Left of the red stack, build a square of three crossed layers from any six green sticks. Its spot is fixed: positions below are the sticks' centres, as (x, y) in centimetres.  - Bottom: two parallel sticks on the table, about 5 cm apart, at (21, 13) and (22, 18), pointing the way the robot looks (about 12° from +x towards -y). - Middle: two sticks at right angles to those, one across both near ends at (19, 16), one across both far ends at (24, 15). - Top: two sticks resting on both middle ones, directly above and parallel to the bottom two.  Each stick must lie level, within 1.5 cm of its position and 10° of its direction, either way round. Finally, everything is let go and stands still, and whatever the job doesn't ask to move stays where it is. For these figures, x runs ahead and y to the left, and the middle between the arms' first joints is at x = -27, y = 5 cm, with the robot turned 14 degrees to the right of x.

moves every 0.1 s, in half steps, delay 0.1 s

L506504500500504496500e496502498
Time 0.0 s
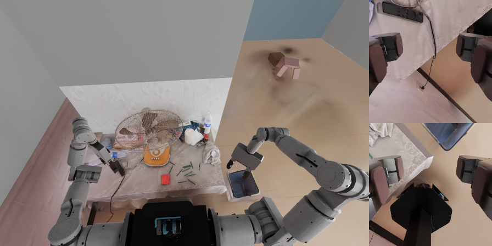C551 R596768362499600500576501436101e616616293 L375769370502600494580495440102e350727339

L520514495501518490500e483510487
L543524491501532480500e467518476
L559528486504542472500e456524465
L567526478506548466500e448526459
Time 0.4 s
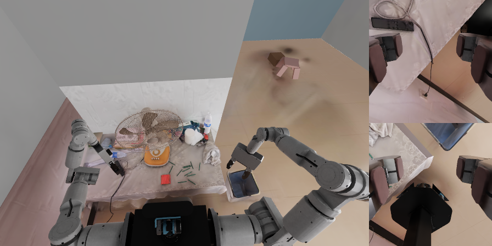C551 R596768362499600500576501436101e616616293 L381772369510599494570488429102e347728337

L572518472508550464500e447524453
L570508468510546467500e449520453
L562500468512538471500e457516457
L546496473509530477500e466512464
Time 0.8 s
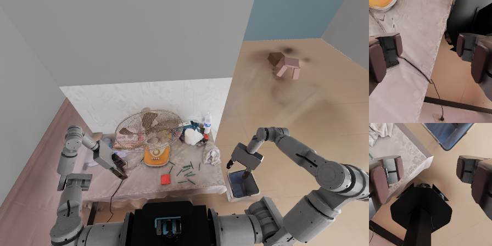C551 R596768362499600500576501436101e616616293 L400775364536593492530480407102e336733327

L525498484505518486500e479506479
L506500492502506494500e491504489
L498502496
hold
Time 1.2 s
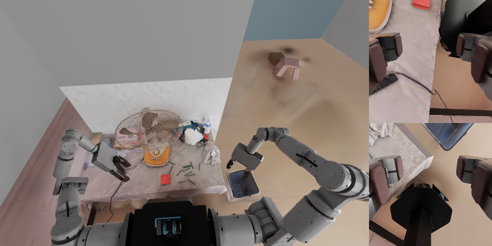C551 R596768362499600500576501436101e616616293 L406774361544589491518482403102e331735323

hold
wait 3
L506502498e502500502
L526508498498506494500e504506500
L554516495497512486500e504516496
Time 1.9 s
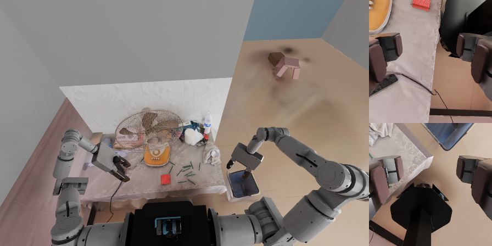C551 R596768362499600500576501436101e616616293 L407774361545589491517482403102e331736323

L579524493497514480500e506526492
L601528490498516474500e509536489
L617530485498518468500e511542485
L627532484498516464500e511546481
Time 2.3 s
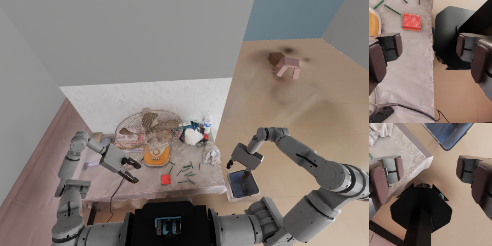C551 R596768362499600500576501436101e616616293 L426779360559580485502479402102e333741321

L633532486498514462500e513550479
L637534490500512460500e516552475
L637536494503506458500e516554471
L630538498502500460500e516556465
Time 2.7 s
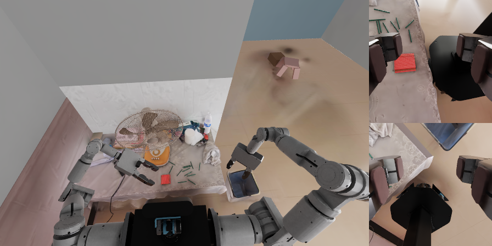C551 R596768362499600500576501436101e616616293 L456785359578559479486483402102e336751316

L622542505504496462500e518556463
L612550509506492466500e518554461
L598558510506486472500e519550459
L583564511505484476500e517548457
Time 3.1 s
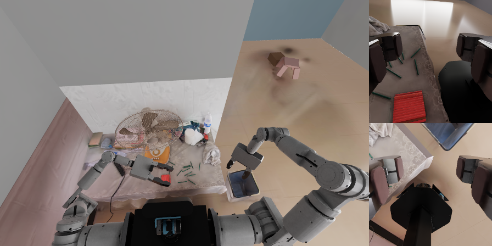C551 R596768362499600500576501436101e616616293 L482794362592536486487493401102e340763308

L569570512505484480500e519544459
L557574512505482486500e516538461
L546574507505482490500e514534463
L536568502504484494500e514528467
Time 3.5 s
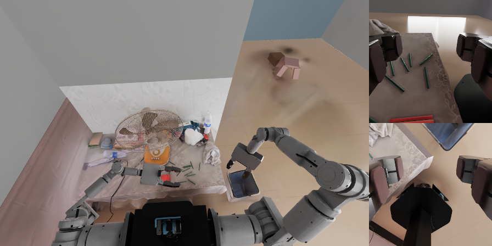C551 R596768362499600500576501436101e616616293 L496809366597523500500500400102e343772300

L526558502502488498500e512522475
L516544501502492500500e509514483
L508526496502496500500e505508488
L504510498e500504494
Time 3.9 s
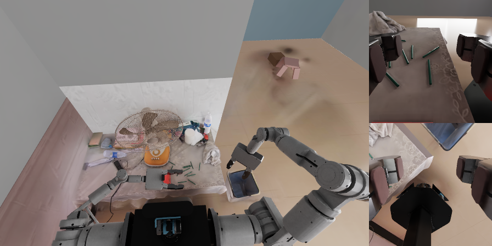C551 R596768362499600500576501436101e616616293 L501820366597521509508503400102e345776295

hold
hold
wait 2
L500508500500500500460
L502518500500500500460
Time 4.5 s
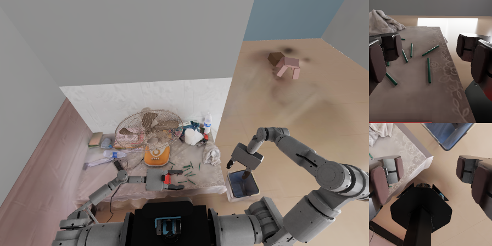C551 R596768362499600500576501436101e616616293 L501821366597521509509503400082e346776295

L502520502500500500471
L504518502500500498477
L504518502500498498507
L502520502
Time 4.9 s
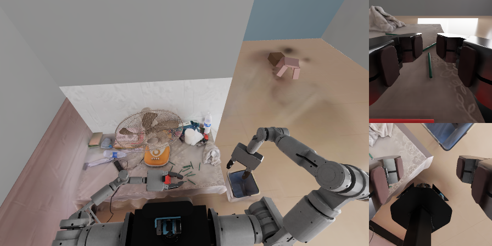C551 R596768362499600500576501436101e616616293 L502825367597521509509503400035e349778294

L502520500
L504520502
L502516502500500500505
L500512500500500500506
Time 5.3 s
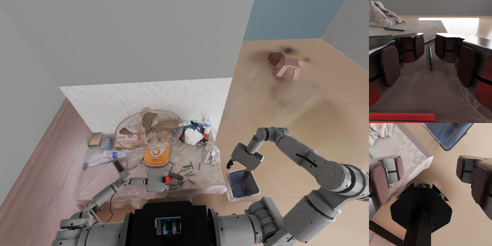C551 R596768362499600500576501436101e616616293 L502829367597521510509503400033e351780293

L500512500
L500512500
L500508500500500500505
L500506500
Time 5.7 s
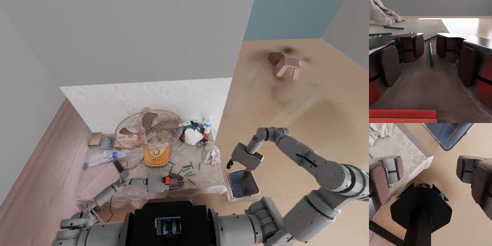C551 R596768362499600500576501436101e616616293 L503831367597520510509503400032e353781293

L500504500498500500484
L500502500498500500486
hold
hold
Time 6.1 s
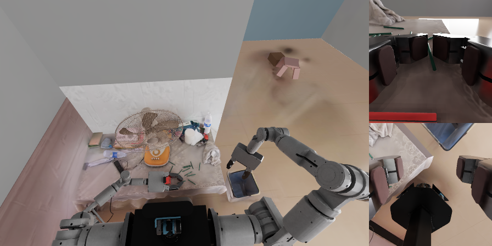C551 R596768362499600500576501436101e616616293 L503831367598520510509503400014e353781293

hold
hold
hold
hold
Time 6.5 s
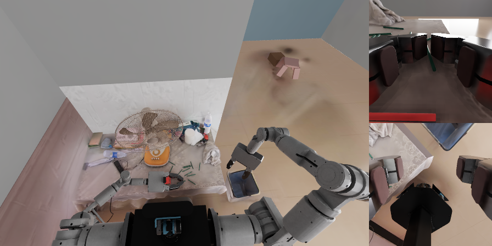C551 R596768362499600500576501436101e616616293 L503831367598520510509503400016e353781293

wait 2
L500496500
L500492500
L500484500
L500480500
L500480500
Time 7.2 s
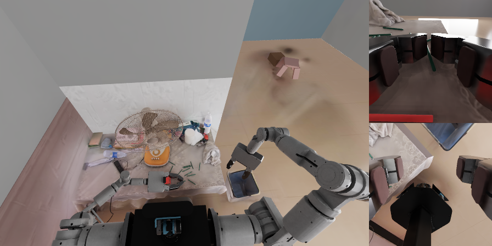C551 R596768362499600500576501436101e616616293 L503829367598520509509502400016e352780293

L500480500
L500480500
L500480500
L500490500
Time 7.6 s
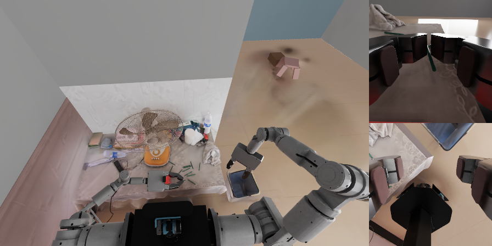C551 R596768362499600500576501436101e616616293 L503825367598520509509502400016e350779294

L500498500
hold
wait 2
L506504496502498502500e501504490
L521512489502490502500e504518462
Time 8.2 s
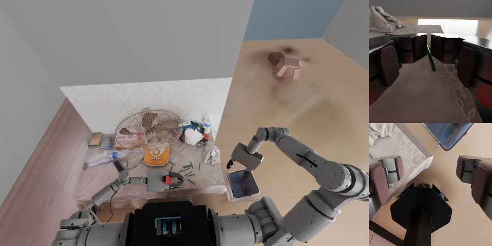C551 R596768362499600500576501436101e616616293 L503824367597520510510503401016e350779292

L535506486500480498500e508532428
L537478486502472492500e512536405
L528446494503468486500e512532397
L516426499503472484500e511522411
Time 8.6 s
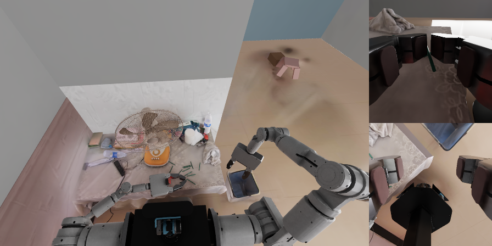C551 R596768362499600500576501436101e616616293 L509822367595518527527504404016e351784279

L506442500503482488500e510512442
L502478496500494494500e503504476
hold
hold
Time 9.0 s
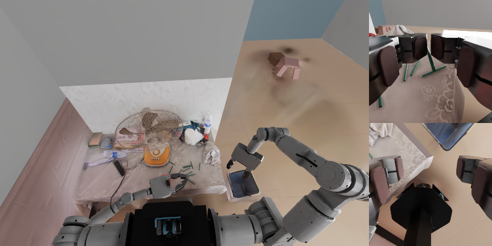C551 R596768362499600500576501436101e616616293 L511813366592510538537503407016e352787268

hold
hold
L498500506500498500500e502502496
L489506523498488498500e511506479
L475512543496478496500e527514452
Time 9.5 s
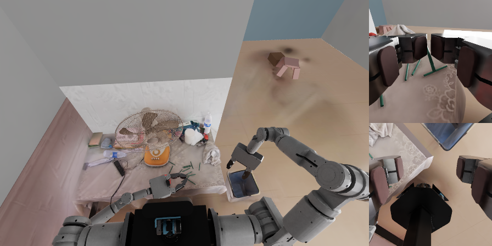C551 R596768362499600500576501436101e616616293 L510813368591510540540503408016e353788266

L461520556496468496500e541518426
L436524566496458494500e552516407
L410528563494452494500e561510390
L384532557494448494500e570500378
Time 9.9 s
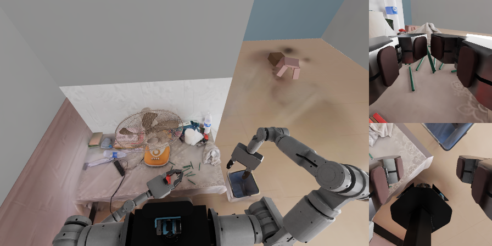C551 R596768362499600500576501436101e616616293 L498817381578508562563499422016e362790250

L360538535494444496500e566486376
L341538514494444496500e576474368
L328532491496446498500e580462369
L316512469504446504500e591448363
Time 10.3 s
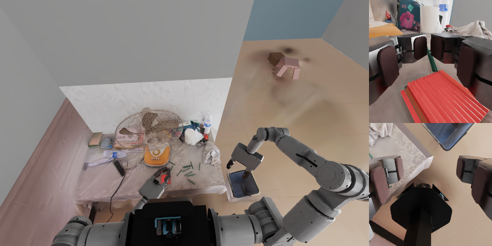C551 R596768362499600500576501436101e616616293 L468824390547509588588495453016e376787226

L327512445502450506500e582438379
L363508440502462508500e562442410
L391504441500472506500e550448431
L425500453500480506500e537460450
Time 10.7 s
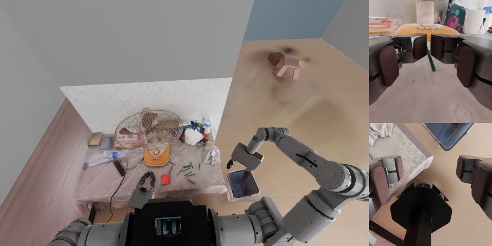C551 R596768362499600500576501436101e616616293 L434824380516508598599500484016e391777204

L456502469500488504500e522476473
L485502487e507490490
hold
hold
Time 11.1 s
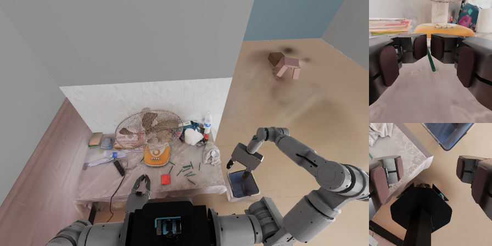C551 R596768362499600500576501436101e616616293 L426824375509508599600503491016e395772198

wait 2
L500508502
L500514504496500500500
L500514504e520498499
L498514504496498500500
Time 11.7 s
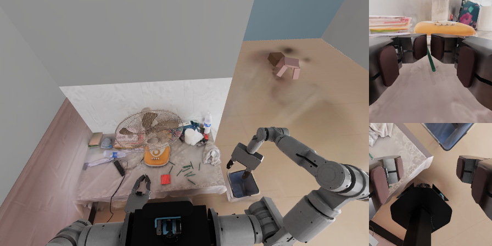C551 R596768362499600500576501436101e616616293 L426825376508509599600502491016e396772198

L498514502
L498510500498500502500
L500508500
L500506500498500500500
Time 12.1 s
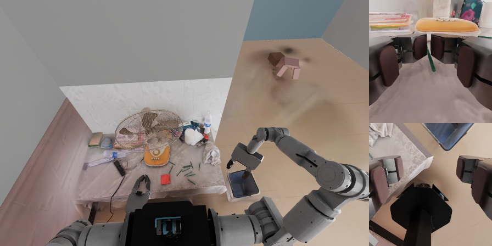C551 R596768362499600500576501436101e616616293 L426828376508511599600503492016e399772198

hold
hold
L500502500500500500516
L500500500500500500516
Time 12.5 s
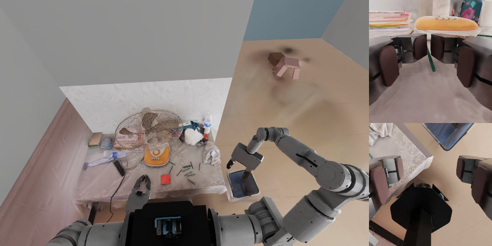C551 R596768362499600500576501436101e616616293 L426829376508512599600503492022e400772198

L500494500
L500490500502500500506
L500482500506500500500
L500478500506500500500
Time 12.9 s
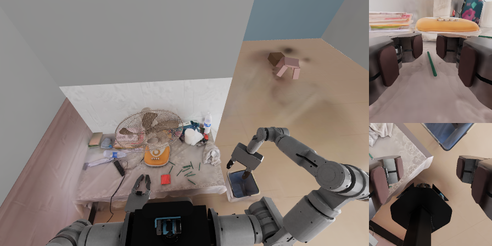C551 R596768362499600500576501436101e616616293 L425827376507511599600503492029e399771198

L502480500506500498500
L500478500506500498506
L500488500
hold
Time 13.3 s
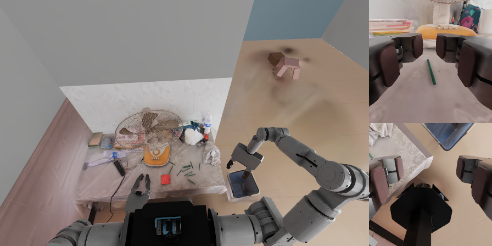C551 R596768362499600500576501436101e616616293 L425823376507507599600503492030e397772198

hold
L500498500500500500507
hold
hold
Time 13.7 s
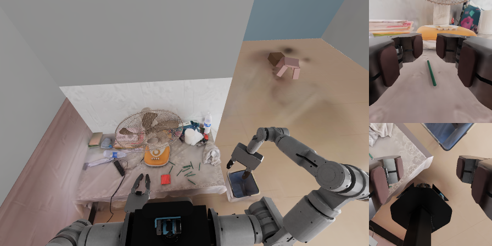C551 R596768362499600500576501436101e616616293 L425823376507507600600503493031e397772198

hold
L500500500500500500507
hold
hold
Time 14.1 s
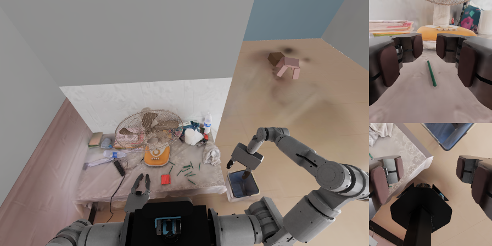C551 R596768362499600500576501436101e616616293 L425823376507507600600503493033e397772198

hold
L500500500500500500505
L500500500500500500505
hold
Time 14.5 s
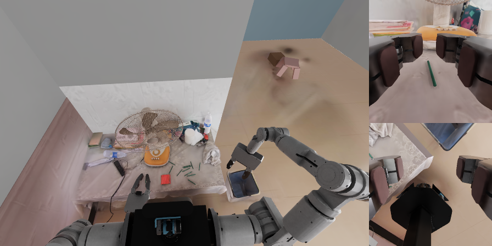C551 R596768362499600500576501436101e616616293 L425823376507507600600503493033e397772198

hold
L523494513500504498500e491510511
L584478541502516492507e471536540
L651458561507530488500e453558573
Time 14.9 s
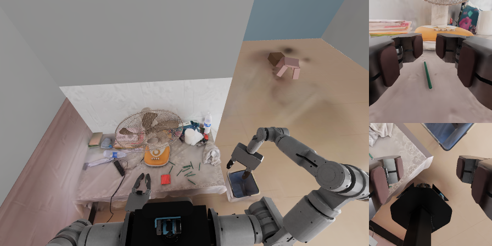C551 R596768362499600500576501436101e616616293 L430822378510507599599501490033e395774201

L687442558509538489500e442564595
L678438535508538493500e446554591
L619456513506526496507e464532564
L548480503504510498500e484514527
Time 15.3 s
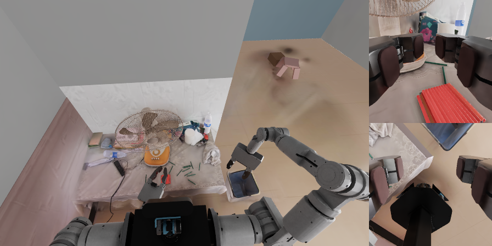C551 R596768362499600500576501436101e616616293 L466812387536500593593496464032e385785216

L508494500
hold
hold
L502500500500500500506
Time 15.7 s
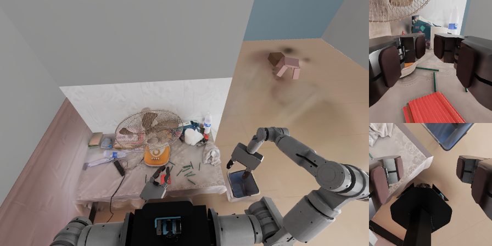C551 R596768362499600500576501436101e616616293 L469810388538499593592496462029e384786220

hold
hold
hold
L510508503498504502507e496502508
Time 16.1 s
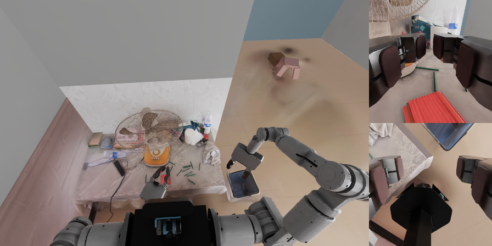C551 R596768362499600500576501436101e616616293 L469810388538499593592496462028e383787220

L535526510496516504500e486512531
L565544514494528508500e472522558
L579554517493536512500e461526584
L581548515493540510505e454524601
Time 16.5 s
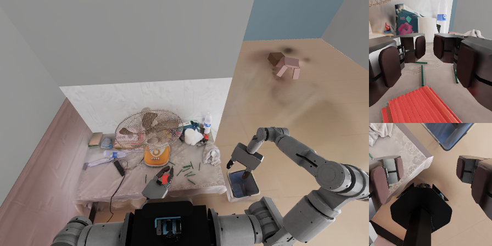C551 R596768362499600500576501436101e616616293 L480818389552505585586497448025e379789229

L572538508495542512506e451518607
L558520504499542510500e447510609
L540502502502538508500e456502599
L522490501500528504500e467496574
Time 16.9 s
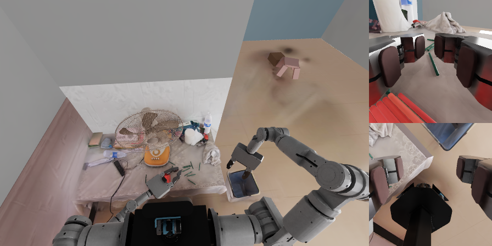C551 R596768362499600500576501436101e616616293 L495826388573512567567501426027e371792248

L510492501502516504507e479496543
L502494502e493498518
hold
hold
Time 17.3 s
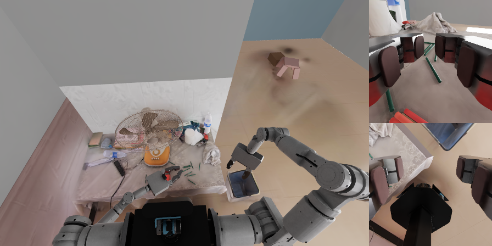C551 R596768362499600500576501436101e616616293 L497824389581513557557503418027e366792258

L500500500500500500506
L500500500500500500505
hold
hold
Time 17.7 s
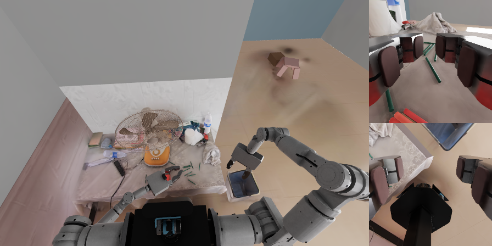C551 R596768362499600500576501436101e616616293 L497824389581513557557503418029e366792258

hold
L500500500500500500507
hold
hold
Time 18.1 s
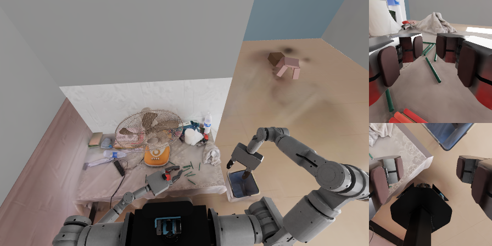C551 R596768362499600500576501436101e616616293 L497824389581513557557503418031e366792258

hold
L500500500500500500506
hold
hold
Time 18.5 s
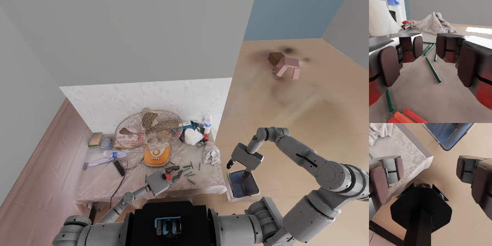C551 R596768362499600500576501436101e616616293 L497824389581513557557503418032e366792258

hold
L500500500500500500506
L500510502498500502500
L500518502496500504500
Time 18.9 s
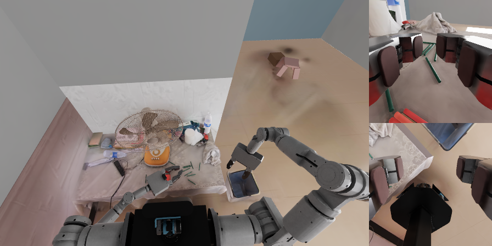C551 R596768362499600500576501436101e616616293 L497824389581514557557503418033e366792258

L502518500496500506500
L500520500498500506505
L502508500500500504505
L500508500
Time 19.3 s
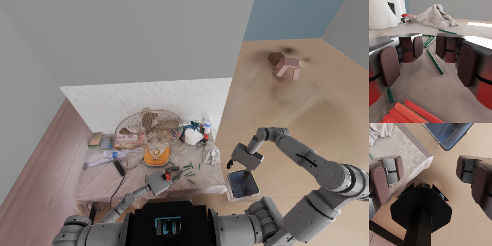C551 R596768362499600500576501436101e616616293 L497829389581519556557503418033e367792258

L500510500
L500512500
L500510500500500500507
L500506500
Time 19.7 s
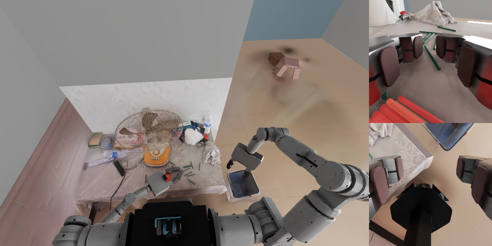C551 R596768362499600500576501436101e616616293 L498830389581519556556503417033e367792258

L500504500e485496509
L500502500500500500489e487496509
L500502498500500500485
hold
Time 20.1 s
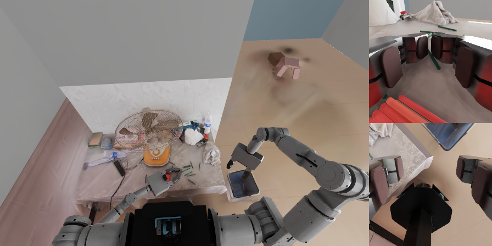C551 R596768362499600500576501436101e616616293 L498831389581519556557503418016e365792260

hold
hold
hold
hold
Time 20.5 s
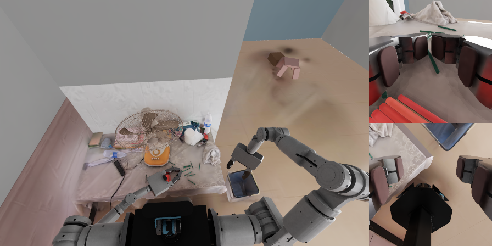C551 R596768362499600500576501436101e616616293 L498831389581518556557503418015e365792260

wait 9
L500496500
L500492500
L500488500500500498500
L500482500502500496500
L500478502504500496500
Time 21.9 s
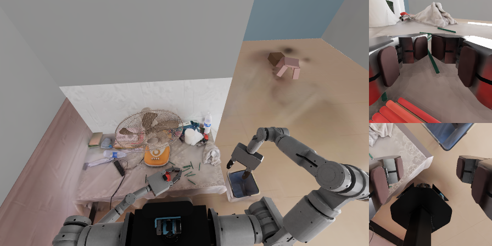C551 R596768362499600500576501436101e616616293 L498829389581518556557502418015e365792260

L500480500502500496500
L500482500502500496500
L500482500502500494500e487496509
L500488502e489496509
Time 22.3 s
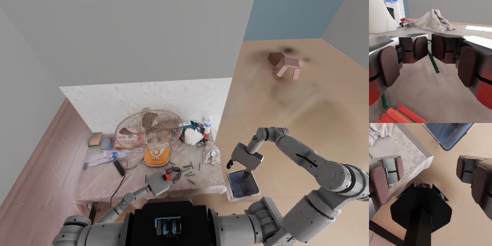C551 R596768362499600500576501436101e616616293 L498825388582514556556502417015e363791260

hold
hold
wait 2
L498500502e498500498
L492502504502494500500e498500492
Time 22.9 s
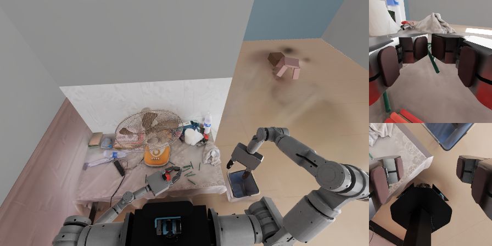C551 R596768362499600500576501436101e616616293 L498824389582513556557502418015e362791261

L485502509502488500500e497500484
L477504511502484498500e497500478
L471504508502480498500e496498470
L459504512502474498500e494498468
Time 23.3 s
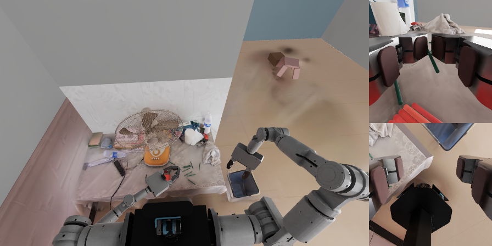C551 R596768362499600500576501436101e616616293 L493824392575511565565504424015e362791257

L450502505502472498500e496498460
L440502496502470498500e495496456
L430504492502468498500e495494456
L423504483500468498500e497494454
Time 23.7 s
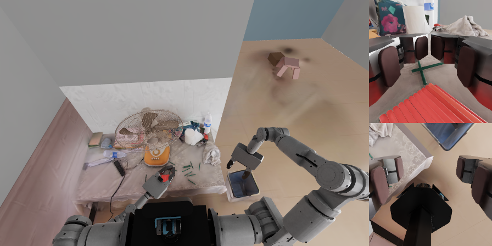C551 R596768362499600500576501436101e616616293 L483824394561509579579504439016e360790250

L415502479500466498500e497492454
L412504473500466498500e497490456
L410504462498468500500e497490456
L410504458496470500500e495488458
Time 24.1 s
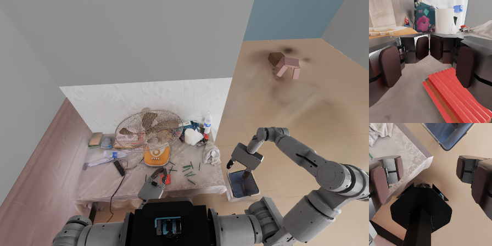C551 R596768362499600500576501436101e616616293 L461823389535507593593503464015e360788240

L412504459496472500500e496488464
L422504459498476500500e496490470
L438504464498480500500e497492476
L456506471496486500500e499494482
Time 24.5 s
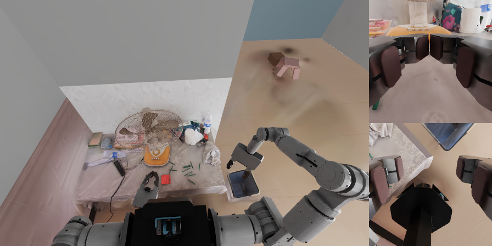C551 R596768362499600500576501436101e616616293 L443823381516508598599503484015e359786233

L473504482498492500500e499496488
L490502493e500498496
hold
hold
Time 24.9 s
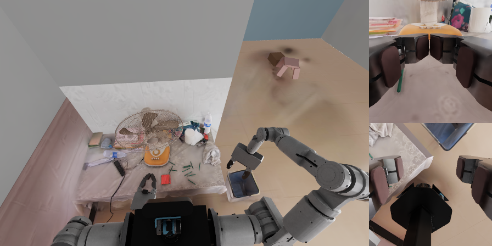C551 R596768362499600500576501436101e616616293 L438824378510509599599502489015e359785230

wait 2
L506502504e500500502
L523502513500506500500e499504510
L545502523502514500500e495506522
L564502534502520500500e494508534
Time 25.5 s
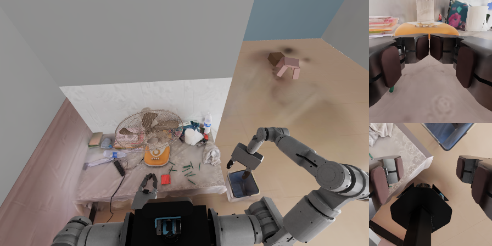C551 R596768362499600500576501436101e616616293 L440824378513510599599502487015e359786231

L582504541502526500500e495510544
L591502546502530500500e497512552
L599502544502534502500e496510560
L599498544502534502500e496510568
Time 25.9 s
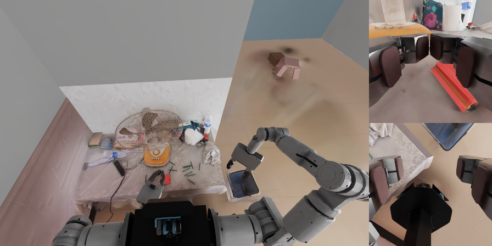C551 R596768362499600500576501436101e616616293 L461826387535509593594503465015e358788242

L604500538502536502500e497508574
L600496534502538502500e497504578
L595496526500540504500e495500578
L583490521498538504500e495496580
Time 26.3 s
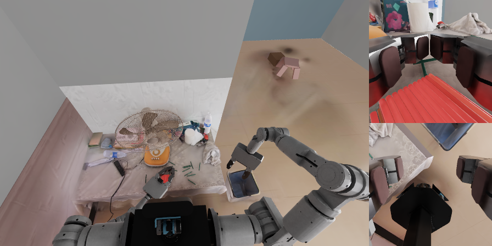C551 R596768362499600500576501436101e616616293 L484827394560509579579504439015e357789257

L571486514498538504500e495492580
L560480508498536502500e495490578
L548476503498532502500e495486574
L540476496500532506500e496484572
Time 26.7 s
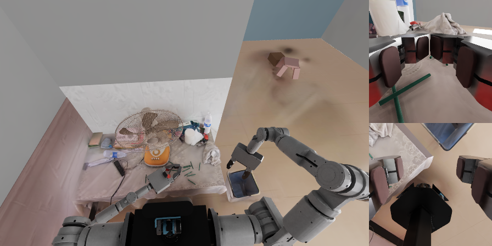C551 R596768362499600500576501436101e616616293 L499824395580513559559503419015e356788273

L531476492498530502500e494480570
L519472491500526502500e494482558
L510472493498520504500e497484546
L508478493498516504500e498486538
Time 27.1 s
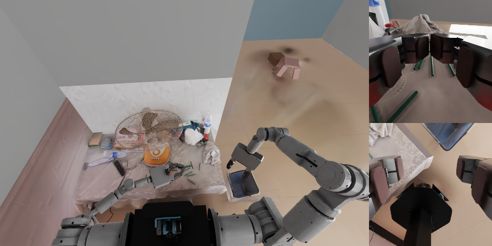C551 R596768362499600500576501436101e616616293 L506820392590516540540503408015e355784286

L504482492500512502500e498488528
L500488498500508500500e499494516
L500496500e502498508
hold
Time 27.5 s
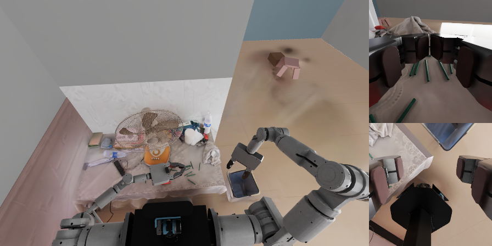C551 R596768362499600500576501436101e616616293 L506817390593518532532502405015e355782291

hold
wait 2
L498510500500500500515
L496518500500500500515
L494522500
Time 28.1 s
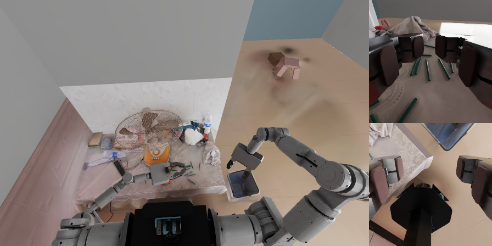C551 R596768362499600500576501436101e616616293 L506818391593518532532503405026e355783291

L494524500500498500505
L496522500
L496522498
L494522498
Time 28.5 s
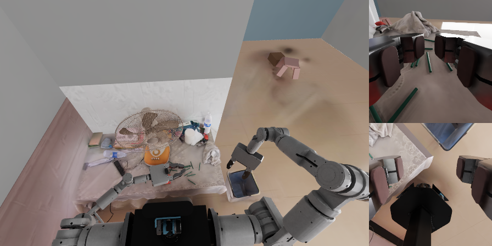C551 R596768362499600500576501436101e616616293 L505823390593518533533503406025e357784289

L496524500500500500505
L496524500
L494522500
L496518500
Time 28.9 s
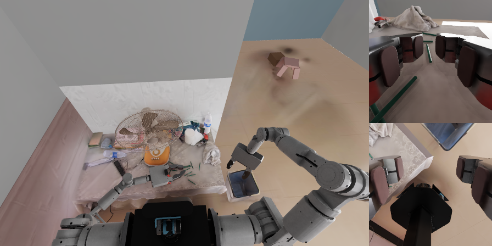C551 R596768362499600500576501436101e616616293 L504828390593518533533503406028e360786288

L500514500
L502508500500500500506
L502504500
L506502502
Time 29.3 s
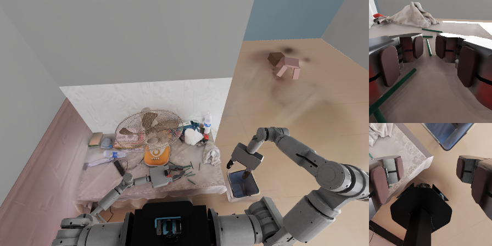C551 R596768362499600500576501436101e616616293 L504830390593518533533503406031e362786287

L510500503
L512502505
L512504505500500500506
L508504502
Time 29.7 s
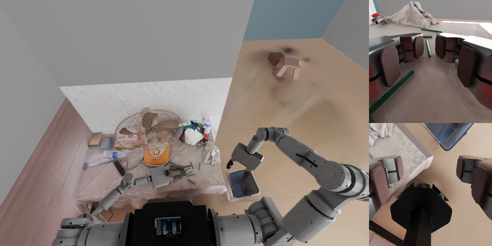C551 R596768362499600500576501436101e616616293 L506831390593518533533503406030e363787288

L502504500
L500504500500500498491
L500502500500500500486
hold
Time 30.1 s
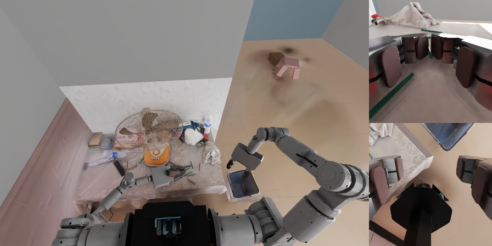C551 R596768362499600500576501436101e616616293 L507831391593517533533503406016e365787288

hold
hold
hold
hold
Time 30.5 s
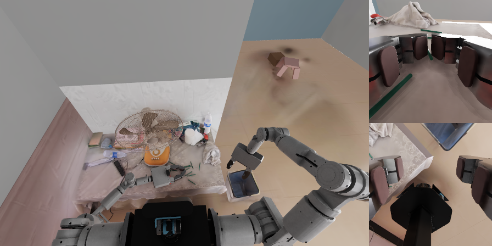C551 R596768362499600500576501436101e616616293 L507831391593517532532503405015e365787288

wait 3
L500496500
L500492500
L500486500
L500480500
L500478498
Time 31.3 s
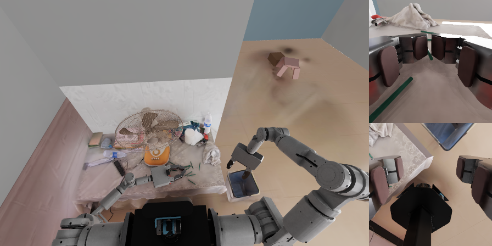C551 R596768362499600500576501436101e616616293 L507829391593517533533503406015e363786288

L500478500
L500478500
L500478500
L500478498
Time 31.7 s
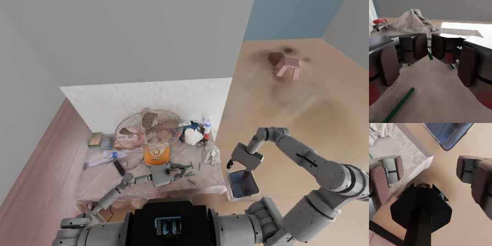C551 R596768362499600500576501436101e616616293 L507824391593517533533503406015e360785289

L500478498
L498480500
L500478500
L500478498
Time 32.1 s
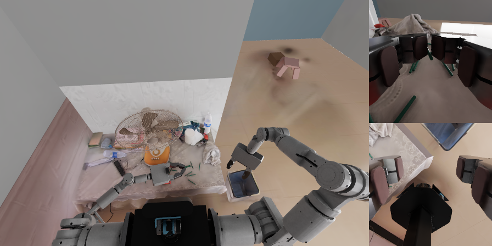C551 R596768362499600500576501436101e616616293 L507819391593517533533503406015e357784290

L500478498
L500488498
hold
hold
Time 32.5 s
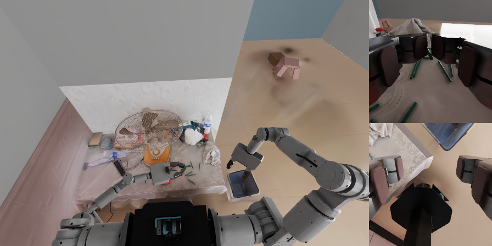C551 R596768362499600500576501436101e616616293 L507816390593517533533503405015e355782291

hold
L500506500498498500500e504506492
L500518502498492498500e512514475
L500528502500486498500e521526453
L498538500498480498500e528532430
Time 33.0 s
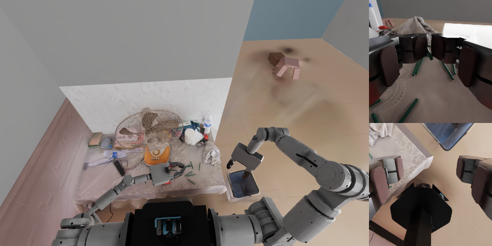C551 R596768362499600500576501436101e616616293 L506817391592517535535503406015e355783289

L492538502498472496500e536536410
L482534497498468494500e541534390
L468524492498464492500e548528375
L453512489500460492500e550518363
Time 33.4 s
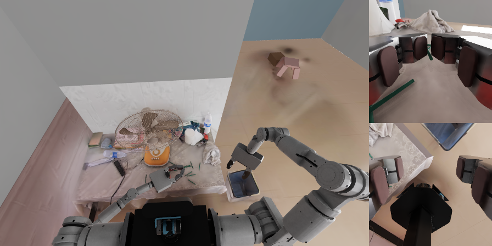C551 R596768362499600500576501436101e616616293 L503825392582514556556501417015e364791267

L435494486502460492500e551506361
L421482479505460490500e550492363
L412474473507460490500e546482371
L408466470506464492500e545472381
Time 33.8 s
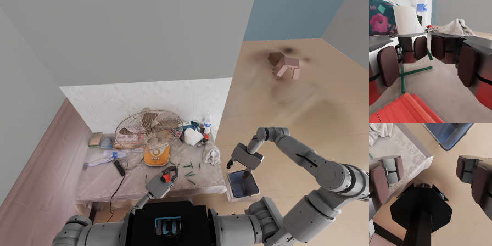C551 R596768362499600500576501436101e616616293 L487822391561507579579500439015e374791239

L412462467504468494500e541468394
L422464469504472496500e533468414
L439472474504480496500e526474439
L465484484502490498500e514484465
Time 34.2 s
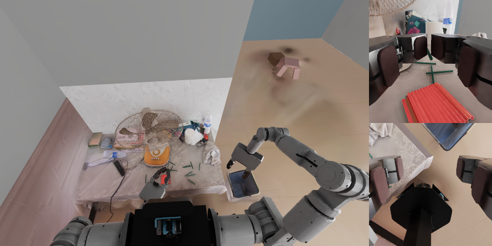C551 R596768362499600500576501436101e616616293 L469813385542500591591499458015e382786219

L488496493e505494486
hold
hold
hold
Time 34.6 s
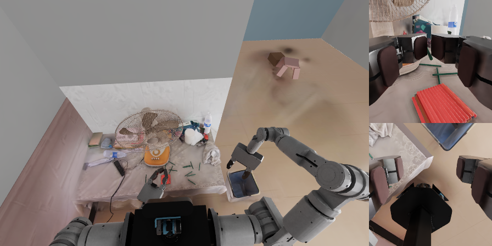C551 R596768362499600500576501436101e616616293 L466811384539499592592499461015e384783214

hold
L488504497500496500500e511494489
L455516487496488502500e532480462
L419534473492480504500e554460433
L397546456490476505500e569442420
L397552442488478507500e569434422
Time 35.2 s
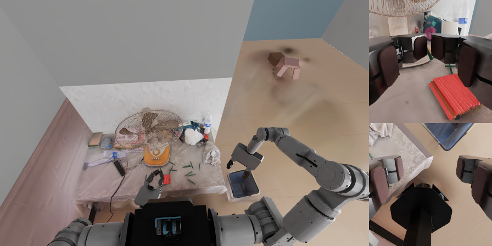C551 R596768362499600500576501436101e616616293 L457814382532502595595499468015e390780208

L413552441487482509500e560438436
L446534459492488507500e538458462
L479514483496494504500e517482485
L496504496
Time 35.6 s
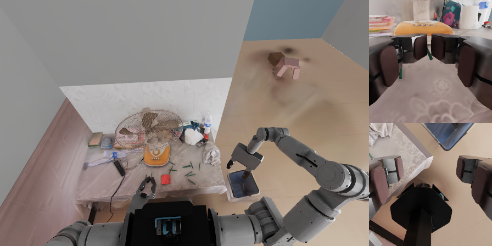C551 R596768362499600500576501436101e616616293 L439824371518511598598503482015e402768195

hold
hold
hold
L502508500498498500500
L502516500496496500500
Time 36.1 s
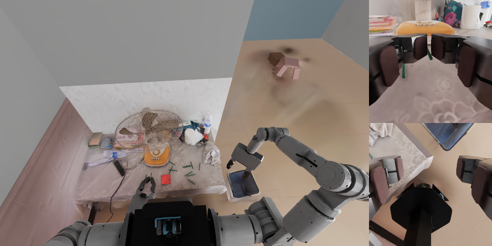C551 R596768362499600500576501436101e616616293 L438824371517511598598503483015e403767194

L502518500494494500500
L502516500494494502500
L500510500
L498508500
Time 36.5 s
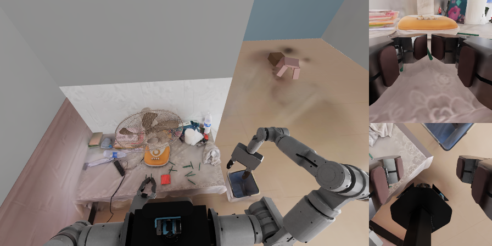C551 R596768362499600500576501436101e616616293 L438827371513515598599503486015e409766194

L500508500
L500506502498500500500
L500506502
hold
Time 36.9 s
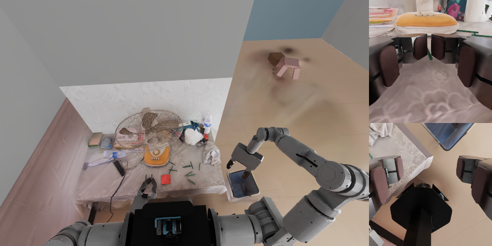C551 R596768362499600500576501436101e616616293 L439829371513516598599503486015e410766195

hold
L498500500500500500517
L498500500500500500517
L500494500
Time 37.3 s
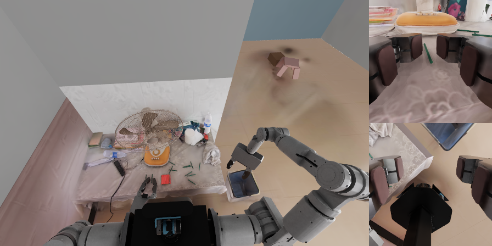C551 R596768362499600500576501436101e616616293 L439829371513517598599502486028e410766195

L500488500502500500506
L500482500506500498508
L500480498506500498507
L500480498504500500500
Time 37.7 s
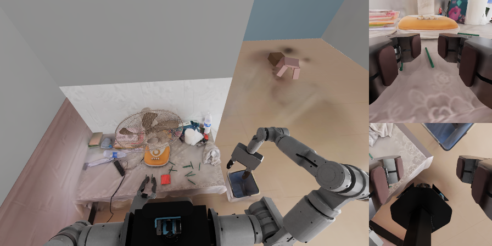C551 R596768362499600500576501436101e616616293 L439827371513514598599502487038e410766194

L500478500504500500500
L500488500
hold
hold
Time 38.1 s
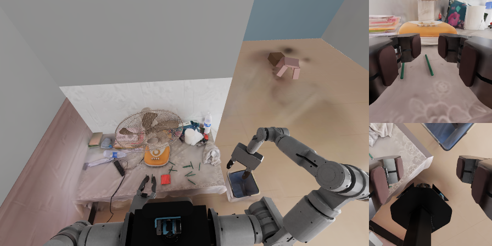C551 R596768362499600500576501436101e616616293 L439823371513512598599502487041e409766194

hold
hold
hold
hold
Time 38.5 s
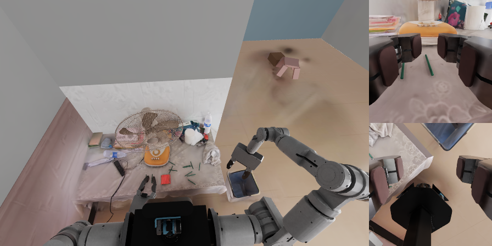C551 R596768362499600500576501436101e616616293 L439823371513512598599502487037e409766194

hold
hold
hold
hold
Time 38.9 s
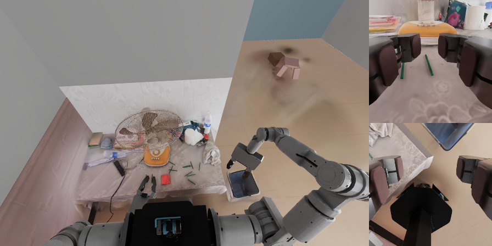C551 R596768362499600500576501436101e616616293 L439823371513512598599502487041e409766194

hold
L504500502500502498500e492506504
L517500513502504496500e481518513
L534502528502510496500e472532526
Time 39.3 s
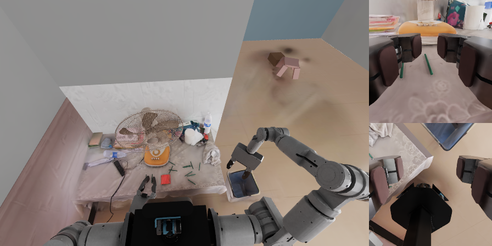C551 R596768362499600500576501436101e616616293 L439823371514511598599502486037e407767195

L552502539500516494500e460544540
L567498548502518492500e447554553
L583496553502524492500e438562570
L595494554502530492500e429562584
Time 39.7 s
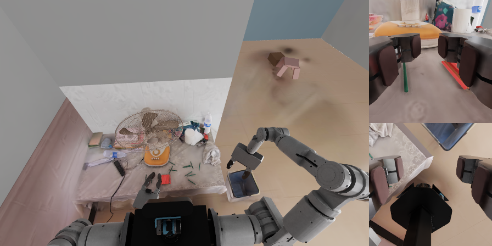C551 R596768362499600500576501436101e616616293 L452824380526510596597496474041e398776205

L601492552502534494500e420560599
L603494544502536498500e413554613
L602490538502538500500e408544625
L594492528500540504500e408530633
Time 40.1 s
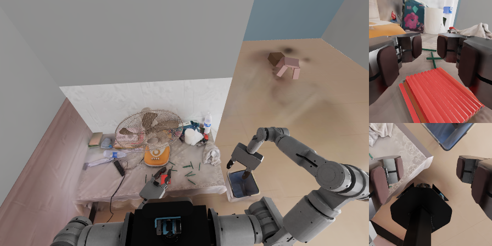C551 R596768362499600500576501436101e616616293 L474824389550508586586493450037e380788226

L581494517500542508500e407514637
L564492510502542508500e401498642
L544498505503538512500e403482640
L526502498503536516500e422470621
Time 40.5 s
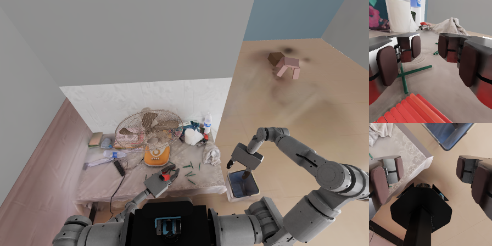C551 R596768362499600500576501436101e616616293 L491823392573511567568494427041e361790254

L508500498503532516500e438464604
L498502494501530518500e444458595
L486500495501528518500e451454583
L478496497501524514500e460454570
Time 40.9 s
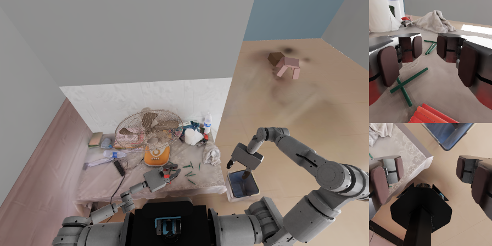C551 R596768362499600500576501436101e616616293 L493822391585518550551499414036e345782277

L476500501501518512500e466458558
L478496507501510510500e475466541
L488494503500504504500e487480523
L494498504e497492510
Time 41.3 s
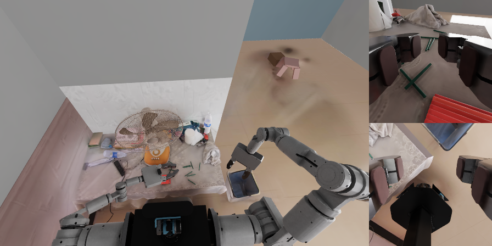C551 R596768362499600500576501436101e616616293 L489822391588525540541502409040e338774288

hold
hold
hold
hold
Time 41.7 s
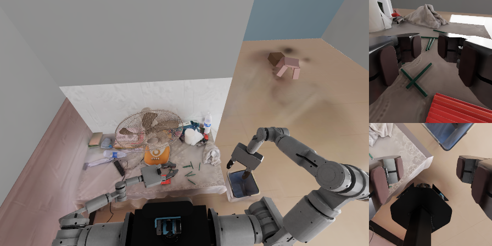C551 R596768362499600500576501436101e616616293 L489822391588525540541502409040e337773288

hold
hold
hold
hold
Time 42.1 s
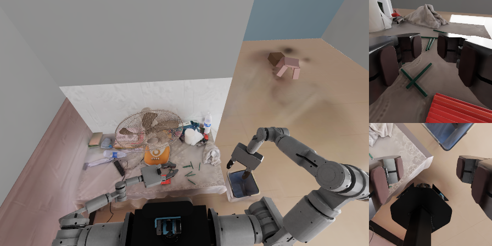C551 R596768362499600500576501436101e616616293 L489822391588525540541502409037e337773288

hold
hold
hold
hold
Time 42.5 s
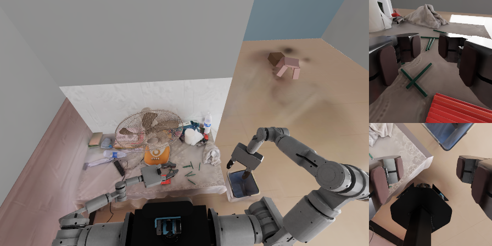C551 R596768362499600500576501436101e616616293 L489822391588525540541502409042e337773288

L504498500e502502500
L516490499498498494500e510508497
L532478500497496488500e521520491
L544470497493494486500e533528484
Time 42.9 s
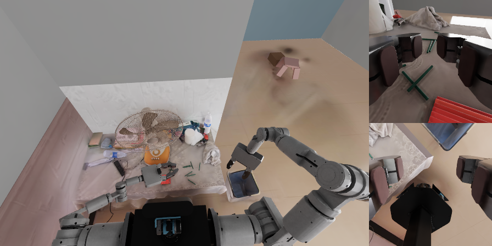C551 R596768362499600500576501436101e616616293 L490820391588523541542501409036e338775288

L554466495491490481500e542534476
L562464494489488477500e550540471
L569466486483490477500e560542466
L573466480479490477500e566542462
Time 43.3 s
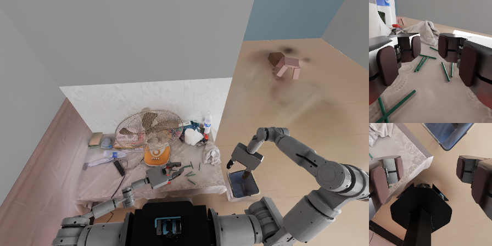C551 R596768362499600500576501436101e616616293 L502813390588513546548488413040e348782282

L580468471478490475500e573542456
L582470463476492474500e577538453
L589468451474496474505e581534451
L594462442472500474500e583528449
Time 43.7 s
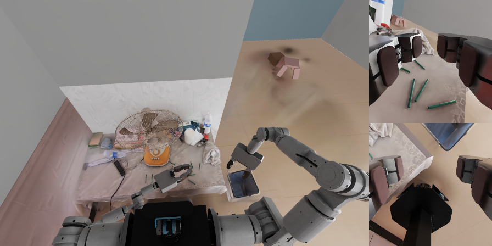C551 R596768362499600500576501436101e616616293 L519806384586506550549465420040e363791273

L598454434474502474500e583522449
L596442430478504475500e583516447
L593430424478508475500e581510447
L587420427481508477500e577506451
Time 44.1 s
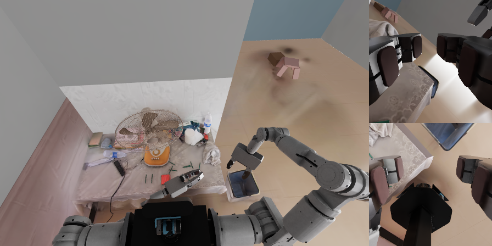C551 R596768362499600500576501436101e616616293 L537797372588500548540443428036e379795263

L585408425485510475505e577502451
L566404438489510475500e565498458
L547410453491506479500e552496465
L532422464493504484500e540496472
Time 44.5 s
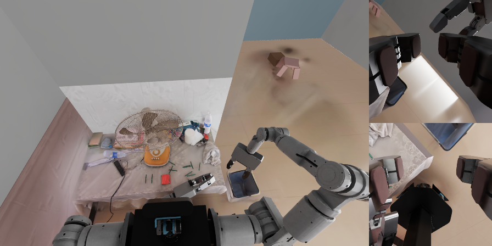C551 R596768362499600500576501436101e616616293 L555776355590488542521428434041e395795254

L524440473495504486500e529496482
L513464487498502492500e517498489
L504486494e506500496
hold
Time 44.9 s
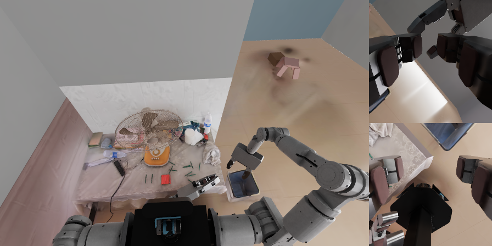C551 R596768362499600500576501436101e616616293 L560765350590481540513425435037e401795250

hold
hold
hold
hold
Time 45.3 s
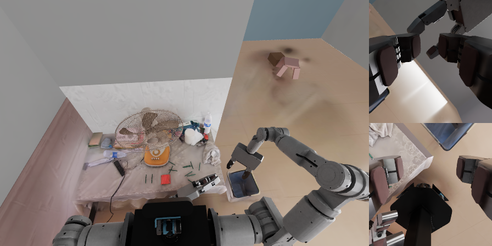C551 R596768362499600500576501436101e616616293 L560765350590481540513425436041e401795250

hold
hold
hold
hold
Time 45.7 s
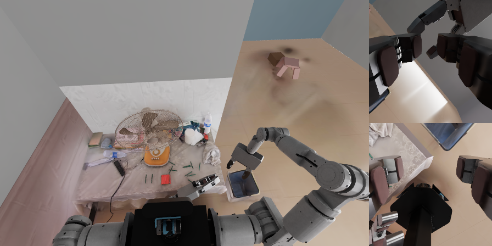C551 R596768362499600500576501436101e616616293 L560765350590481540513425435038e401795250

hold
hold
hold
hold
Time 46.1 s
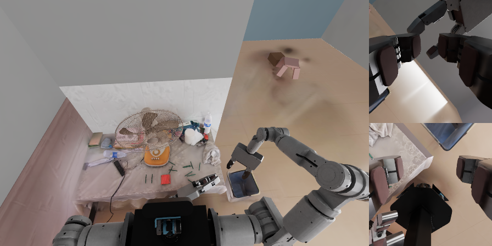C551 R596768362499600500576501436101e616616293 L560765350590481540513425435041e401795250

L498500508e500500504
L488494527500496500500e502500504
L477490553500488498505e506500502
L467486574498484498500e510498503
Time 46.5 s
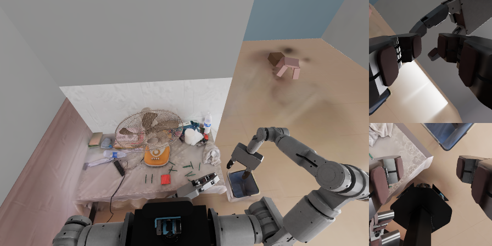C551 R596768362499600500576501436101e616616293 L558764354589481542515425436040e402795250

L459486586494482498500e514498503
L450490599496478500500e518498503
L448498601494478500500e520498505
L448508597492480502500e522496505
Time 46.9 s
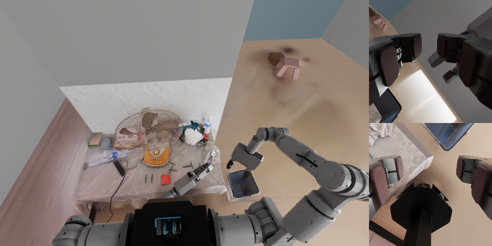C551 R596768362499600500576501436101e616616293 L550762370582482554522423440037e404794251

L452514589488482503500e524496507
L461520576490486505500e526496508
L474524559490490505500e528494506
L492522538488496503500e534492502
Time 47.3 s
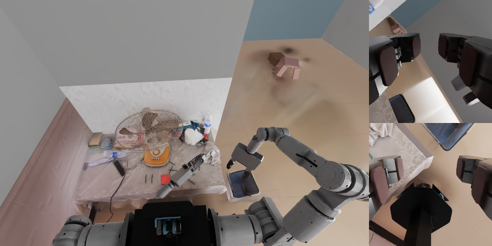C551 R596768362499600500576501436101e616616293 L539767392574490567534420450042e409793253

L505514520490502501500e530492506
L516508505492508502500e526494508
L527498490494510500500e524494507
L531482480498512500500e524494507
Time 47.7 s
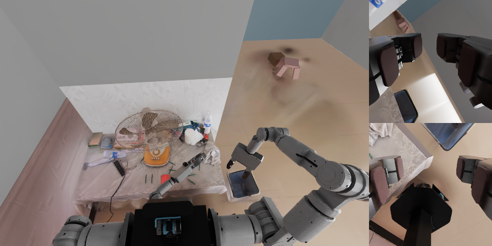C551 R596768362499600500576501436101e616616293 L540771395575496566536418455036e415792254

L534474472502514498500e522494507
L534464468504514496500e518494505
L530462468504512496500e516494505
L524464471504510496500e514496505
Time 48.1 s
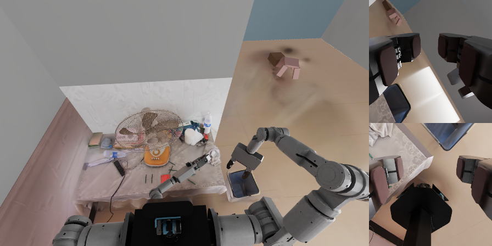C551 R596768362499600500576501436101e616616293 L549765388582494557529418450040e419791255

L517472477504508498500e510496505
L509484487502506498500e506498502
L502494496e502500502
hold
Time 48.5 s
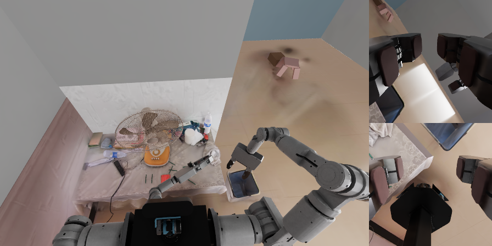C551 R596768362499600500576501436101e616616293 L552760384585492552525419447038e421790256

hold
hold
hold
hold
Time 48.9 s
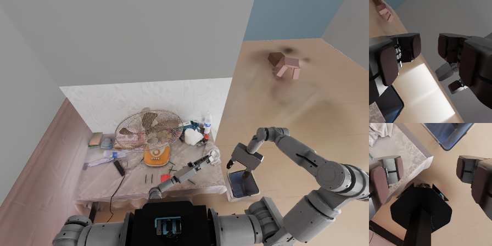C551 R596768362499600500576501436101e616616293 L552760384585492552525419447039e421790256

hold
hold
hold
hold
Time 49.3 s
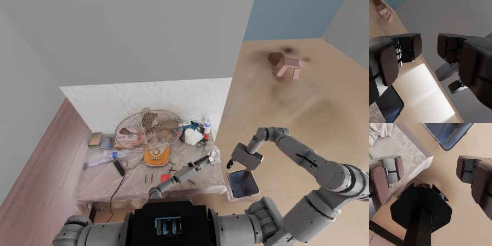C551 R596768362499600500576501436101e616616293 L552760384585492552525419447039e421790256

L498506500e502500496
L494524502502500506500e498500498
L488548505505500512500e490504503
L482568507509502519500e482506505
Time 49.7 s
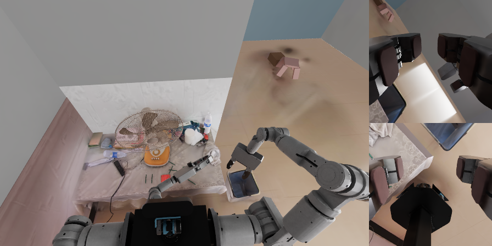C551 R596768362499600500576501436101e616616293 L551762385585493552526420446039e421790256

L472588506509504523500e476508507
L461598508513504525500e469508508
L451606509514504527500e465510508
L443610509516506527500e463508510
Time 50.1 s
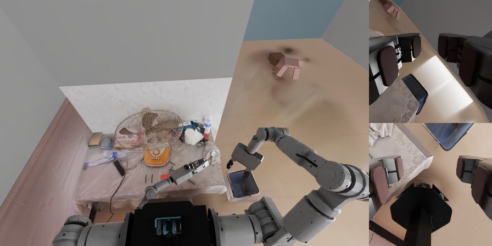C551 R596768362499600500576501436101e616616293 L544782386587504550539432438041e416792257

L433608508518508527500e461508512
L423604507518508527500e459508514
L417594509520510527500e459506514
L413584509522510525500e459506516
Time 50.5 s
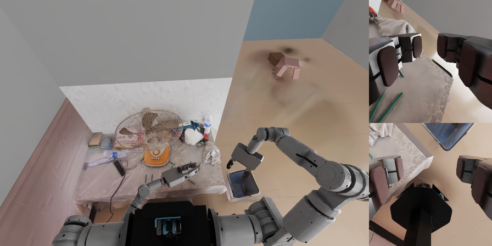C551 R596768362499600500576501436101e616616293 L530805387588515545547451426036e407793259

L409570510525510524500e457504513
L409558508525510522500e459504514
L411544511523508517500e461502512
L417534509523508515500e463500512
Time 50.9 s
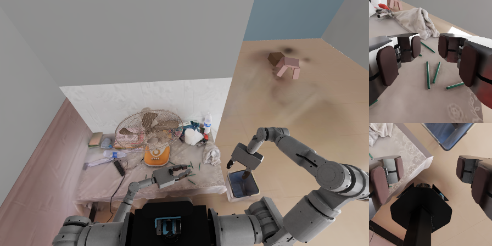C551 R596768362499600500576501436101e616616293 L511819389588522542547474415042e399794262

L421522511523508513500e467500512
L427514512521508513500e471500512
L439508508519506509500e475500511
L451502507516504507500e480500505
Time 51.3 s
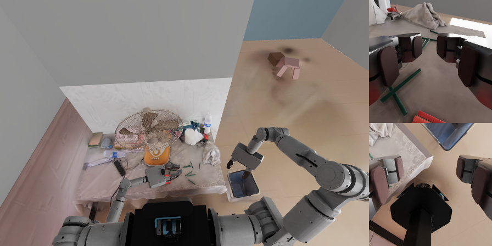C551 R596768362499600500576501436101e616616293 L497824390588524540543492410036e393794265

L464502506512502505500e486500505
L480500505508502502500e492500504
L492500502e498500504
hold
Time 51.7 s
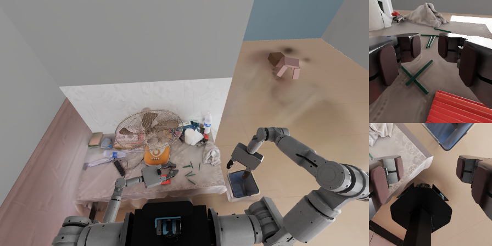C551 R596768362499600500576501436101e616616293 L489824391588524540541502409041e389794266

hold
hold
L500500500500500500505
hold
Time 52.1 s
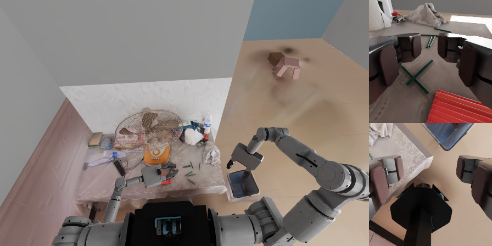C551 R596768362499600500576501436101e616616293 L489824391588524540541502409040e389794266

hold
hold
hold
hold
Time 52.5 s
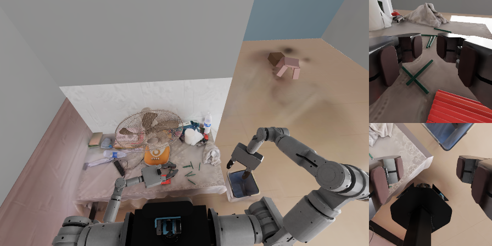C551 R596768362499600500576501436101e616616293 L489824391588524540541502409035e389794266

L500500500500500500506
hold
hold
hold
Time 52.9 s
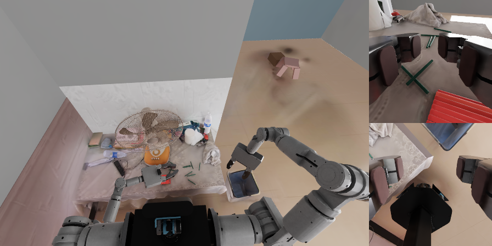C551 R596768362499600500576501436101e616616293 L489824391588524540541502409040e389794266

hold
hold
L500500500500500500505
hold
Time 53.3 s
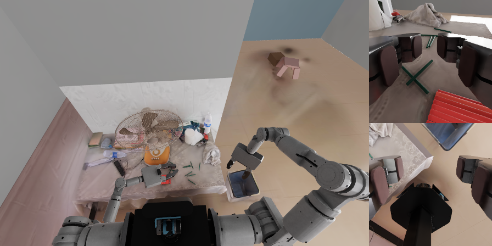C551 R596768362499600500576501436101e616616293 L489824391588524540541502409038e389794266

hold
hold
hold
hold
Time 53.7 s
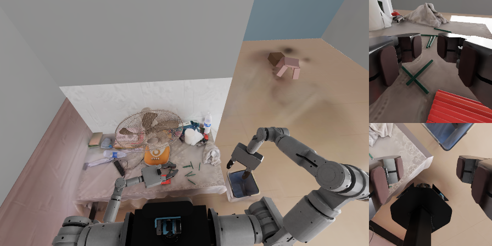C551 R596768362499600500576501436101e616616293 L489824391588524540541502409037e389794266

L500502500500500500505
L500500500500500500505
hold
hold
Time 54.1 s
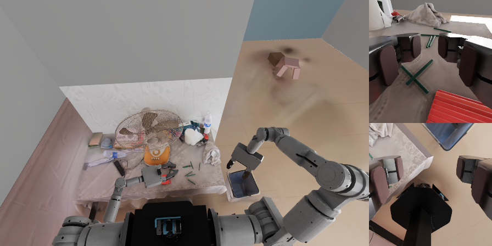C551 R596768362499600500576501436101e616616293 L489824391589524540541503409041e389794266

hold
hold
hold
hold
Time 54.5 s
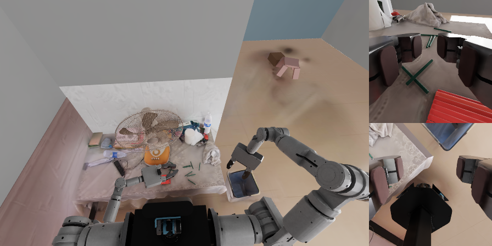C551 R596768362499600500576501436101e616616293 L489824391589524540541503409037e389794266

hold
hold
hold
hold
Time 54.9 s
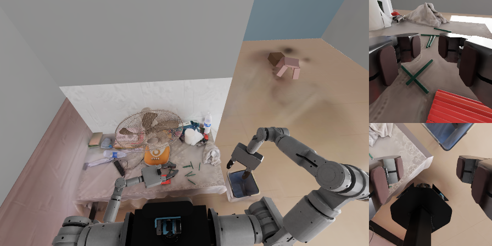C551 R596768362499600500576501436101e616616293 L489824391589524540541503409041e389794266

hold
hold
hold
hold
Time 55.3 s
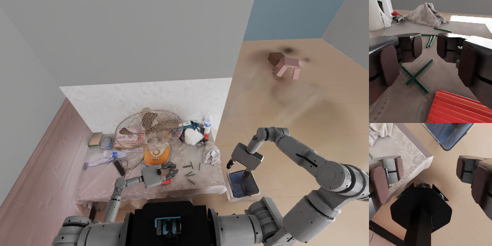C551 R596768362499600500576501436101e616616293 L489824391589524540541503409038e389794266

hold
hold
hold
hold
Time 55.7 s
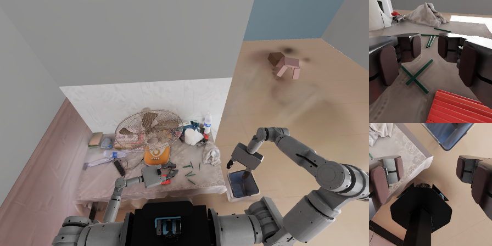C551 R596768362499600500576501436101e616616293 L489824391589524540541503409040e389794266

hold
hold
hold
hold
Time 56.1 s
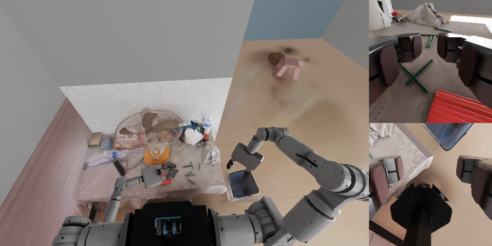C551 R596768362499600500576501436101e616616293 L489824391589524540541503409039e389794266

hold
hold
hold
hold
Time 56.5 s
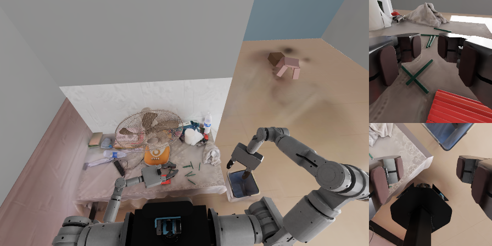C551 R596768362499600500576501436101e616616293 L489824391589524540541503409038e389794266

hold
L500500500500500500505
hold
hold
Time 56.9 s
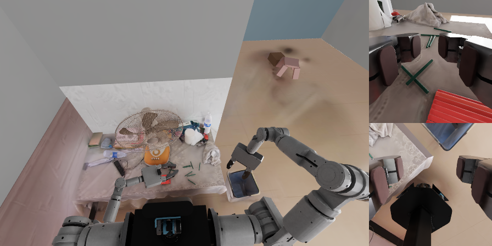C551 R596768362499600500576501436101e616616293 L489824391589524540541503409041e389794266

hold
hold
hold
hold
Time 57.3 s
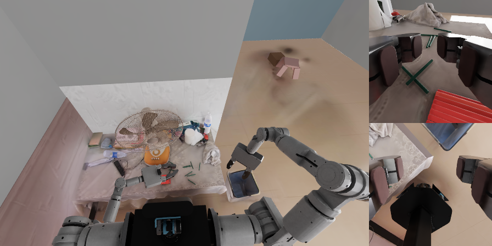C551 R596768362499600500576501436101e616616293 L489824391588524540541503409037e389794266

hold
L500510502498500502500
L500518502498500504500
L500520502500500504500
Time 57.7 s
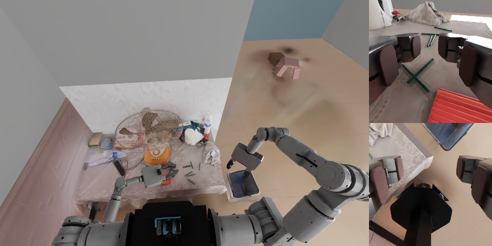C551 R596768362499600500576501436101e616616293 L488825391588525540541502409041e389794266

L500520500500498504500
L500516500
L500514500e480500503
L500508500500500500505e478500507
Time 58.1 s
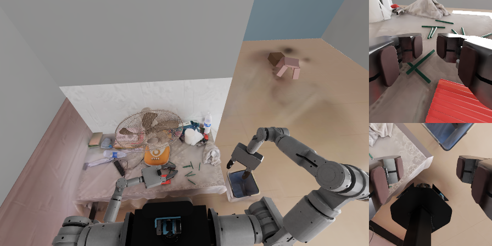C551 R596768362499600500576501436101e616616293 L488829391587527540541503409035e389794266

L500504498
L500502500498502500493
L500502500500500500492
L500504500
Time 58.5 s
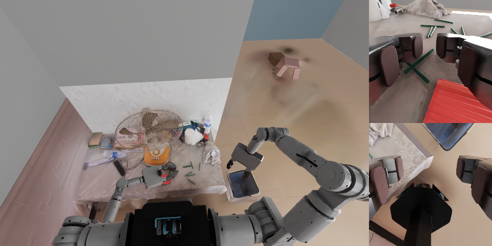C551 R596768362499600500576501436101e616616293 L489830391588527540541503409031e387794266

L500506500
L500506500498500500492
L500502500498500500485
hold
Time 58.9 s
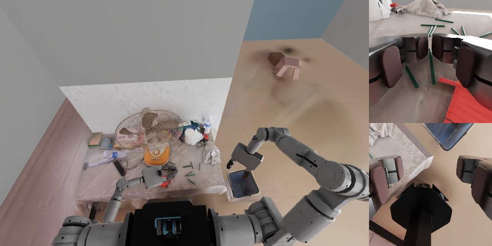C551 R596768362499600500576501436101e616616293 L489831391587527540541503409016e387794266

Le488500503
Le488500503
hold
hold
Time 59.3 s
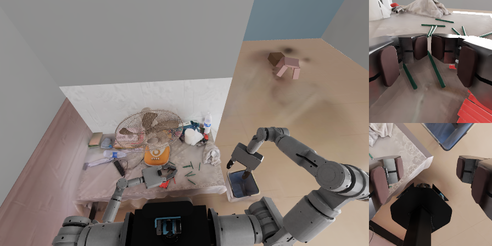C551 R596768362499600500576501436101e616616293 L488831392587527541541503409016e386794266

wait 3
L500496500
L500492500
L500486500502500498500
L500480500502500496500
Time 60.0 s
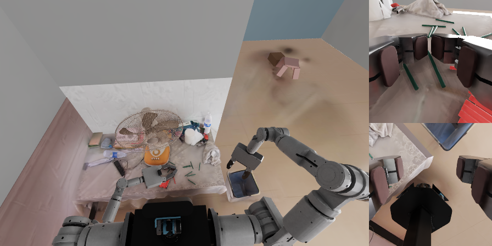C551 R596768362499600500576501436101e616616293 L488830392587527541542503409016e386794266

L500478500502500496500
L500478500502502496500
L500478500502502494500
L500476502
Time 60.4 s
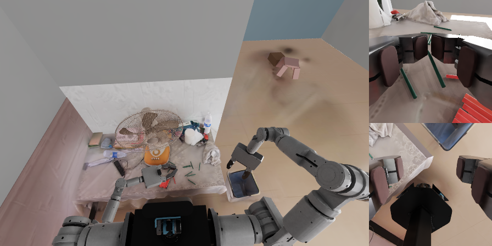C551 R596768362499600500576501436101e616616293 L489826391588524540541502409016e385794266

L500478502502500496500
L500476500502500494500
L498478500
L500478500502500496500
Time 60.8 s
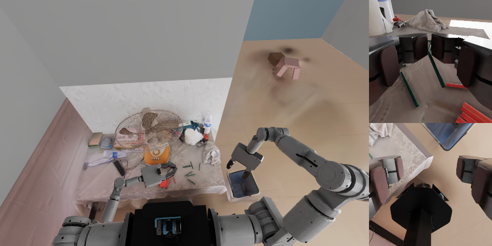C551 R596768362499600500576501436101e616616293 L489820392589520540541502409016e385794266

L500476500502500494500
L500478500502500494500
L500478500
L500478500502500496500
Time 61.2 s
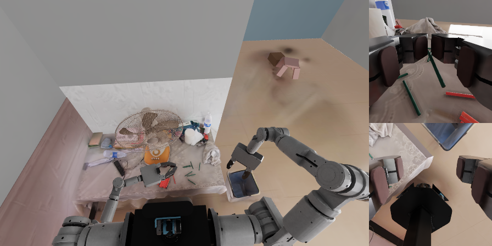C551 R596768362499600500576501436101e616616293 L489815392590516541541503409016e385794266

L500486500
hold
hold
hold
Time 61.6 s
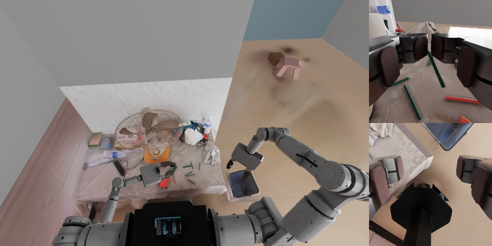C551 R596768362499600500576501436101e616616293 L489813392590514541541503409016e383793268

L495502490506512504500e470494530
L468500468517538515500e404474598
L418486467525552522500e359446642
L404476490521538517500e385440615
L447482509510514507500e447468549
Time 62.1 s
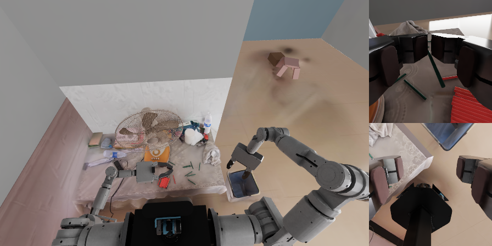C551 R596768362499600500576501436101e616616293 L478811385596520517514518403016e367788284

L488498507
hold
hold
hold
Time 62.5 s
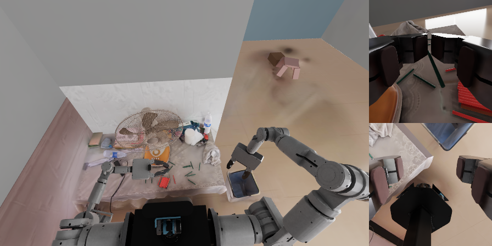C551 R596768362499600500576501436101e616616293 L474810386597521515510520403016e360784290

L498506494500502502500e494496504
L494524472496512504500e479486519
L481542449492522505500e461468544
L456552441490526507500e446452557
L428552439487526509500e440440562
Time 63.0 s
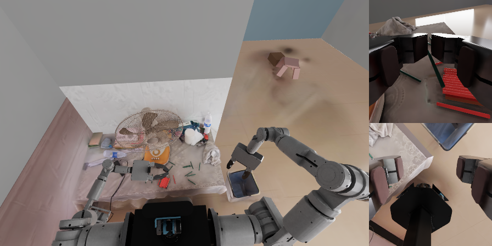C551 R596768362499600500576501436101e616616293 L472816377597524502498516401016e355779296

L405542450485522509500e438430560
L390526465486516507500e440426556
L391512481488508505500e447430545
L408504492492504505500e458444529
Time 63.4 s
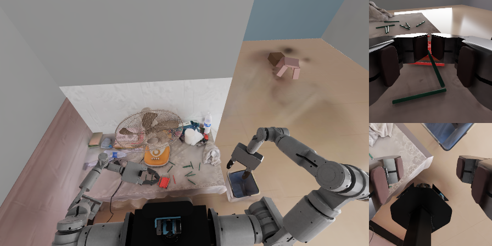C551 R596768362499600500576501436101e616616293 L452824367595528485483506402016e344766308

L442498498496500504500e475466516
L478498503e488486505
L494502502
hold
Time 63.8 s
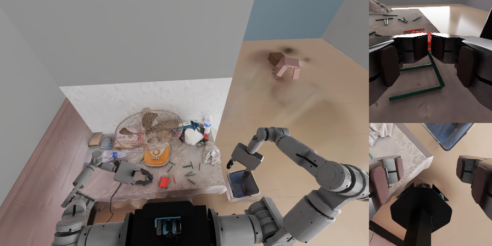C551 R596768362499600500576501436101e616616293 L441824366594529483482502402016e338759311

hold
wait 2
L502506500
L502514502
L504518504500496500500
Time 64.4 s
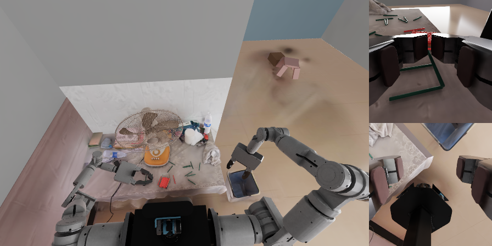C551 R596768362499600500576501436101e616616293 L441825366594529484482502402016e338759311

L504516504
L500510500
L502506500
L500510500
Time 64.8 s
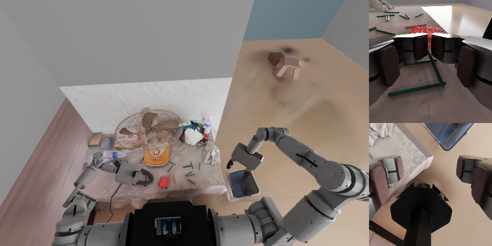C551 R596768362499600500576501436101e616616293 L442828367594529485484503401016e339760311

L500508500
L500506500
hold
hold
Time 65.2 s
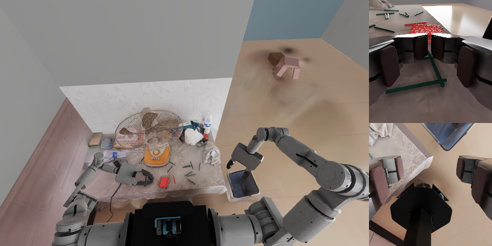C551 R596768362499600500576501436101e616616293 L442830367594530485484502401016e340760311

L500500500500500500516
L502500500500500500516
L502494500
L498488500500500500506
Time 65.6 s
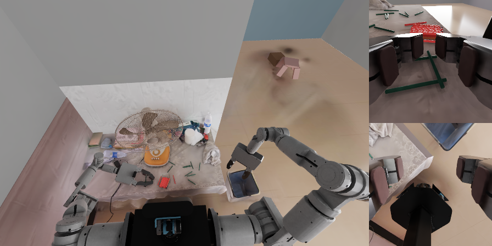C551 R596768362499600500576501436101e616616293 L442830367594529485484502401027e340760311

L498482500
L500480500
L500478500
L500478500500500500506
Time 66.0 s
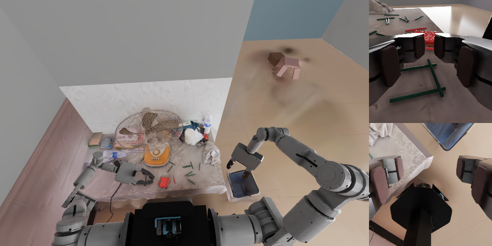C551 R596768362499600500576501436101e616616293 L443825367594529485483503401030e338760310

L500488500
hold
hold
L500500500500500500506
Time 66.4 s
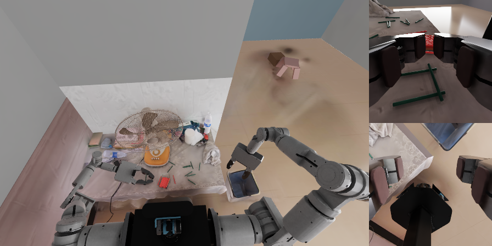C551 R596768362499600500576501436101e616616293 L443822367594529485483503401028e337759310

hold
hold
hold
L500500500500500500505
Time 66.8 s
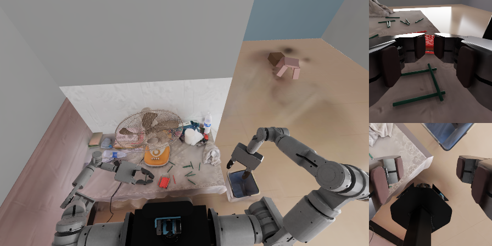C551 R596768362499600500576501436101e616616293 L443822367594529485483503401025e337759310

L500500500500500500506
hold
hold
hold
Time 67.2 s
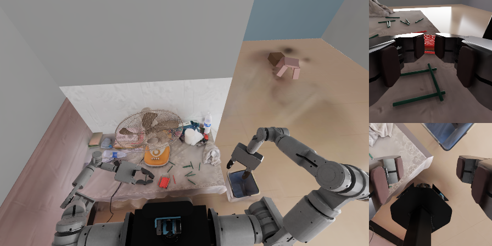C551 R596768362499600500576501436101e616616293 L443822367594529485483503401026e337759310

L500500500500500500507
hold
hold
hold
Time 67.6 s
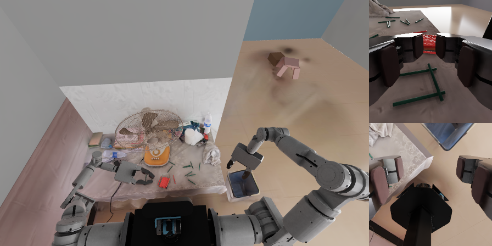C551 R596768362499600500576501436101e616616293 L443822367594529485483503401028e337759310

L500500500500500500505
L500500500500500500505
hold
hold
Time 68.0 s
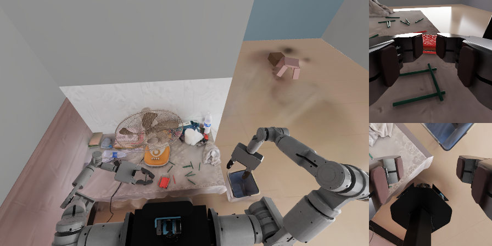C551 R596768362499600500576501436101e616616293 L443822367594529485483503401030e337759310

hold
L500500500500500500507
hold
hold
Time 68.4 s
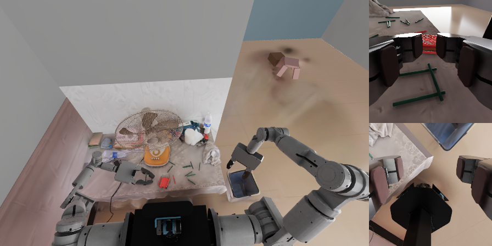C551 R596768362499600500576501436101e616616293 L443822367594529485483503401034e337759310

hold
L500500500500500500506
hold
hold
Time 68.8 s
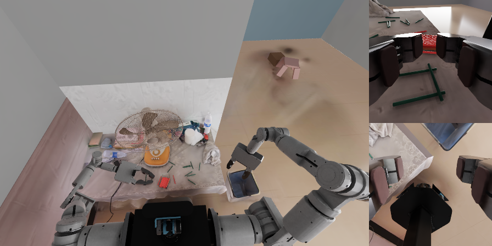C551 R596768362499600500576501436101e616616293 L442822367594529485483503401033e337759310

hold
L500500500500500500505
L500500500500500500506
hold
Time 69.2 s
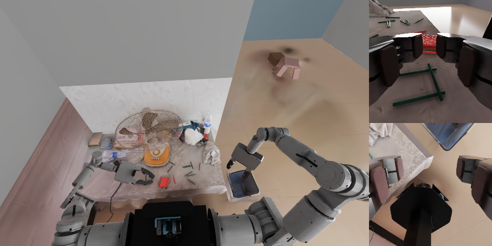C551 R596768362499600500576501436101e616616293 L442822367594529485483503401034e337759310

hold
hold
L500500500500500500506
hold
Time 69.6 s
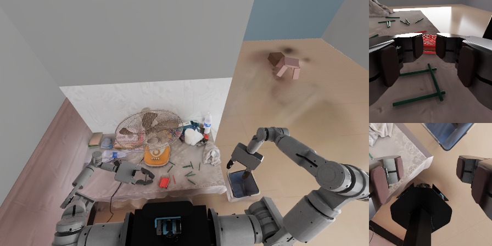C551 R596768362499600500576501436101e616616293 L442822367594529485483503401033e337759310

hold
hold
L500500500500500500506
L500500500500500500506
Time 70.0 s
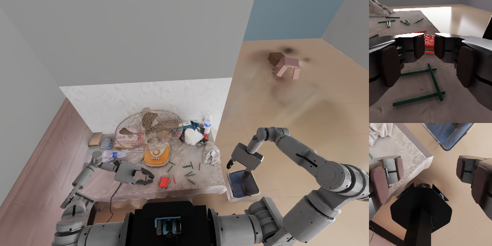C551 R596768362499600500576501436101e616616293 L442822367594529485483503401030e337759310

hold
hold
hold
L500500500500500500506
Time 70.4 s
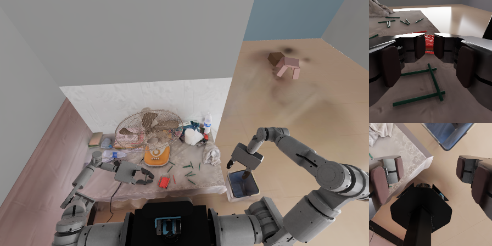C551 R596768362499600500576501436101e616616293 L442822367594529485483503401029e337759310

hold
hold
hold
L500500498500500500506
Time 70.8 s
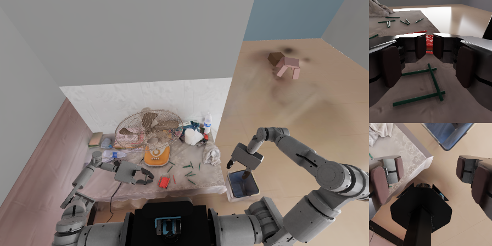C551 R596768362499600500576501436101e616616293 L442822367594529485483503401027e337759310

L500500500
hold
hold
L500500500500500500506
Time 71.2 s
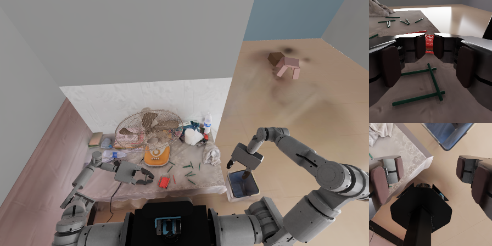C551 R596768362499600500576501436101e616616293 L442823367594529485483503401026e337759309

L500500500500500500506
hold
hold
hold
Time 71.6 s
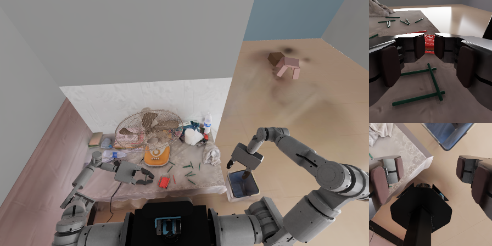C551 R596768362499600500576501436101e616616293 L442823367594529485483503401025e337759309

L500500500500500500506
hold
hold
hold
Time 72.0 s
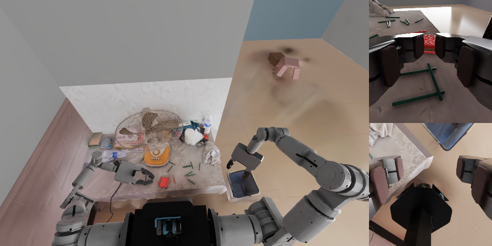C551 R596768362499600500576501436101e616616293 L442823367594529485483503401027e337759309

L500500500500500500506
L500500500500500500506
hold
hold
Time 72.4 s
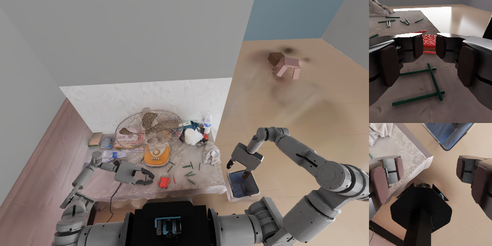C551 R596768362499600500576501436101e616616293 L442823367594529485483503401029e337759309

hold
L500500500500500500506
hold
hold
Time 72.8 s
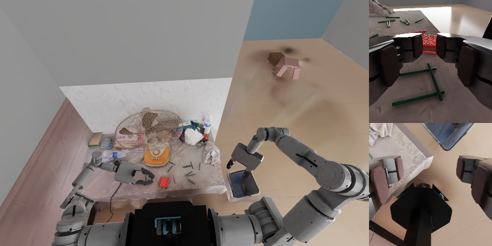C551 R596768362499600500576501436101e616616293 L442823367594529485483503401031e337759309

hold
L500500500500500500507
hold
hold
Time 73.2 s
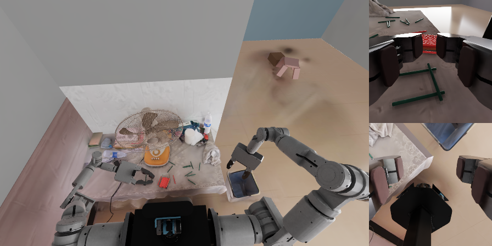C551 R596768362499600500576501436101e616616293 L442823367594529485483503401033e337759309

hold
L500500500500500500505
L500500500500500500505
hold
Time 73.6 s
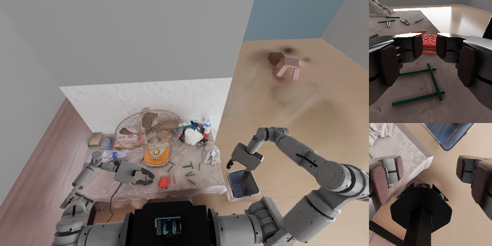C551 R596768362499600500576501436101e616616293 L442823367594529485483503401033e337759309

hold
L500500500500500500505
L500500500500500500507
hold
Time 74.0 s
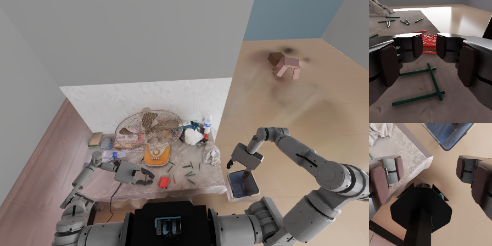C551 R596768362499600500576501436101e616616293 L442823367594529485483503401034e337759309

hold
hold
L500500500500500500506
hold
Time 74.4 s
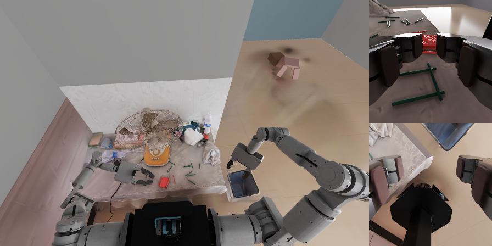C551 R596768362499600500576501436101e616616293 L442823367594529485483503401034e337759309

hold
hold
L500500500500500500506
hold
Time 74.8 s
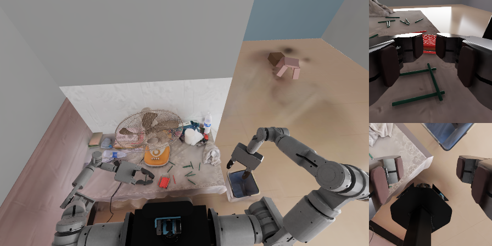C551 R596768362499600500576501436101e616616293 L442823367594529485483503401033e337759309

hold
hold
hold
L500500500500500500506
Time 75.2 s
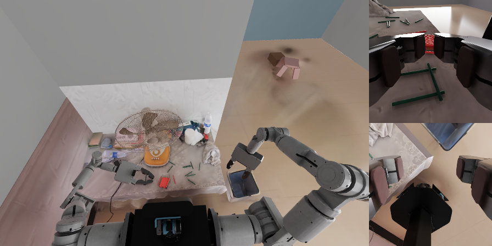C551 R596768362499600500576501436101e616616293 L442823367594529485483503401029e337759309

hold
hold
hold
L500500500500500500507
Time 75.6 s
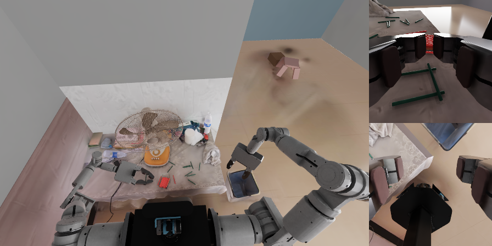C551 R596768362499600500576501436101e616616293 L442823367594529485483503401028e337759309

hold
hold
hold
L500500500500500500505
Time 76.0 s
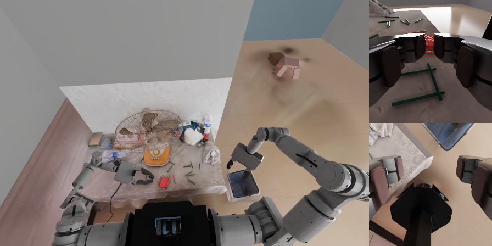C551 R596768362499600500576501436101e616616293 L442823367594529485483503401026e337759309

L500500500500500500506
hold
hold
hold
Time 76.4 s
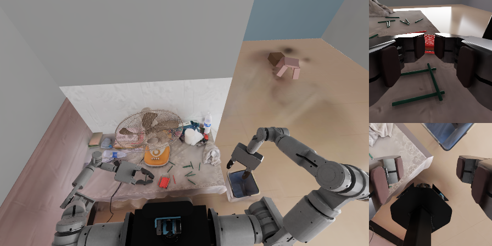C551 R596768362499600500576501436101e616616293 L442823367594529485483503401026e337759309

L500500500500500500507
hold
hold
hold
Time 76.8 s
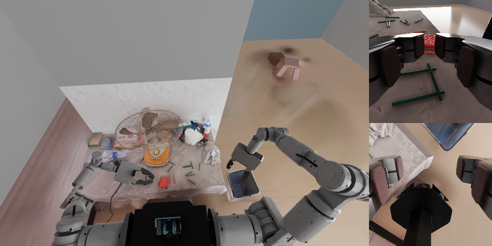C551 R596768362499600500576501436101e616616293 L442823367594529485483503401027e337759309

L500500500500500500506
hold
hold
hold
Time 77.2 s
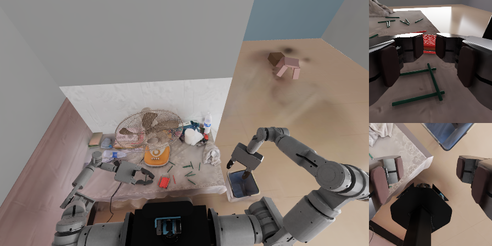C551 R596768362499600500576501436101e616616293 L442823367594529485483503401028e337759309

L500500500500500500505
L500500500500500500506
hold
hold
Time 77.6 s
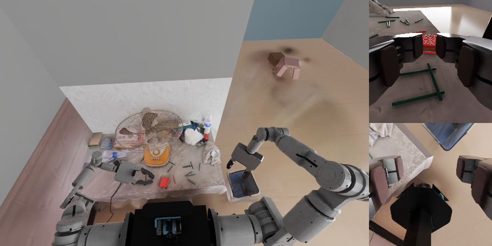C551 R596768362499600500576501436101e616616293 L442823367594529485483503401029e337759309

hold
L500500500500500500507
hold
hold
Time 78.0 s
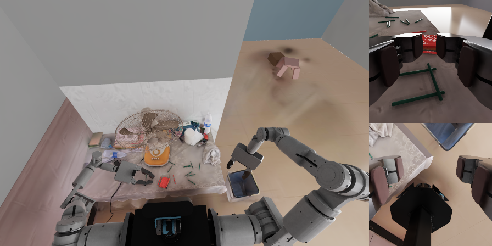C551 R596768362499600500576501436101e616616293 L442823367594529485483503401032e337759309

hold
L500500500500500500506
hold
hold
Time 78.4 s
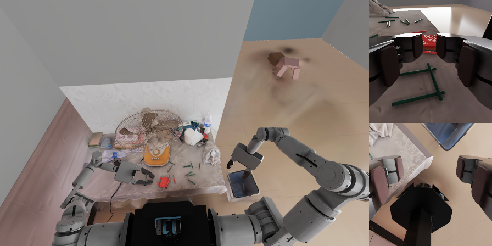C551 R596768362499600500576501436101e616616293 L442823367594529485483503401033e337759309

hold
L500500500500500500505
L500500498500500500506
hold
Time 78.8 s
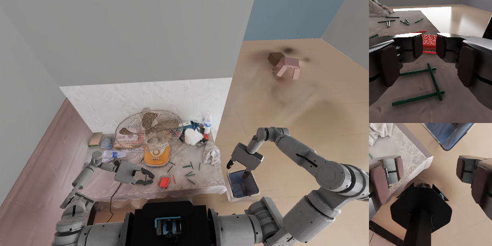C551 R596768362499600500576501436101e616616293 L442823367594529485483503401033e337759309

hold
hold
L500500500500500500507
hold
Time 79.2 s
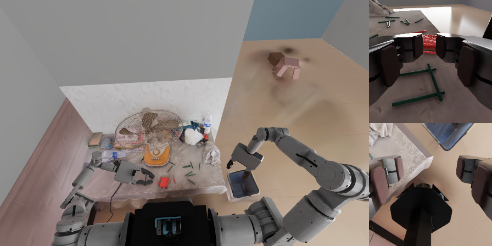C551 R596768362499600500576501436101e616616293 L443822367594529485483503401034e337759309

hold
hold
L500500500500500500507
hold
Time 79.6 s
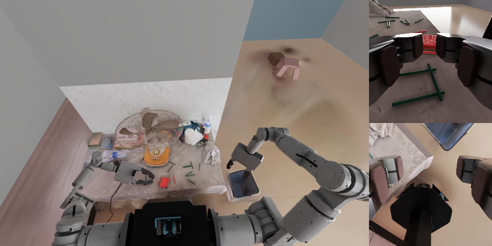C551 R596768362499600500576501436101e616616293 L443822367594529485483503401034e337759309

L510500501500500502540
L520500499500500504540
L522500495502502504533
L522500495502502504522
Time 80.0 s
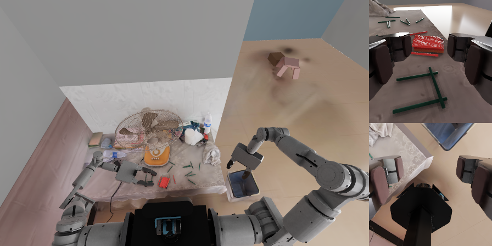C551 R596768362499600500576501436101e616616293 L445822367594530485484503401073e336760309

L524500495500500504506
L524500495
L522500497502502504500
L522500497
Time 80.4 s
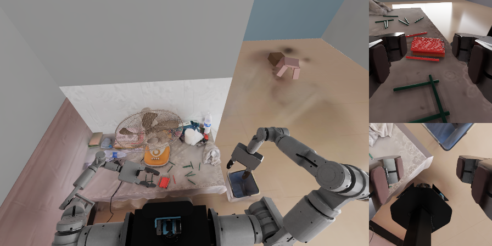C551 R596768362499600500576501436101e616616293 L450822366593533485483503402092e336760308

L524498497502500504500
L524500497
L524498495500502504500
L524500495
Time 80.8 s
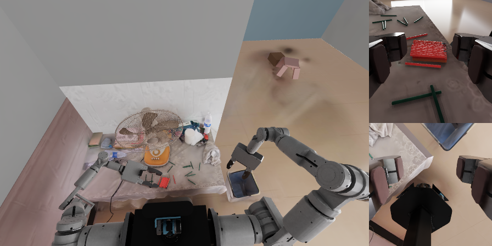C551 R596768362499600500576501436101e616616293 L455823366592536485482503402091e336760308

L524500495502502504500
L522500497
L522498497500502504500
L524500497500500504500
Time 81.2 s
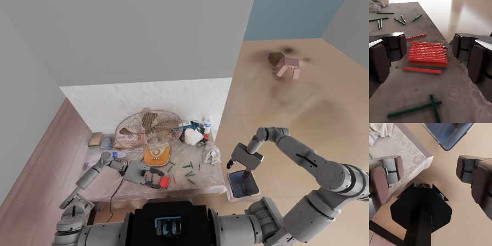C551 R596768362499600500576501436101e616616293 L459823365590540484481502402091e336760308

L524498497502500504500
L522498497
L524500495502502504500
L524500495
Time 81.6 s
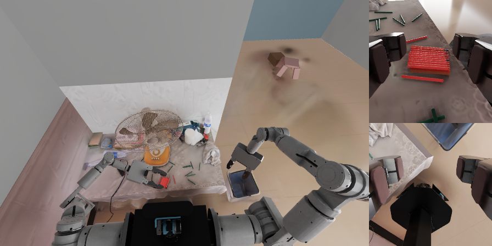C551 R596768362499600500576501436101e616616293 L465823365589542484481502402091e337760309

L520506495
L514516497
L508510498
L504510498
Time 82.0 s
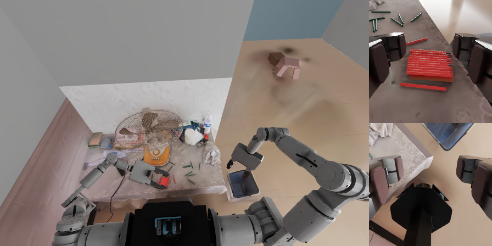C551 R596768362499600500576501436101e616616293 L468824364589543484481503402092e338761310

L504516498
L504516500
L502514500
L500512500
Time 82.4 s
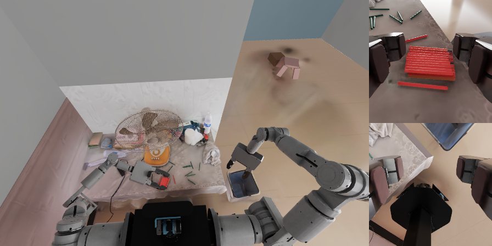C551 R596768362499600500576501436101e616616293 L469827365589543484481503402093e340762310

L500512498
L502508502500500502505
L502508506
L502504508
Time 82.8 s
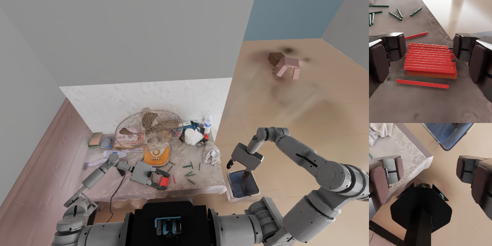C551 R596768362499600500576501436101e616616293 L469829365588544484481502402093e341762311

L504502506
L502502508
L502500506
L504500504
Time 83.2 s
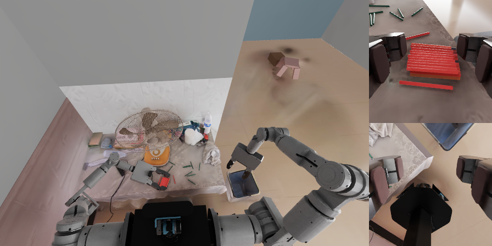C551 R596768362499600500576501436101e616616293 L470829366588544484481502402094e342762312

L504500504502498500500
L502502504
L502502502
L504502504
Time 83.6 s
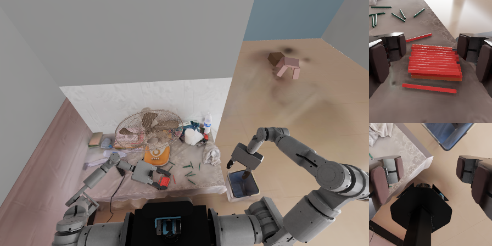C551 R596768362499600500576501436101e616616293 L471829367589544485482503402094e342762312

L504500504500498500500
L502500504
L502502502
hold
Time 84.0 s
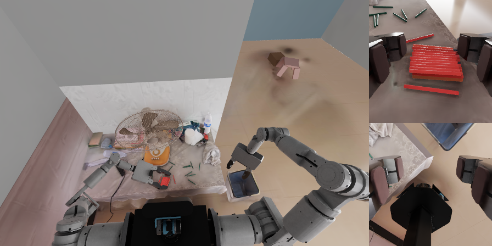C551 R596768362499600500576501436101e616616293 L472829368589544485483502402094e342763312

L502500502
L502502504
L502502504
L502502504502498500500
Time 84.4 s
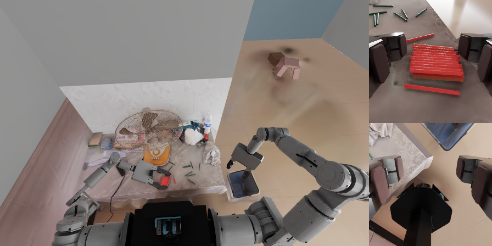C551 R596768362499600500576501436101e616616293 L472829368589544485483501401094e343763312

L502500504
hold
hold
hold
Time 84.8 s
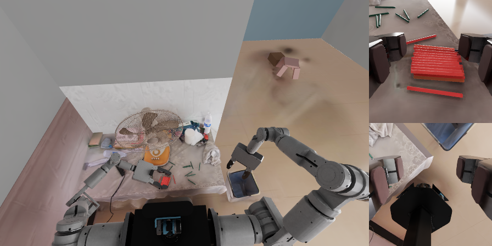C551 R596768362499600500576501436101e616616293 L473829369589544486484502401094e343763312

hold
hold
L500502500500500500496
hold
L500502502502500500496
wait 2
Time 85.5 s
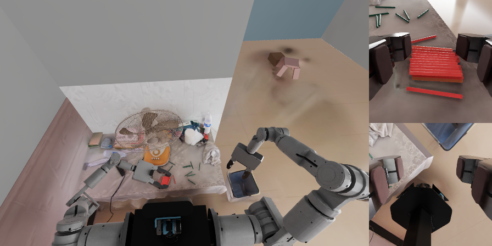C551 R596768362499600500576501436101e616616293 L473828369589543487484502401081e343763312

hold
L500502500502502500493
L500502500502502500493
L498504500
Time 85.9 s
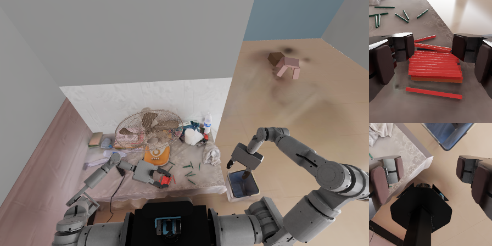C551 R596768362499600500576501436101e616616293 L473829369589543486484502401070e343763312

hold
hold
hold
hold
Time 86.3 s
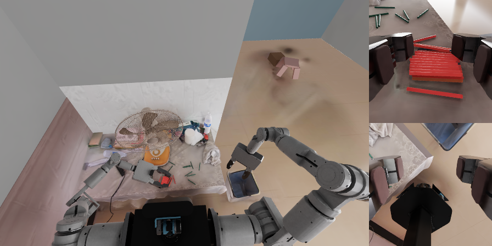C551 R596768362499600500576501436101e616616293 L473828369589543486484502401070e343763312

hold
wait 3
L498502504500496500500
L498502506500494500500
L498502504500494500500
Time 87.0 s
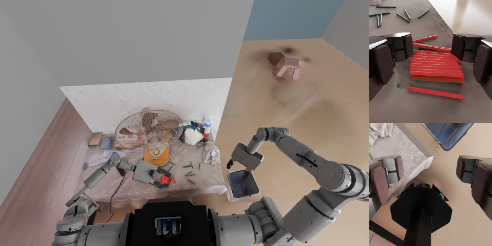C551 R596768362499600500576501436101e616616293 L473829369589543488486502401071e342763311

L498502504502494500500
hold
L498502502500496500500
L500502504500494500500
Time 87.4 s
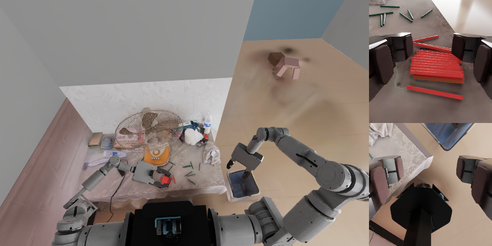C551 R596768362499600500576501436101e616616293 L473829370590543491489502401071e340764308

L498504502
L498502504502496500500
L498502506502494500500
L498504502
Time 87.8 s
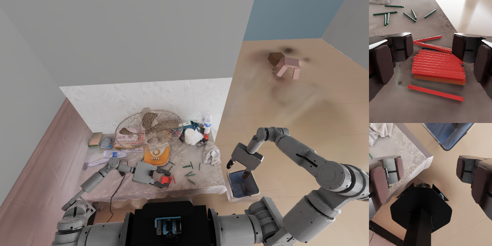C551 R596768362499600500576501436101e616616293 L473829371590543495493502400071e338764306

L498502502500496500500
L498502504502494500500
L498504502
L498502502500496500500
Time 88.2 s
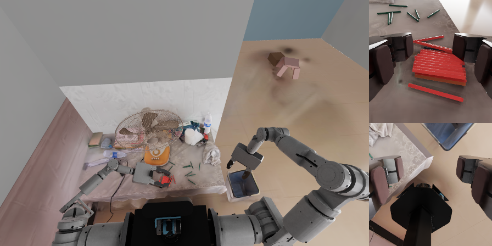C551 R596768362499600500576501436101e616616293 L473829371590543498497502400071e336765303

L498502506
L498502502502496500500
hold
L498504498
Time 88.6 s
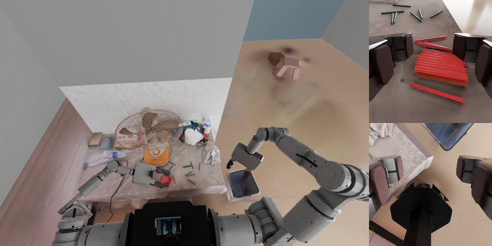C551 R596768362499600500576501436101e616616293 L473829372590543501501502400071e335765301

hold
hold
hold
L498492500
L498484500
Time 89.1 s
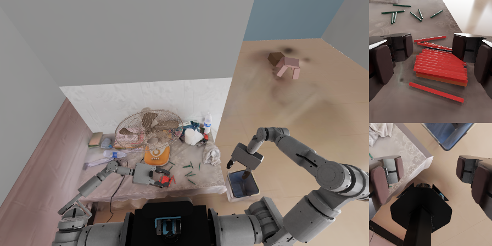C551 R596768362499600500576501436101e616616293 L473828372590543502501502400071e335765301

L500480500
L500480500
L500488496500504500532
L501496490500508500532
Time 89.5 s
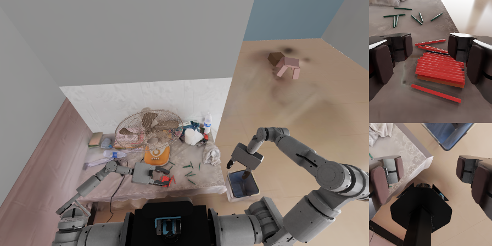C551 R596768362499600500576501436101e616616293 L472825372590543502500503400082e334763301

L503498488500508500509
L505498488500510498500
L503500488500510498500
L503498488500508500500
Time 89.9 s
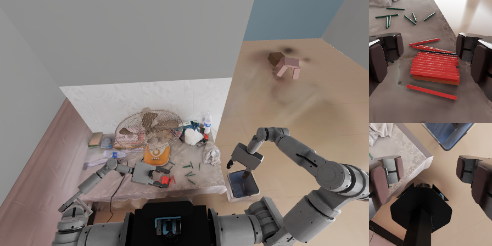C551 R596768362499600500576501436101e616616293 L472826369590543495493503400101e335763304

L502498494
L502498496500504498500
L502500492500506498500
L502500492
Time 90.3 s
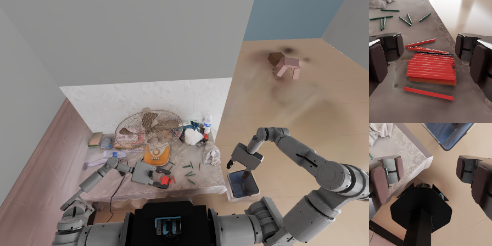C551 R596768362499600500576501436101e616616293 L472826367590543491489503401100e337763306

L500502498
L500508498
L502508498
L500508500
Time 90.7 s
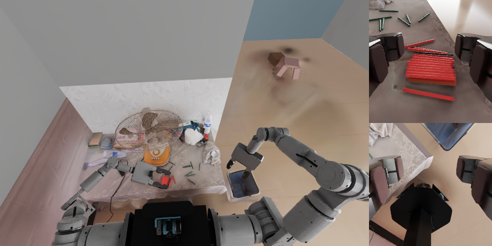C551 R596768362499600500576501436101e616616293 L472826367590542491488503401100e338763307

L500506500
L500504500
hold
L500504500
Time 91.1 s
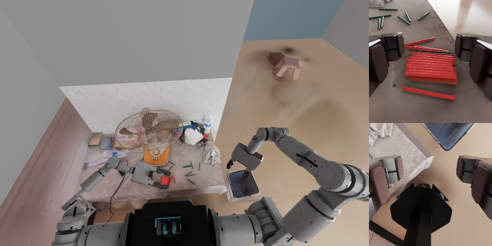C551 R596768362499600500576501436101e616616293 L472827367590542491488503401100e338763307

L500506500
L500506498
L500504500
L500504500
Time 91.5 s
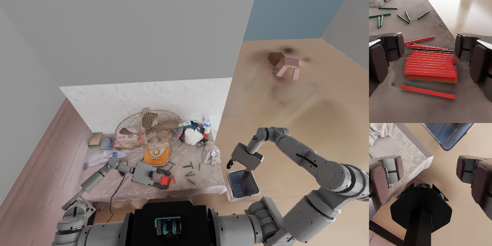C551 R596768362499600500576501436101e616616293 L472828367590542491488503401101e339764307

L500504500
L500504500
L502504500
L500506500
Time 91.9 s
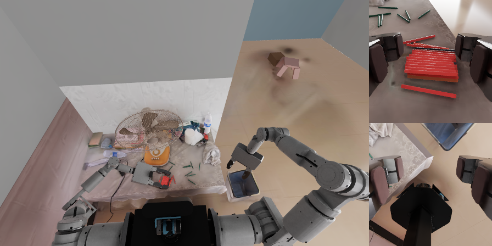C551 R596768362499600500576501436101e616616293 L472829367590542491488503401101e339764307

L500504500
hold
hold
hold
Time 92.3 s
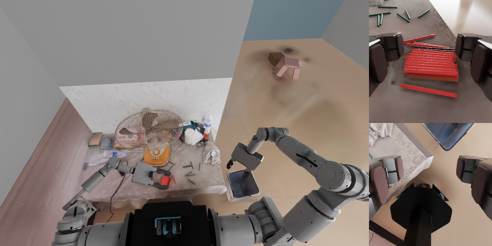C551 R596768362499600500576501436101e616616293 L472829367590542491488503401101e339764307

hold
hold
L500502500
L500504500
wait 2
L502500502
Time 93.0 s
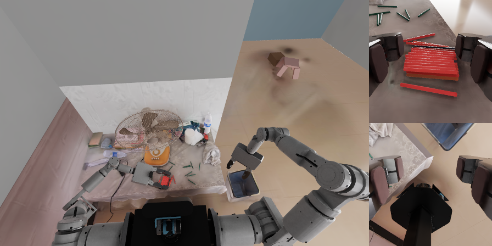C551 R596768362499600500576501436101e616616293 L472830367590542491488503401101e340764307

L502500504
L502500506
L504500506
L504500506
L502502504
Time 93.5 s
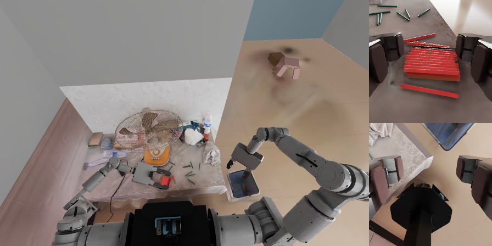C551 R596768362499600500576501436101e616616293 L473830368590542490488502401101e340765307

L502500504
L502500504
L502502504
L502500504
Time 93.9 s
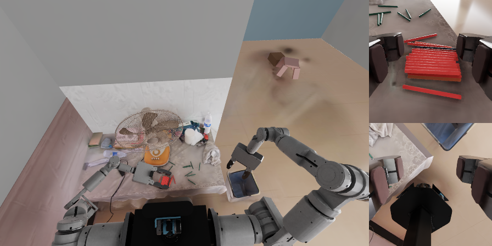C551 R596768362499600500576501436101e616616293 L473830368590542490488502401101e341765308

L502500504
L502502504
L502500504
L502500504
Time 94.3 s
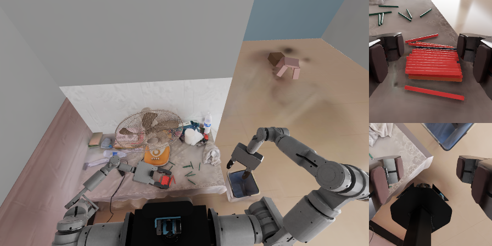C551 R596768362499600500576501436101e616616293 L474830369590542490488502401101e342765309

L502500504500498500500
L502500506
L502502504
hold
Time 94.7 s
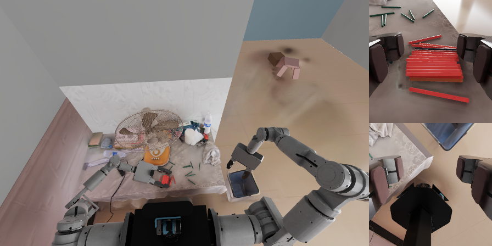C551 R596768362499600500576501436101e616616293 L474830371590542491489503401101e342765309

hold
hold
hold
L498500502500496500500
L498500502500492500500
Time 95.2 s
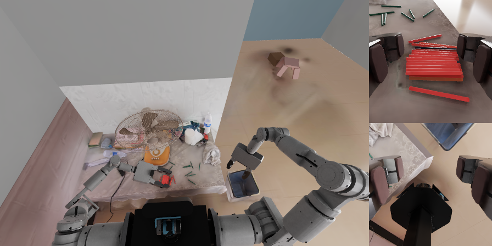C551 R596768362499600500576501436101e616616293 L475830371590542492490503401101e342765308

L498500500500492500500
L496502500500492500500
L496500500500492500495
L496500502500492500495
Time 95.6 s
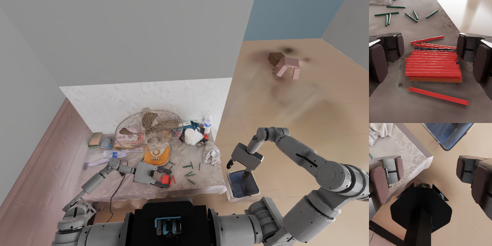C551 R596768362499600500576501436101e616616293 L474829371591542497495503400097e339766304

L498500502498490500500
L498500502498490500500
L496500500500492500496
L496500500500492500500
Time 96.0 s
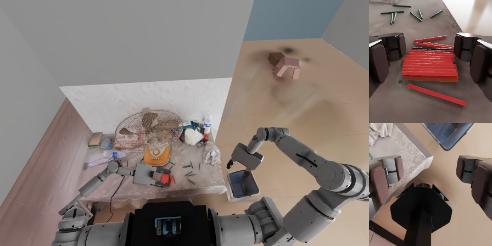C551 R596768362499600500576501436101e616616293 L474829372591542503502503400091e336766300

L498500502500492500500
L498500502500492500500
L498500500500490500500
L496500500500490500500
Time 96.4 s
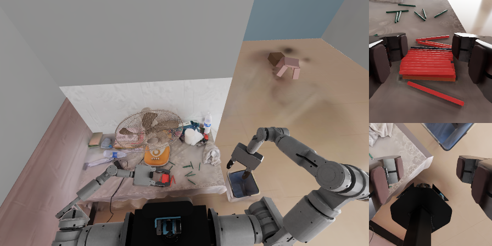C551 R596768362499600500576501436101e616616293 L473830373590542508508503400087e333766296

hold
hold
L502496496
L500496494
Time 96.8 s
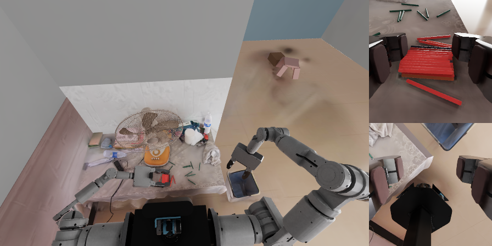C551 R596768362499600500576501436101e616616293 L473830373590542511511503401087e331766293

L500490496500500498500e492490504
L500480498500500494500e492490504
L500478498
L500480502500500496500
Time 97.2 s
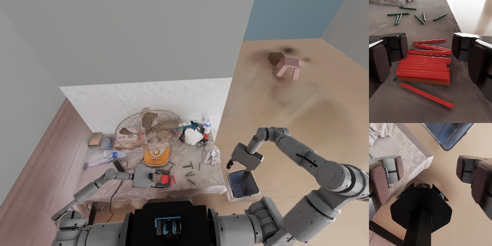C551 R596768362499600500576501436101e616616293 L473827371591540511510503401087e330765293

L500478500500500494500
L500478502500500494500
L500488500
L500496502
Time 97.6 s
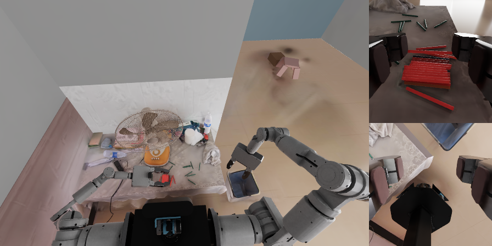C551 R596768362499600500576501436101e616616293 L473823372592537511510503401087e329764292

hold
hold
L500504500500502500500
L500510500500506500500
L502512500500506498500
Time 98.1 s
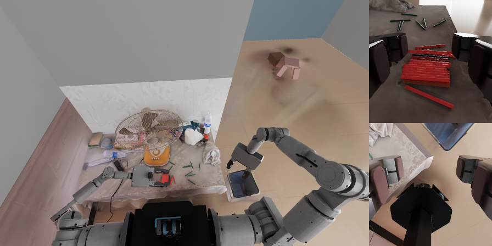C551 R596768362499600500576501436101e616616293 L472825371592537509509503400087e330765293

L504512502500506498500
L502514502
L502512504
L500508500
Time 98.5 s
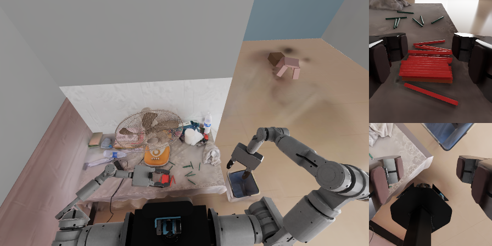C551 R596768362499600500576501436101e616616293 L473827371593536506505503400087e333767295

L500506500
L500506502
L500504500
L500504500
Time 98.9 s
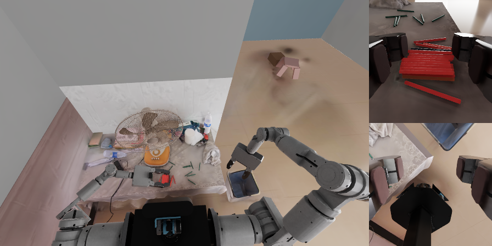C551 R596768362499600500576501436101e616616293 L473829371593536506505503400087e334767296

L500502500500500500510
L500500500500500500510
hold
hold
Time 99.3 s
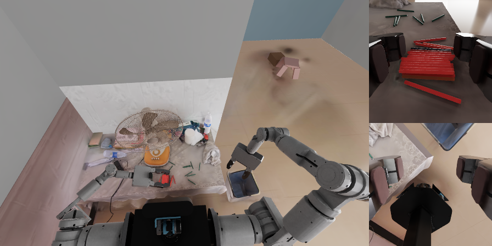C551 R596768362499600500576501436101e616616293 L473829371593536506505503400095e334767296

hold
hold
hold
hold
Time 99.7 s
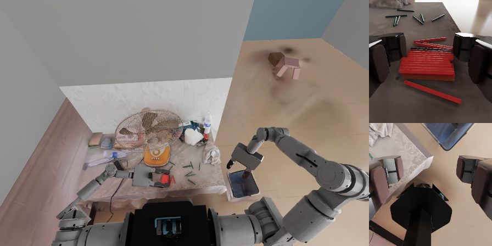C551 R596768362499600500576501436101e616616293 L473829371593536506505503400095e334767296

hold
hold
hold
hold
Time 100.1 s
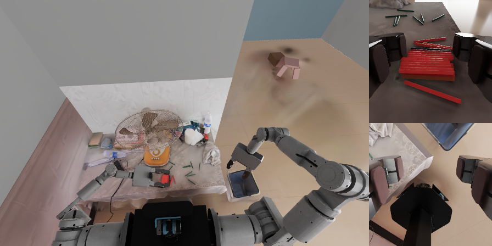C551 R596768362499600500576501436101e616616293 L473829371593536506505503400095e334767296

hold
hold
hold
hold
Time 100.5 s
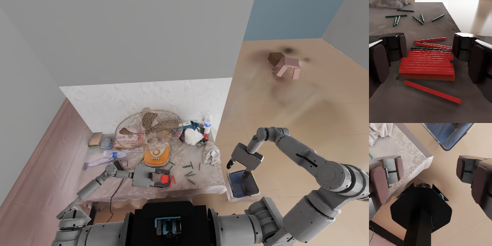C551 R596768362499600500576501436101e616616293 L473829371593536506505503400094e334767296

hold
hold
hold
hold
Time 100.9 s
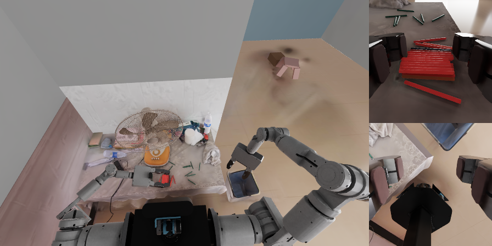C551 R596768362499600500576501436101e616616293 L473829371593536506505503400094e334767296

hold
hold
hold
hold
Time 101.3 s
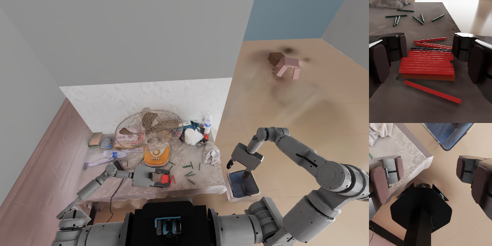C551 R596768362499600500576501436101e616616293 L473829371593536506505503400094e334767296

hold
hold
hold
hold
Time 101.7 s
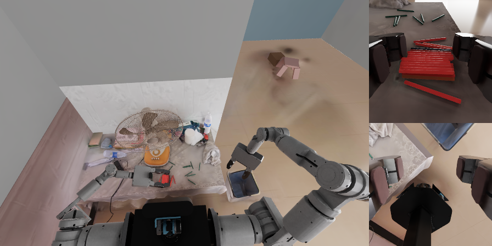C551 R596768362499600500576501436101e616616293 L473829371593536506505503400094e334767296

hold
hold
hold
hold
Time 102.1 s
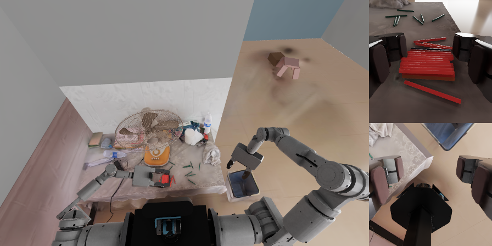C551 R596768362499600500576501436101e616616293 L473829371593536506505503400094e334767296

hold
hold
hold
hold
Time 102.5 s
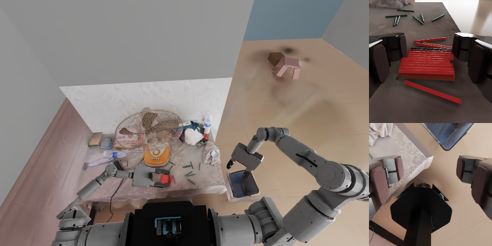C551 R596768362499600500576501436101e616616293 L473829371593536506505503400094e334767296

hold
hold
hold
hold
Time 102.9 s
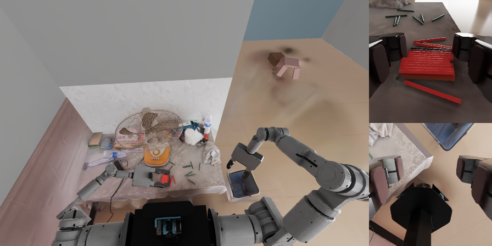C551 R596768362499600500576501436101e616616293 L473829371593536506505503400093e334767296

hold
hold
L500500500500500500507
L500500500500500500510
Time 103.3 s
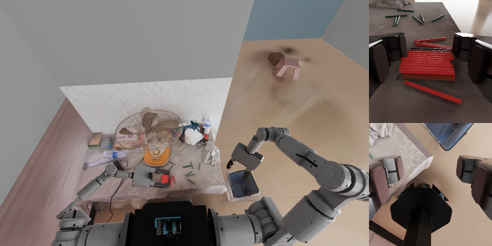C551 R596768362499600500576501436101e616616293 L473829371593536506505503400092e334767296

hold
hold
hold
hold
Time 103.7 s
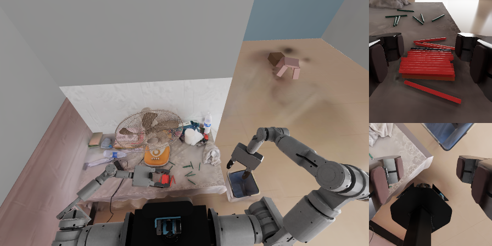C551 R596768362499600500576501436101e616616293 L473829371593536506505503400101e334767296

hold
hold
hold
hold
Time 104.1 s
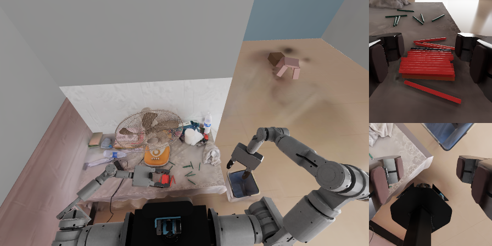C551 R596768362499600500576501436101e616616293 L473829371593536506505503400101e334767296

hold
hold
hold
hold
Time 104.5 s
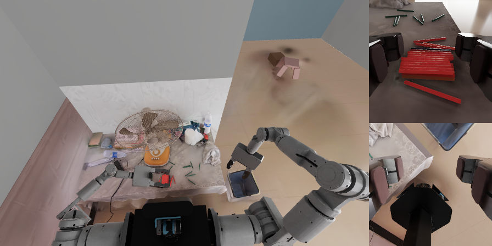C551 R596768362499600500576501436101e616616293 L473829371593536506505503400102e334767296

hold
hold
hold
hold
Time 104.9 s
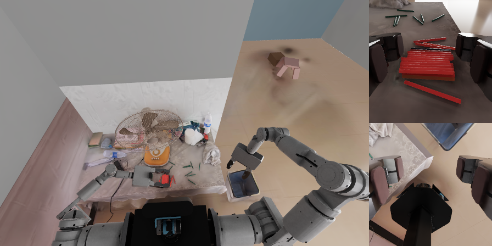C551 R596768362499600500576501436101e616616293 L473829371593536506505503400102e334767296

hold
hold
hold
hold
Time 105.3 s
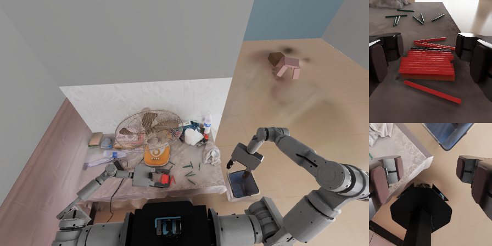C551 R596768362499600500576501436101e616616293 L473829371593536506505503400101e334767296

hold
hold
hold
hold
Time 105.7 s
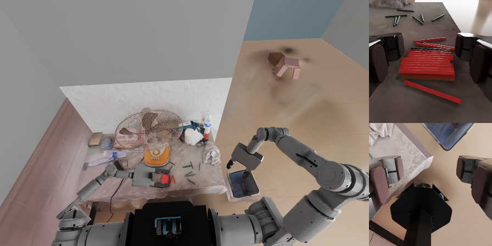C551 R596768362499600500576501436101e616616293 L473829371593536506505503400101e334767296

hold
hold
hold
hold
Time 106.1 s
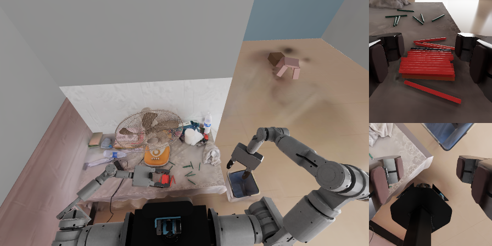C551 R596768362499600500576501436101e616616293 L473829371593536506505503400101e334767296

hold
hold
hold
hold
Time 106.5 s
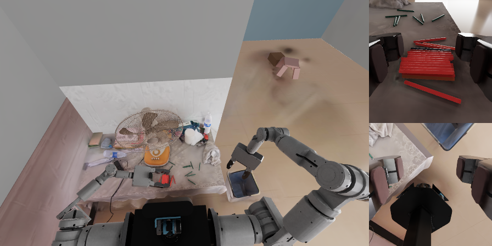C551 R596768362499600500576501436101e616616293 L473829371593536506505503400102e334767296

hold
hold
hold
hold
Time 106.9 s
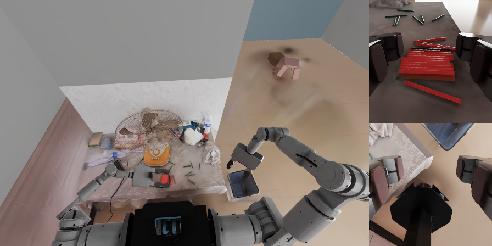C551 R596768362499600500576501436101e616616293 L473829371593536506505503400102e334767296

hold
hold
hold
hold
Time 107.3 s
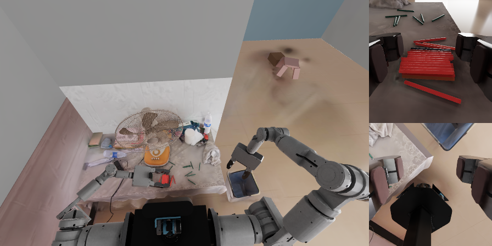C551 R596768362499600500576501436101e616616293 L473829371593536506505503400101e334767296

hold
hold
L500498500
L500496500
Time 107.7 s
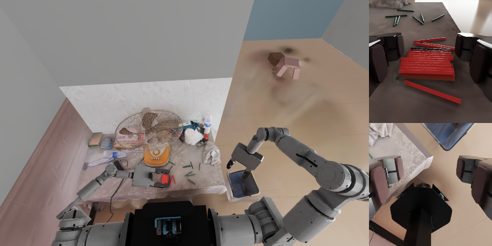C551 R596768362499600500576501436101e616616293 L473829371593536506505503400101e334767295

L502488500
L500480500
L500476500e484482507
L500476500e483480509
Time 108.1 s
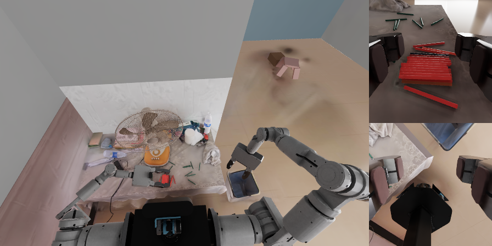C551 R596768362499600500576501436101e616616293 L473826371593536506505503400101e333766296

L498488500
hold
hold
hold
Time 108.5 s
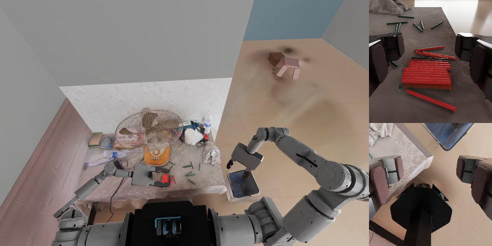C551 R596768362499600500576501436101e616616293 L473823371593536506505503400101e331764297

hold
hold
hold
hold
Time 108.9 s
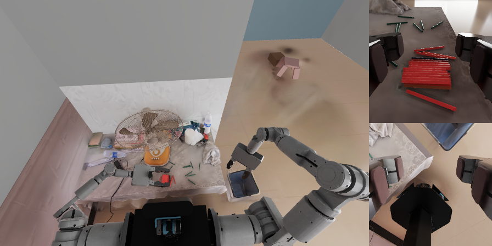C551 R596768362499600500576501436101e616616293 L473823371593536506505503400102e331764297

hold
hold
hold
hold
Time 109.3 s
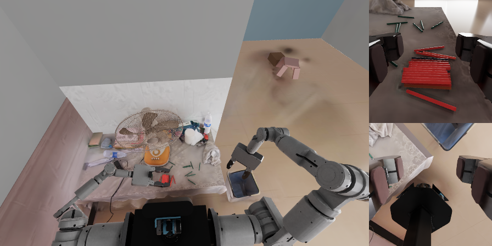C551 R596768362499600500576501436101e616616293 L473823371593536506505503400102e331764297

hold
hold
hold
hold
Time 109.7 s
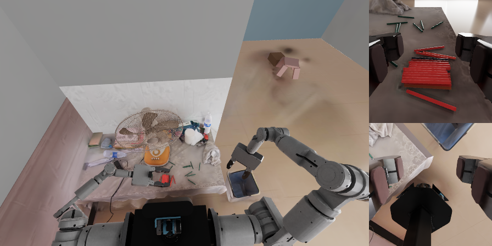C551 R596768362499600500576501436101e616616293 L473823371593536506505503400101e331764297

hold
hold
hold
hold
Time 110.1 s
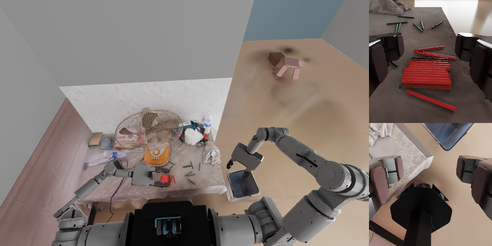C551 R596768362499600500576501436101e616616293 L473823371593536506505503400101e331764297

hold
hold
hold
hold
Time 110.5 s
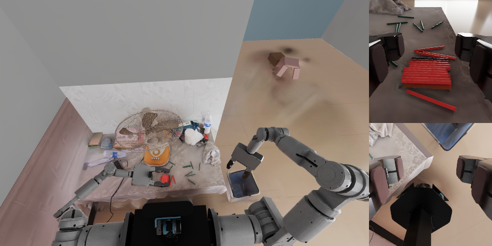C551 R596768362499600500576501436101e616616293 L473823371593536506505503400101e331764297

hold
hold
hold
hold
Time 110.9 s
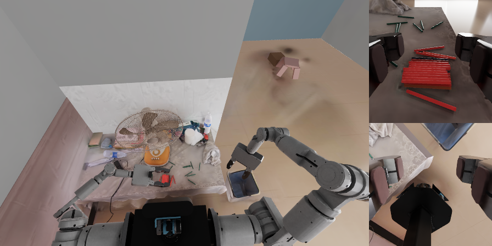C551 R596768362499600500576501436101e616616293 L473823371593536506505503400101e331764297

hold
hold
hold
hold
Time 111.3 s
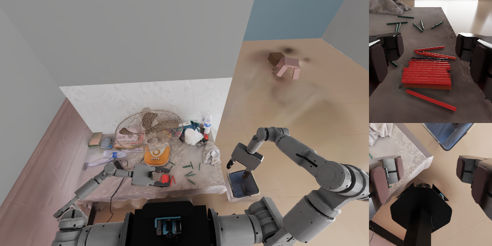C551 R596768362499600500576501436101e616616293 L473823371593536506505503400102e331764297

hold
hold
hold
hold
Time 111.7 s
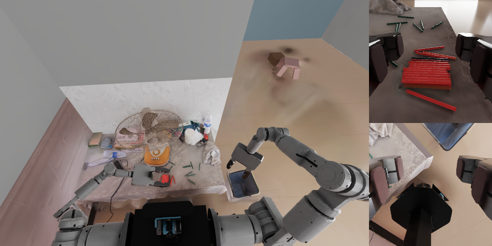C551 R596768362499600500576501436101e616616293 L473823371593536506505503400101e331764297

hold
hold
hold
hold
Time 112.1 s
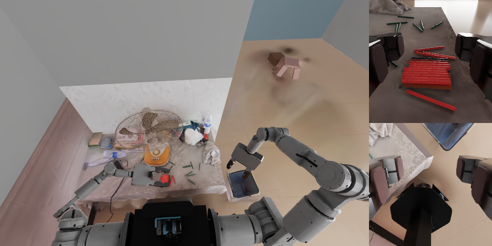C551 R596768362499600500576501436101e616616293 L473823371593536506505503400101e331764297

hold
hold
hold
hold
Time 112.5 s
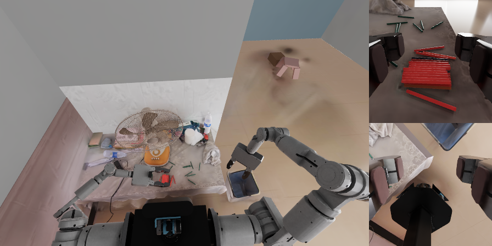C551 R596768362499600500576501436101e616616293 L473823371593536506505503400101e331764297

hold
hold
hold
hold
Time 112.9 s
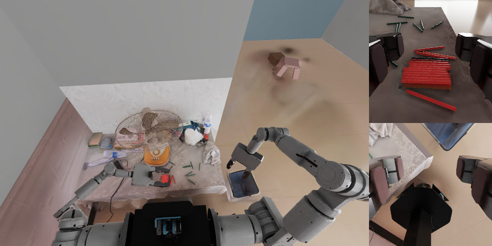C551 R596768362499600500576501436101e616616293 L473823371593536506505503400102e331764297

hold
hold
hold
hold
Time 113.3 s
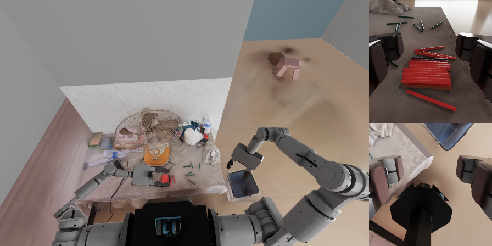C551 R596768362499600500576501436101e616616293 L473823371593536506505503400101e331764297

L490500499500500500491
L480500499500502498493
L476502497500502496492
L476502499500500496493
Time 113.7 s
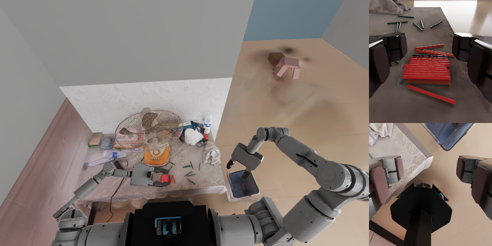C551 R596768362499600500576501436101e616616293 L471823371594535505504503400085e331764296

L474502498500500496491
L476502499500502496493
L476502501498500496495
L476500501500500496491
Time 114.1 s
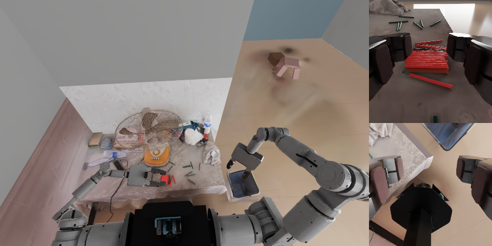C551 R596768362499600500576501436101e616616293 L465824371595532505504503400069e331765294

L474502498500502498490
L476502499500500498490
L476502499500500496492
L476502499498502496494
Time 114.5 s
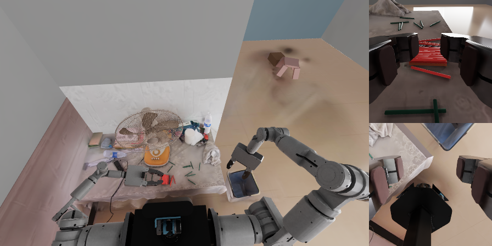C551 R596768362499600500576501436101e616616293 L461824370595530504503503400048e331765294

L476500499500502496496
L474500502500500496490
L476502501
L476502499500500496500
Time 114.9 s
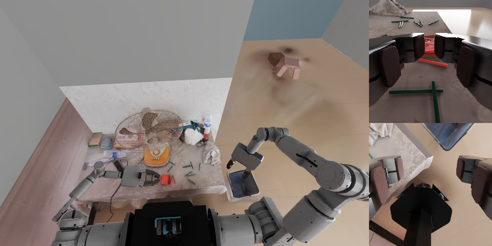C551 R596768362499600500576501436101e616616293 L455825369596528503502503400028e331765293

L480508499500502496507
L482516501500500496500
L488518501
L494520500
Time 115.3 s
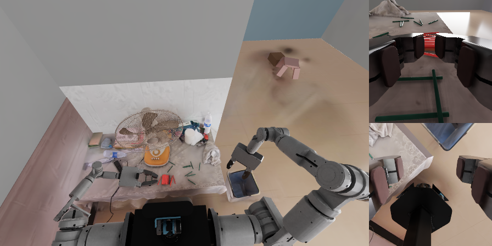C551 R596768362499600500576501436101e616616293 L450827369597525502502503400026e332766294

L498518500500500500506
L500514502
L500510502
L502506500
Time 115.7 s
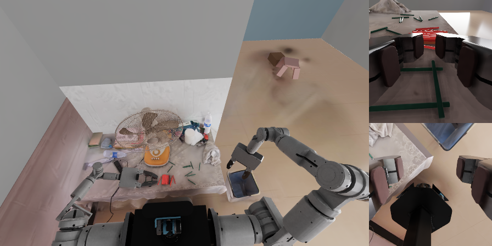C551 R596768362499600500576501436101e616616293 L449830369597524503502503400028e334767295

L504504500500500500505
L504502500500500500505
L508500500
L512500501
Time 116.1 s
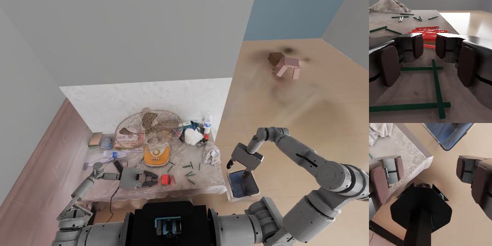C551 R596768362499600500576501436101e616616293 L450831369597524502502503400032e335767295

L514500501500500500505
L516500501500500500506
L514500501
L514500501
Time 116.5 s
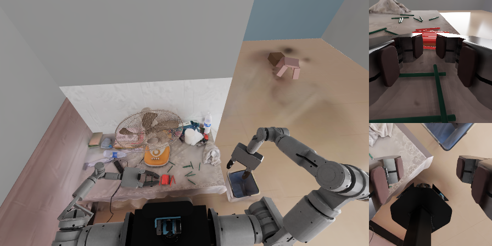C551 R596768362499600500576501436101e616616293 L453830370597524503502503400030e335768295

L514500499
L512498499500500500507
L510500501
L508500500
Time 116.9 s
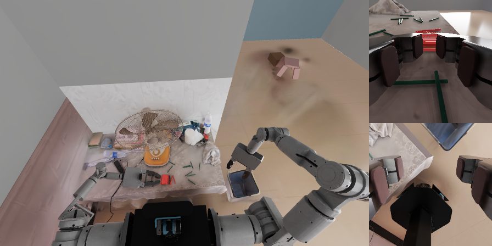C551 R596768362499600500576501436101e616616293 L455830370597524503502504400033e336768295

L506500500
L502500500498500500506
L498496500498500500505
L496492500
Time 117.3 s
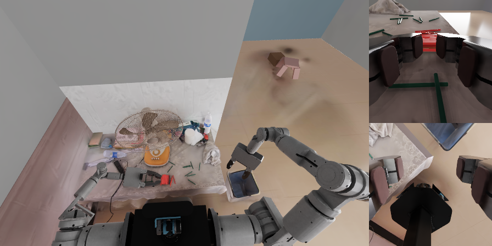C551 R596768362499600500576501436101e616616293 L456830370597524502502503400033e336769296

L494484500
L494478500500500500505
L496476498502500500505
L500474500
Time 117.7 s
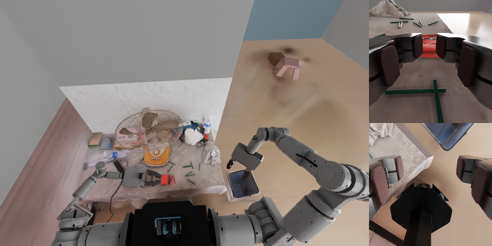C551 R596768362499600500576501436101e616616293 L456827370597524502501503400034e335768295

L500474500
L500476498500500500505
L500488498500500500506
L498498500
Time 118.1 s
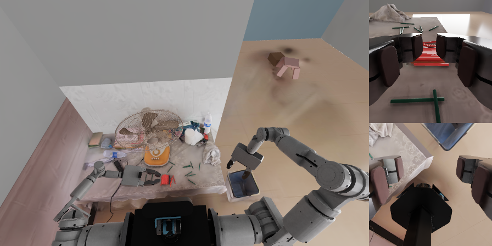C551 R596768362499600500576501436101e616616293 L456821370597524502502504400034e332766294

hold
hold
L502500500500500500507
hold
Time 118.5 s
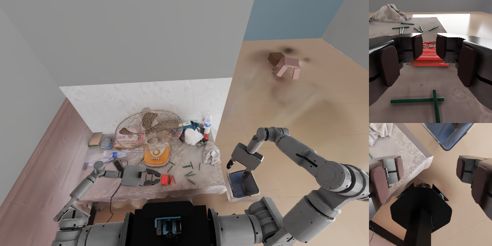C551 R596768362499600500576501436101e616616293 L456821370597524502502503400034e332766294

hold
hold
L500500500500500500506
hold
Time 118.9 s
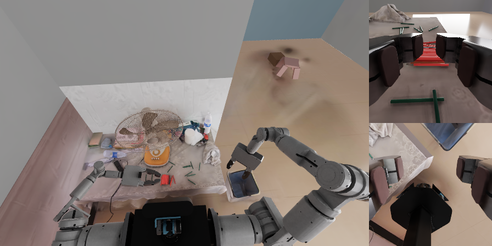C551 R596768362499600500576501436101e616616293 L456821370597524502502503400033e332766294

hold
hold
hold
L500500500500500500507
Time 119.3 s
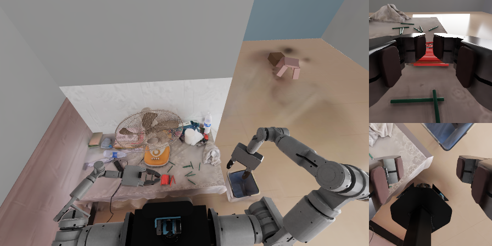C551 R596768362499600500576501436101e616616293 L456821370597524502502503400028e332766294

hold
hold
hold
L500500500500500500505
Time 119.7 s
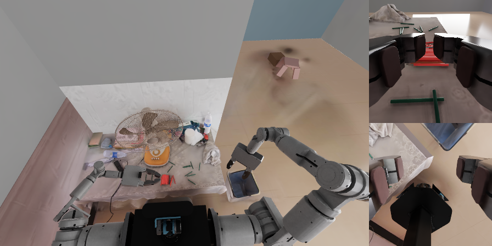C551 R596768362499600500576501436101e616616293 L456821370597524502502503400025e332766294

L500500498500500500506
hold
hold
hold
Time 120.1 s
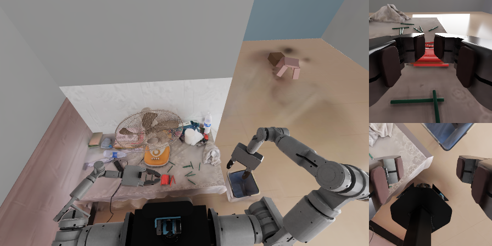C551 R596768362499600500576501436101e616616293 L456821370597524502502504400025e332766294

L500500500500500500506
hold
hold
hold
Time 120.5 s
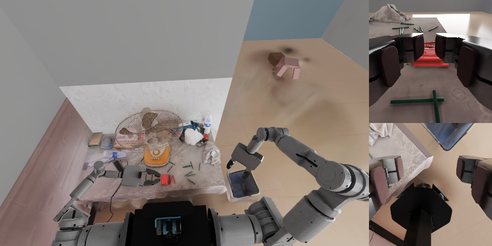C551 R596768362499600500576501436101e616616293 L456821370597524502502504400027e332766294

L500500500500500500506
L500500500500500500505
hold
hold
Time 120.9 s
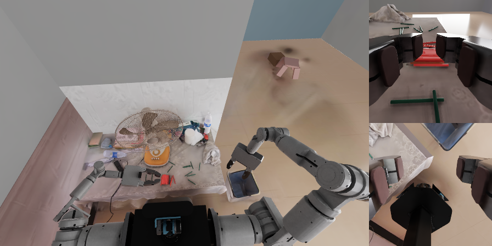C551 R596768362499600500576501436101e616616293 L456821370597524502502504400030e332766294

hold
L500500500500500500507
hold
hold
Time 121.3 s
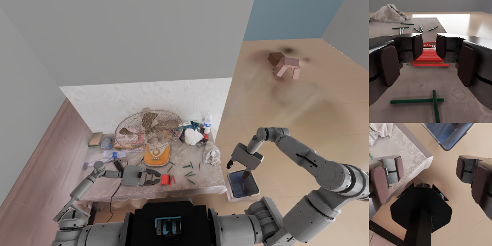C551 R596768362499600500576501436101e616616293 L456821370597524502502504400032e332766294

hold
L500500500500500500505
L500500500500500500505
hold
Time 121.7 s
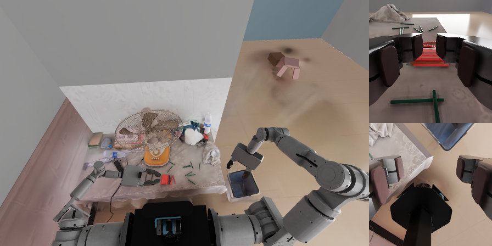C551 R596768362499600500576501436101e616616293 L456821370597524502502504400033e332766294

hold
hold
L500500500500500500507
hold
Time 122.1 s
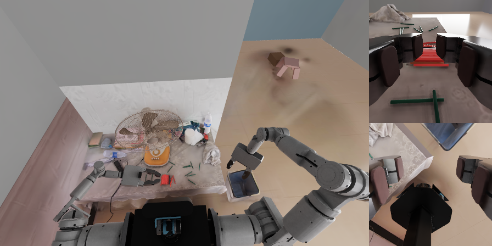C551 R596768362499600500576501436101e616616293 L456821370597524502502504400034e332766294

hold
hold
L500500500500500500506
L498500500500500500505
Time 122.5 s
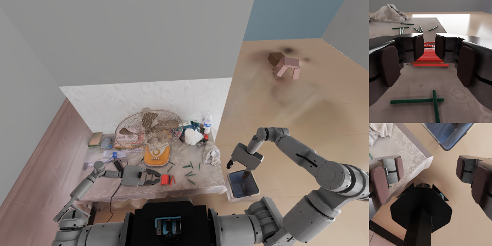C551 R596768362499600500576501436101e616616293 L456821370597524502502504400032e332766294

hold
hold
L500500500498500500505
L500500500500500500506
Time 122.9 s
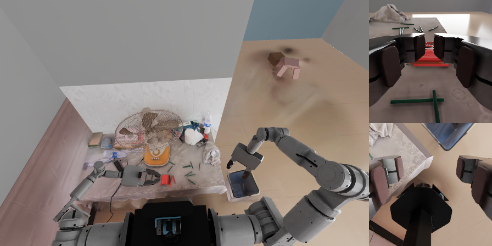C551 R596768362499600500576501436101e616616293 L456821370597524502502503400030e332766294

hold
hold
hold
L500500500498500500506
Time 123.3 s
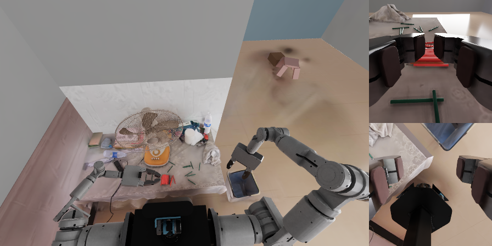C551 R596768362499600500576501436101e616616293 L456821370597524502502503400029e332766294

hold
hold
R500502502500498498500e496500506
R501510510498494492500e482502525 L500500500500500500506
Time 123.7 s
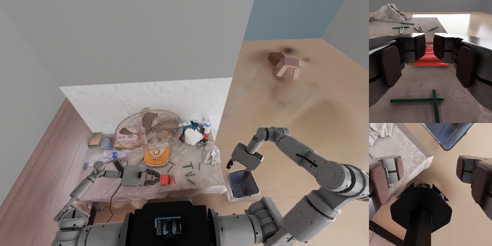C551 R596768362499600500576501436101e616616293 L456821370597524502502503400025e332766294

R499520520497488484500e465506550 L500500500500500500505
R490532529495482478500e447512573
R472544538496476474500e432522592
R447556547498470474500e422536603 L500500500500500500505
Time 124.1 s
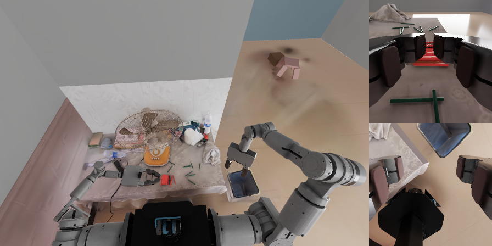C551 R595773367513599499582489444101e607618305 L456821370597524502502503400026e332766294

R413572547497464478500e413552613 L500500500500500500505
R377588541497462484500e407570615
R338602524496460492500e405584610
R306612502498462500500e406598602
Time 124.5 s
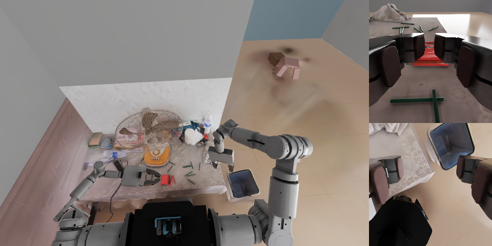C551 R575789377528596504591475466101e589630328 L456821370597524502502503400025e332766294

R281614475495466510500e408608589 L500500500500500500507
R265610446493470518500e413616575
R268598422493478522500e420616559
R277578406491484523500e427610544
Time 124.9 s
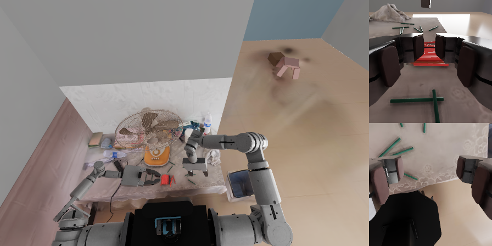C551 R529811372519598507598482489101e571652345 L456821370597524502502503400027e332766294

R302558402489490523500e438600530 L500500500500500500506
R333540410491494521500e451584519 L500500500500500500505
R380522429491498515500e463560510
R431510454494498508500e478536505
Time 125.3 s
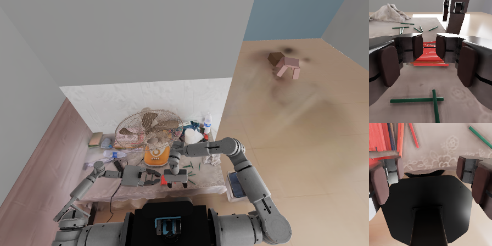C551 R491822354503600502600497495101e559670352 L456821370597524502502503400029e332766294

R475504482e492514502
R492502496 L500500500500500500507
hold
hold
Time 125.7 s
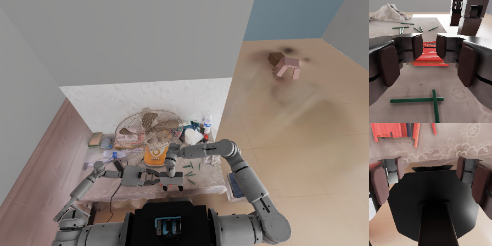C551 R485823350501600500600499496101e557674352 L456821370597524502502503400032e332766294

hold
L500500500500500500505
L500500500500500500506
hold
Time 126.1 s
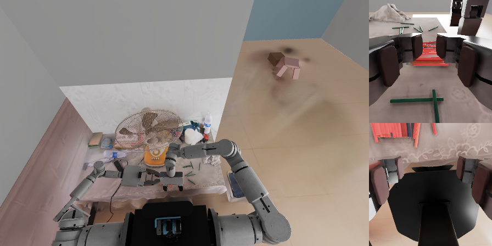C551 R485823350501600500600499496101e556675352 L456821370597524502502503400034e332766294

hold
hold
L500500500500500500506
hold
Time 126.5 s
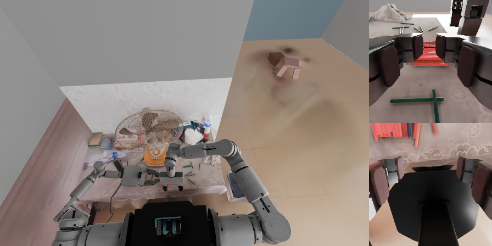C551 R485823350501600500600499496101e556675352 L456821370597524502502503400033e332766294

hold
hold
L500502500500500500505
L500500500500500500506
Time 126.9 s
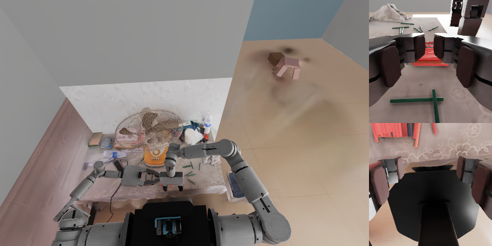C551 R485823350501600500600499496101e556675352 L456821370597524502502503400029e332766294

hold
hold
hold
L500500500500500500507
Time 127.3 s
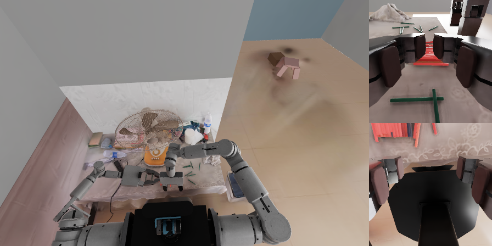C551 R485823350501600500600499496101e556675352 L456821370597524502502503400028e332766294

hold
hold
hold
L500500500500500500506
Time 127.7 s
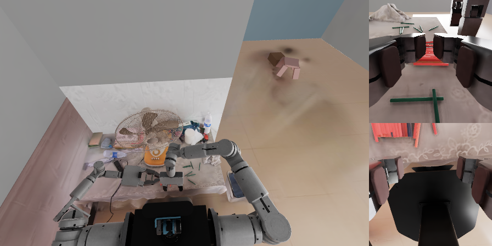C551 R485823350501600500600499496101e556675352 L456821370597524502502503400024e332766294

hold
hold
hold
L500500500500500500505
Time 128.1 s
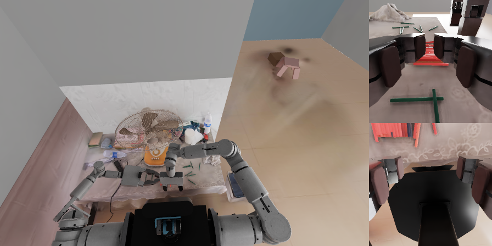C551 R485823350501600500600499496101e556675352 L456821370597524502502503400026e332766294

L500500500500500500506
hold
hold
hold
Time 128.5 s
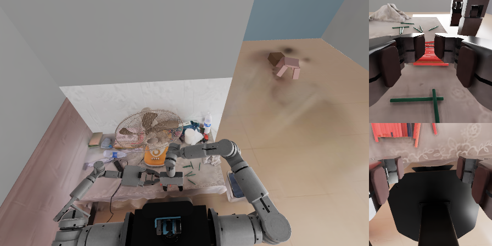C551 R485823350501600500600499496101e556675352 L456821370597524502502503400026e332766294

L500500500500500500506
hold
hold
hold
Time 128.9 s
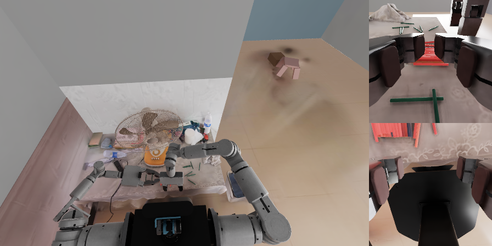C551 R485823350501600500600499496101e556675352 L456821370597524502502503400025e332766294

L500502500500500500507
hold
hold
hold
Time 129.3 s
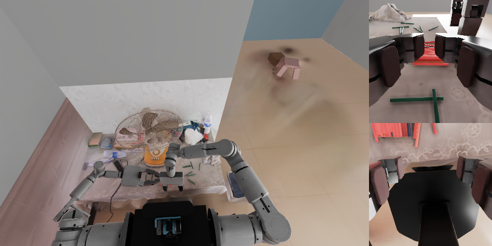C551 R485823350501600500600499496101e556675352 L456821370597524502502503400026e332766294

L500500500500500500506
hold
hold
hold
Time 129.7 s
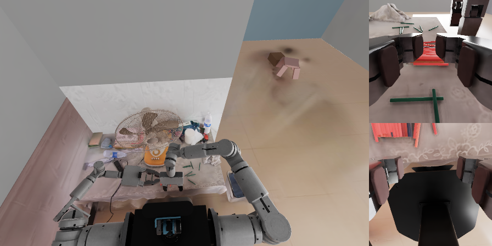C551 R485823350501600500600499496101e556675352 L456821370597524502502503400028e332766294

L500500500500500500505
L500500500500500500506
hold
hold
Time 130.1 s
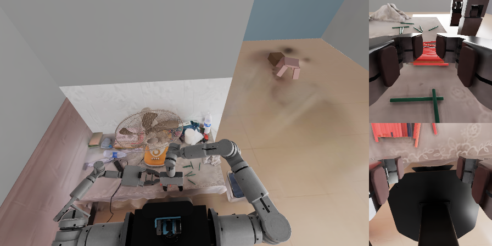C551 R485823350501600500600499496101e556675352 L456821370597524502502503400030e332766294

hold
L500500500500500500506
hold
hold
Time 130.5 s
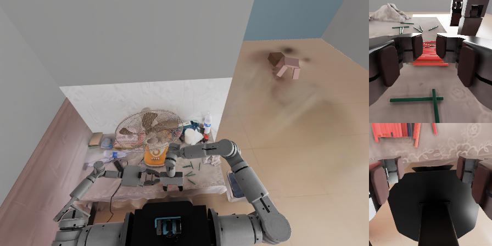C551 R485823350501600500600499496101e556675352 L456821370597524502502503400033e332766294

hold
hold
L500500500500500500508
hold
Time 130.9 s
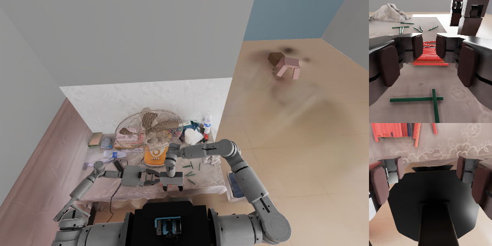C551 R485823350501600500600499496101e556675352 L456821370597524502502503400034e332766294

hold
hold
L500500500500500500507
hold
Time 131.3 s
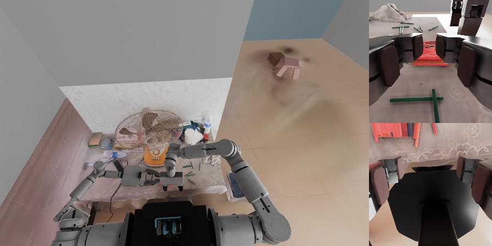C551 R485823350501600500600499496101e556675352 L456821370597524502502503400033e332766294

hold
hold
L500500500500500500506
hold
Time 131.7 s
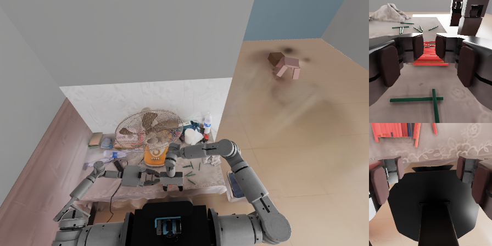C551 R485823350501600500600499496101e556675352 L456821370597524502502503400033e332766294

hold
hold
L500498500500500500506
hold
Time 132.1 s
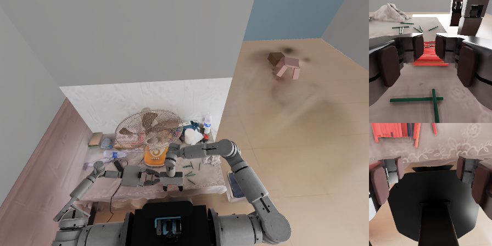C551 R485823350501600500600499496101e556675352 L456821370597524502502503400032e332766294

hold
hold
L500500500500500500505
L500500500500500500505
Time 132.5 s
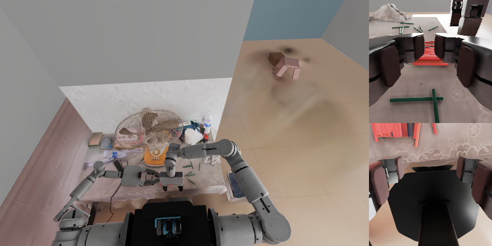C551 R485823350501600500600499496101e556675352 L456821370597524502502503400031e332766294

hold
hold
hold
L500500500500500500507
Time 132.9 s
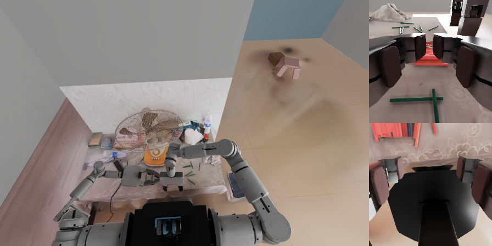C551 R485823350501600500600499496101e556675352 L456821370597524502502503400028e332766294

hold
hold
hold
L502500500500500500506
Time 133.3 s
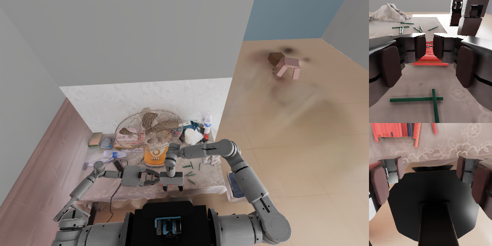C551 R485823350501600500600499496101e556675352 L456821369597524502502503400027e332766294

R500512498500500500460 L500500500500500500505
R500522498500500500460
R500526496500500500475
R500526496500500500480 L500502500500500500505
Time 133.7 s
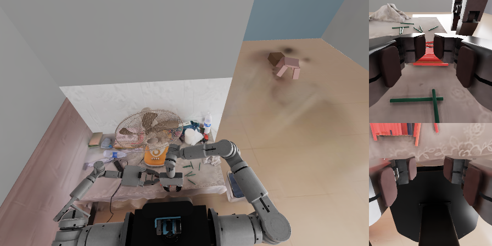C551 R484826350500600500600500496045e556676352 L456821370597524502502503400026e332766294

R500524498 L500500500500500500505
R500522500e504524508
R502518500e505522510
R498514496
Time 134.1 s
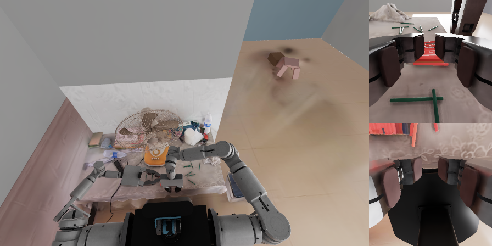C551 R485831350501600500600499497039e555680353 L456821370597524502502503400026e332766294

R500510498 L500500500500500500506
R500506500 L500500500500500500505
R500502504
R500500508
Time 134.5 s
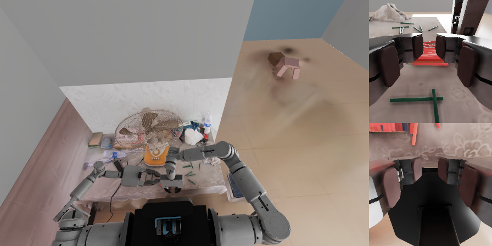C551 R484833350500600500600500496039e555682354 L456821370597524502502503400029e332766294

R501500512e509512509 L500500500500500500505
R501500514500496500500e511514509 L500500500500500500506
R499500512
R501500512500496502500
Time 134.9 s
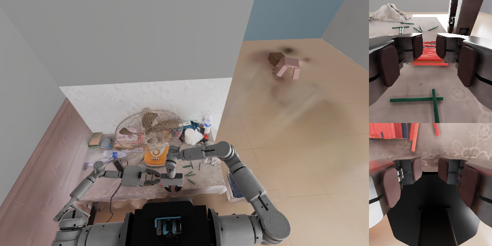C551 R485833352501600500600499498039e556684355 L456821369597524502502503400030e332766294

R501500514500494500500
R503500516 L500500500500500500507
R499500512500496500500
R499500514500494502500
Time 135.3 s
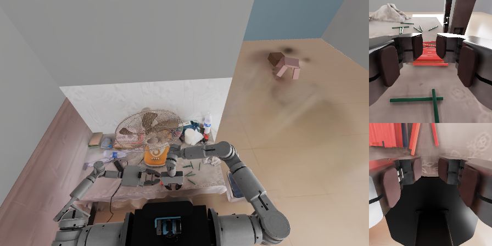C551 R485833355501600500600499501039e557685355 L456821369597524502502503400034e332766294

R499500512
R499500512500496500500 L500500500500500500506
R499500510
R500500508500496500500
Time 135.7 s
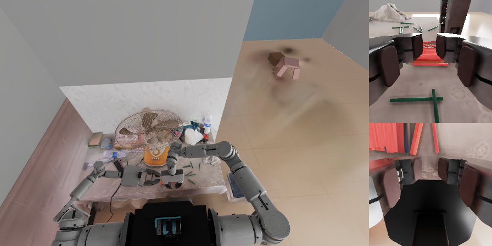C551 R485833358500600500600500505039e558686356 L456821369597524502502503400032e332766294

hold
L500500500500500500506
R500496496 L500500500500500500506
R500494494
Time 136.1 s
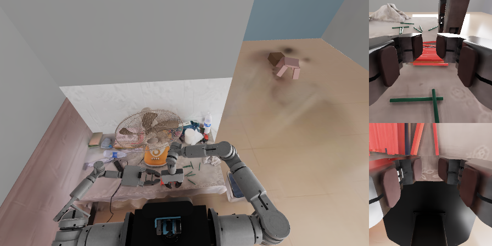C551 R485833359500600500600500506039e558686356 L456821369597524502502503400033e332766294

R500484496
R500476496
R500484500 L500502500500500500507
R500484502
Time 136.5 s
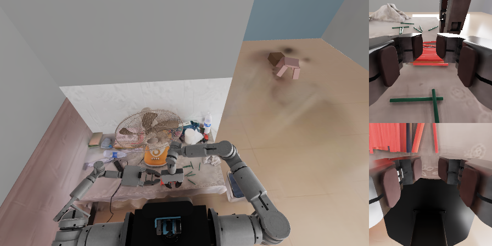C551 R485830358500600500600500507039e559684356 L456821369597524502502503400034e332766294

R500476500e498474492
R498484500e496480494
R500496502 L500500500500500500507
hold
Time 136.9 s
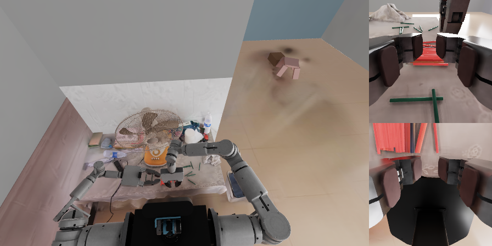C551 R484826358500600500600500506039e559680355 L456821369597524502502503400033e332766294

hold
hold
L500500502500500500507
hold
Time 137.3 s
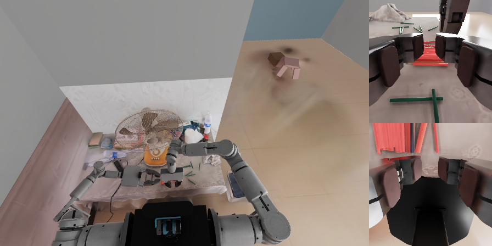C551 R484826358500600500600500506039e559680355 L456821370597524502502503400032e332766294

hold
hold
L500500500500500500505
hold
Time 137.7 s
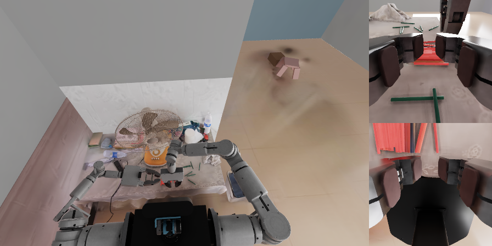C551 R484826358500600500600500506039e559680355 L455821370597524502502503400033e332766294

hold
hold
L500500500500500500505
L500500500500500500506
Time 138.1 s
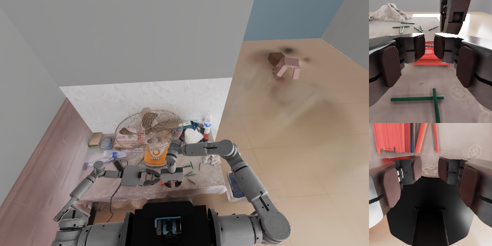C551 R484826358500600500600500506039e559680355 L455821370597524502502503400030e332766294

hold
hold
hold
L500500500500500500506
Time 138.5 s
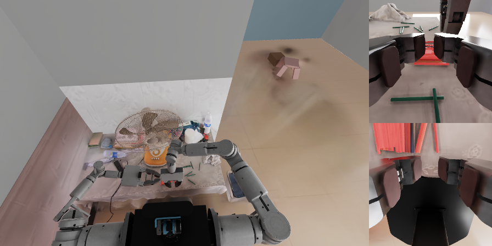C551 R484826358500600500600500506039e559680355 L455821370597524502502503400030e332766294

hold
hold
hold
L500500500500500500507
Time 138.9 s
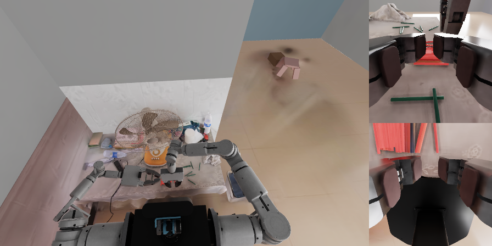C551 R484826358500600500600500506039e559680355 L455821370597524502502503400028e332766294

hold
hold
hold
L500500500500500500506
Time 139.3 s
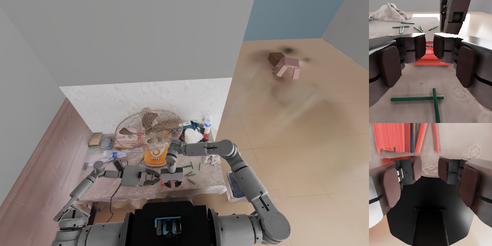C551 R484826358500600500600500506039e559680355 L455821370597524502502503400027e332766294

hold
hold
hold
L500500500500500500505
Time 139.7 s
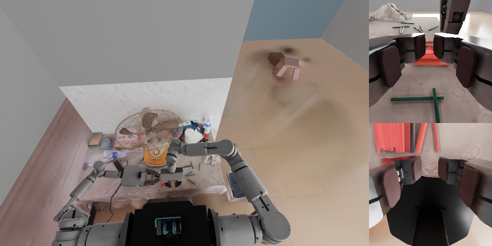C551 R484826358500600500600500506039e559680355 L455821370597524502502503400027e332766294

L500500500500500500505
hold
hold
hold
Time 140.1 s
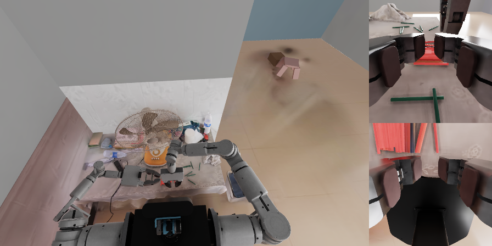C551 R484826358500600500600500506039e559680355 L455821370597524502502503400025e332766294

L500500500500500500507
hold
hold
hold
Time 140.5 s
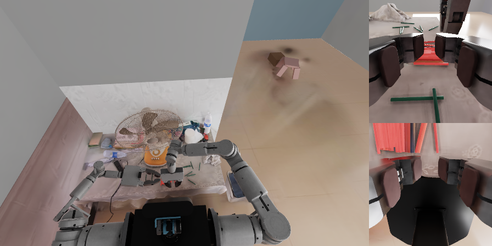C551 R484826358500600500600500506039e559680355 L455821370597524502502503400027e332766294

L500500500500500500506
hold
hold
hold
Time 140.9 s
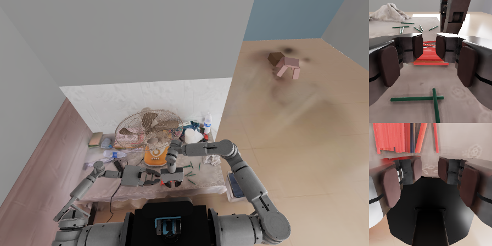C551 R484826358500600500600500506039e559680355 L455821370597524502502503400029e332766294

hold
L500500500500500500507
hold
hold
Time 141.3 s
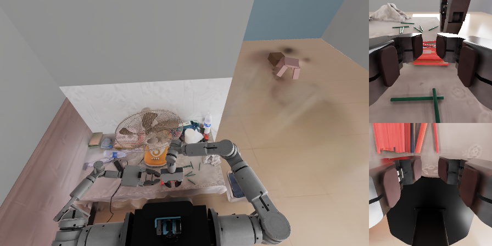C551 R484826358500600500600500506039e559680355 L455821370597524502502503400031e332766294

hold
L500500500500500500507
hold
hold
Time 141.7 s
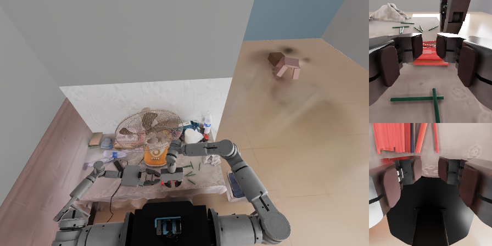C551 R484826358500600500600500506039e559680355 L455821370597524502502503400033e332766294

hold
L500500500500500500505
L500500500500500500506
hold
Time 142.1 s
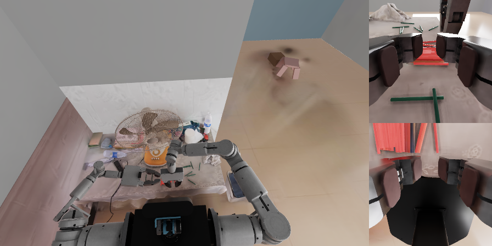C551 R484826358500600500600500506039e559680355 L455821370597524502502503400034e332766294

hold
hold
L500500500500500500506
hold
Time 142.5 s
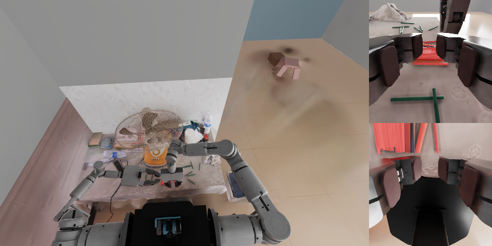C551 R484826358500600500600500506039e559680355 L455821370597524502502503400034e332766294

hold
hold
R502500502500502500500e500500500 L500500500500500500507
R502500504500510500500e500500500
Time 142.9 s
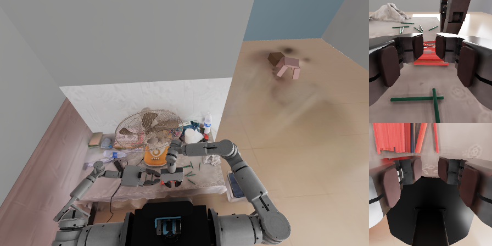C551 R484826358500600500600500506039e559680355 L455821370597524502502503400033e332766294

R504500506500520500500e500498500
R507500510500530500500e502498500
R509500515500538498500e502498500 L500500500500500500505
R509502519500544498500e502498500 L500500500500500500505
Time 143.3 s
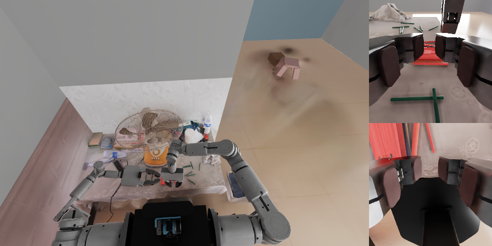C551 R486827359500600500599500488039e559680355 L455821370597524502502503400032e332766294

R509502521500548500500e504496500
R511500521500552500500e506494500
R513500523500556500500e506494500
R511500523500556500500e506494500 L500500500500500500506
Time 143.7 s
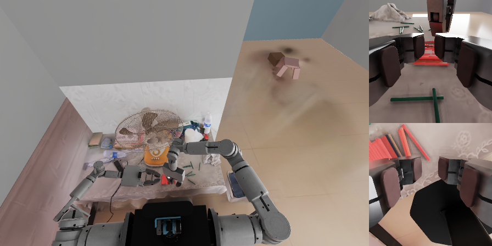C551 R488827362500600499587499451039e560680355 L455821370597524502502503400031e332766294

R513500525500556500500e506496500
R511500525500556500500e506496500
R511498525500554500500e504496500
R511498523502550500500e504496500 L500500500500500500507
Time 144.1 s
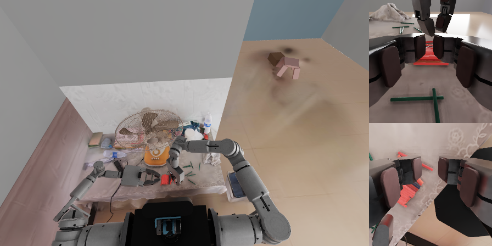C551 R490827367500600499558499419039e561679355 L455821370597524502502503400029e332766294

R509500521502544500500e504498500
R507500516500538500500e502498500
R507498514500532500500e502498500
R505498512500524500500e502498500 L500500500500500500506
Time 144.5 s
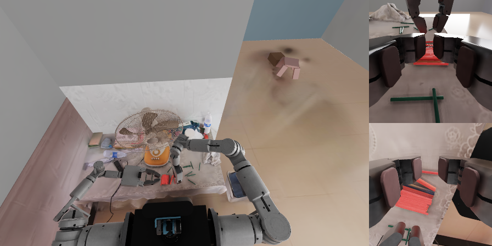C551 R491827371500600500529500404039e562678355 L455821370597524502502503400028e332766294

R504500508500514500500e500500500
R502500504e500500500
hold
L500500498500500500505
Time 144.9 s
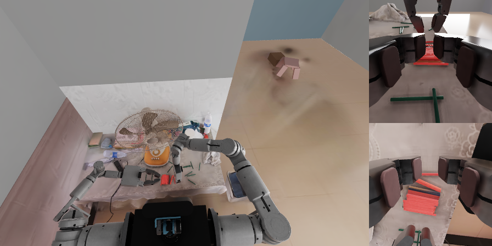C551 R492827372500600500521500402039e562678355 L455821370597524502502503400025e332766294

L500500498500500500506
hold
hold
hold
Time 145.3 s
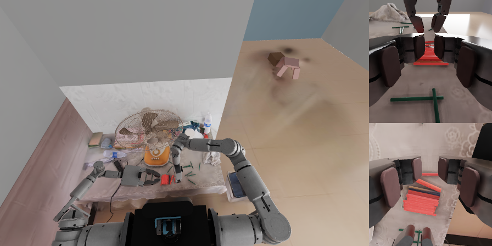C551 R492826372500600500521500402039e562678355 L455821370597524502502503400025e332766294

L500500500500500500507
R500510498
R500520498
R500522500
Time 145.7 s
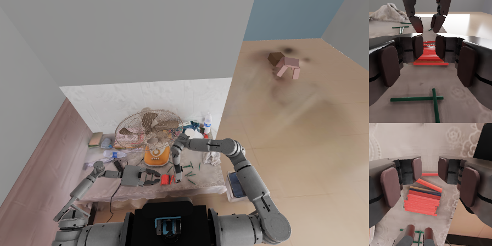C551 R492827373500600500520500402039e562678355 L455821370597524502502503400028e332766294

R500522498 L500500500500500500505
R500518498 L500500500500500500505
R500514500
R500510500
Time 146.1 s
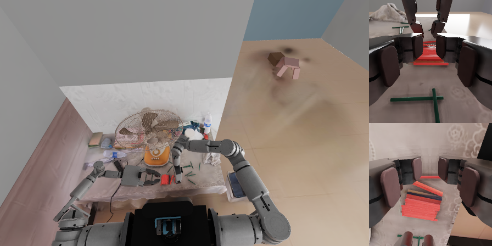C551 R492831373500600500520500402039e561681356 L455821370597524502502503400031e332766294

R498508498e504516506
R494504498e502516504 L500498500500500500506
R488500497 L500500500500500500505
R488500499500502500500
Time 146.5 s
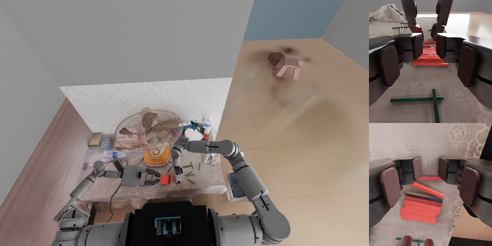C551 R491833373500600500520500402039e561683356 L456821370597524502502503400033e332766294

R486500497500506500500
R484500499500508500500 L500500500500500500505
R484500499500508500500 L502498500500500500506
R486500497500508500500
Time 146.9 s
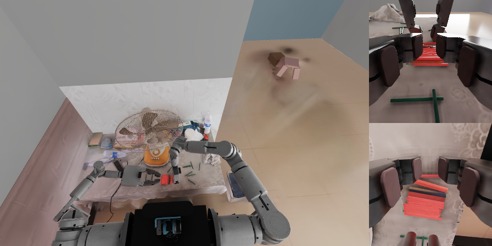C551 R488833373500600500516500401039e558684356 L456821370597524502502503400033e332766294

R488500497500508500500
R488500497500508500500
R488500499500508500500 L500500500500500500507
R490500499e496510500
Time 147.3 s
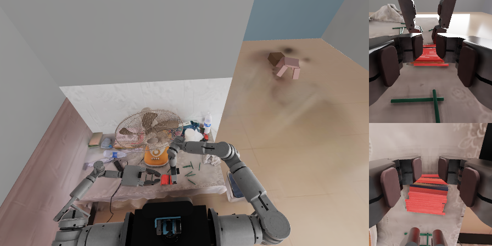C551 R485833372500600500509500400039e556685355 L456821370597524502502503400034e332766294

R492500500500504500500
R490500497
R492500498 L500500500500500500506
R492500498
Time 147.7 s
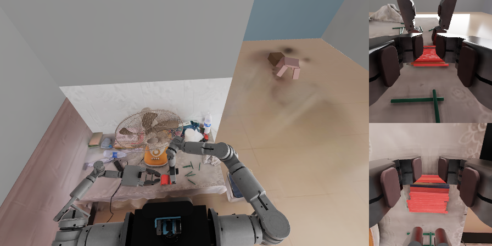C551 R484833372500600500506500400039e555686354 L456821370597524502502503400033e332766294

R494500500
R494500500
R494500498 L500500500500500500505
L500500500500500500506
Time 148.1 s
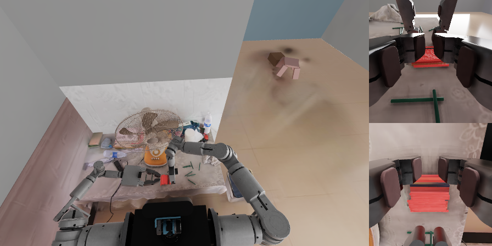C551 R483833372500600500506500400039e554687354 L456821370597524502502503400029e332766294

hold
R504498500
R508496500
R508486502 L500500500500500500507
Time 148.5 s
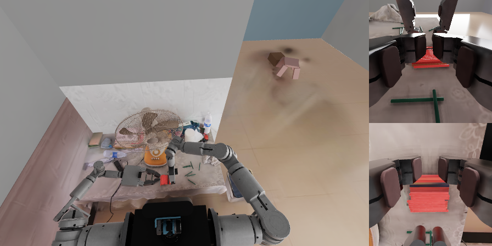C551 R483833372500600500506500400039e554686354 L456821370597524502502503400028e332766294

R506476502
R506474502
R508474502
R504484500 L500502500500500500506
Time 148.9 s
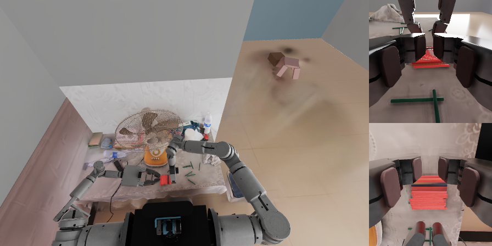C551 R484829372500600500506500400039e556684354 L456821370597524502502503400024e332766294

R500494502 L500500500500500500505
hold
hold
hold
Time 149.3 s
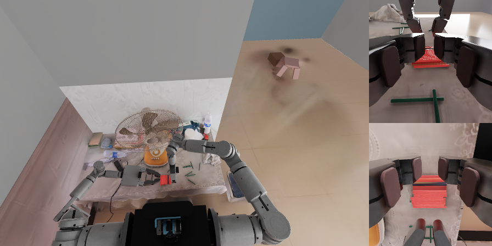C551 R485827373500600500506500400039e556682354 L456821370597524502502503400025e332766294

L500500500500500500507
hold
hold
hold
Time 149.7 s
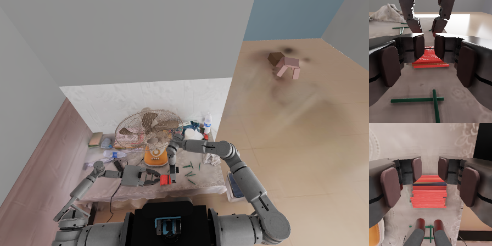C551 R485827373500600500506500400039e556682354 L456821370597524502502503400026e332766294

L500500500500500500507
hold
hold
hold
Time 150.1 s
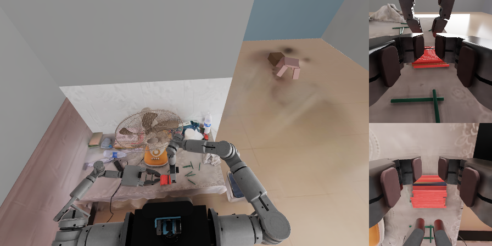C551 R485827373500600500506500400039e556682354 L456821370597524502502503400027e332766294

L500500500500500500506
hold
hold
hold
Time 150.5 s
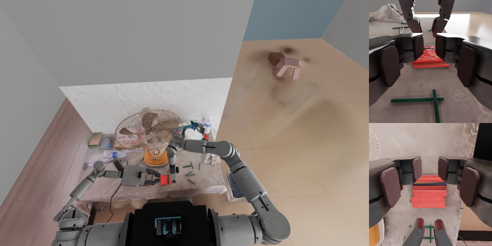C551 R485827373500600500506500400039e556682354 L456821370597524502502503400028e332766294

L500500500500500500506
L500500500500500500506
hold
hold
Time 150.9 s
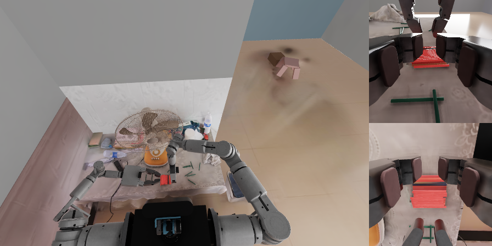C551 R485827373500600500506500400039e556682354 L456821370597524502502503400030e332766294

hold
L500500500500500500506
hold
hold
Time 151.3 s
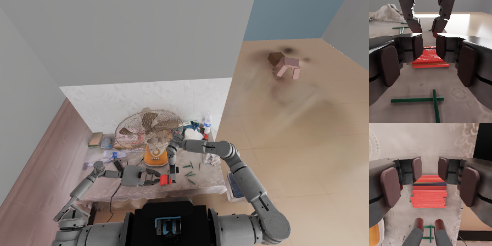C551 R485827373500600500506500400039e556682354 L456821370597524502502503400030e332766294

hold
L500500500500500500507
hold
hold
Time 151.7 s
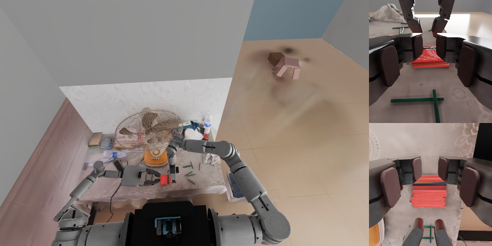C551 R485827373500600500506500400039e556682354 L456821370597524502502503400032e332766294

hold
L500500500500500500506
hold
hold
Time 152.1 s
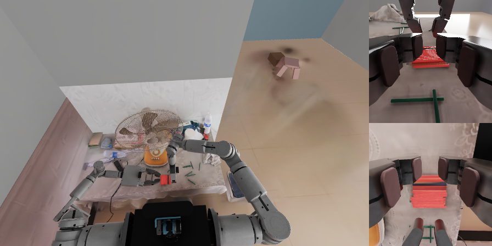C551 R485827373500600500506500400039e556682354 L456821370597524502502503400033e332766294

hold
L500500500500500500505
L500500500500500500506
hold
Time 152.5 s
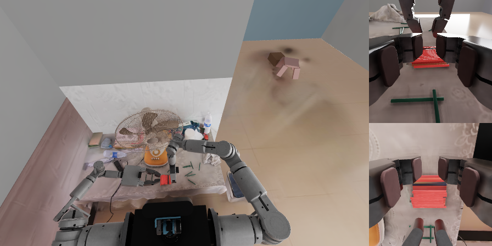C551 R485827373500600500506500400039e556682354 L456821370597524502502503400033e332766294

hold
hold
L500500500500500500507
hold
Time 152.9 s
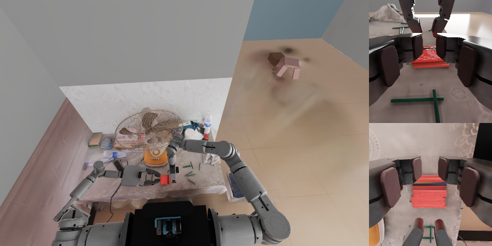C551 R485827372500600500506500400039e556682354 L456821370597524502502503400034e332766294

hold
hold
L500500500500500500507
hold
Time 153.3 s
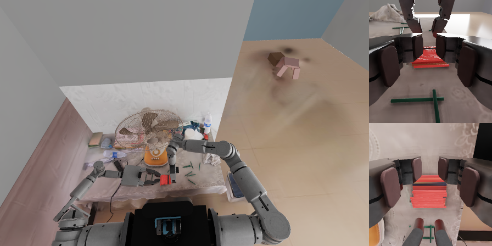C551 R485827372500600500506500400039e556682354 L456821370597524502502503400033e332766294

hold
hold
L500500500500500500505
L500500500500500500506
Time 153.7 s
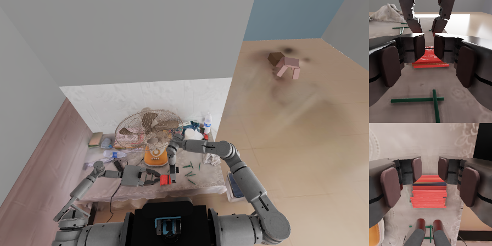C551 R485827372500600500506500400039e556682354 L456821370597524502502503400030e332766294

hold
hold
hold
L500500500500500500507
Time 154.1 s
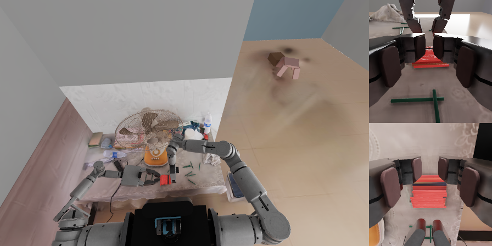C551 R485827372500600500506500400039e556682354 L456821370597524502502503400028e332766294

hold
hold
hold
R504498502500498500500e502496500 L500502500500500500506
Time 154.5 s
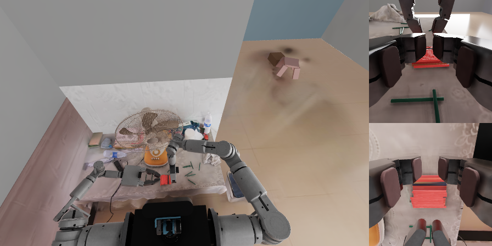C551 R485827372500600500506500400039e557682354 L456821370597524502502503400028e332766294

R516496507502494498500e506490500 L500500500
R535490518504490494500e510480499
R551484525502486494500e514470497
R564478534504484492500e522460497 L500500500500500500505
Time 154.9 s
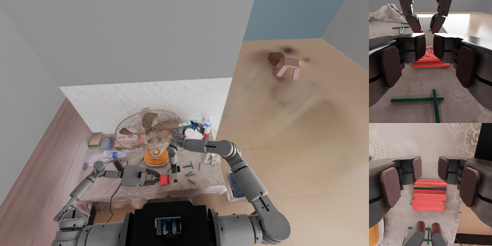C551 R489825374502600501512501401039e558679354 L456821370597524502502503400026e332766294

R584472541507482488500e524452493 L500500500500500500506
R594464542505478488500e529444490
R609458545503478486500e535438486
R621450546503478486500e539432482
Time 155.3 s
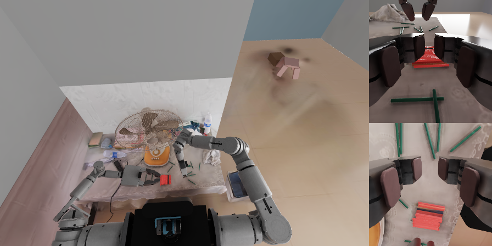C551 R507819382510599505528502404039e564668352 L456821370597524502502503400025e332766294

R630446542503478486500e544428477 L500500500500500500507
R636440536501478484500e544426471
R641434527499478486500e546424463
R641430519497482488500e551422457
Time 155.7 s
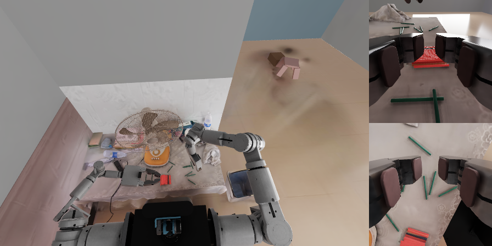C551 R535807390519598508546499411039e573653347 L456821370597524502502503400027e332766294

R644426509495484488500e553424451 L500500500500500500505
R636428496495484492500e554428443
R631428486494486496500e558428435
R618432475492488500500e558436433
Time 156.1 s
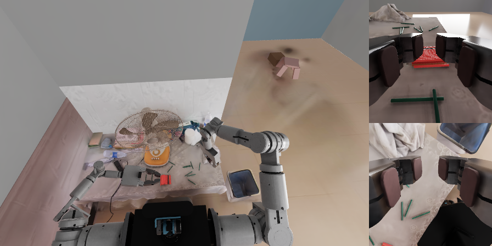C551 R565792389525597507558491419039e584637336 L456821370597524502502503400029e332766294

R608436467492490502500e556442431
R597442460494492504500e557448427 L500500500500500500507
R577448457494490508500e555454425
R561456452493490512500e553462427
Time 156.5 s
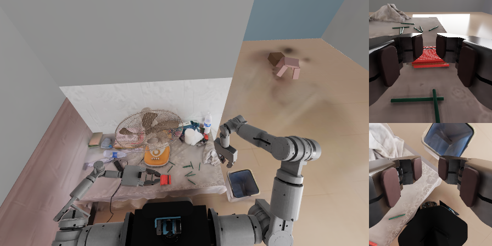C551 R586780381523597502565487425039e596625321 L456821370597524502502503400031e332766294

R549462453495492514500e553468427
R535468454497494514500e548474431 L500500500500500500506
R523474455499494514500e544480435 L500500500500500500505
R514478461499492516500e542484438
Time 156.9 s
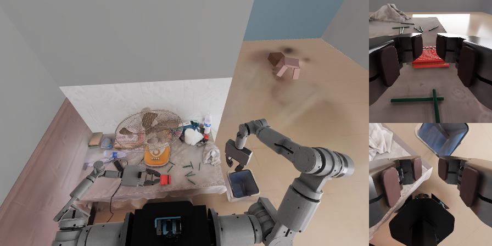C551 R595773372514599500571490430039e606619308 L456821370597524502502503400034e332766294

R506482466499492516500e535490448
R504486474501496512500e529494456 L500500500500500500505
R501490478501496510500e524496463 L500500500500500500506
R499492484502496508500e518498475
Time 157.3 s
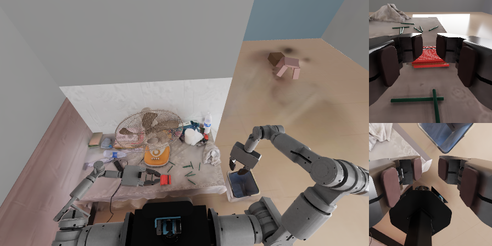C551 R596769364502600500576498435039e614616296 L456821370597524502502503400034e332766294

R498494492e509498487
Re502500498
L500500500500500500507
hold
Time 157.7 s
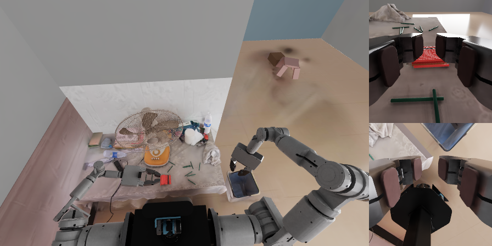C551 R596768362500600501577501436039e616616293 L456821370597524502502503400033e332766294

hold
hold
L500500500500500500505
L500500500500500500506
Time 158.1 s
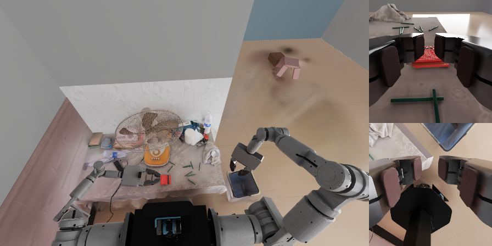C551 R596768362500600501577501436039e616616293 L456821370597524502502503400031e332766294

hold
hold
hold
L500500500500500500507
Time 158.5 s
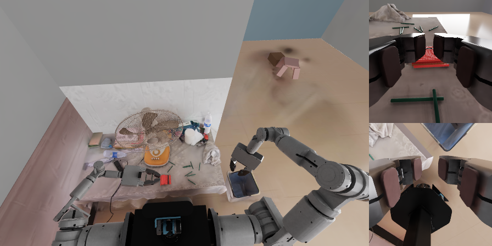C551 R596768362500600501577501436039e616616293 L456821370597524502502503400029e332766294

hold
hold
hold
L500500500500500500506
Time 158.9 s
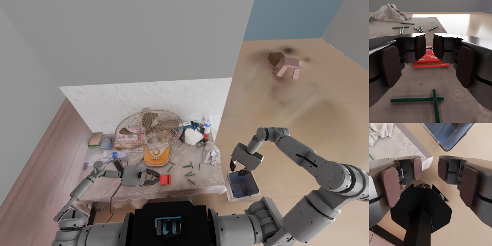C551 R596768362500600501577501436039e616616293 L456821370597524502502503400027e332766294

hold
hold
hold
L500500500500500500505
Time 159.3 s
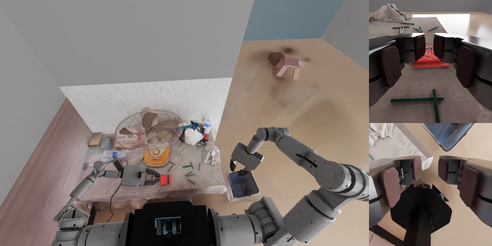C551 R596768362500600501577501436039e616616293 L456821370597524502502503400027e332766294

L500500500500500500505
hold
hold
L500500500500500500505
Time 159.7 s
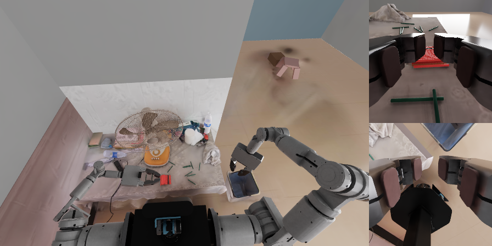C551 R596768362500600501577501436039e616616293 L456821370597524502502503400025e332766294

L500500500500500500506
hold
hold
hold
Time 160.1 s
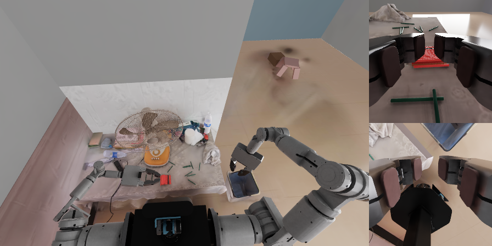C551 R596768362500600501577501436039e616616293 L456821370597524502502503400025e332766294

L500500500500500500507
hold
hold
hold
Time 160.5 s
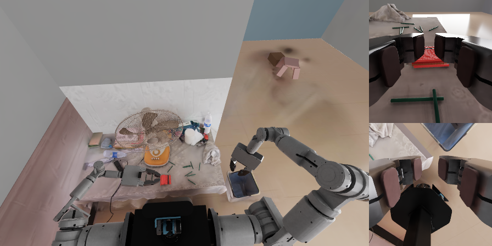C551 R596768362500600501577501436039e616616293 L456821370597524502502503400026e332766294

L500500500500500500507
hold
hold
hold
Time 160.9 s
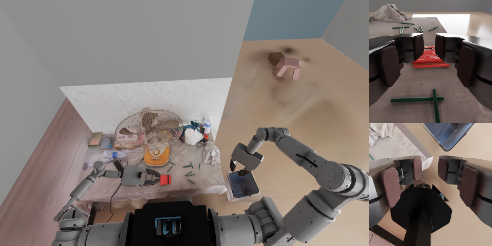C551 R596768362500600501577501436039e616616293 L456821370597524502502503400031e332766294

L500500500500500500506
L500500500500500500505
hold
hold
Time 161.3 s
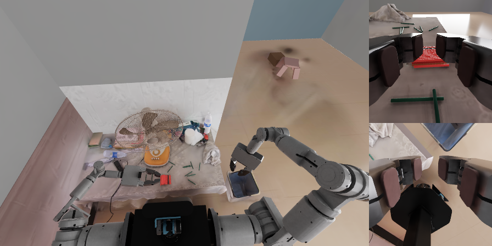C551 R596768362500600501577501436039e616616293 L456821370597524502502503400029e332766294

hold
L500500500500500500506
hold
hold
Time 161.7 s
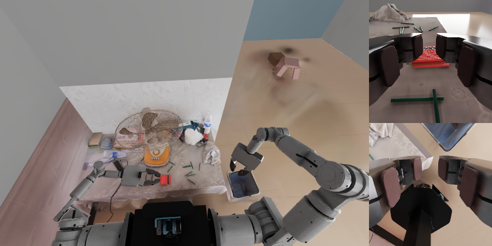C551 R596768362500600501577501436039e616616293 L456821370597524502502503400031e332766294

hold
L500500500500500500506
hold
hold
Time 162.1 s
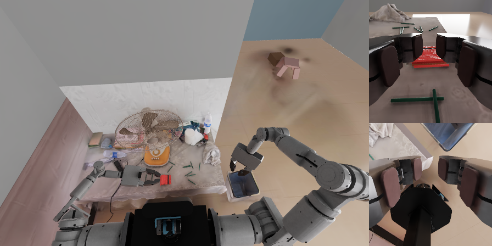C551 R596768362500600501577501436039e616616293 L456821370597524502502503400032e332766294

hold
L500500500500500500505
L500500500500500500506
hold
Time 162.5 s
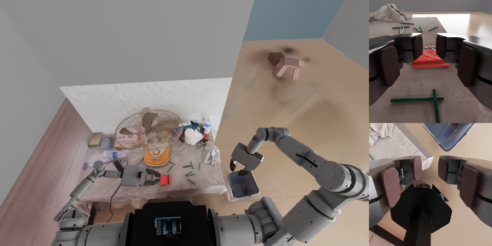C551 R596768362500600501577501436039e616616293 L456821370597524502502503400034e332766294

hold
hold
L500500500500500500506
hold
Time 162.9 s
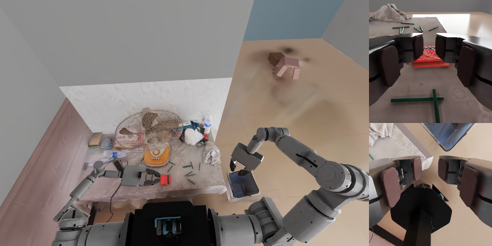C551 R596768362500600501577501436039e616616293 L456821370597524502502503400033e332766294

hold
hold
L500500500500500500505
L500500500500500500506
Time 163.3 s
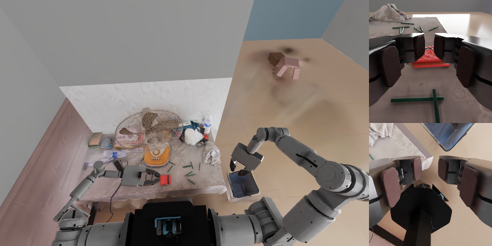C551 R596768362500600501577501436039e616616293 L456821370597524502502503400030e332766294

hold
hold
hold
L500500500500500500507
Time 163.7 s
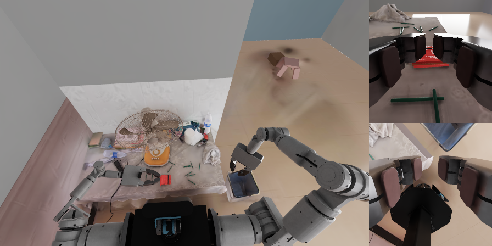C551 R596768362500600501577501436039e616616293 L456821370597524502502503400029e332766294

hold
hold
hold
L500500500500500500507
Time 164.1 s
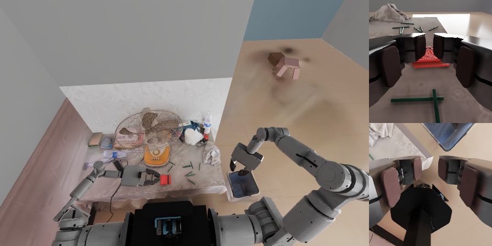C551 R596768362500600501577501436039e616616293 L456821370597524502502503400029e332766294

hold
hold
hold
L500500500500500500506
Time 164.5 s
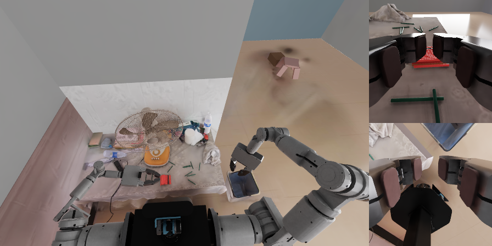C551 R596768362500600501577501436039e616616293 L456821370597524502502503400027e332766294

hold
hold
hold
L500500500500500500506
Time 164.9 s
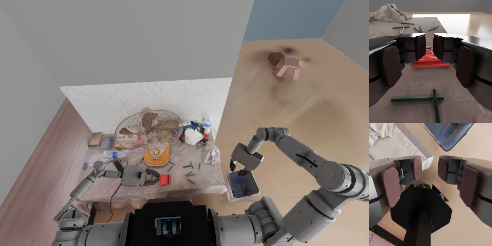C551 R596768362500600501577501436039e616616293 L456821370597524502502503400026e332766294

L500500500500500500505
hold
hold
hold
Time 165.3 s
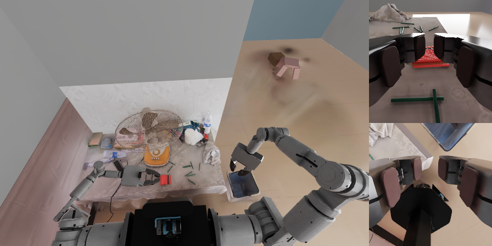C551 R596768362500600501577501436039e616616293 L456821370597524502502503400025e332766294

L500500500500500500507
hold
hold
L524502499500502498500e511504511
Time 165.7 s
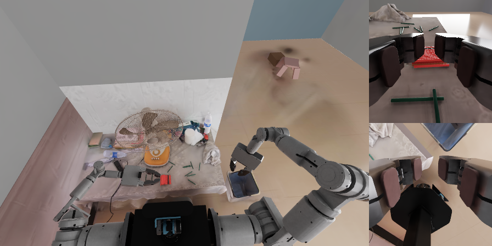C551 R596768362500600501577501436039e616616293 L456821370597524502502503400026e333766295

L588508501498504494506e540516535
L661512496499508490500e573526559
L703512482499512490500e596524574
L710510467500514494500e602516576
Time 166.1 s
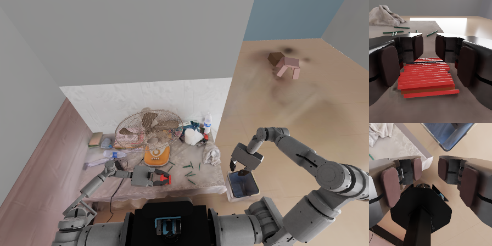C551 R596768362500600501577501436039e616616293 L479824369598520498498502400028e342769302

L679504463502514498506e590506564
L614500469502510500506e560500540
L545498485e521500515
L506500496
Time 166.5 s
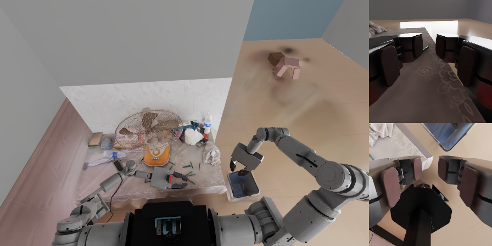C551 R596768362500600501577501436039e616616293 L511825362598518491490503401030e359771314

hold
L500500500500500500506
hold
hold
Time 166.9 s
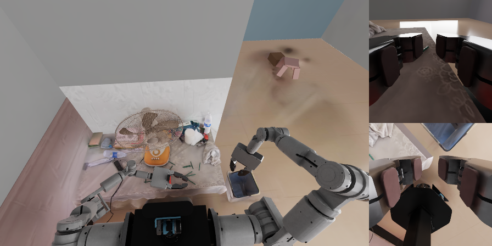C551 R596768362500600501577501436039e616616293 L511825362598518491490503401031e359771314

hold
L500500500500500500507
hold
hold
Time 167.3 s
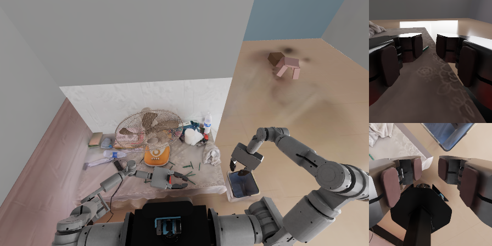C551 R596768362500600501577501436039e616616293 L511825362598518491490503401033e359771314

hold
L500500500500500500505
L500500500500500500505
hold
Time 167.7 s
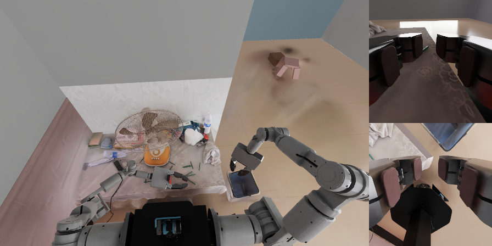C551 R596768362500600501577501436039e616616293 L511825362598518490490503401033e359771315

L510500501e509498509
L532502500498506498505e536488532
L552502499498510498506e566474560
L564498506498510500500e576462569
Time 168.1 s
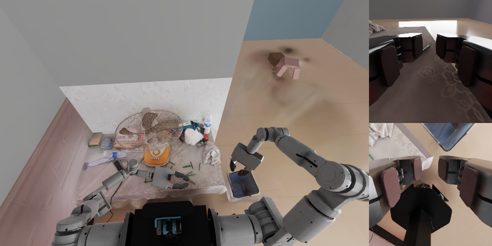C551 R596768362500600501577501436039e616616293 L515826363598518489488502401034e363769319

L554496509500510500500e574458565
L533496510502506500500e552468541
L516496507502502500506e521488515
L504498502
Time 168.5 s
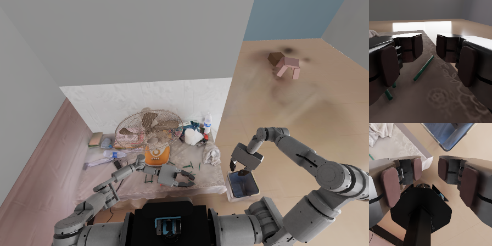C551 R596768362500600501577501436039e616616293 L524825365597517483482502402034e376762329

hold
hold
L500500500500500500507
hold
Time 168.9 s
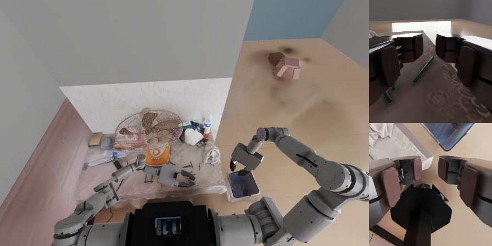C551 R596768362500600501577501436039e616616293 L525825364597517483482503402032e376762330

hold
hold
L500500500500500500505
L500500498500500500505
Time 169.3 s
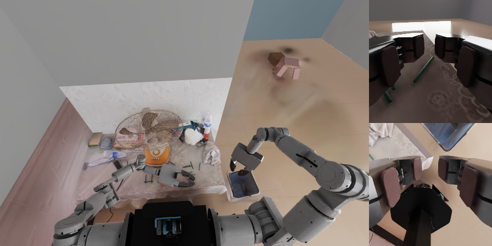C551 R596768362500600501577501436039e616616293 L525825364597517483482503402031e376762330

hold
hold
L500500500500500500505
L500500500500500500506
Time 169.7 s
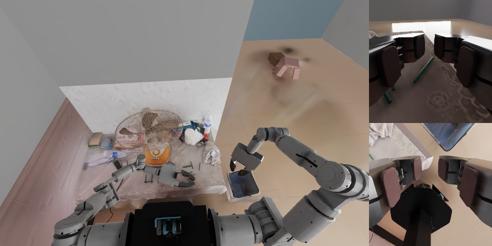C551 R596768362500600501577501436039e616616293 L525825364597517483482503402030e376762330

hold
hold
hold
L500500500500500500507
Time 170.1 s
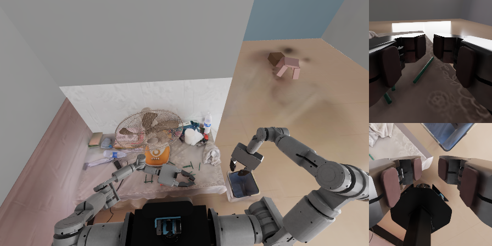C551 R596768362500600501577501436039e616616293 L525825364597517483482503402024e376762330

L500508500500500500510
L500516502500500500507
L500518502
L500518502e523518487
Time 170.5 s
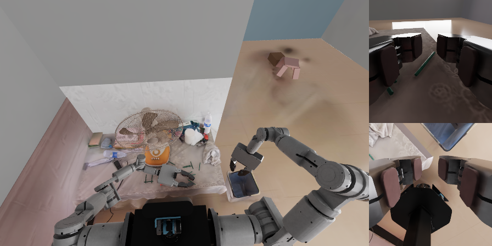C551 R596768362500600501577501436039e616616293 L524827365597518483482503402036e378762330

L502516502500500500505e519520485
L504512502
L502506500
hold
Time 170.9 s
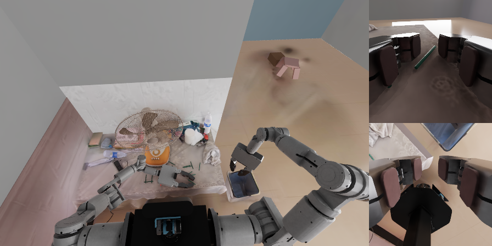C551 R596768362500600501577501436039e616616293 L524831365597518483482503402041e382765328

L500502500500500500493
L500502500500500500494
L500504500500500500505
L500510500500500500505
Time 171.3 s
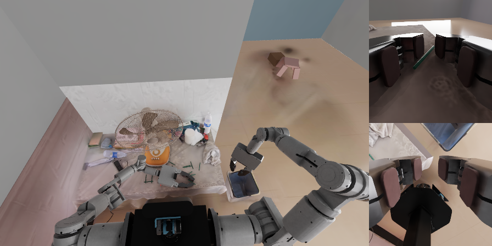C551 R596768362500600501577501436039e616616293 L524831365597517482482503402031e383765328

L500506500500500500485
L500500500500500500487e500508492
L498504500e500508492
hold
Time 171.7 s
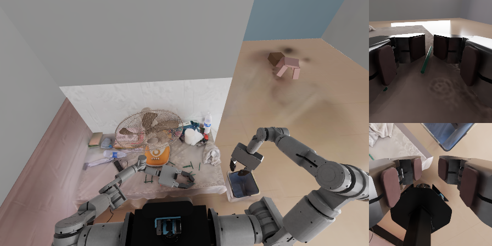C551 R596768362500600501577501436039e616616293 L525831365597517482481504402017e384765328

hold
hold
hold
hold
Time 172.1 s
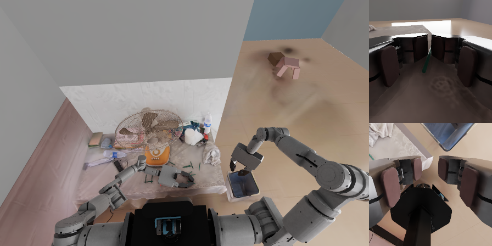C551 R596768362500600501577501436039e616616293 L524831365597517482482503402016e384766327

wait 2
L500496500
L500492500
L500486498
L500482498
L500482500
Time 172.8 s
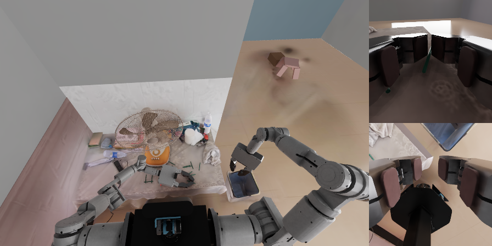C551 R596768362500600501577501436039e616616293 L525829365597517482482503402016e382766327

L500482500
L500480500
L498480500
L498490498e493508492
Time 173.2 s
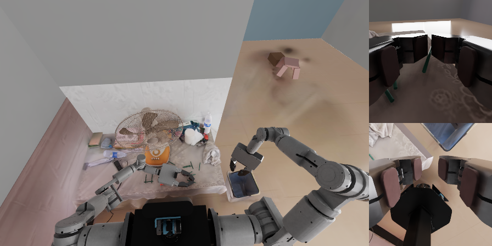C551 R596768362500600501577501436039e616616293 L525825365597517482482503402016e378766327

Le500508492
hold
hold
hold
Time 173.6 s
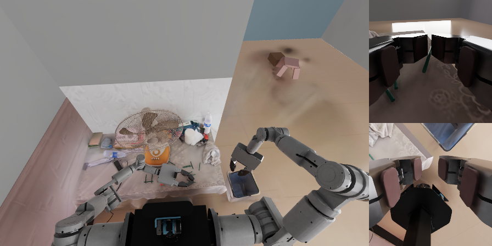C551 R596768362500600501577501436039e616616293 L524825365597518483482503402016e376767325

L486496499496498500500e487506491
L444488491488494495500e450520467
L397480480480492493500e412532436
L364482468476490495500e389532413
L356480459478490497500e384522405
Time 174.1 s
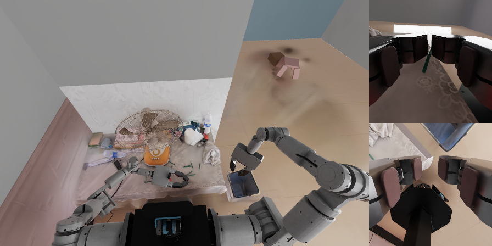C551 R596768362500600501577501436039e616616293 L510820362598512485486493401016e365771317

L376484456484494501500e403508416
L420490467492498502500e439500446
L469500486e477498481
L494500498
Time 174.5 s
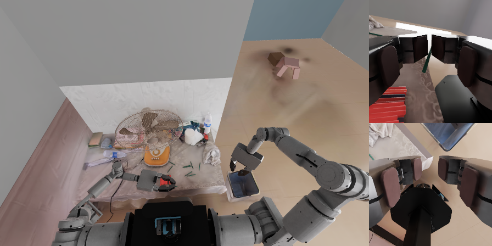C551 R596768362500600501577501436039e616616293 L488818355599511488490483402016e347773302

hold
hold
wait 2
L491500509500498500500e496502494
L466500530504492500500e491506481
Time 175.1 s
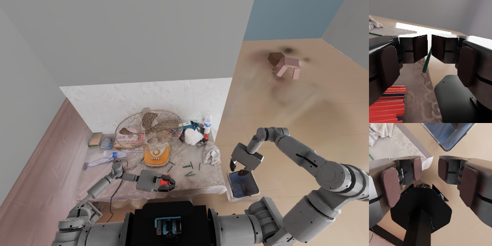C551 R596768362500600501577501436039e616616293 L487817355599510488490483402016e346773301

L433502554510484501500e484508463
L399508572512478501500e481512449
L373514578514474503500e479512443
L357516573514472505500e478510437
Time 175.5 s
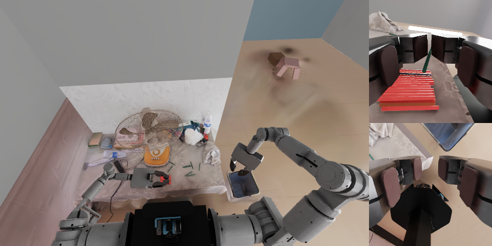C551 R596768362500600501577501436039e616616293 L471818367599511502503491400016e344775293

L354522557513474509500e482508439
L365522544511478511500e485506445
L388514531507482508500e488502459
L431508518506488504500e494502474
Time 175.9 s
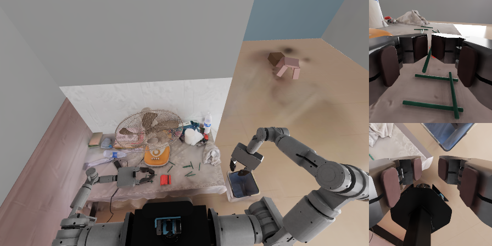C551 R596768362500600501577501436039e616616293 L442822379597516520520500402016e340777282

L476506505e499500490
L496502502
hold
hold
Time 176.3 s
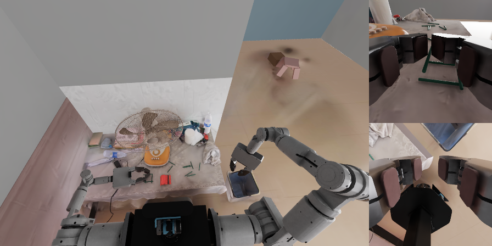C551 R596768362500600501577501436039e616616293 L435823380595517524524503403016e339777279

hold
L502508500
L504516500
L504518500
L504516502
L502512502
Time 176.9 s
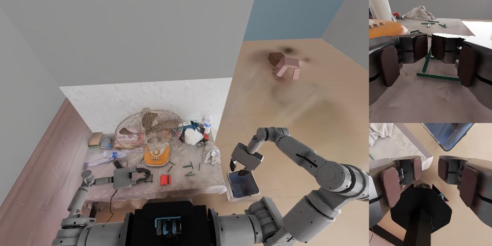C551 R596768362500600501577501436039e616616293 L436826380595517524524503403016e340777279

L500510500
L500508500
L500506500
L500504500
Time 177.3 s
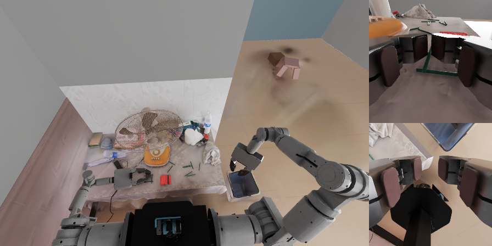C551 R596768362500600501577501436039e616616293 L436829380595517524524503403016e341777280

hold
L500500502500502500517
L500498500500502500517
L500492502
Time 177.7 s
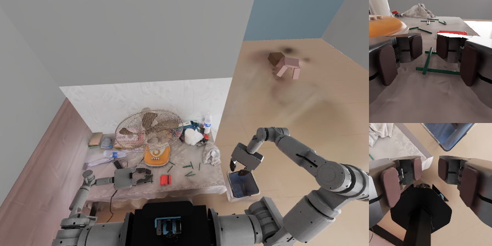C551 R596768362500600501577501436039e616616293 L436829380596517523523503403028e341777281

L500490500500500500505
L500482500
L500476498
L500476498
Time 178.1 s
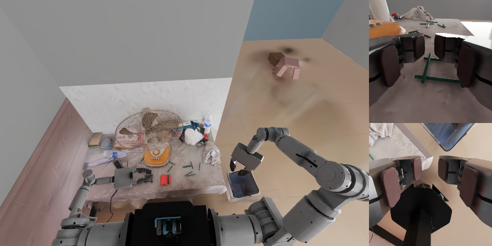C551 R596768362500600501577501436039e616616293 L437826380596517523523503403025e341777280

L500476500500500500507
L500476500
L500476498
L498476500
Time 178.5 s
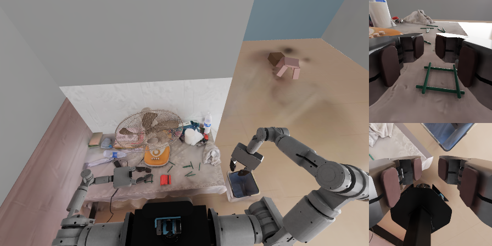C551 R596768362500600501577501436039e616616293 L437820380596517523523503403027e339776278

L498476500500502500506
L500476500500502500505
L500476500
L500476500
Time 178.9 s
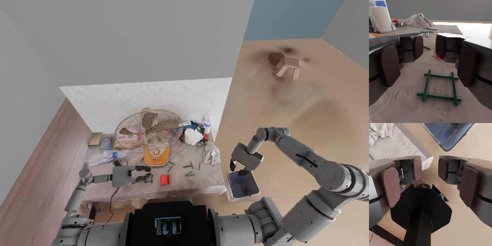C551 R596768362500600501577501436039e616616293 L437815380596517523523503403028e337775277

L500476500500500500506
L500476500500500500506
L500478500
L500476500
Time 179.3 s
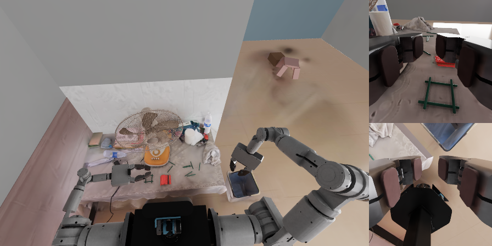C551 R596768362500600501577501436039e616616293 L437809380596517523523503403029e335774276

L498476500
L498486500500500500506
hold
hold
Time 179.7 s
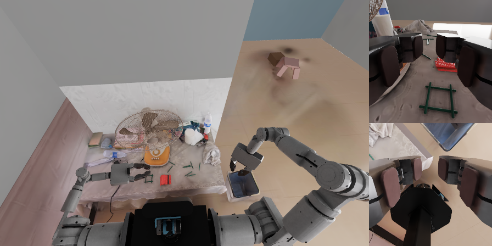C551 R596768362500600501577501436039e616616293 L437806380596517523523503403030e334773275

hold
L500502500500502500507
hold
hold
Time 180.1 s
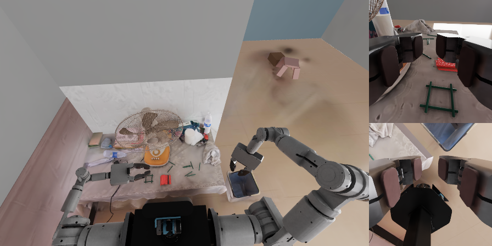C551 R596768362500600501577501436039e616616293 L436806380596517523523502403031e334773275

hold
L500500500500500500507
hold
hold
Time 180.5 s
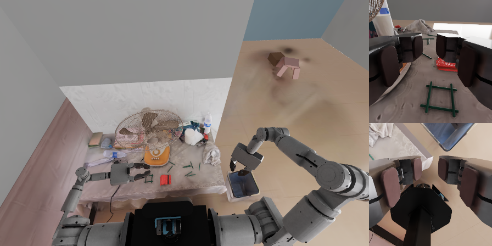C551 R596768362500600501577501436039e616616293 L436806380596517523523503403032e334773275

hold
L500500500500500500505
L500500500500500500505
hold
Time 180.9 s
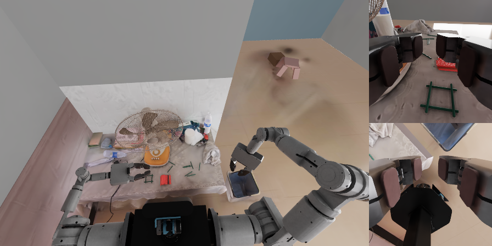C551 R596768362500600501577501436039e616616293 L436806380596517523523503403034e334773275

hold
hold
L500500500500500500507
hold
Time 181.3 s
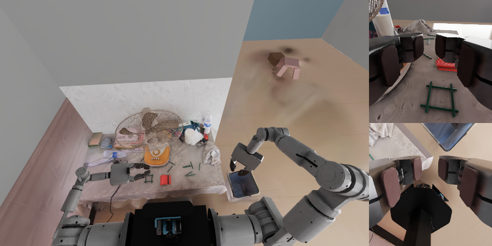C551 R596768362500600501577501436039e616616293 L436806380596517523523503403032e334773275

hold
hold
L500500500500500500506
hold
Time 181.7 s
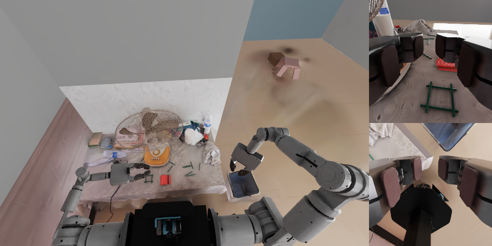C551 R596768362500600501577501436039e616616293 L436806380596517523523503403033e334773275

hold
hold
L500500500500500500505
L500500500500500500505
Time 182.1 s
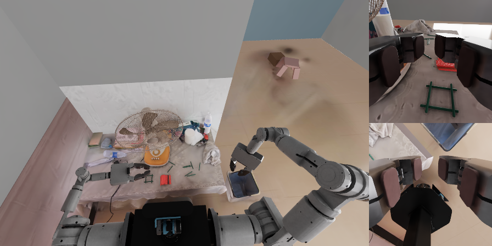C551 R596768362500600501577501436039e616616293 L436806380596517523523503403031e334773275

hold
hold
hold
L500500500500500500507
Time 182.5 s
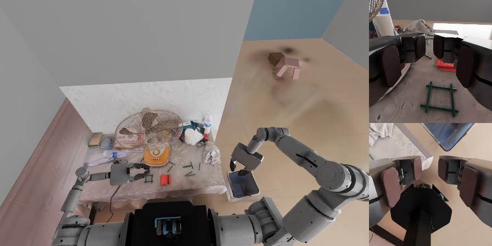C551 R596768362500600501577501436039e616616293 L436806380596517523523503403029e334773275

hold
hold
hold
L500500500500500500506
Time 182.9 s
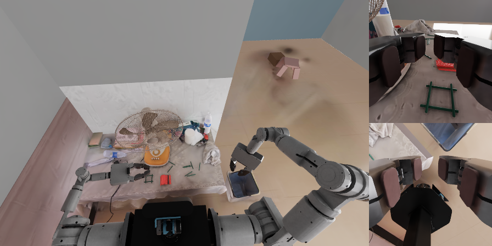C551 R596768362500600501577501436039e616616293 L436806380596517523523503403028e334773275

hold
hold
hold
L500500500500500500505
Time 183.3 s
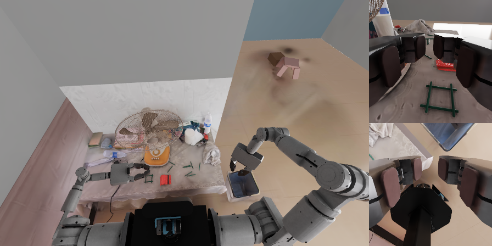C551 R596768362500600501577501436039e616616293 L436806380596517523523503403026e334773275

L500500500500500500506
hold
hold
hold
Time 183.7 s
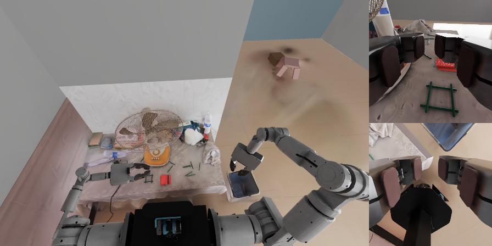C551 R596768362500600501577501436039e616616293 L436806380596517523523503403026e334773275

L500500500500500500507
hold
hold
hold
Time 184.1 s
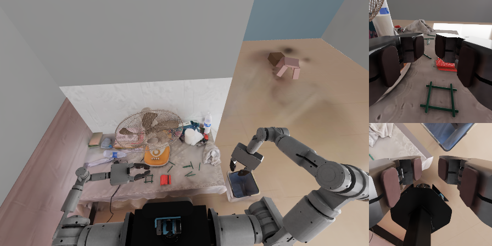C551 R596768362500600501577501436039e616616293 L436806380596517523523503403030e334773275

L500500500500500500506
hold
hold
hold
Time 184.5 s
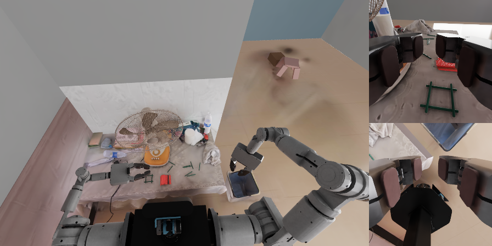C551 R596768362500600501577501436039e616616293 L436806380596517523523503403030e334773275

hold
L500500500500500500507
hold
hold
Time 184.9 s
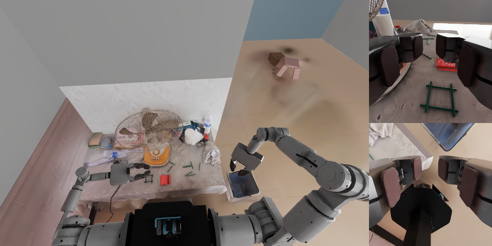C551 R596768362500600501577501436039e616616293 L436806380596517523523503403031e334773275

hold
L500500500500500500507
hold
hold
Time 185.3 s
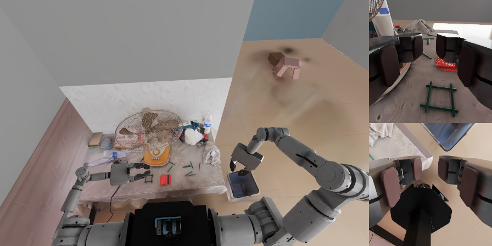C551 R596768362500600501577501436039e616616293 L436806380596517523523503403033e334773275

hold
L500500500500500500506
L500500500500500500505
hold
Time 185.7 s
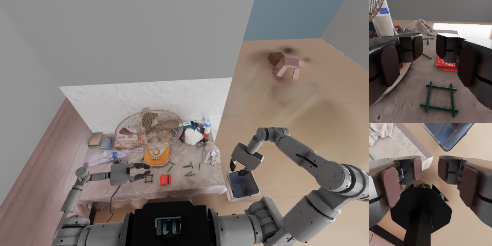C551 R596768362500600501577501436039e616616293 L436806380596517523523503403034e334773275

hold
hold
L500500500500500500506
hold
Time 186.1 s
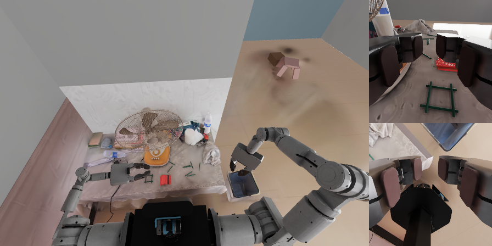C551 R596768362500600501577501436039e616616293 L436806380596517523523503403033e334773275

hold
hold
L500500500500500500506
L500500500500500500505
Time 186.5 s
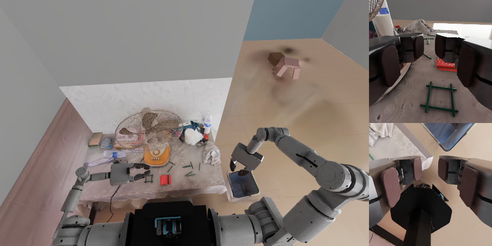C551 R596768362500600501577501436039e616616293 L436806380596517523523503403032e334773275

hold
hold
hold
L500500500500500500507
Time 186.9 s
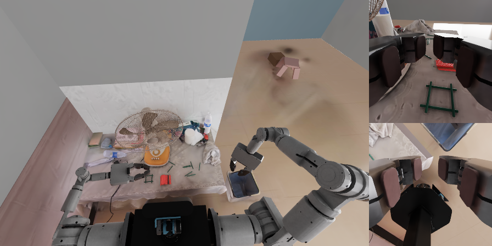C551 R596768362500600501577501436039e616616293 L436806380596517523523503403028e334773275

hold
hold
hold
L500500500500500500507
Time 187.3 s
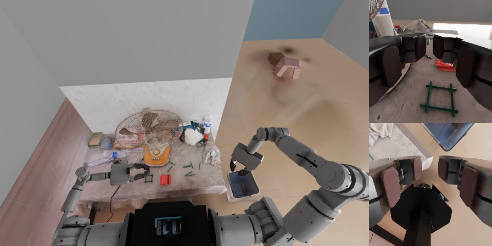C551 R596768362500600501577501436039e616616293 L436806380596517523523503403028e334773275

hold
hold
hold
L500500500500500500505
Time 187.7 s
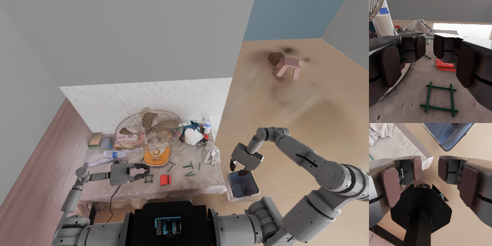C551 R596768362500600501577501436039e616616293 L436806380596517523523503403027e334773275

L500500500500500500505
L514512501498500502500e506504500
L558544506494498504500e524518503
L612574507490498505500e547534511
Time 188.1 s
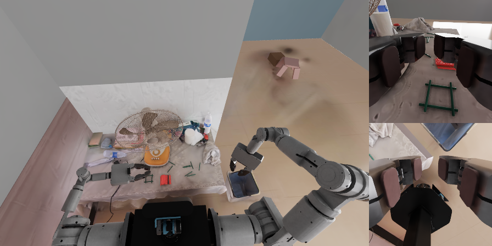C551 R596768362500600501577501436039e616616293 L439809381595519523523502403025e336775276

L662582504488500505507e569544518
L696566504494500504500e585548521
L714530499500500502500e595548518
L712486501506498496500e595540516
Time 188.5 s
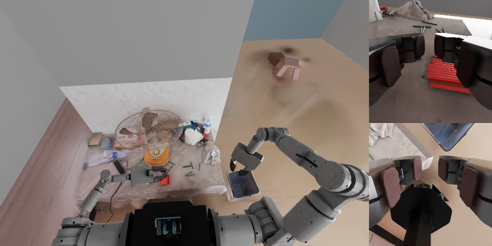C551 R596768362500600501577501436039e616616293 L474825383594525524525497403026e350783279

L692448500510498493507e587530515
L654436497511498491500e571522512
L592450496508500493500e544512507
L534478496e518504503
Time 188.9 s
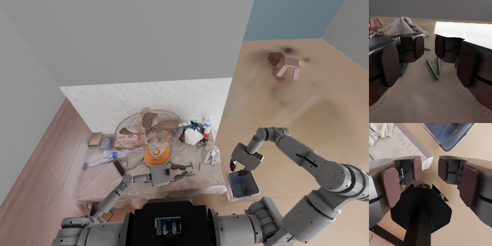C551 R596768362500600501577501436039e616616293 L511815383595518527527502404027e366789283

L506496498500500500506
hold
hold
hold
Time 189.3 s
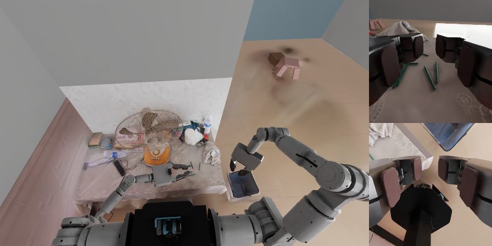C551 R596768362500600501577501436039e616616293 L513813383595517527527503404028e368790283

L500500500500500500505
L500500500500500500506
hold
hold
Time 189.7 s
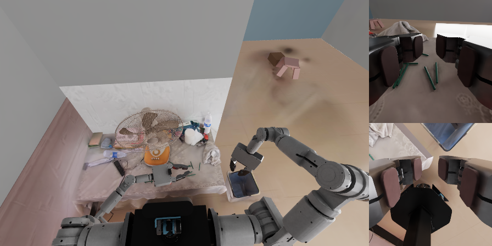C551 R596768362500600501577501436039e616616293 L513813383595517527527503404030e368790283

hold
L500500500500500500507
hold
hold
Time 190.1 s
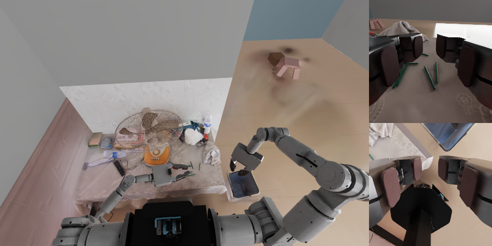C551 R596768362500600501577501436039e616616293 L513813383595517527527503404031e368790283

hold
L500500500500500500506
L496510500
L494520500
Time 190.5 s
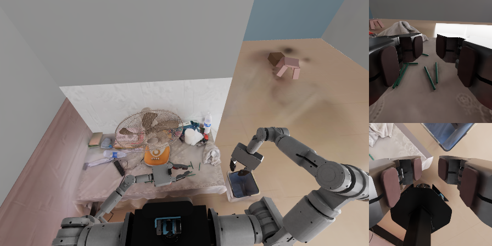C551 R596768362500600501577501436039e616616293 L513814383595517527527503404033e368790283

L494524500
L494524498500500500505
L492524498500500500506
L492524500
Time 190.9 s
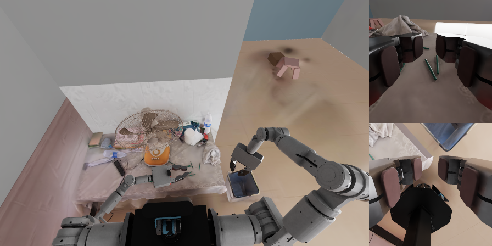C551 R596768362500600501577501436039e616616293 L511819383595518527527503404033e368790282

L492524500
L494524500
L494524500500500500507
L492522500
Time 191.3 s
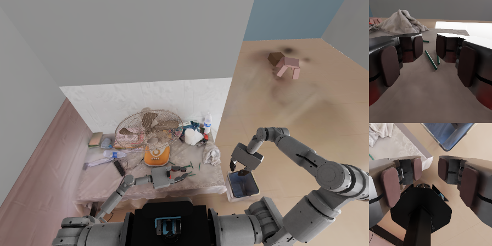C551 R596768362500600501577501436039e616616293 L509824383595518527527503404034e369790281

L492522500
L494524500
L496520500500500500506
L498514500
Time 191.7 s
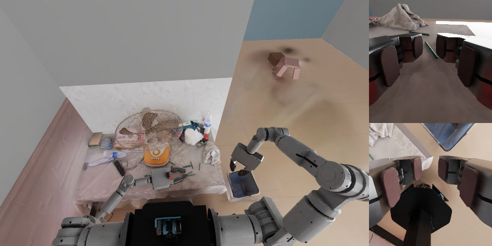C551 R596768362500600501577501436039e616616293 L508829383595518527527503404034e370790281

L502508500
L502504500
L506502502
L510502503
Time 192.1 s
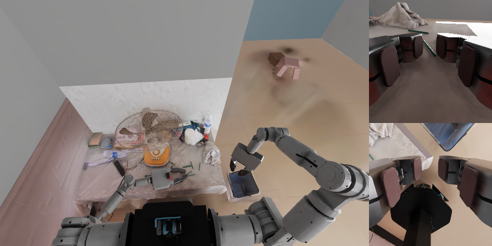C551 R596768362500600501577501436039e616616293 L508830382595517527527503404031e372791281

L512500503
L512500505
L512500503
L510500503
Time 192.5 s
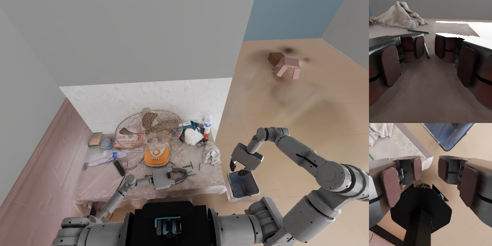C551 R596768362500600501577501436039e616616293 L511831383595517527527503404030e373791282

L508502502
L506504502
L502504500
L500506500
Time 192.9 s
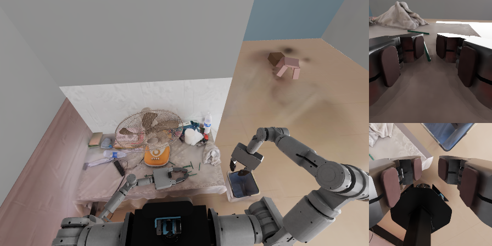C551 R596768362500600501577501436039e616616293 L512831384595517527527503404031e374791283

L500504500500500500487
L500500502500500500487
hold
L500500500
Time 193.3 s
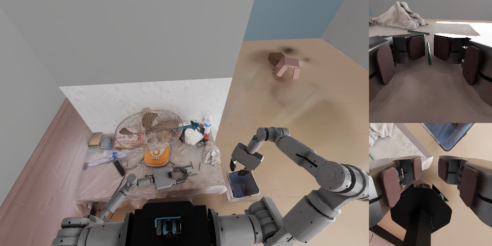C551 R596768362500600501577501436039e616616293 L513831384595517527527503404014e375791283

hold
hold
hold
hold
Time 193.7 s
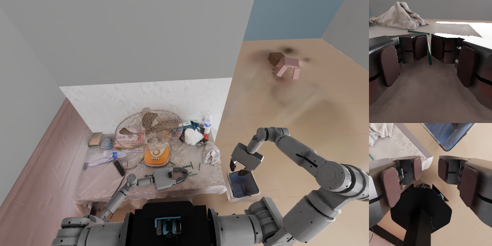C551 R596768362500600501577501436039e616616293 L513831384595517527527503404016e375791283

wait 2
L500496500
L500492500
L500486500
L500480500500500498500
L500478500
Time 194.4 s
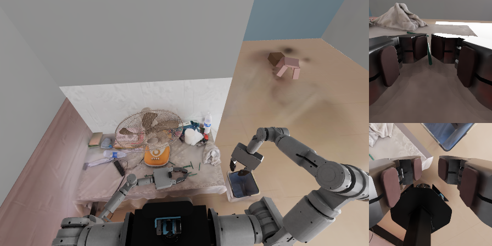C551 R596768362500600501577501436039e616616293 L513829384595517527527503404016e374791283

L500480500
L500480500500500498500
L500478500
L500478500502500498500
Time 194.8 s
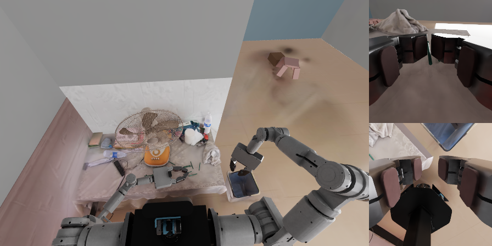C551 R596768362500600501577501436039e616616293 L513825384595516527527503404016e373791283

L500478498
L500490500
hold
hold
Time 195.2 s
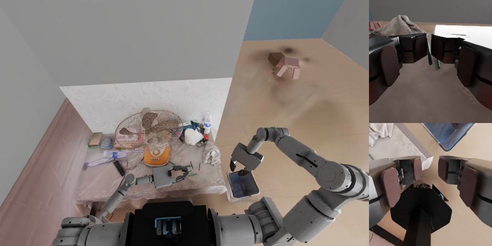C551 R596768362500600501577501436039e616616293 L513821384595515527527503404016e372790282

hold
hold
L500500502500498498500e502502494
L502506506500494498500e503504484
L503512510500488498500e504508472
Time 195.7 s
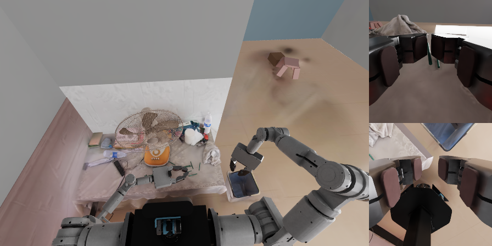C551 R596768362500600501577501436039e616616293 L513822384595515528528503404016e372791281

L501514514500482498500e505510458
L499516514500476498500e505512446
L493514520500472496500e508512436
L485512517500470496500e510510430
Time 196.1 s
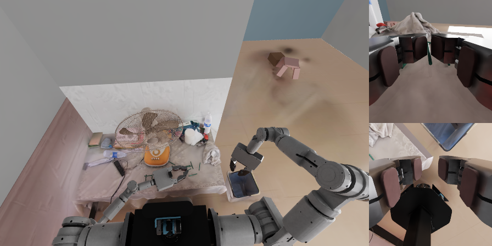C551 R596768362500600501577501436039e616616293 L512825388589513543543503410016e373793272

L475506515500466494500e511508423
L463498510500462492500e511504419
L449496509498460494500e509500416
L442492500498462494500e511496417
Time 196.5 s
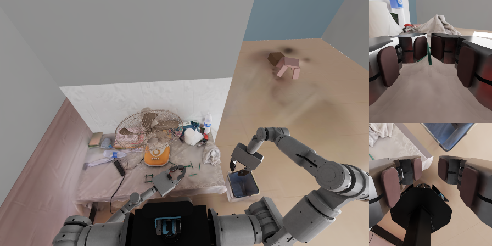C551 R596768362500600501577501436039e616616293 L506825393577509563563503422016e375794259

L430486494498462494500e513492417
L418484491496462492500e511490421
L415486487496462492500e511486427
L413486485498464496500e512486433
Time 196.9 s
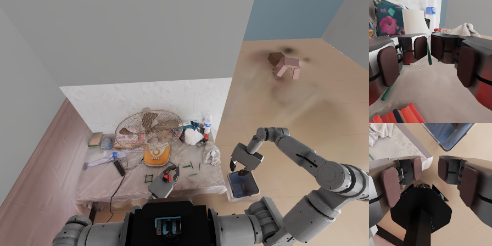C551 R596768362500600501577501436039e616616293 L488820393553506585585498447016e378792240

L421490479496470494500e510486442
L431492480496476496500e507486454
L449498483498482498500e504490466
L469500490498490498500e503494482
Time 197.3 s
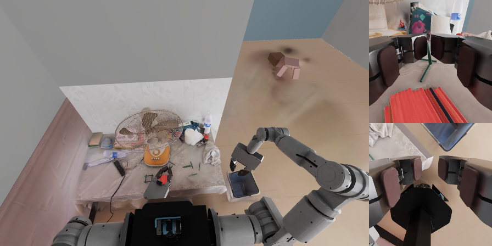C551 R596768362500600501577501436039e616616293 L472817390534506594594494466016e379790229

L490504495e502498492
L496504500
L498504500
L498504500
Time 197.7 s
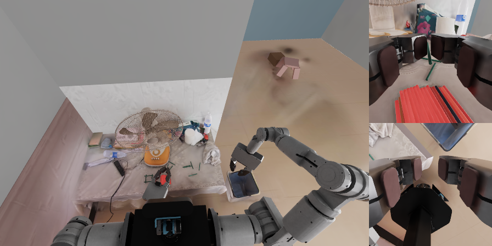C551 R596768362500600501577501436039e616616293 L470817389531506595595492469016e379789227

L498504500
hold
L486504495500496502500e500498492
L451512481498484506500e499492478
L414520465498474508500e496486464
L393520447495470510500e493480455
L392518435495468512500e493478453
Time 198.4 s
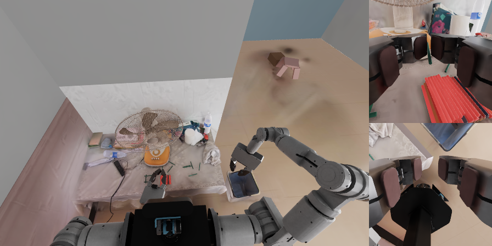C551 R596768362500600501577501436039e616616293 L456819384517508598599497484016e379787222

L402514438495472510500e494480462
L443508456496484506500e496486474
L479502483500494502500e499494490
L496500498
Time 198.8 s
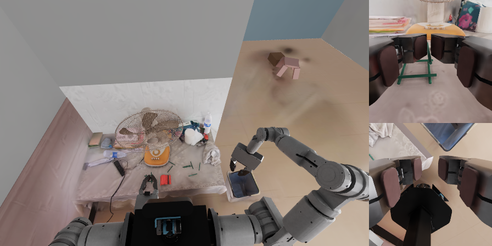C551 R596768362500600501577501436039e616616293 L438822374499511599600502501016e378783215

hold
hold
hold
L500508500498500500500
L500514502496500500500
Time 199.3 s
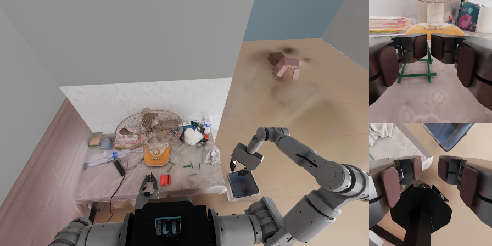C551 R596768362500600501577501436039e616616293 L439822373499511599600502500016e378783214

L498516504496500500500
L498516504496500500500
L500510502e513494487
L500506502e515494485
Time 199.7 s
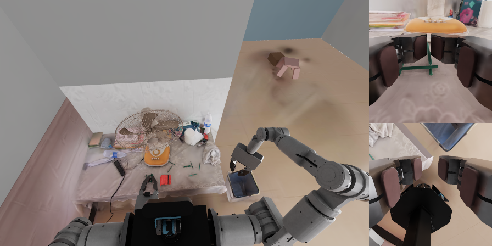C551 R596768362500600501577501436039e616616293 L438825374500514599600503500016e378783214

L498510500498500500500
L498508500
L498506500498500500500
hold
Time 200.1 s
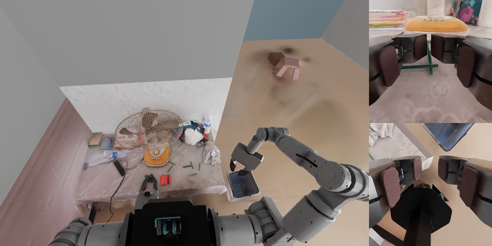C551 R596768362500600501577501436039e616616293 L438827374500515599600503500016e380783213

L500502500
L500500500500500500516
L500498500500500500516
L498494500
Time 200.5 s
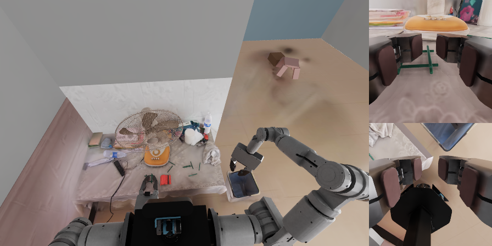C551 R596768362500600501577501436039e616616293 L438827374500516599600502500028e380783213

L498490500502500500506e506496492
L500482500506500500500
L500480500
L502478500506500500500
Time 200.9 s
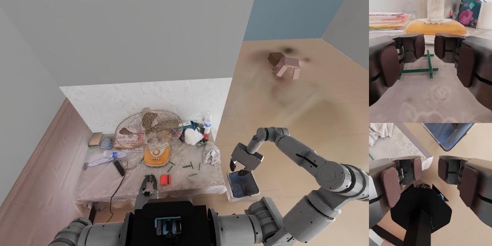C551 R596768362500600501577501436039e616616293 L438824374500513599600503500025e381782212

L500476498506500500506
L500488500
hold
hold
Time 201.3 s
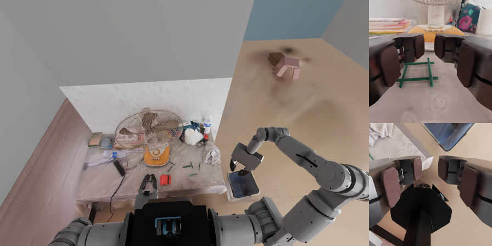C551 R596768362500600501577501436039e616616293 L438820374499511599600502500026e381782212

L500500500500500500506
L500500500500500500505
hold
hold
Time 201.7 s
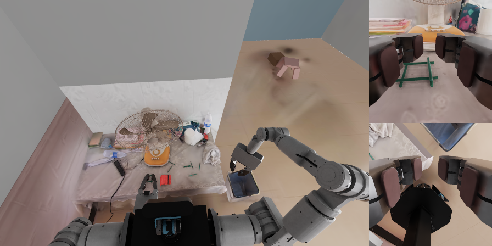C551 R596768362500600501577501436039e616616293 L438820374499511599600503500029e381782212

hold
L500500498500500500506
hold
hold
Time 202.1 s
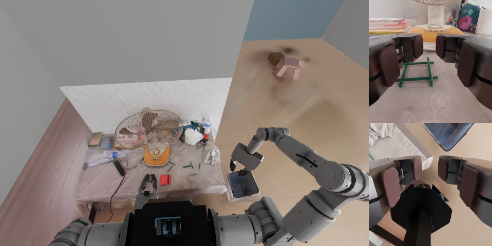C551 R596768362500600501577501436039e616616293 L438820374499511599600503500030e381782212

hold
L500500500500500500506
hold
hold
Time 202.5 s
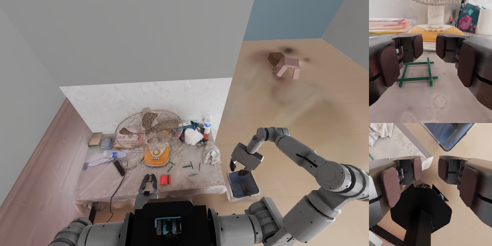C551 R596768362500600501577501436039e616616293 L438820374499511599600503500033e381782212

hold
L500500500500500500507
hold
hold
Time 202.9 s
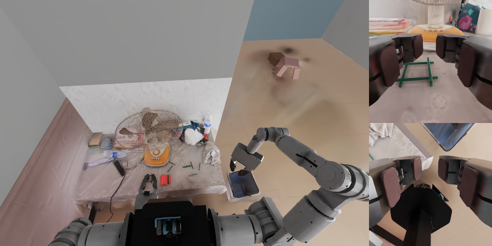C551 R596768362500600501577501436039e616616293 L438820374499511599600503500031e381782212

hold
L500500500500500500506
L500500500500500500505
hold
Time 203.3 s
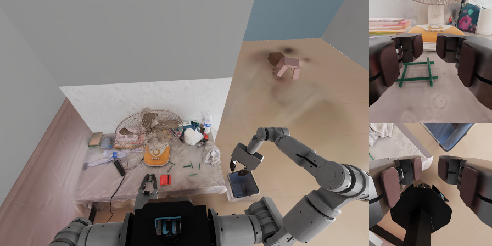C551 R596768362500600501577501436039e616616293 L438820374499511599600503500033e381782212

hold
L500500500500500500506
L500500500500500500506
hold
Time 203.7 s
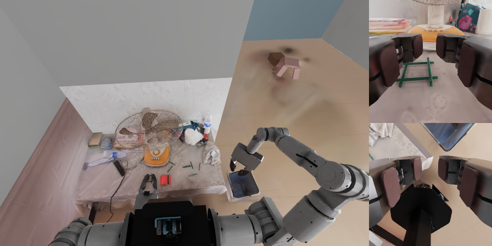C551 R596768362500600501577501436039e616616293 L438820374499511599600503500033e381782212

hold
L500500500500500500505
L500500500500500500506
hold
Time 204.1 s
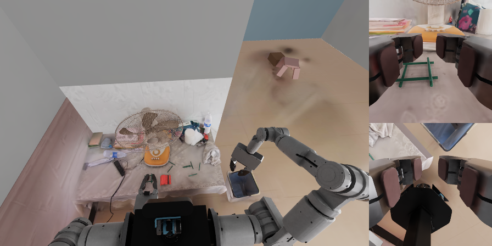C551 R596768362500600501577501436039e616616293 L438820374500511599600503500034e381782212

hold
hold
L500500500500500500507
hold
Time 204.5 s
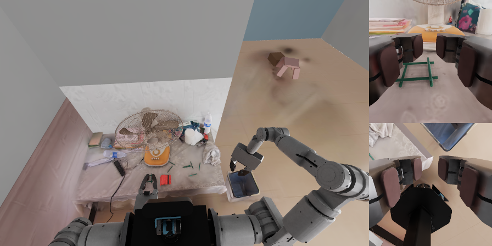C551 R596768362500600501577501436039e616616293 L438820374500511599600503500034e381782212

hold
hold
L500500500500500500506
hold
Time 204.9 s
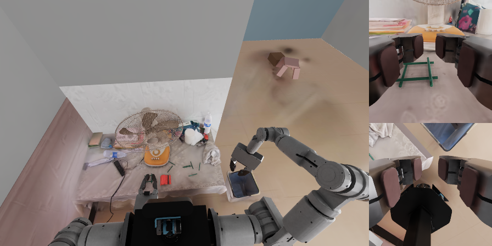C551 R596768362500600501577501436039e616616293 L438820374500511599600503500033e381782212

hold
hold
L500500500500500500506
L500500500500500500506
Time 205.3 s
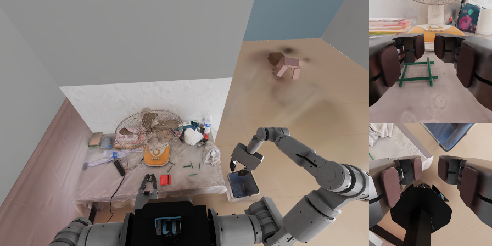C551 R596768362500600501577501436039e616616293 L438820374500511599600503500031e381782212

hold
hold
hold
L500500500500500500507
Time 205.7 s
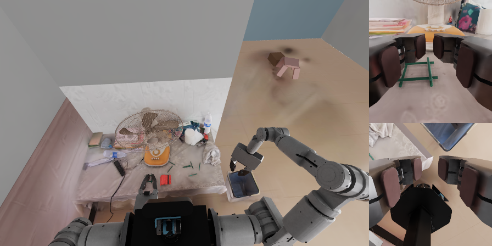C551 R596768362500600501577501436039e616616293 L438820374500511599600503500029e381782212

hold
hold
hold
L500500500500500500506
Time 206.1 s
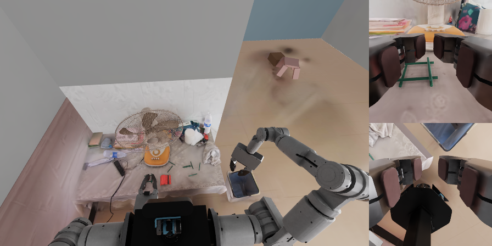C551 R596768362500600501577501436039e616616293 L438820374500511599600503500028e381782212

hold
hold
hold
L500500500500500500505
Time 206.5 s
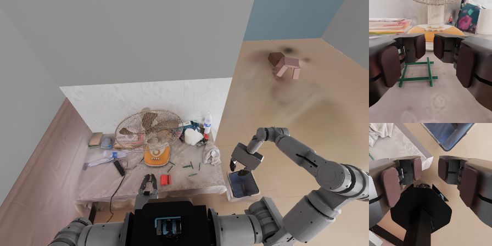C551 R596768362500600501577501436039e616616293 L438820374500511599600503500025e381782212

L500500500500500500506
hold
hold
hold
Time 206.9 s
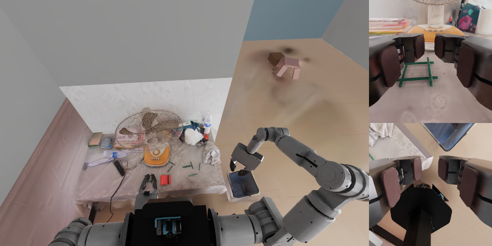C551 R596768362500600501577501436039e616616293 L438820374500511599600503500026e381782212

L500500500500500500506
L508500504502502500505e498504506
L531502516502508498500e497508516
L560504528502516498500e494516528
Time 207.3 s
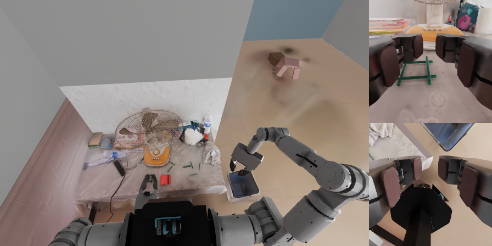C551 R596768362500600501577501436039e616616293 L440821375501510599600503499029e380783213

L586502539502524498500e491522542
L607504547504532498506e491526556
L621502548504536498500e490528568
L635502546504540498500e489530579
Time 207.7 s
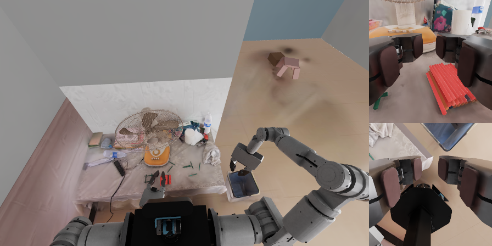C551 R596768362500600501577501436039e616616293 L461822383522508597598501478030e379787223

L640502541504542500500e489528589
L640504533504546502507e486524597
L633500524502548502500e486518601
L621502515502548504500e485514607
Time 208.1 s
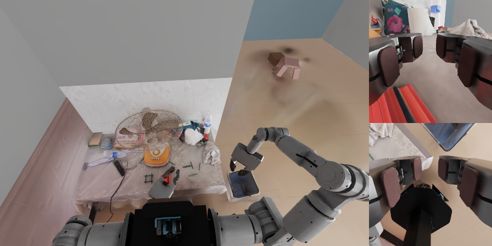C551 R596768362500600501577501436039e616616293 L492824389554507584584501446032e376793242

L608496509502546502500e485506609
L590496500500544504505e487500607
L574494495500544506505e488494605
L555490491498540506500e488488599
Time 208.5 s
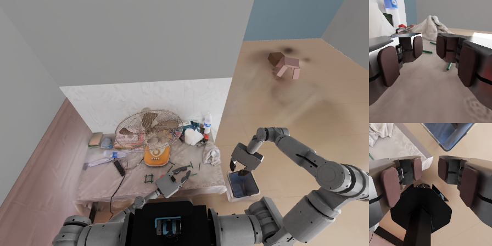C551 R596768362500600501577501436039e616616293 L516824388580509560560502420034e373794264

L541484486500538506500e486482595
L527482486500534506500e487478587
L515482485498530506507e489478575
L507482486498524506500e490478564
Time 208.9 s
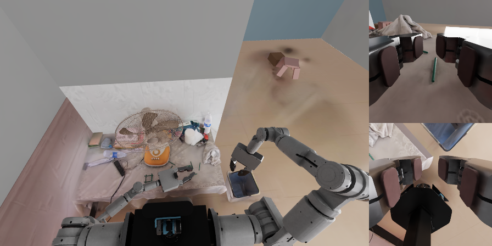C551 R596768362500600501577501436039e616616293 L524822384593514535535503406033e370790283

L501482490500520504500e491480550
L498486492500514502500e496486536
L498490498500506502506e497492520
Le498496508
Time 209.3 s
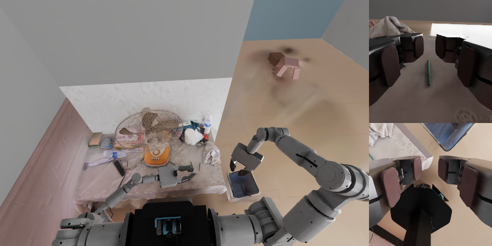C551 R596768362500600501577501436039e616616293 L524819382596517523523502403032e369787293

hold
hold
L500500500500500500506
L500500500500500500506
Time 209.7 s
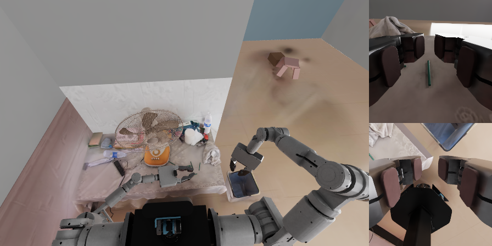C551 R596768362500600501577501436039e616616293 L524819381596517523523503403031e368786293

hold
hold
L500500500500500500505
L500500500500500500506
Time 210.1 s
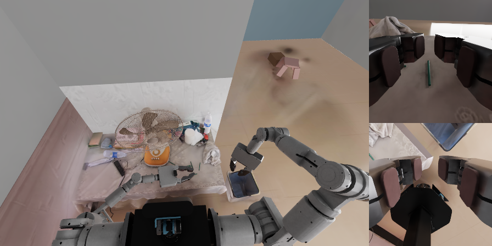C551 R596768362500600501577501436039e616616293 L524819381596517523522503403031e368786293

hold
hold
hold
L500500500500500500507
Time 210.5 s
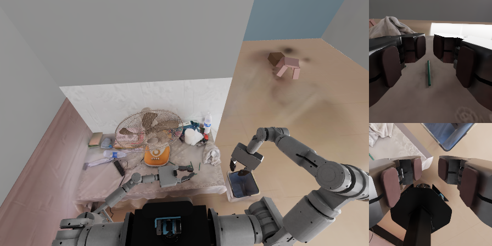C551 R596768362500600501577501436039e616616293 L524819381596517523522503403029e368786293

L500510500
L500520500
L502522500
L500520502500500500507
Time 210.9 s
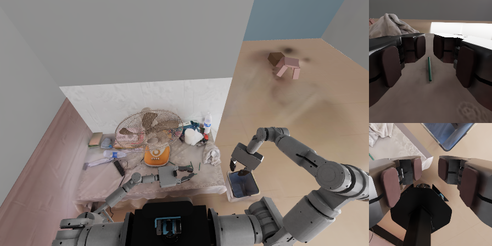C551 R596768362500600501577501436039e616616293 L523822382596518522522503403029e369786293

L500522502
L500522502
L500522500
L500522500500500500506
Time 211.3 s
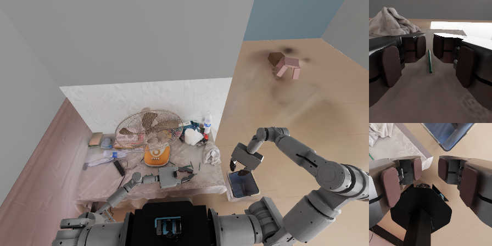C551 R596768362500600501577501436039e616616293 L523827382596518522522503403028e372787293

L500512502
L500508502
L500510500
L500512500500500500505
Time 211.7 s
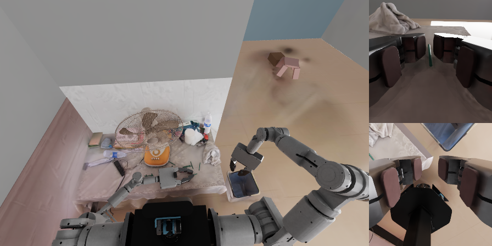C551 R596768362500600501577501436039e616616293 L523830382596518522522503403024e374788292

L500510500500500500506
L500506500
L500504500
L500504500500500500484
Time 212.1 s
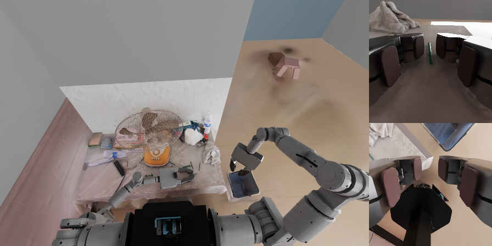C551 R596768362500600501577501436039e616616293 L524831382596517522522504403031e375788292

L500502500500500500488
hold
hold
hold
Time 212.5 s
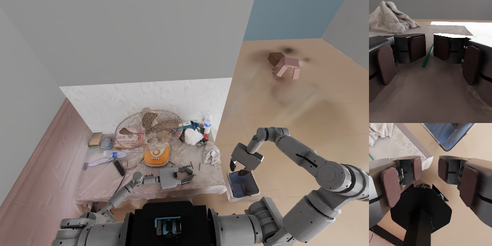C551 R596768362500600501577501436039e616616293 L524831382596517522522504403015e375788292

hold
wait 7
L502496498
L500494500
L500486500
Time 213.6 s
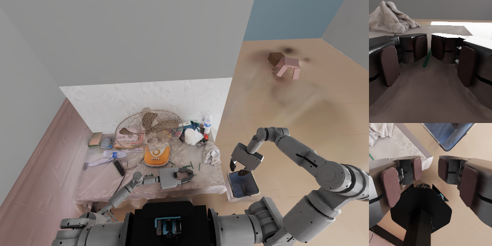C551 R596768362500600501577501436039e616616293 L524831382596517522522503402016e375788292

L500480500
L500480500
L500482500
L500480500
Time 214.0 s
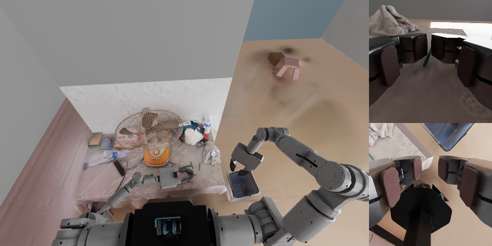C551 R596768362500600501577501436039e616616293 L524827381596517522522503402016e373788292

L500480500
L500490500
hold
hold
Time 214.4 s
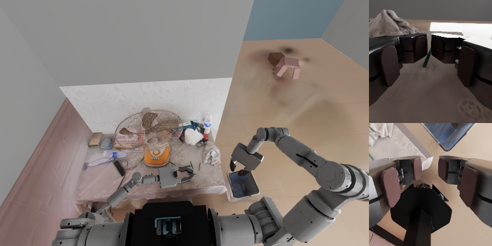C551 R596768362500600501577501436039e616616293 L524824381596517522522503402016e371787293

hold
Le500502496
L502502504500494498500e501506486
L501506512498486496500e500512470
L499510512498480496500e501516456
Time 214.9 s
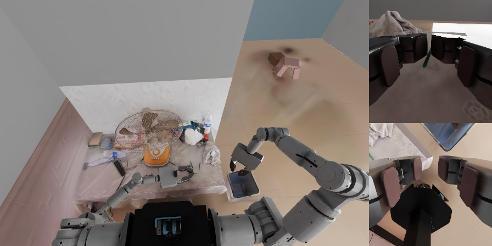C551 R596768362500600501577501436039e616616293 L524824383595516526526503403016e372788291

L495508512500476494500e502518442
L487506511500472494500e502520432
L477504515496466492500e503518422
L465496514497462490500e505516414
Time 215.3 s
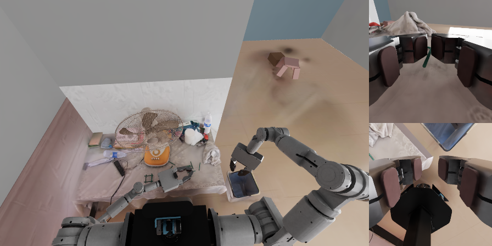C551 R596768362500600501577501436039e616616293 L522825388589512545545501411016e372791278

L449496509497460490500e504512408
L434494504495458490500e504508406
L418492503493458490500e500502410
L404492500493458490500e495496416
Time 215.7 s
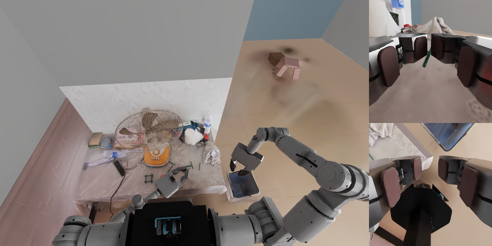C551 R596768362500600501577501436039e616616293 L509824391571508570570495429016e373794258

L399482488496458492500e501492412
L393494483493460492500e503490416
L395496480491462491500e503486424
L405498476492468494500e502486438
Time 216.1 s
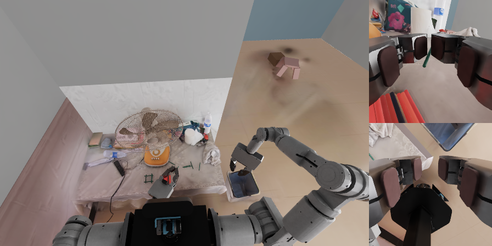C551 R596768362500600501577501436039e616616293 L485821390546507589588486455016e373792242

L415500477494474496500e501486448
L437502480494480498500e502490462
L465502488496488498500e501494478
L490500495e500498492
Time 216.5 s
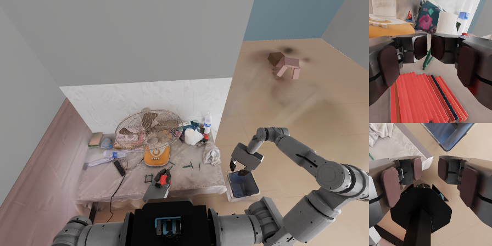C551 R596768362500600501577501436039e616616293 L469821386529510595595482473016e374790232

hold
hold
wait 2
L488502501500496502500e502500496
L456508501500486506500e513498487
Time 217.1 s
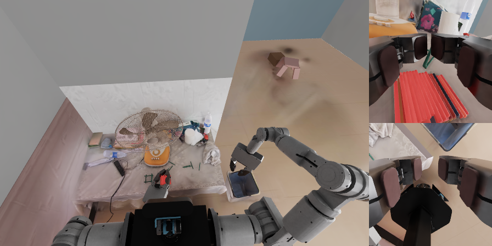C551 R596768362500600501577501436039e616616293 L468821386528511595595482474016e375790230

L420512497501472512500e527496478
L393512485501462516500e538494470
L379506473499458516500e542492465
L374502458499458516500e542490463
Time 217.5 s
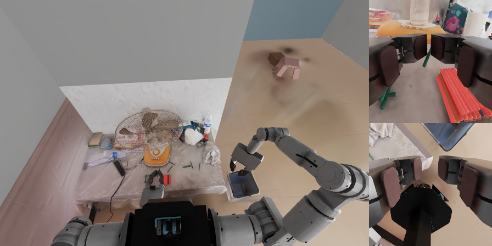C551 R596768362500600501577501436039e616616293 L448823384504512599600492497016e380789226

L387496451499462514500e540488466
L411494452497470512500e534490474
L448496469498482508500e521494485
L485500489500494502500e510498497
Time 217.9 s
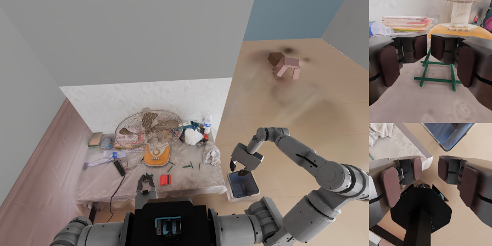C551 R596768362500600501577501436039e616616293 L426822375478511597597502522016e387787220

hold
hold
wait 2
L500508500496498500500
L500516502494496498500
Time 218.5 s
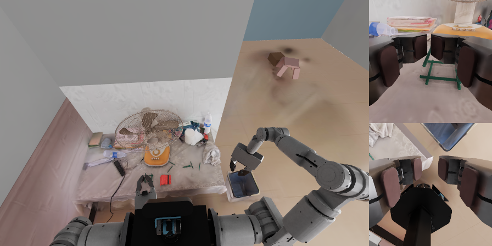C551 R596768362500600501577501436039e616616293 L425822374476512596597503524016e389787219

L500518502494496498500
L500516502494496498500e535488480
L500508502e531488478
L498508500
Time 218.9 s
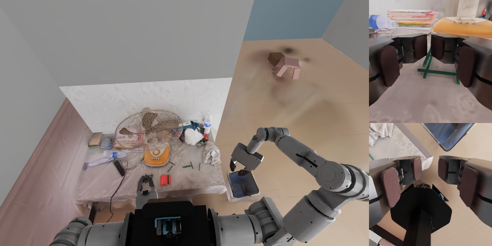C551 R596768362500600501577501436039e616616293 L425825374473516595596502527016e394786218

L498510500
L500508500
L500506500
Le508494493
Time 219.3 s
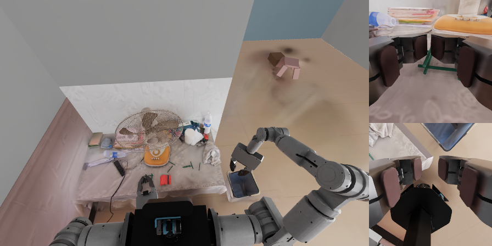C551 R596768362500600501577501436039e616616293 L425827374473517595596502527016e395785217

Le509494491
L498502500498500500516
L500500500498500500516
L498492500
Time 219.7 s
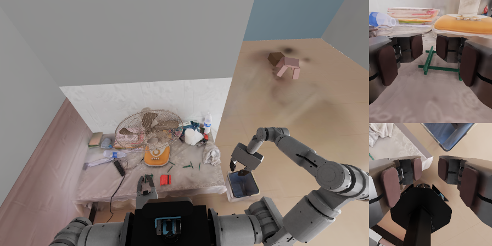C551 R596768362500600501577501436039e616616293 L425827374473517595596502527028e396785216

L500488500500500500506
L500482500504500502500
L500478500506500502500
L500478500506500502500
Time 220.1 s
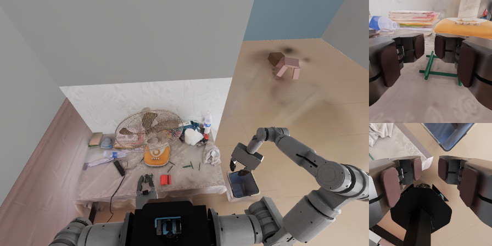C551 R596768362500600501577501436039e616616293 L425824374473515595596503527026e396785216

L500480500506502502507
L502490500
Le510496493
Le512496493
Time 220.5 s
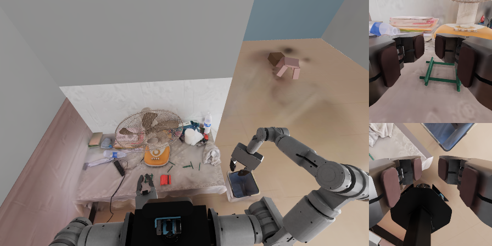C551 R596768362500600501577501436039e616616293 L425821374474511596596503526027e395785216

L498500500500498500506
hold
hold
hold
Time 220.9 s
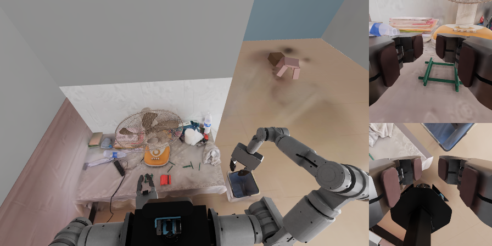C551 R596768362500600501577501436039e616616293 L425821374473511596596503526029e396784215

hold
L498500500500500500506
hold
hold
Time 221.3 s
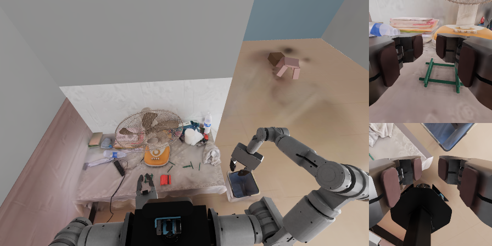C551 R596768362500600501577501436039e616616293 L425821374473511596596502527031e396784215

hold
L500500500500500500507
hold
hold
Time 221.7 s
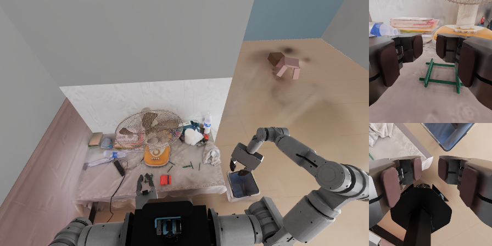C551 R596768362500600501577501436039e616616293 L425821374473511596596502527033e396784215

hold
hold
L500500500500500500506
hold
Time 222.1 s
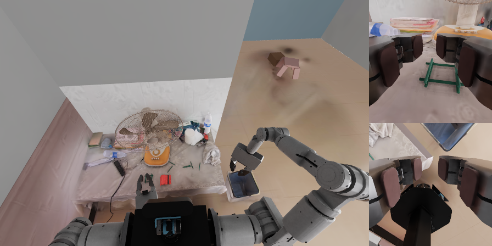C551 R596768362500600501577501436039e616616293 L425821374473511596596502527034e396784215

hold
hold
L500500500500500500507
hold
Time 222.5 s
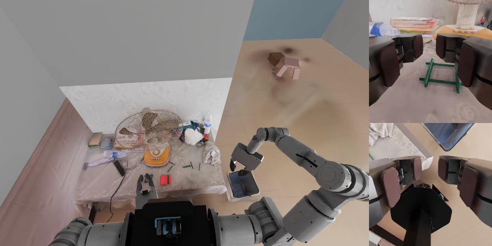C551 R596768362500600501577501436039e616616293 L425821374473511596596502527034e396784215

L494494500502500500540
L488486499504500500540
L486482497504500500540
L486482497504500502529
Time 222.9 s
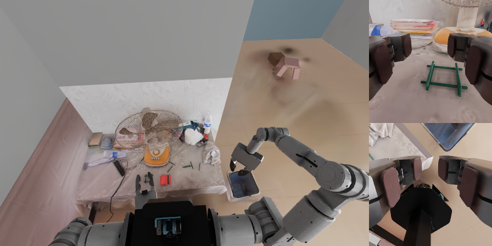C551 R596768362500600501577501436039e616616293 L424819374473509596596502527083e395784215

L486482499504500502510
L488482499504500500500e497492486
L486482499504500500500e499490484
L484484497504500502500
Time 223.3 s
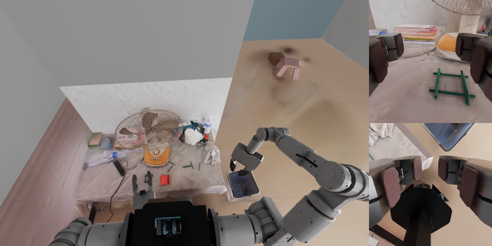C551 R596768362500600501577501436039e616616293 L420815374473506596596503527102e393783213

L484484497506500502500
L486482499
L486482499504500500500e497492488
L486482499506500500500e499492488
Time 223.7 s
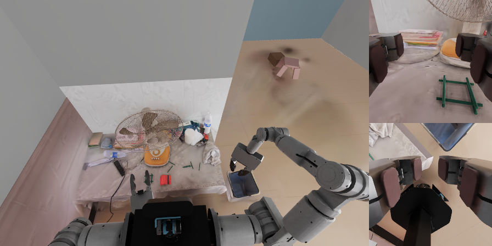C551 R596768362500600501577501436039e616616293 L417811374473502596596502527102e391783212

L486484499
L486482499504500502500
L484482497
L488484497504502500500
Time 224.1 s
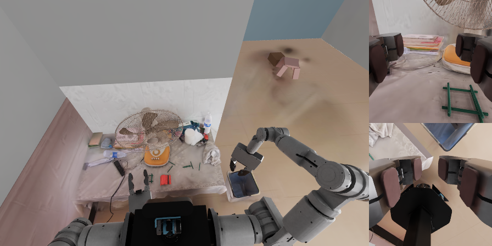C551 R596768362500600501577501436039e616616293 L415807374473499596596502527102e390782210

L486482499506500500500
L486482499506500502500e498494492
L492490500e503494490
L496500500
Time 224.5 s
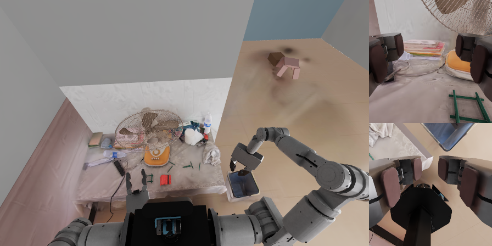C551 R596768362500600501577501436039e616616293 L411803373473495596596503527102e388781209

hold
hold
hold
hold
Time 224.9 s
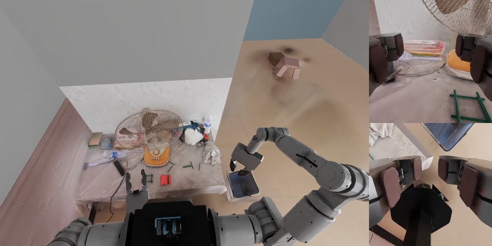C551 R596768362500600501577501436039e616616293 L411803373473495596596503527102e388781209

hold
hold
hold
hold
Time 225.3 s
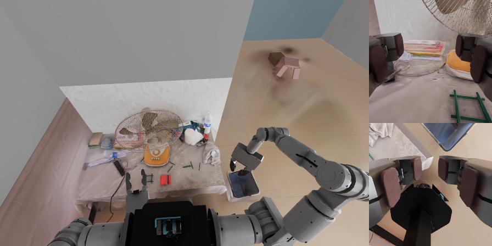C551 R596768362500600501577501436039e616616293 L411803373473495596596503527102e388781209

hold
hold
hold
hold
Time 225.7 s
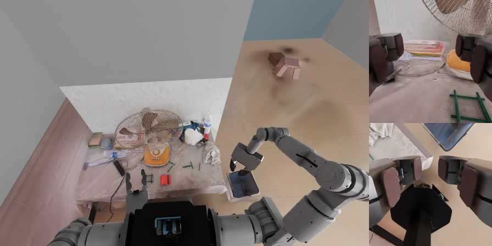C551 R596768362500600501577501436039e616616293 L411803373473495596596503527102e388781209

done
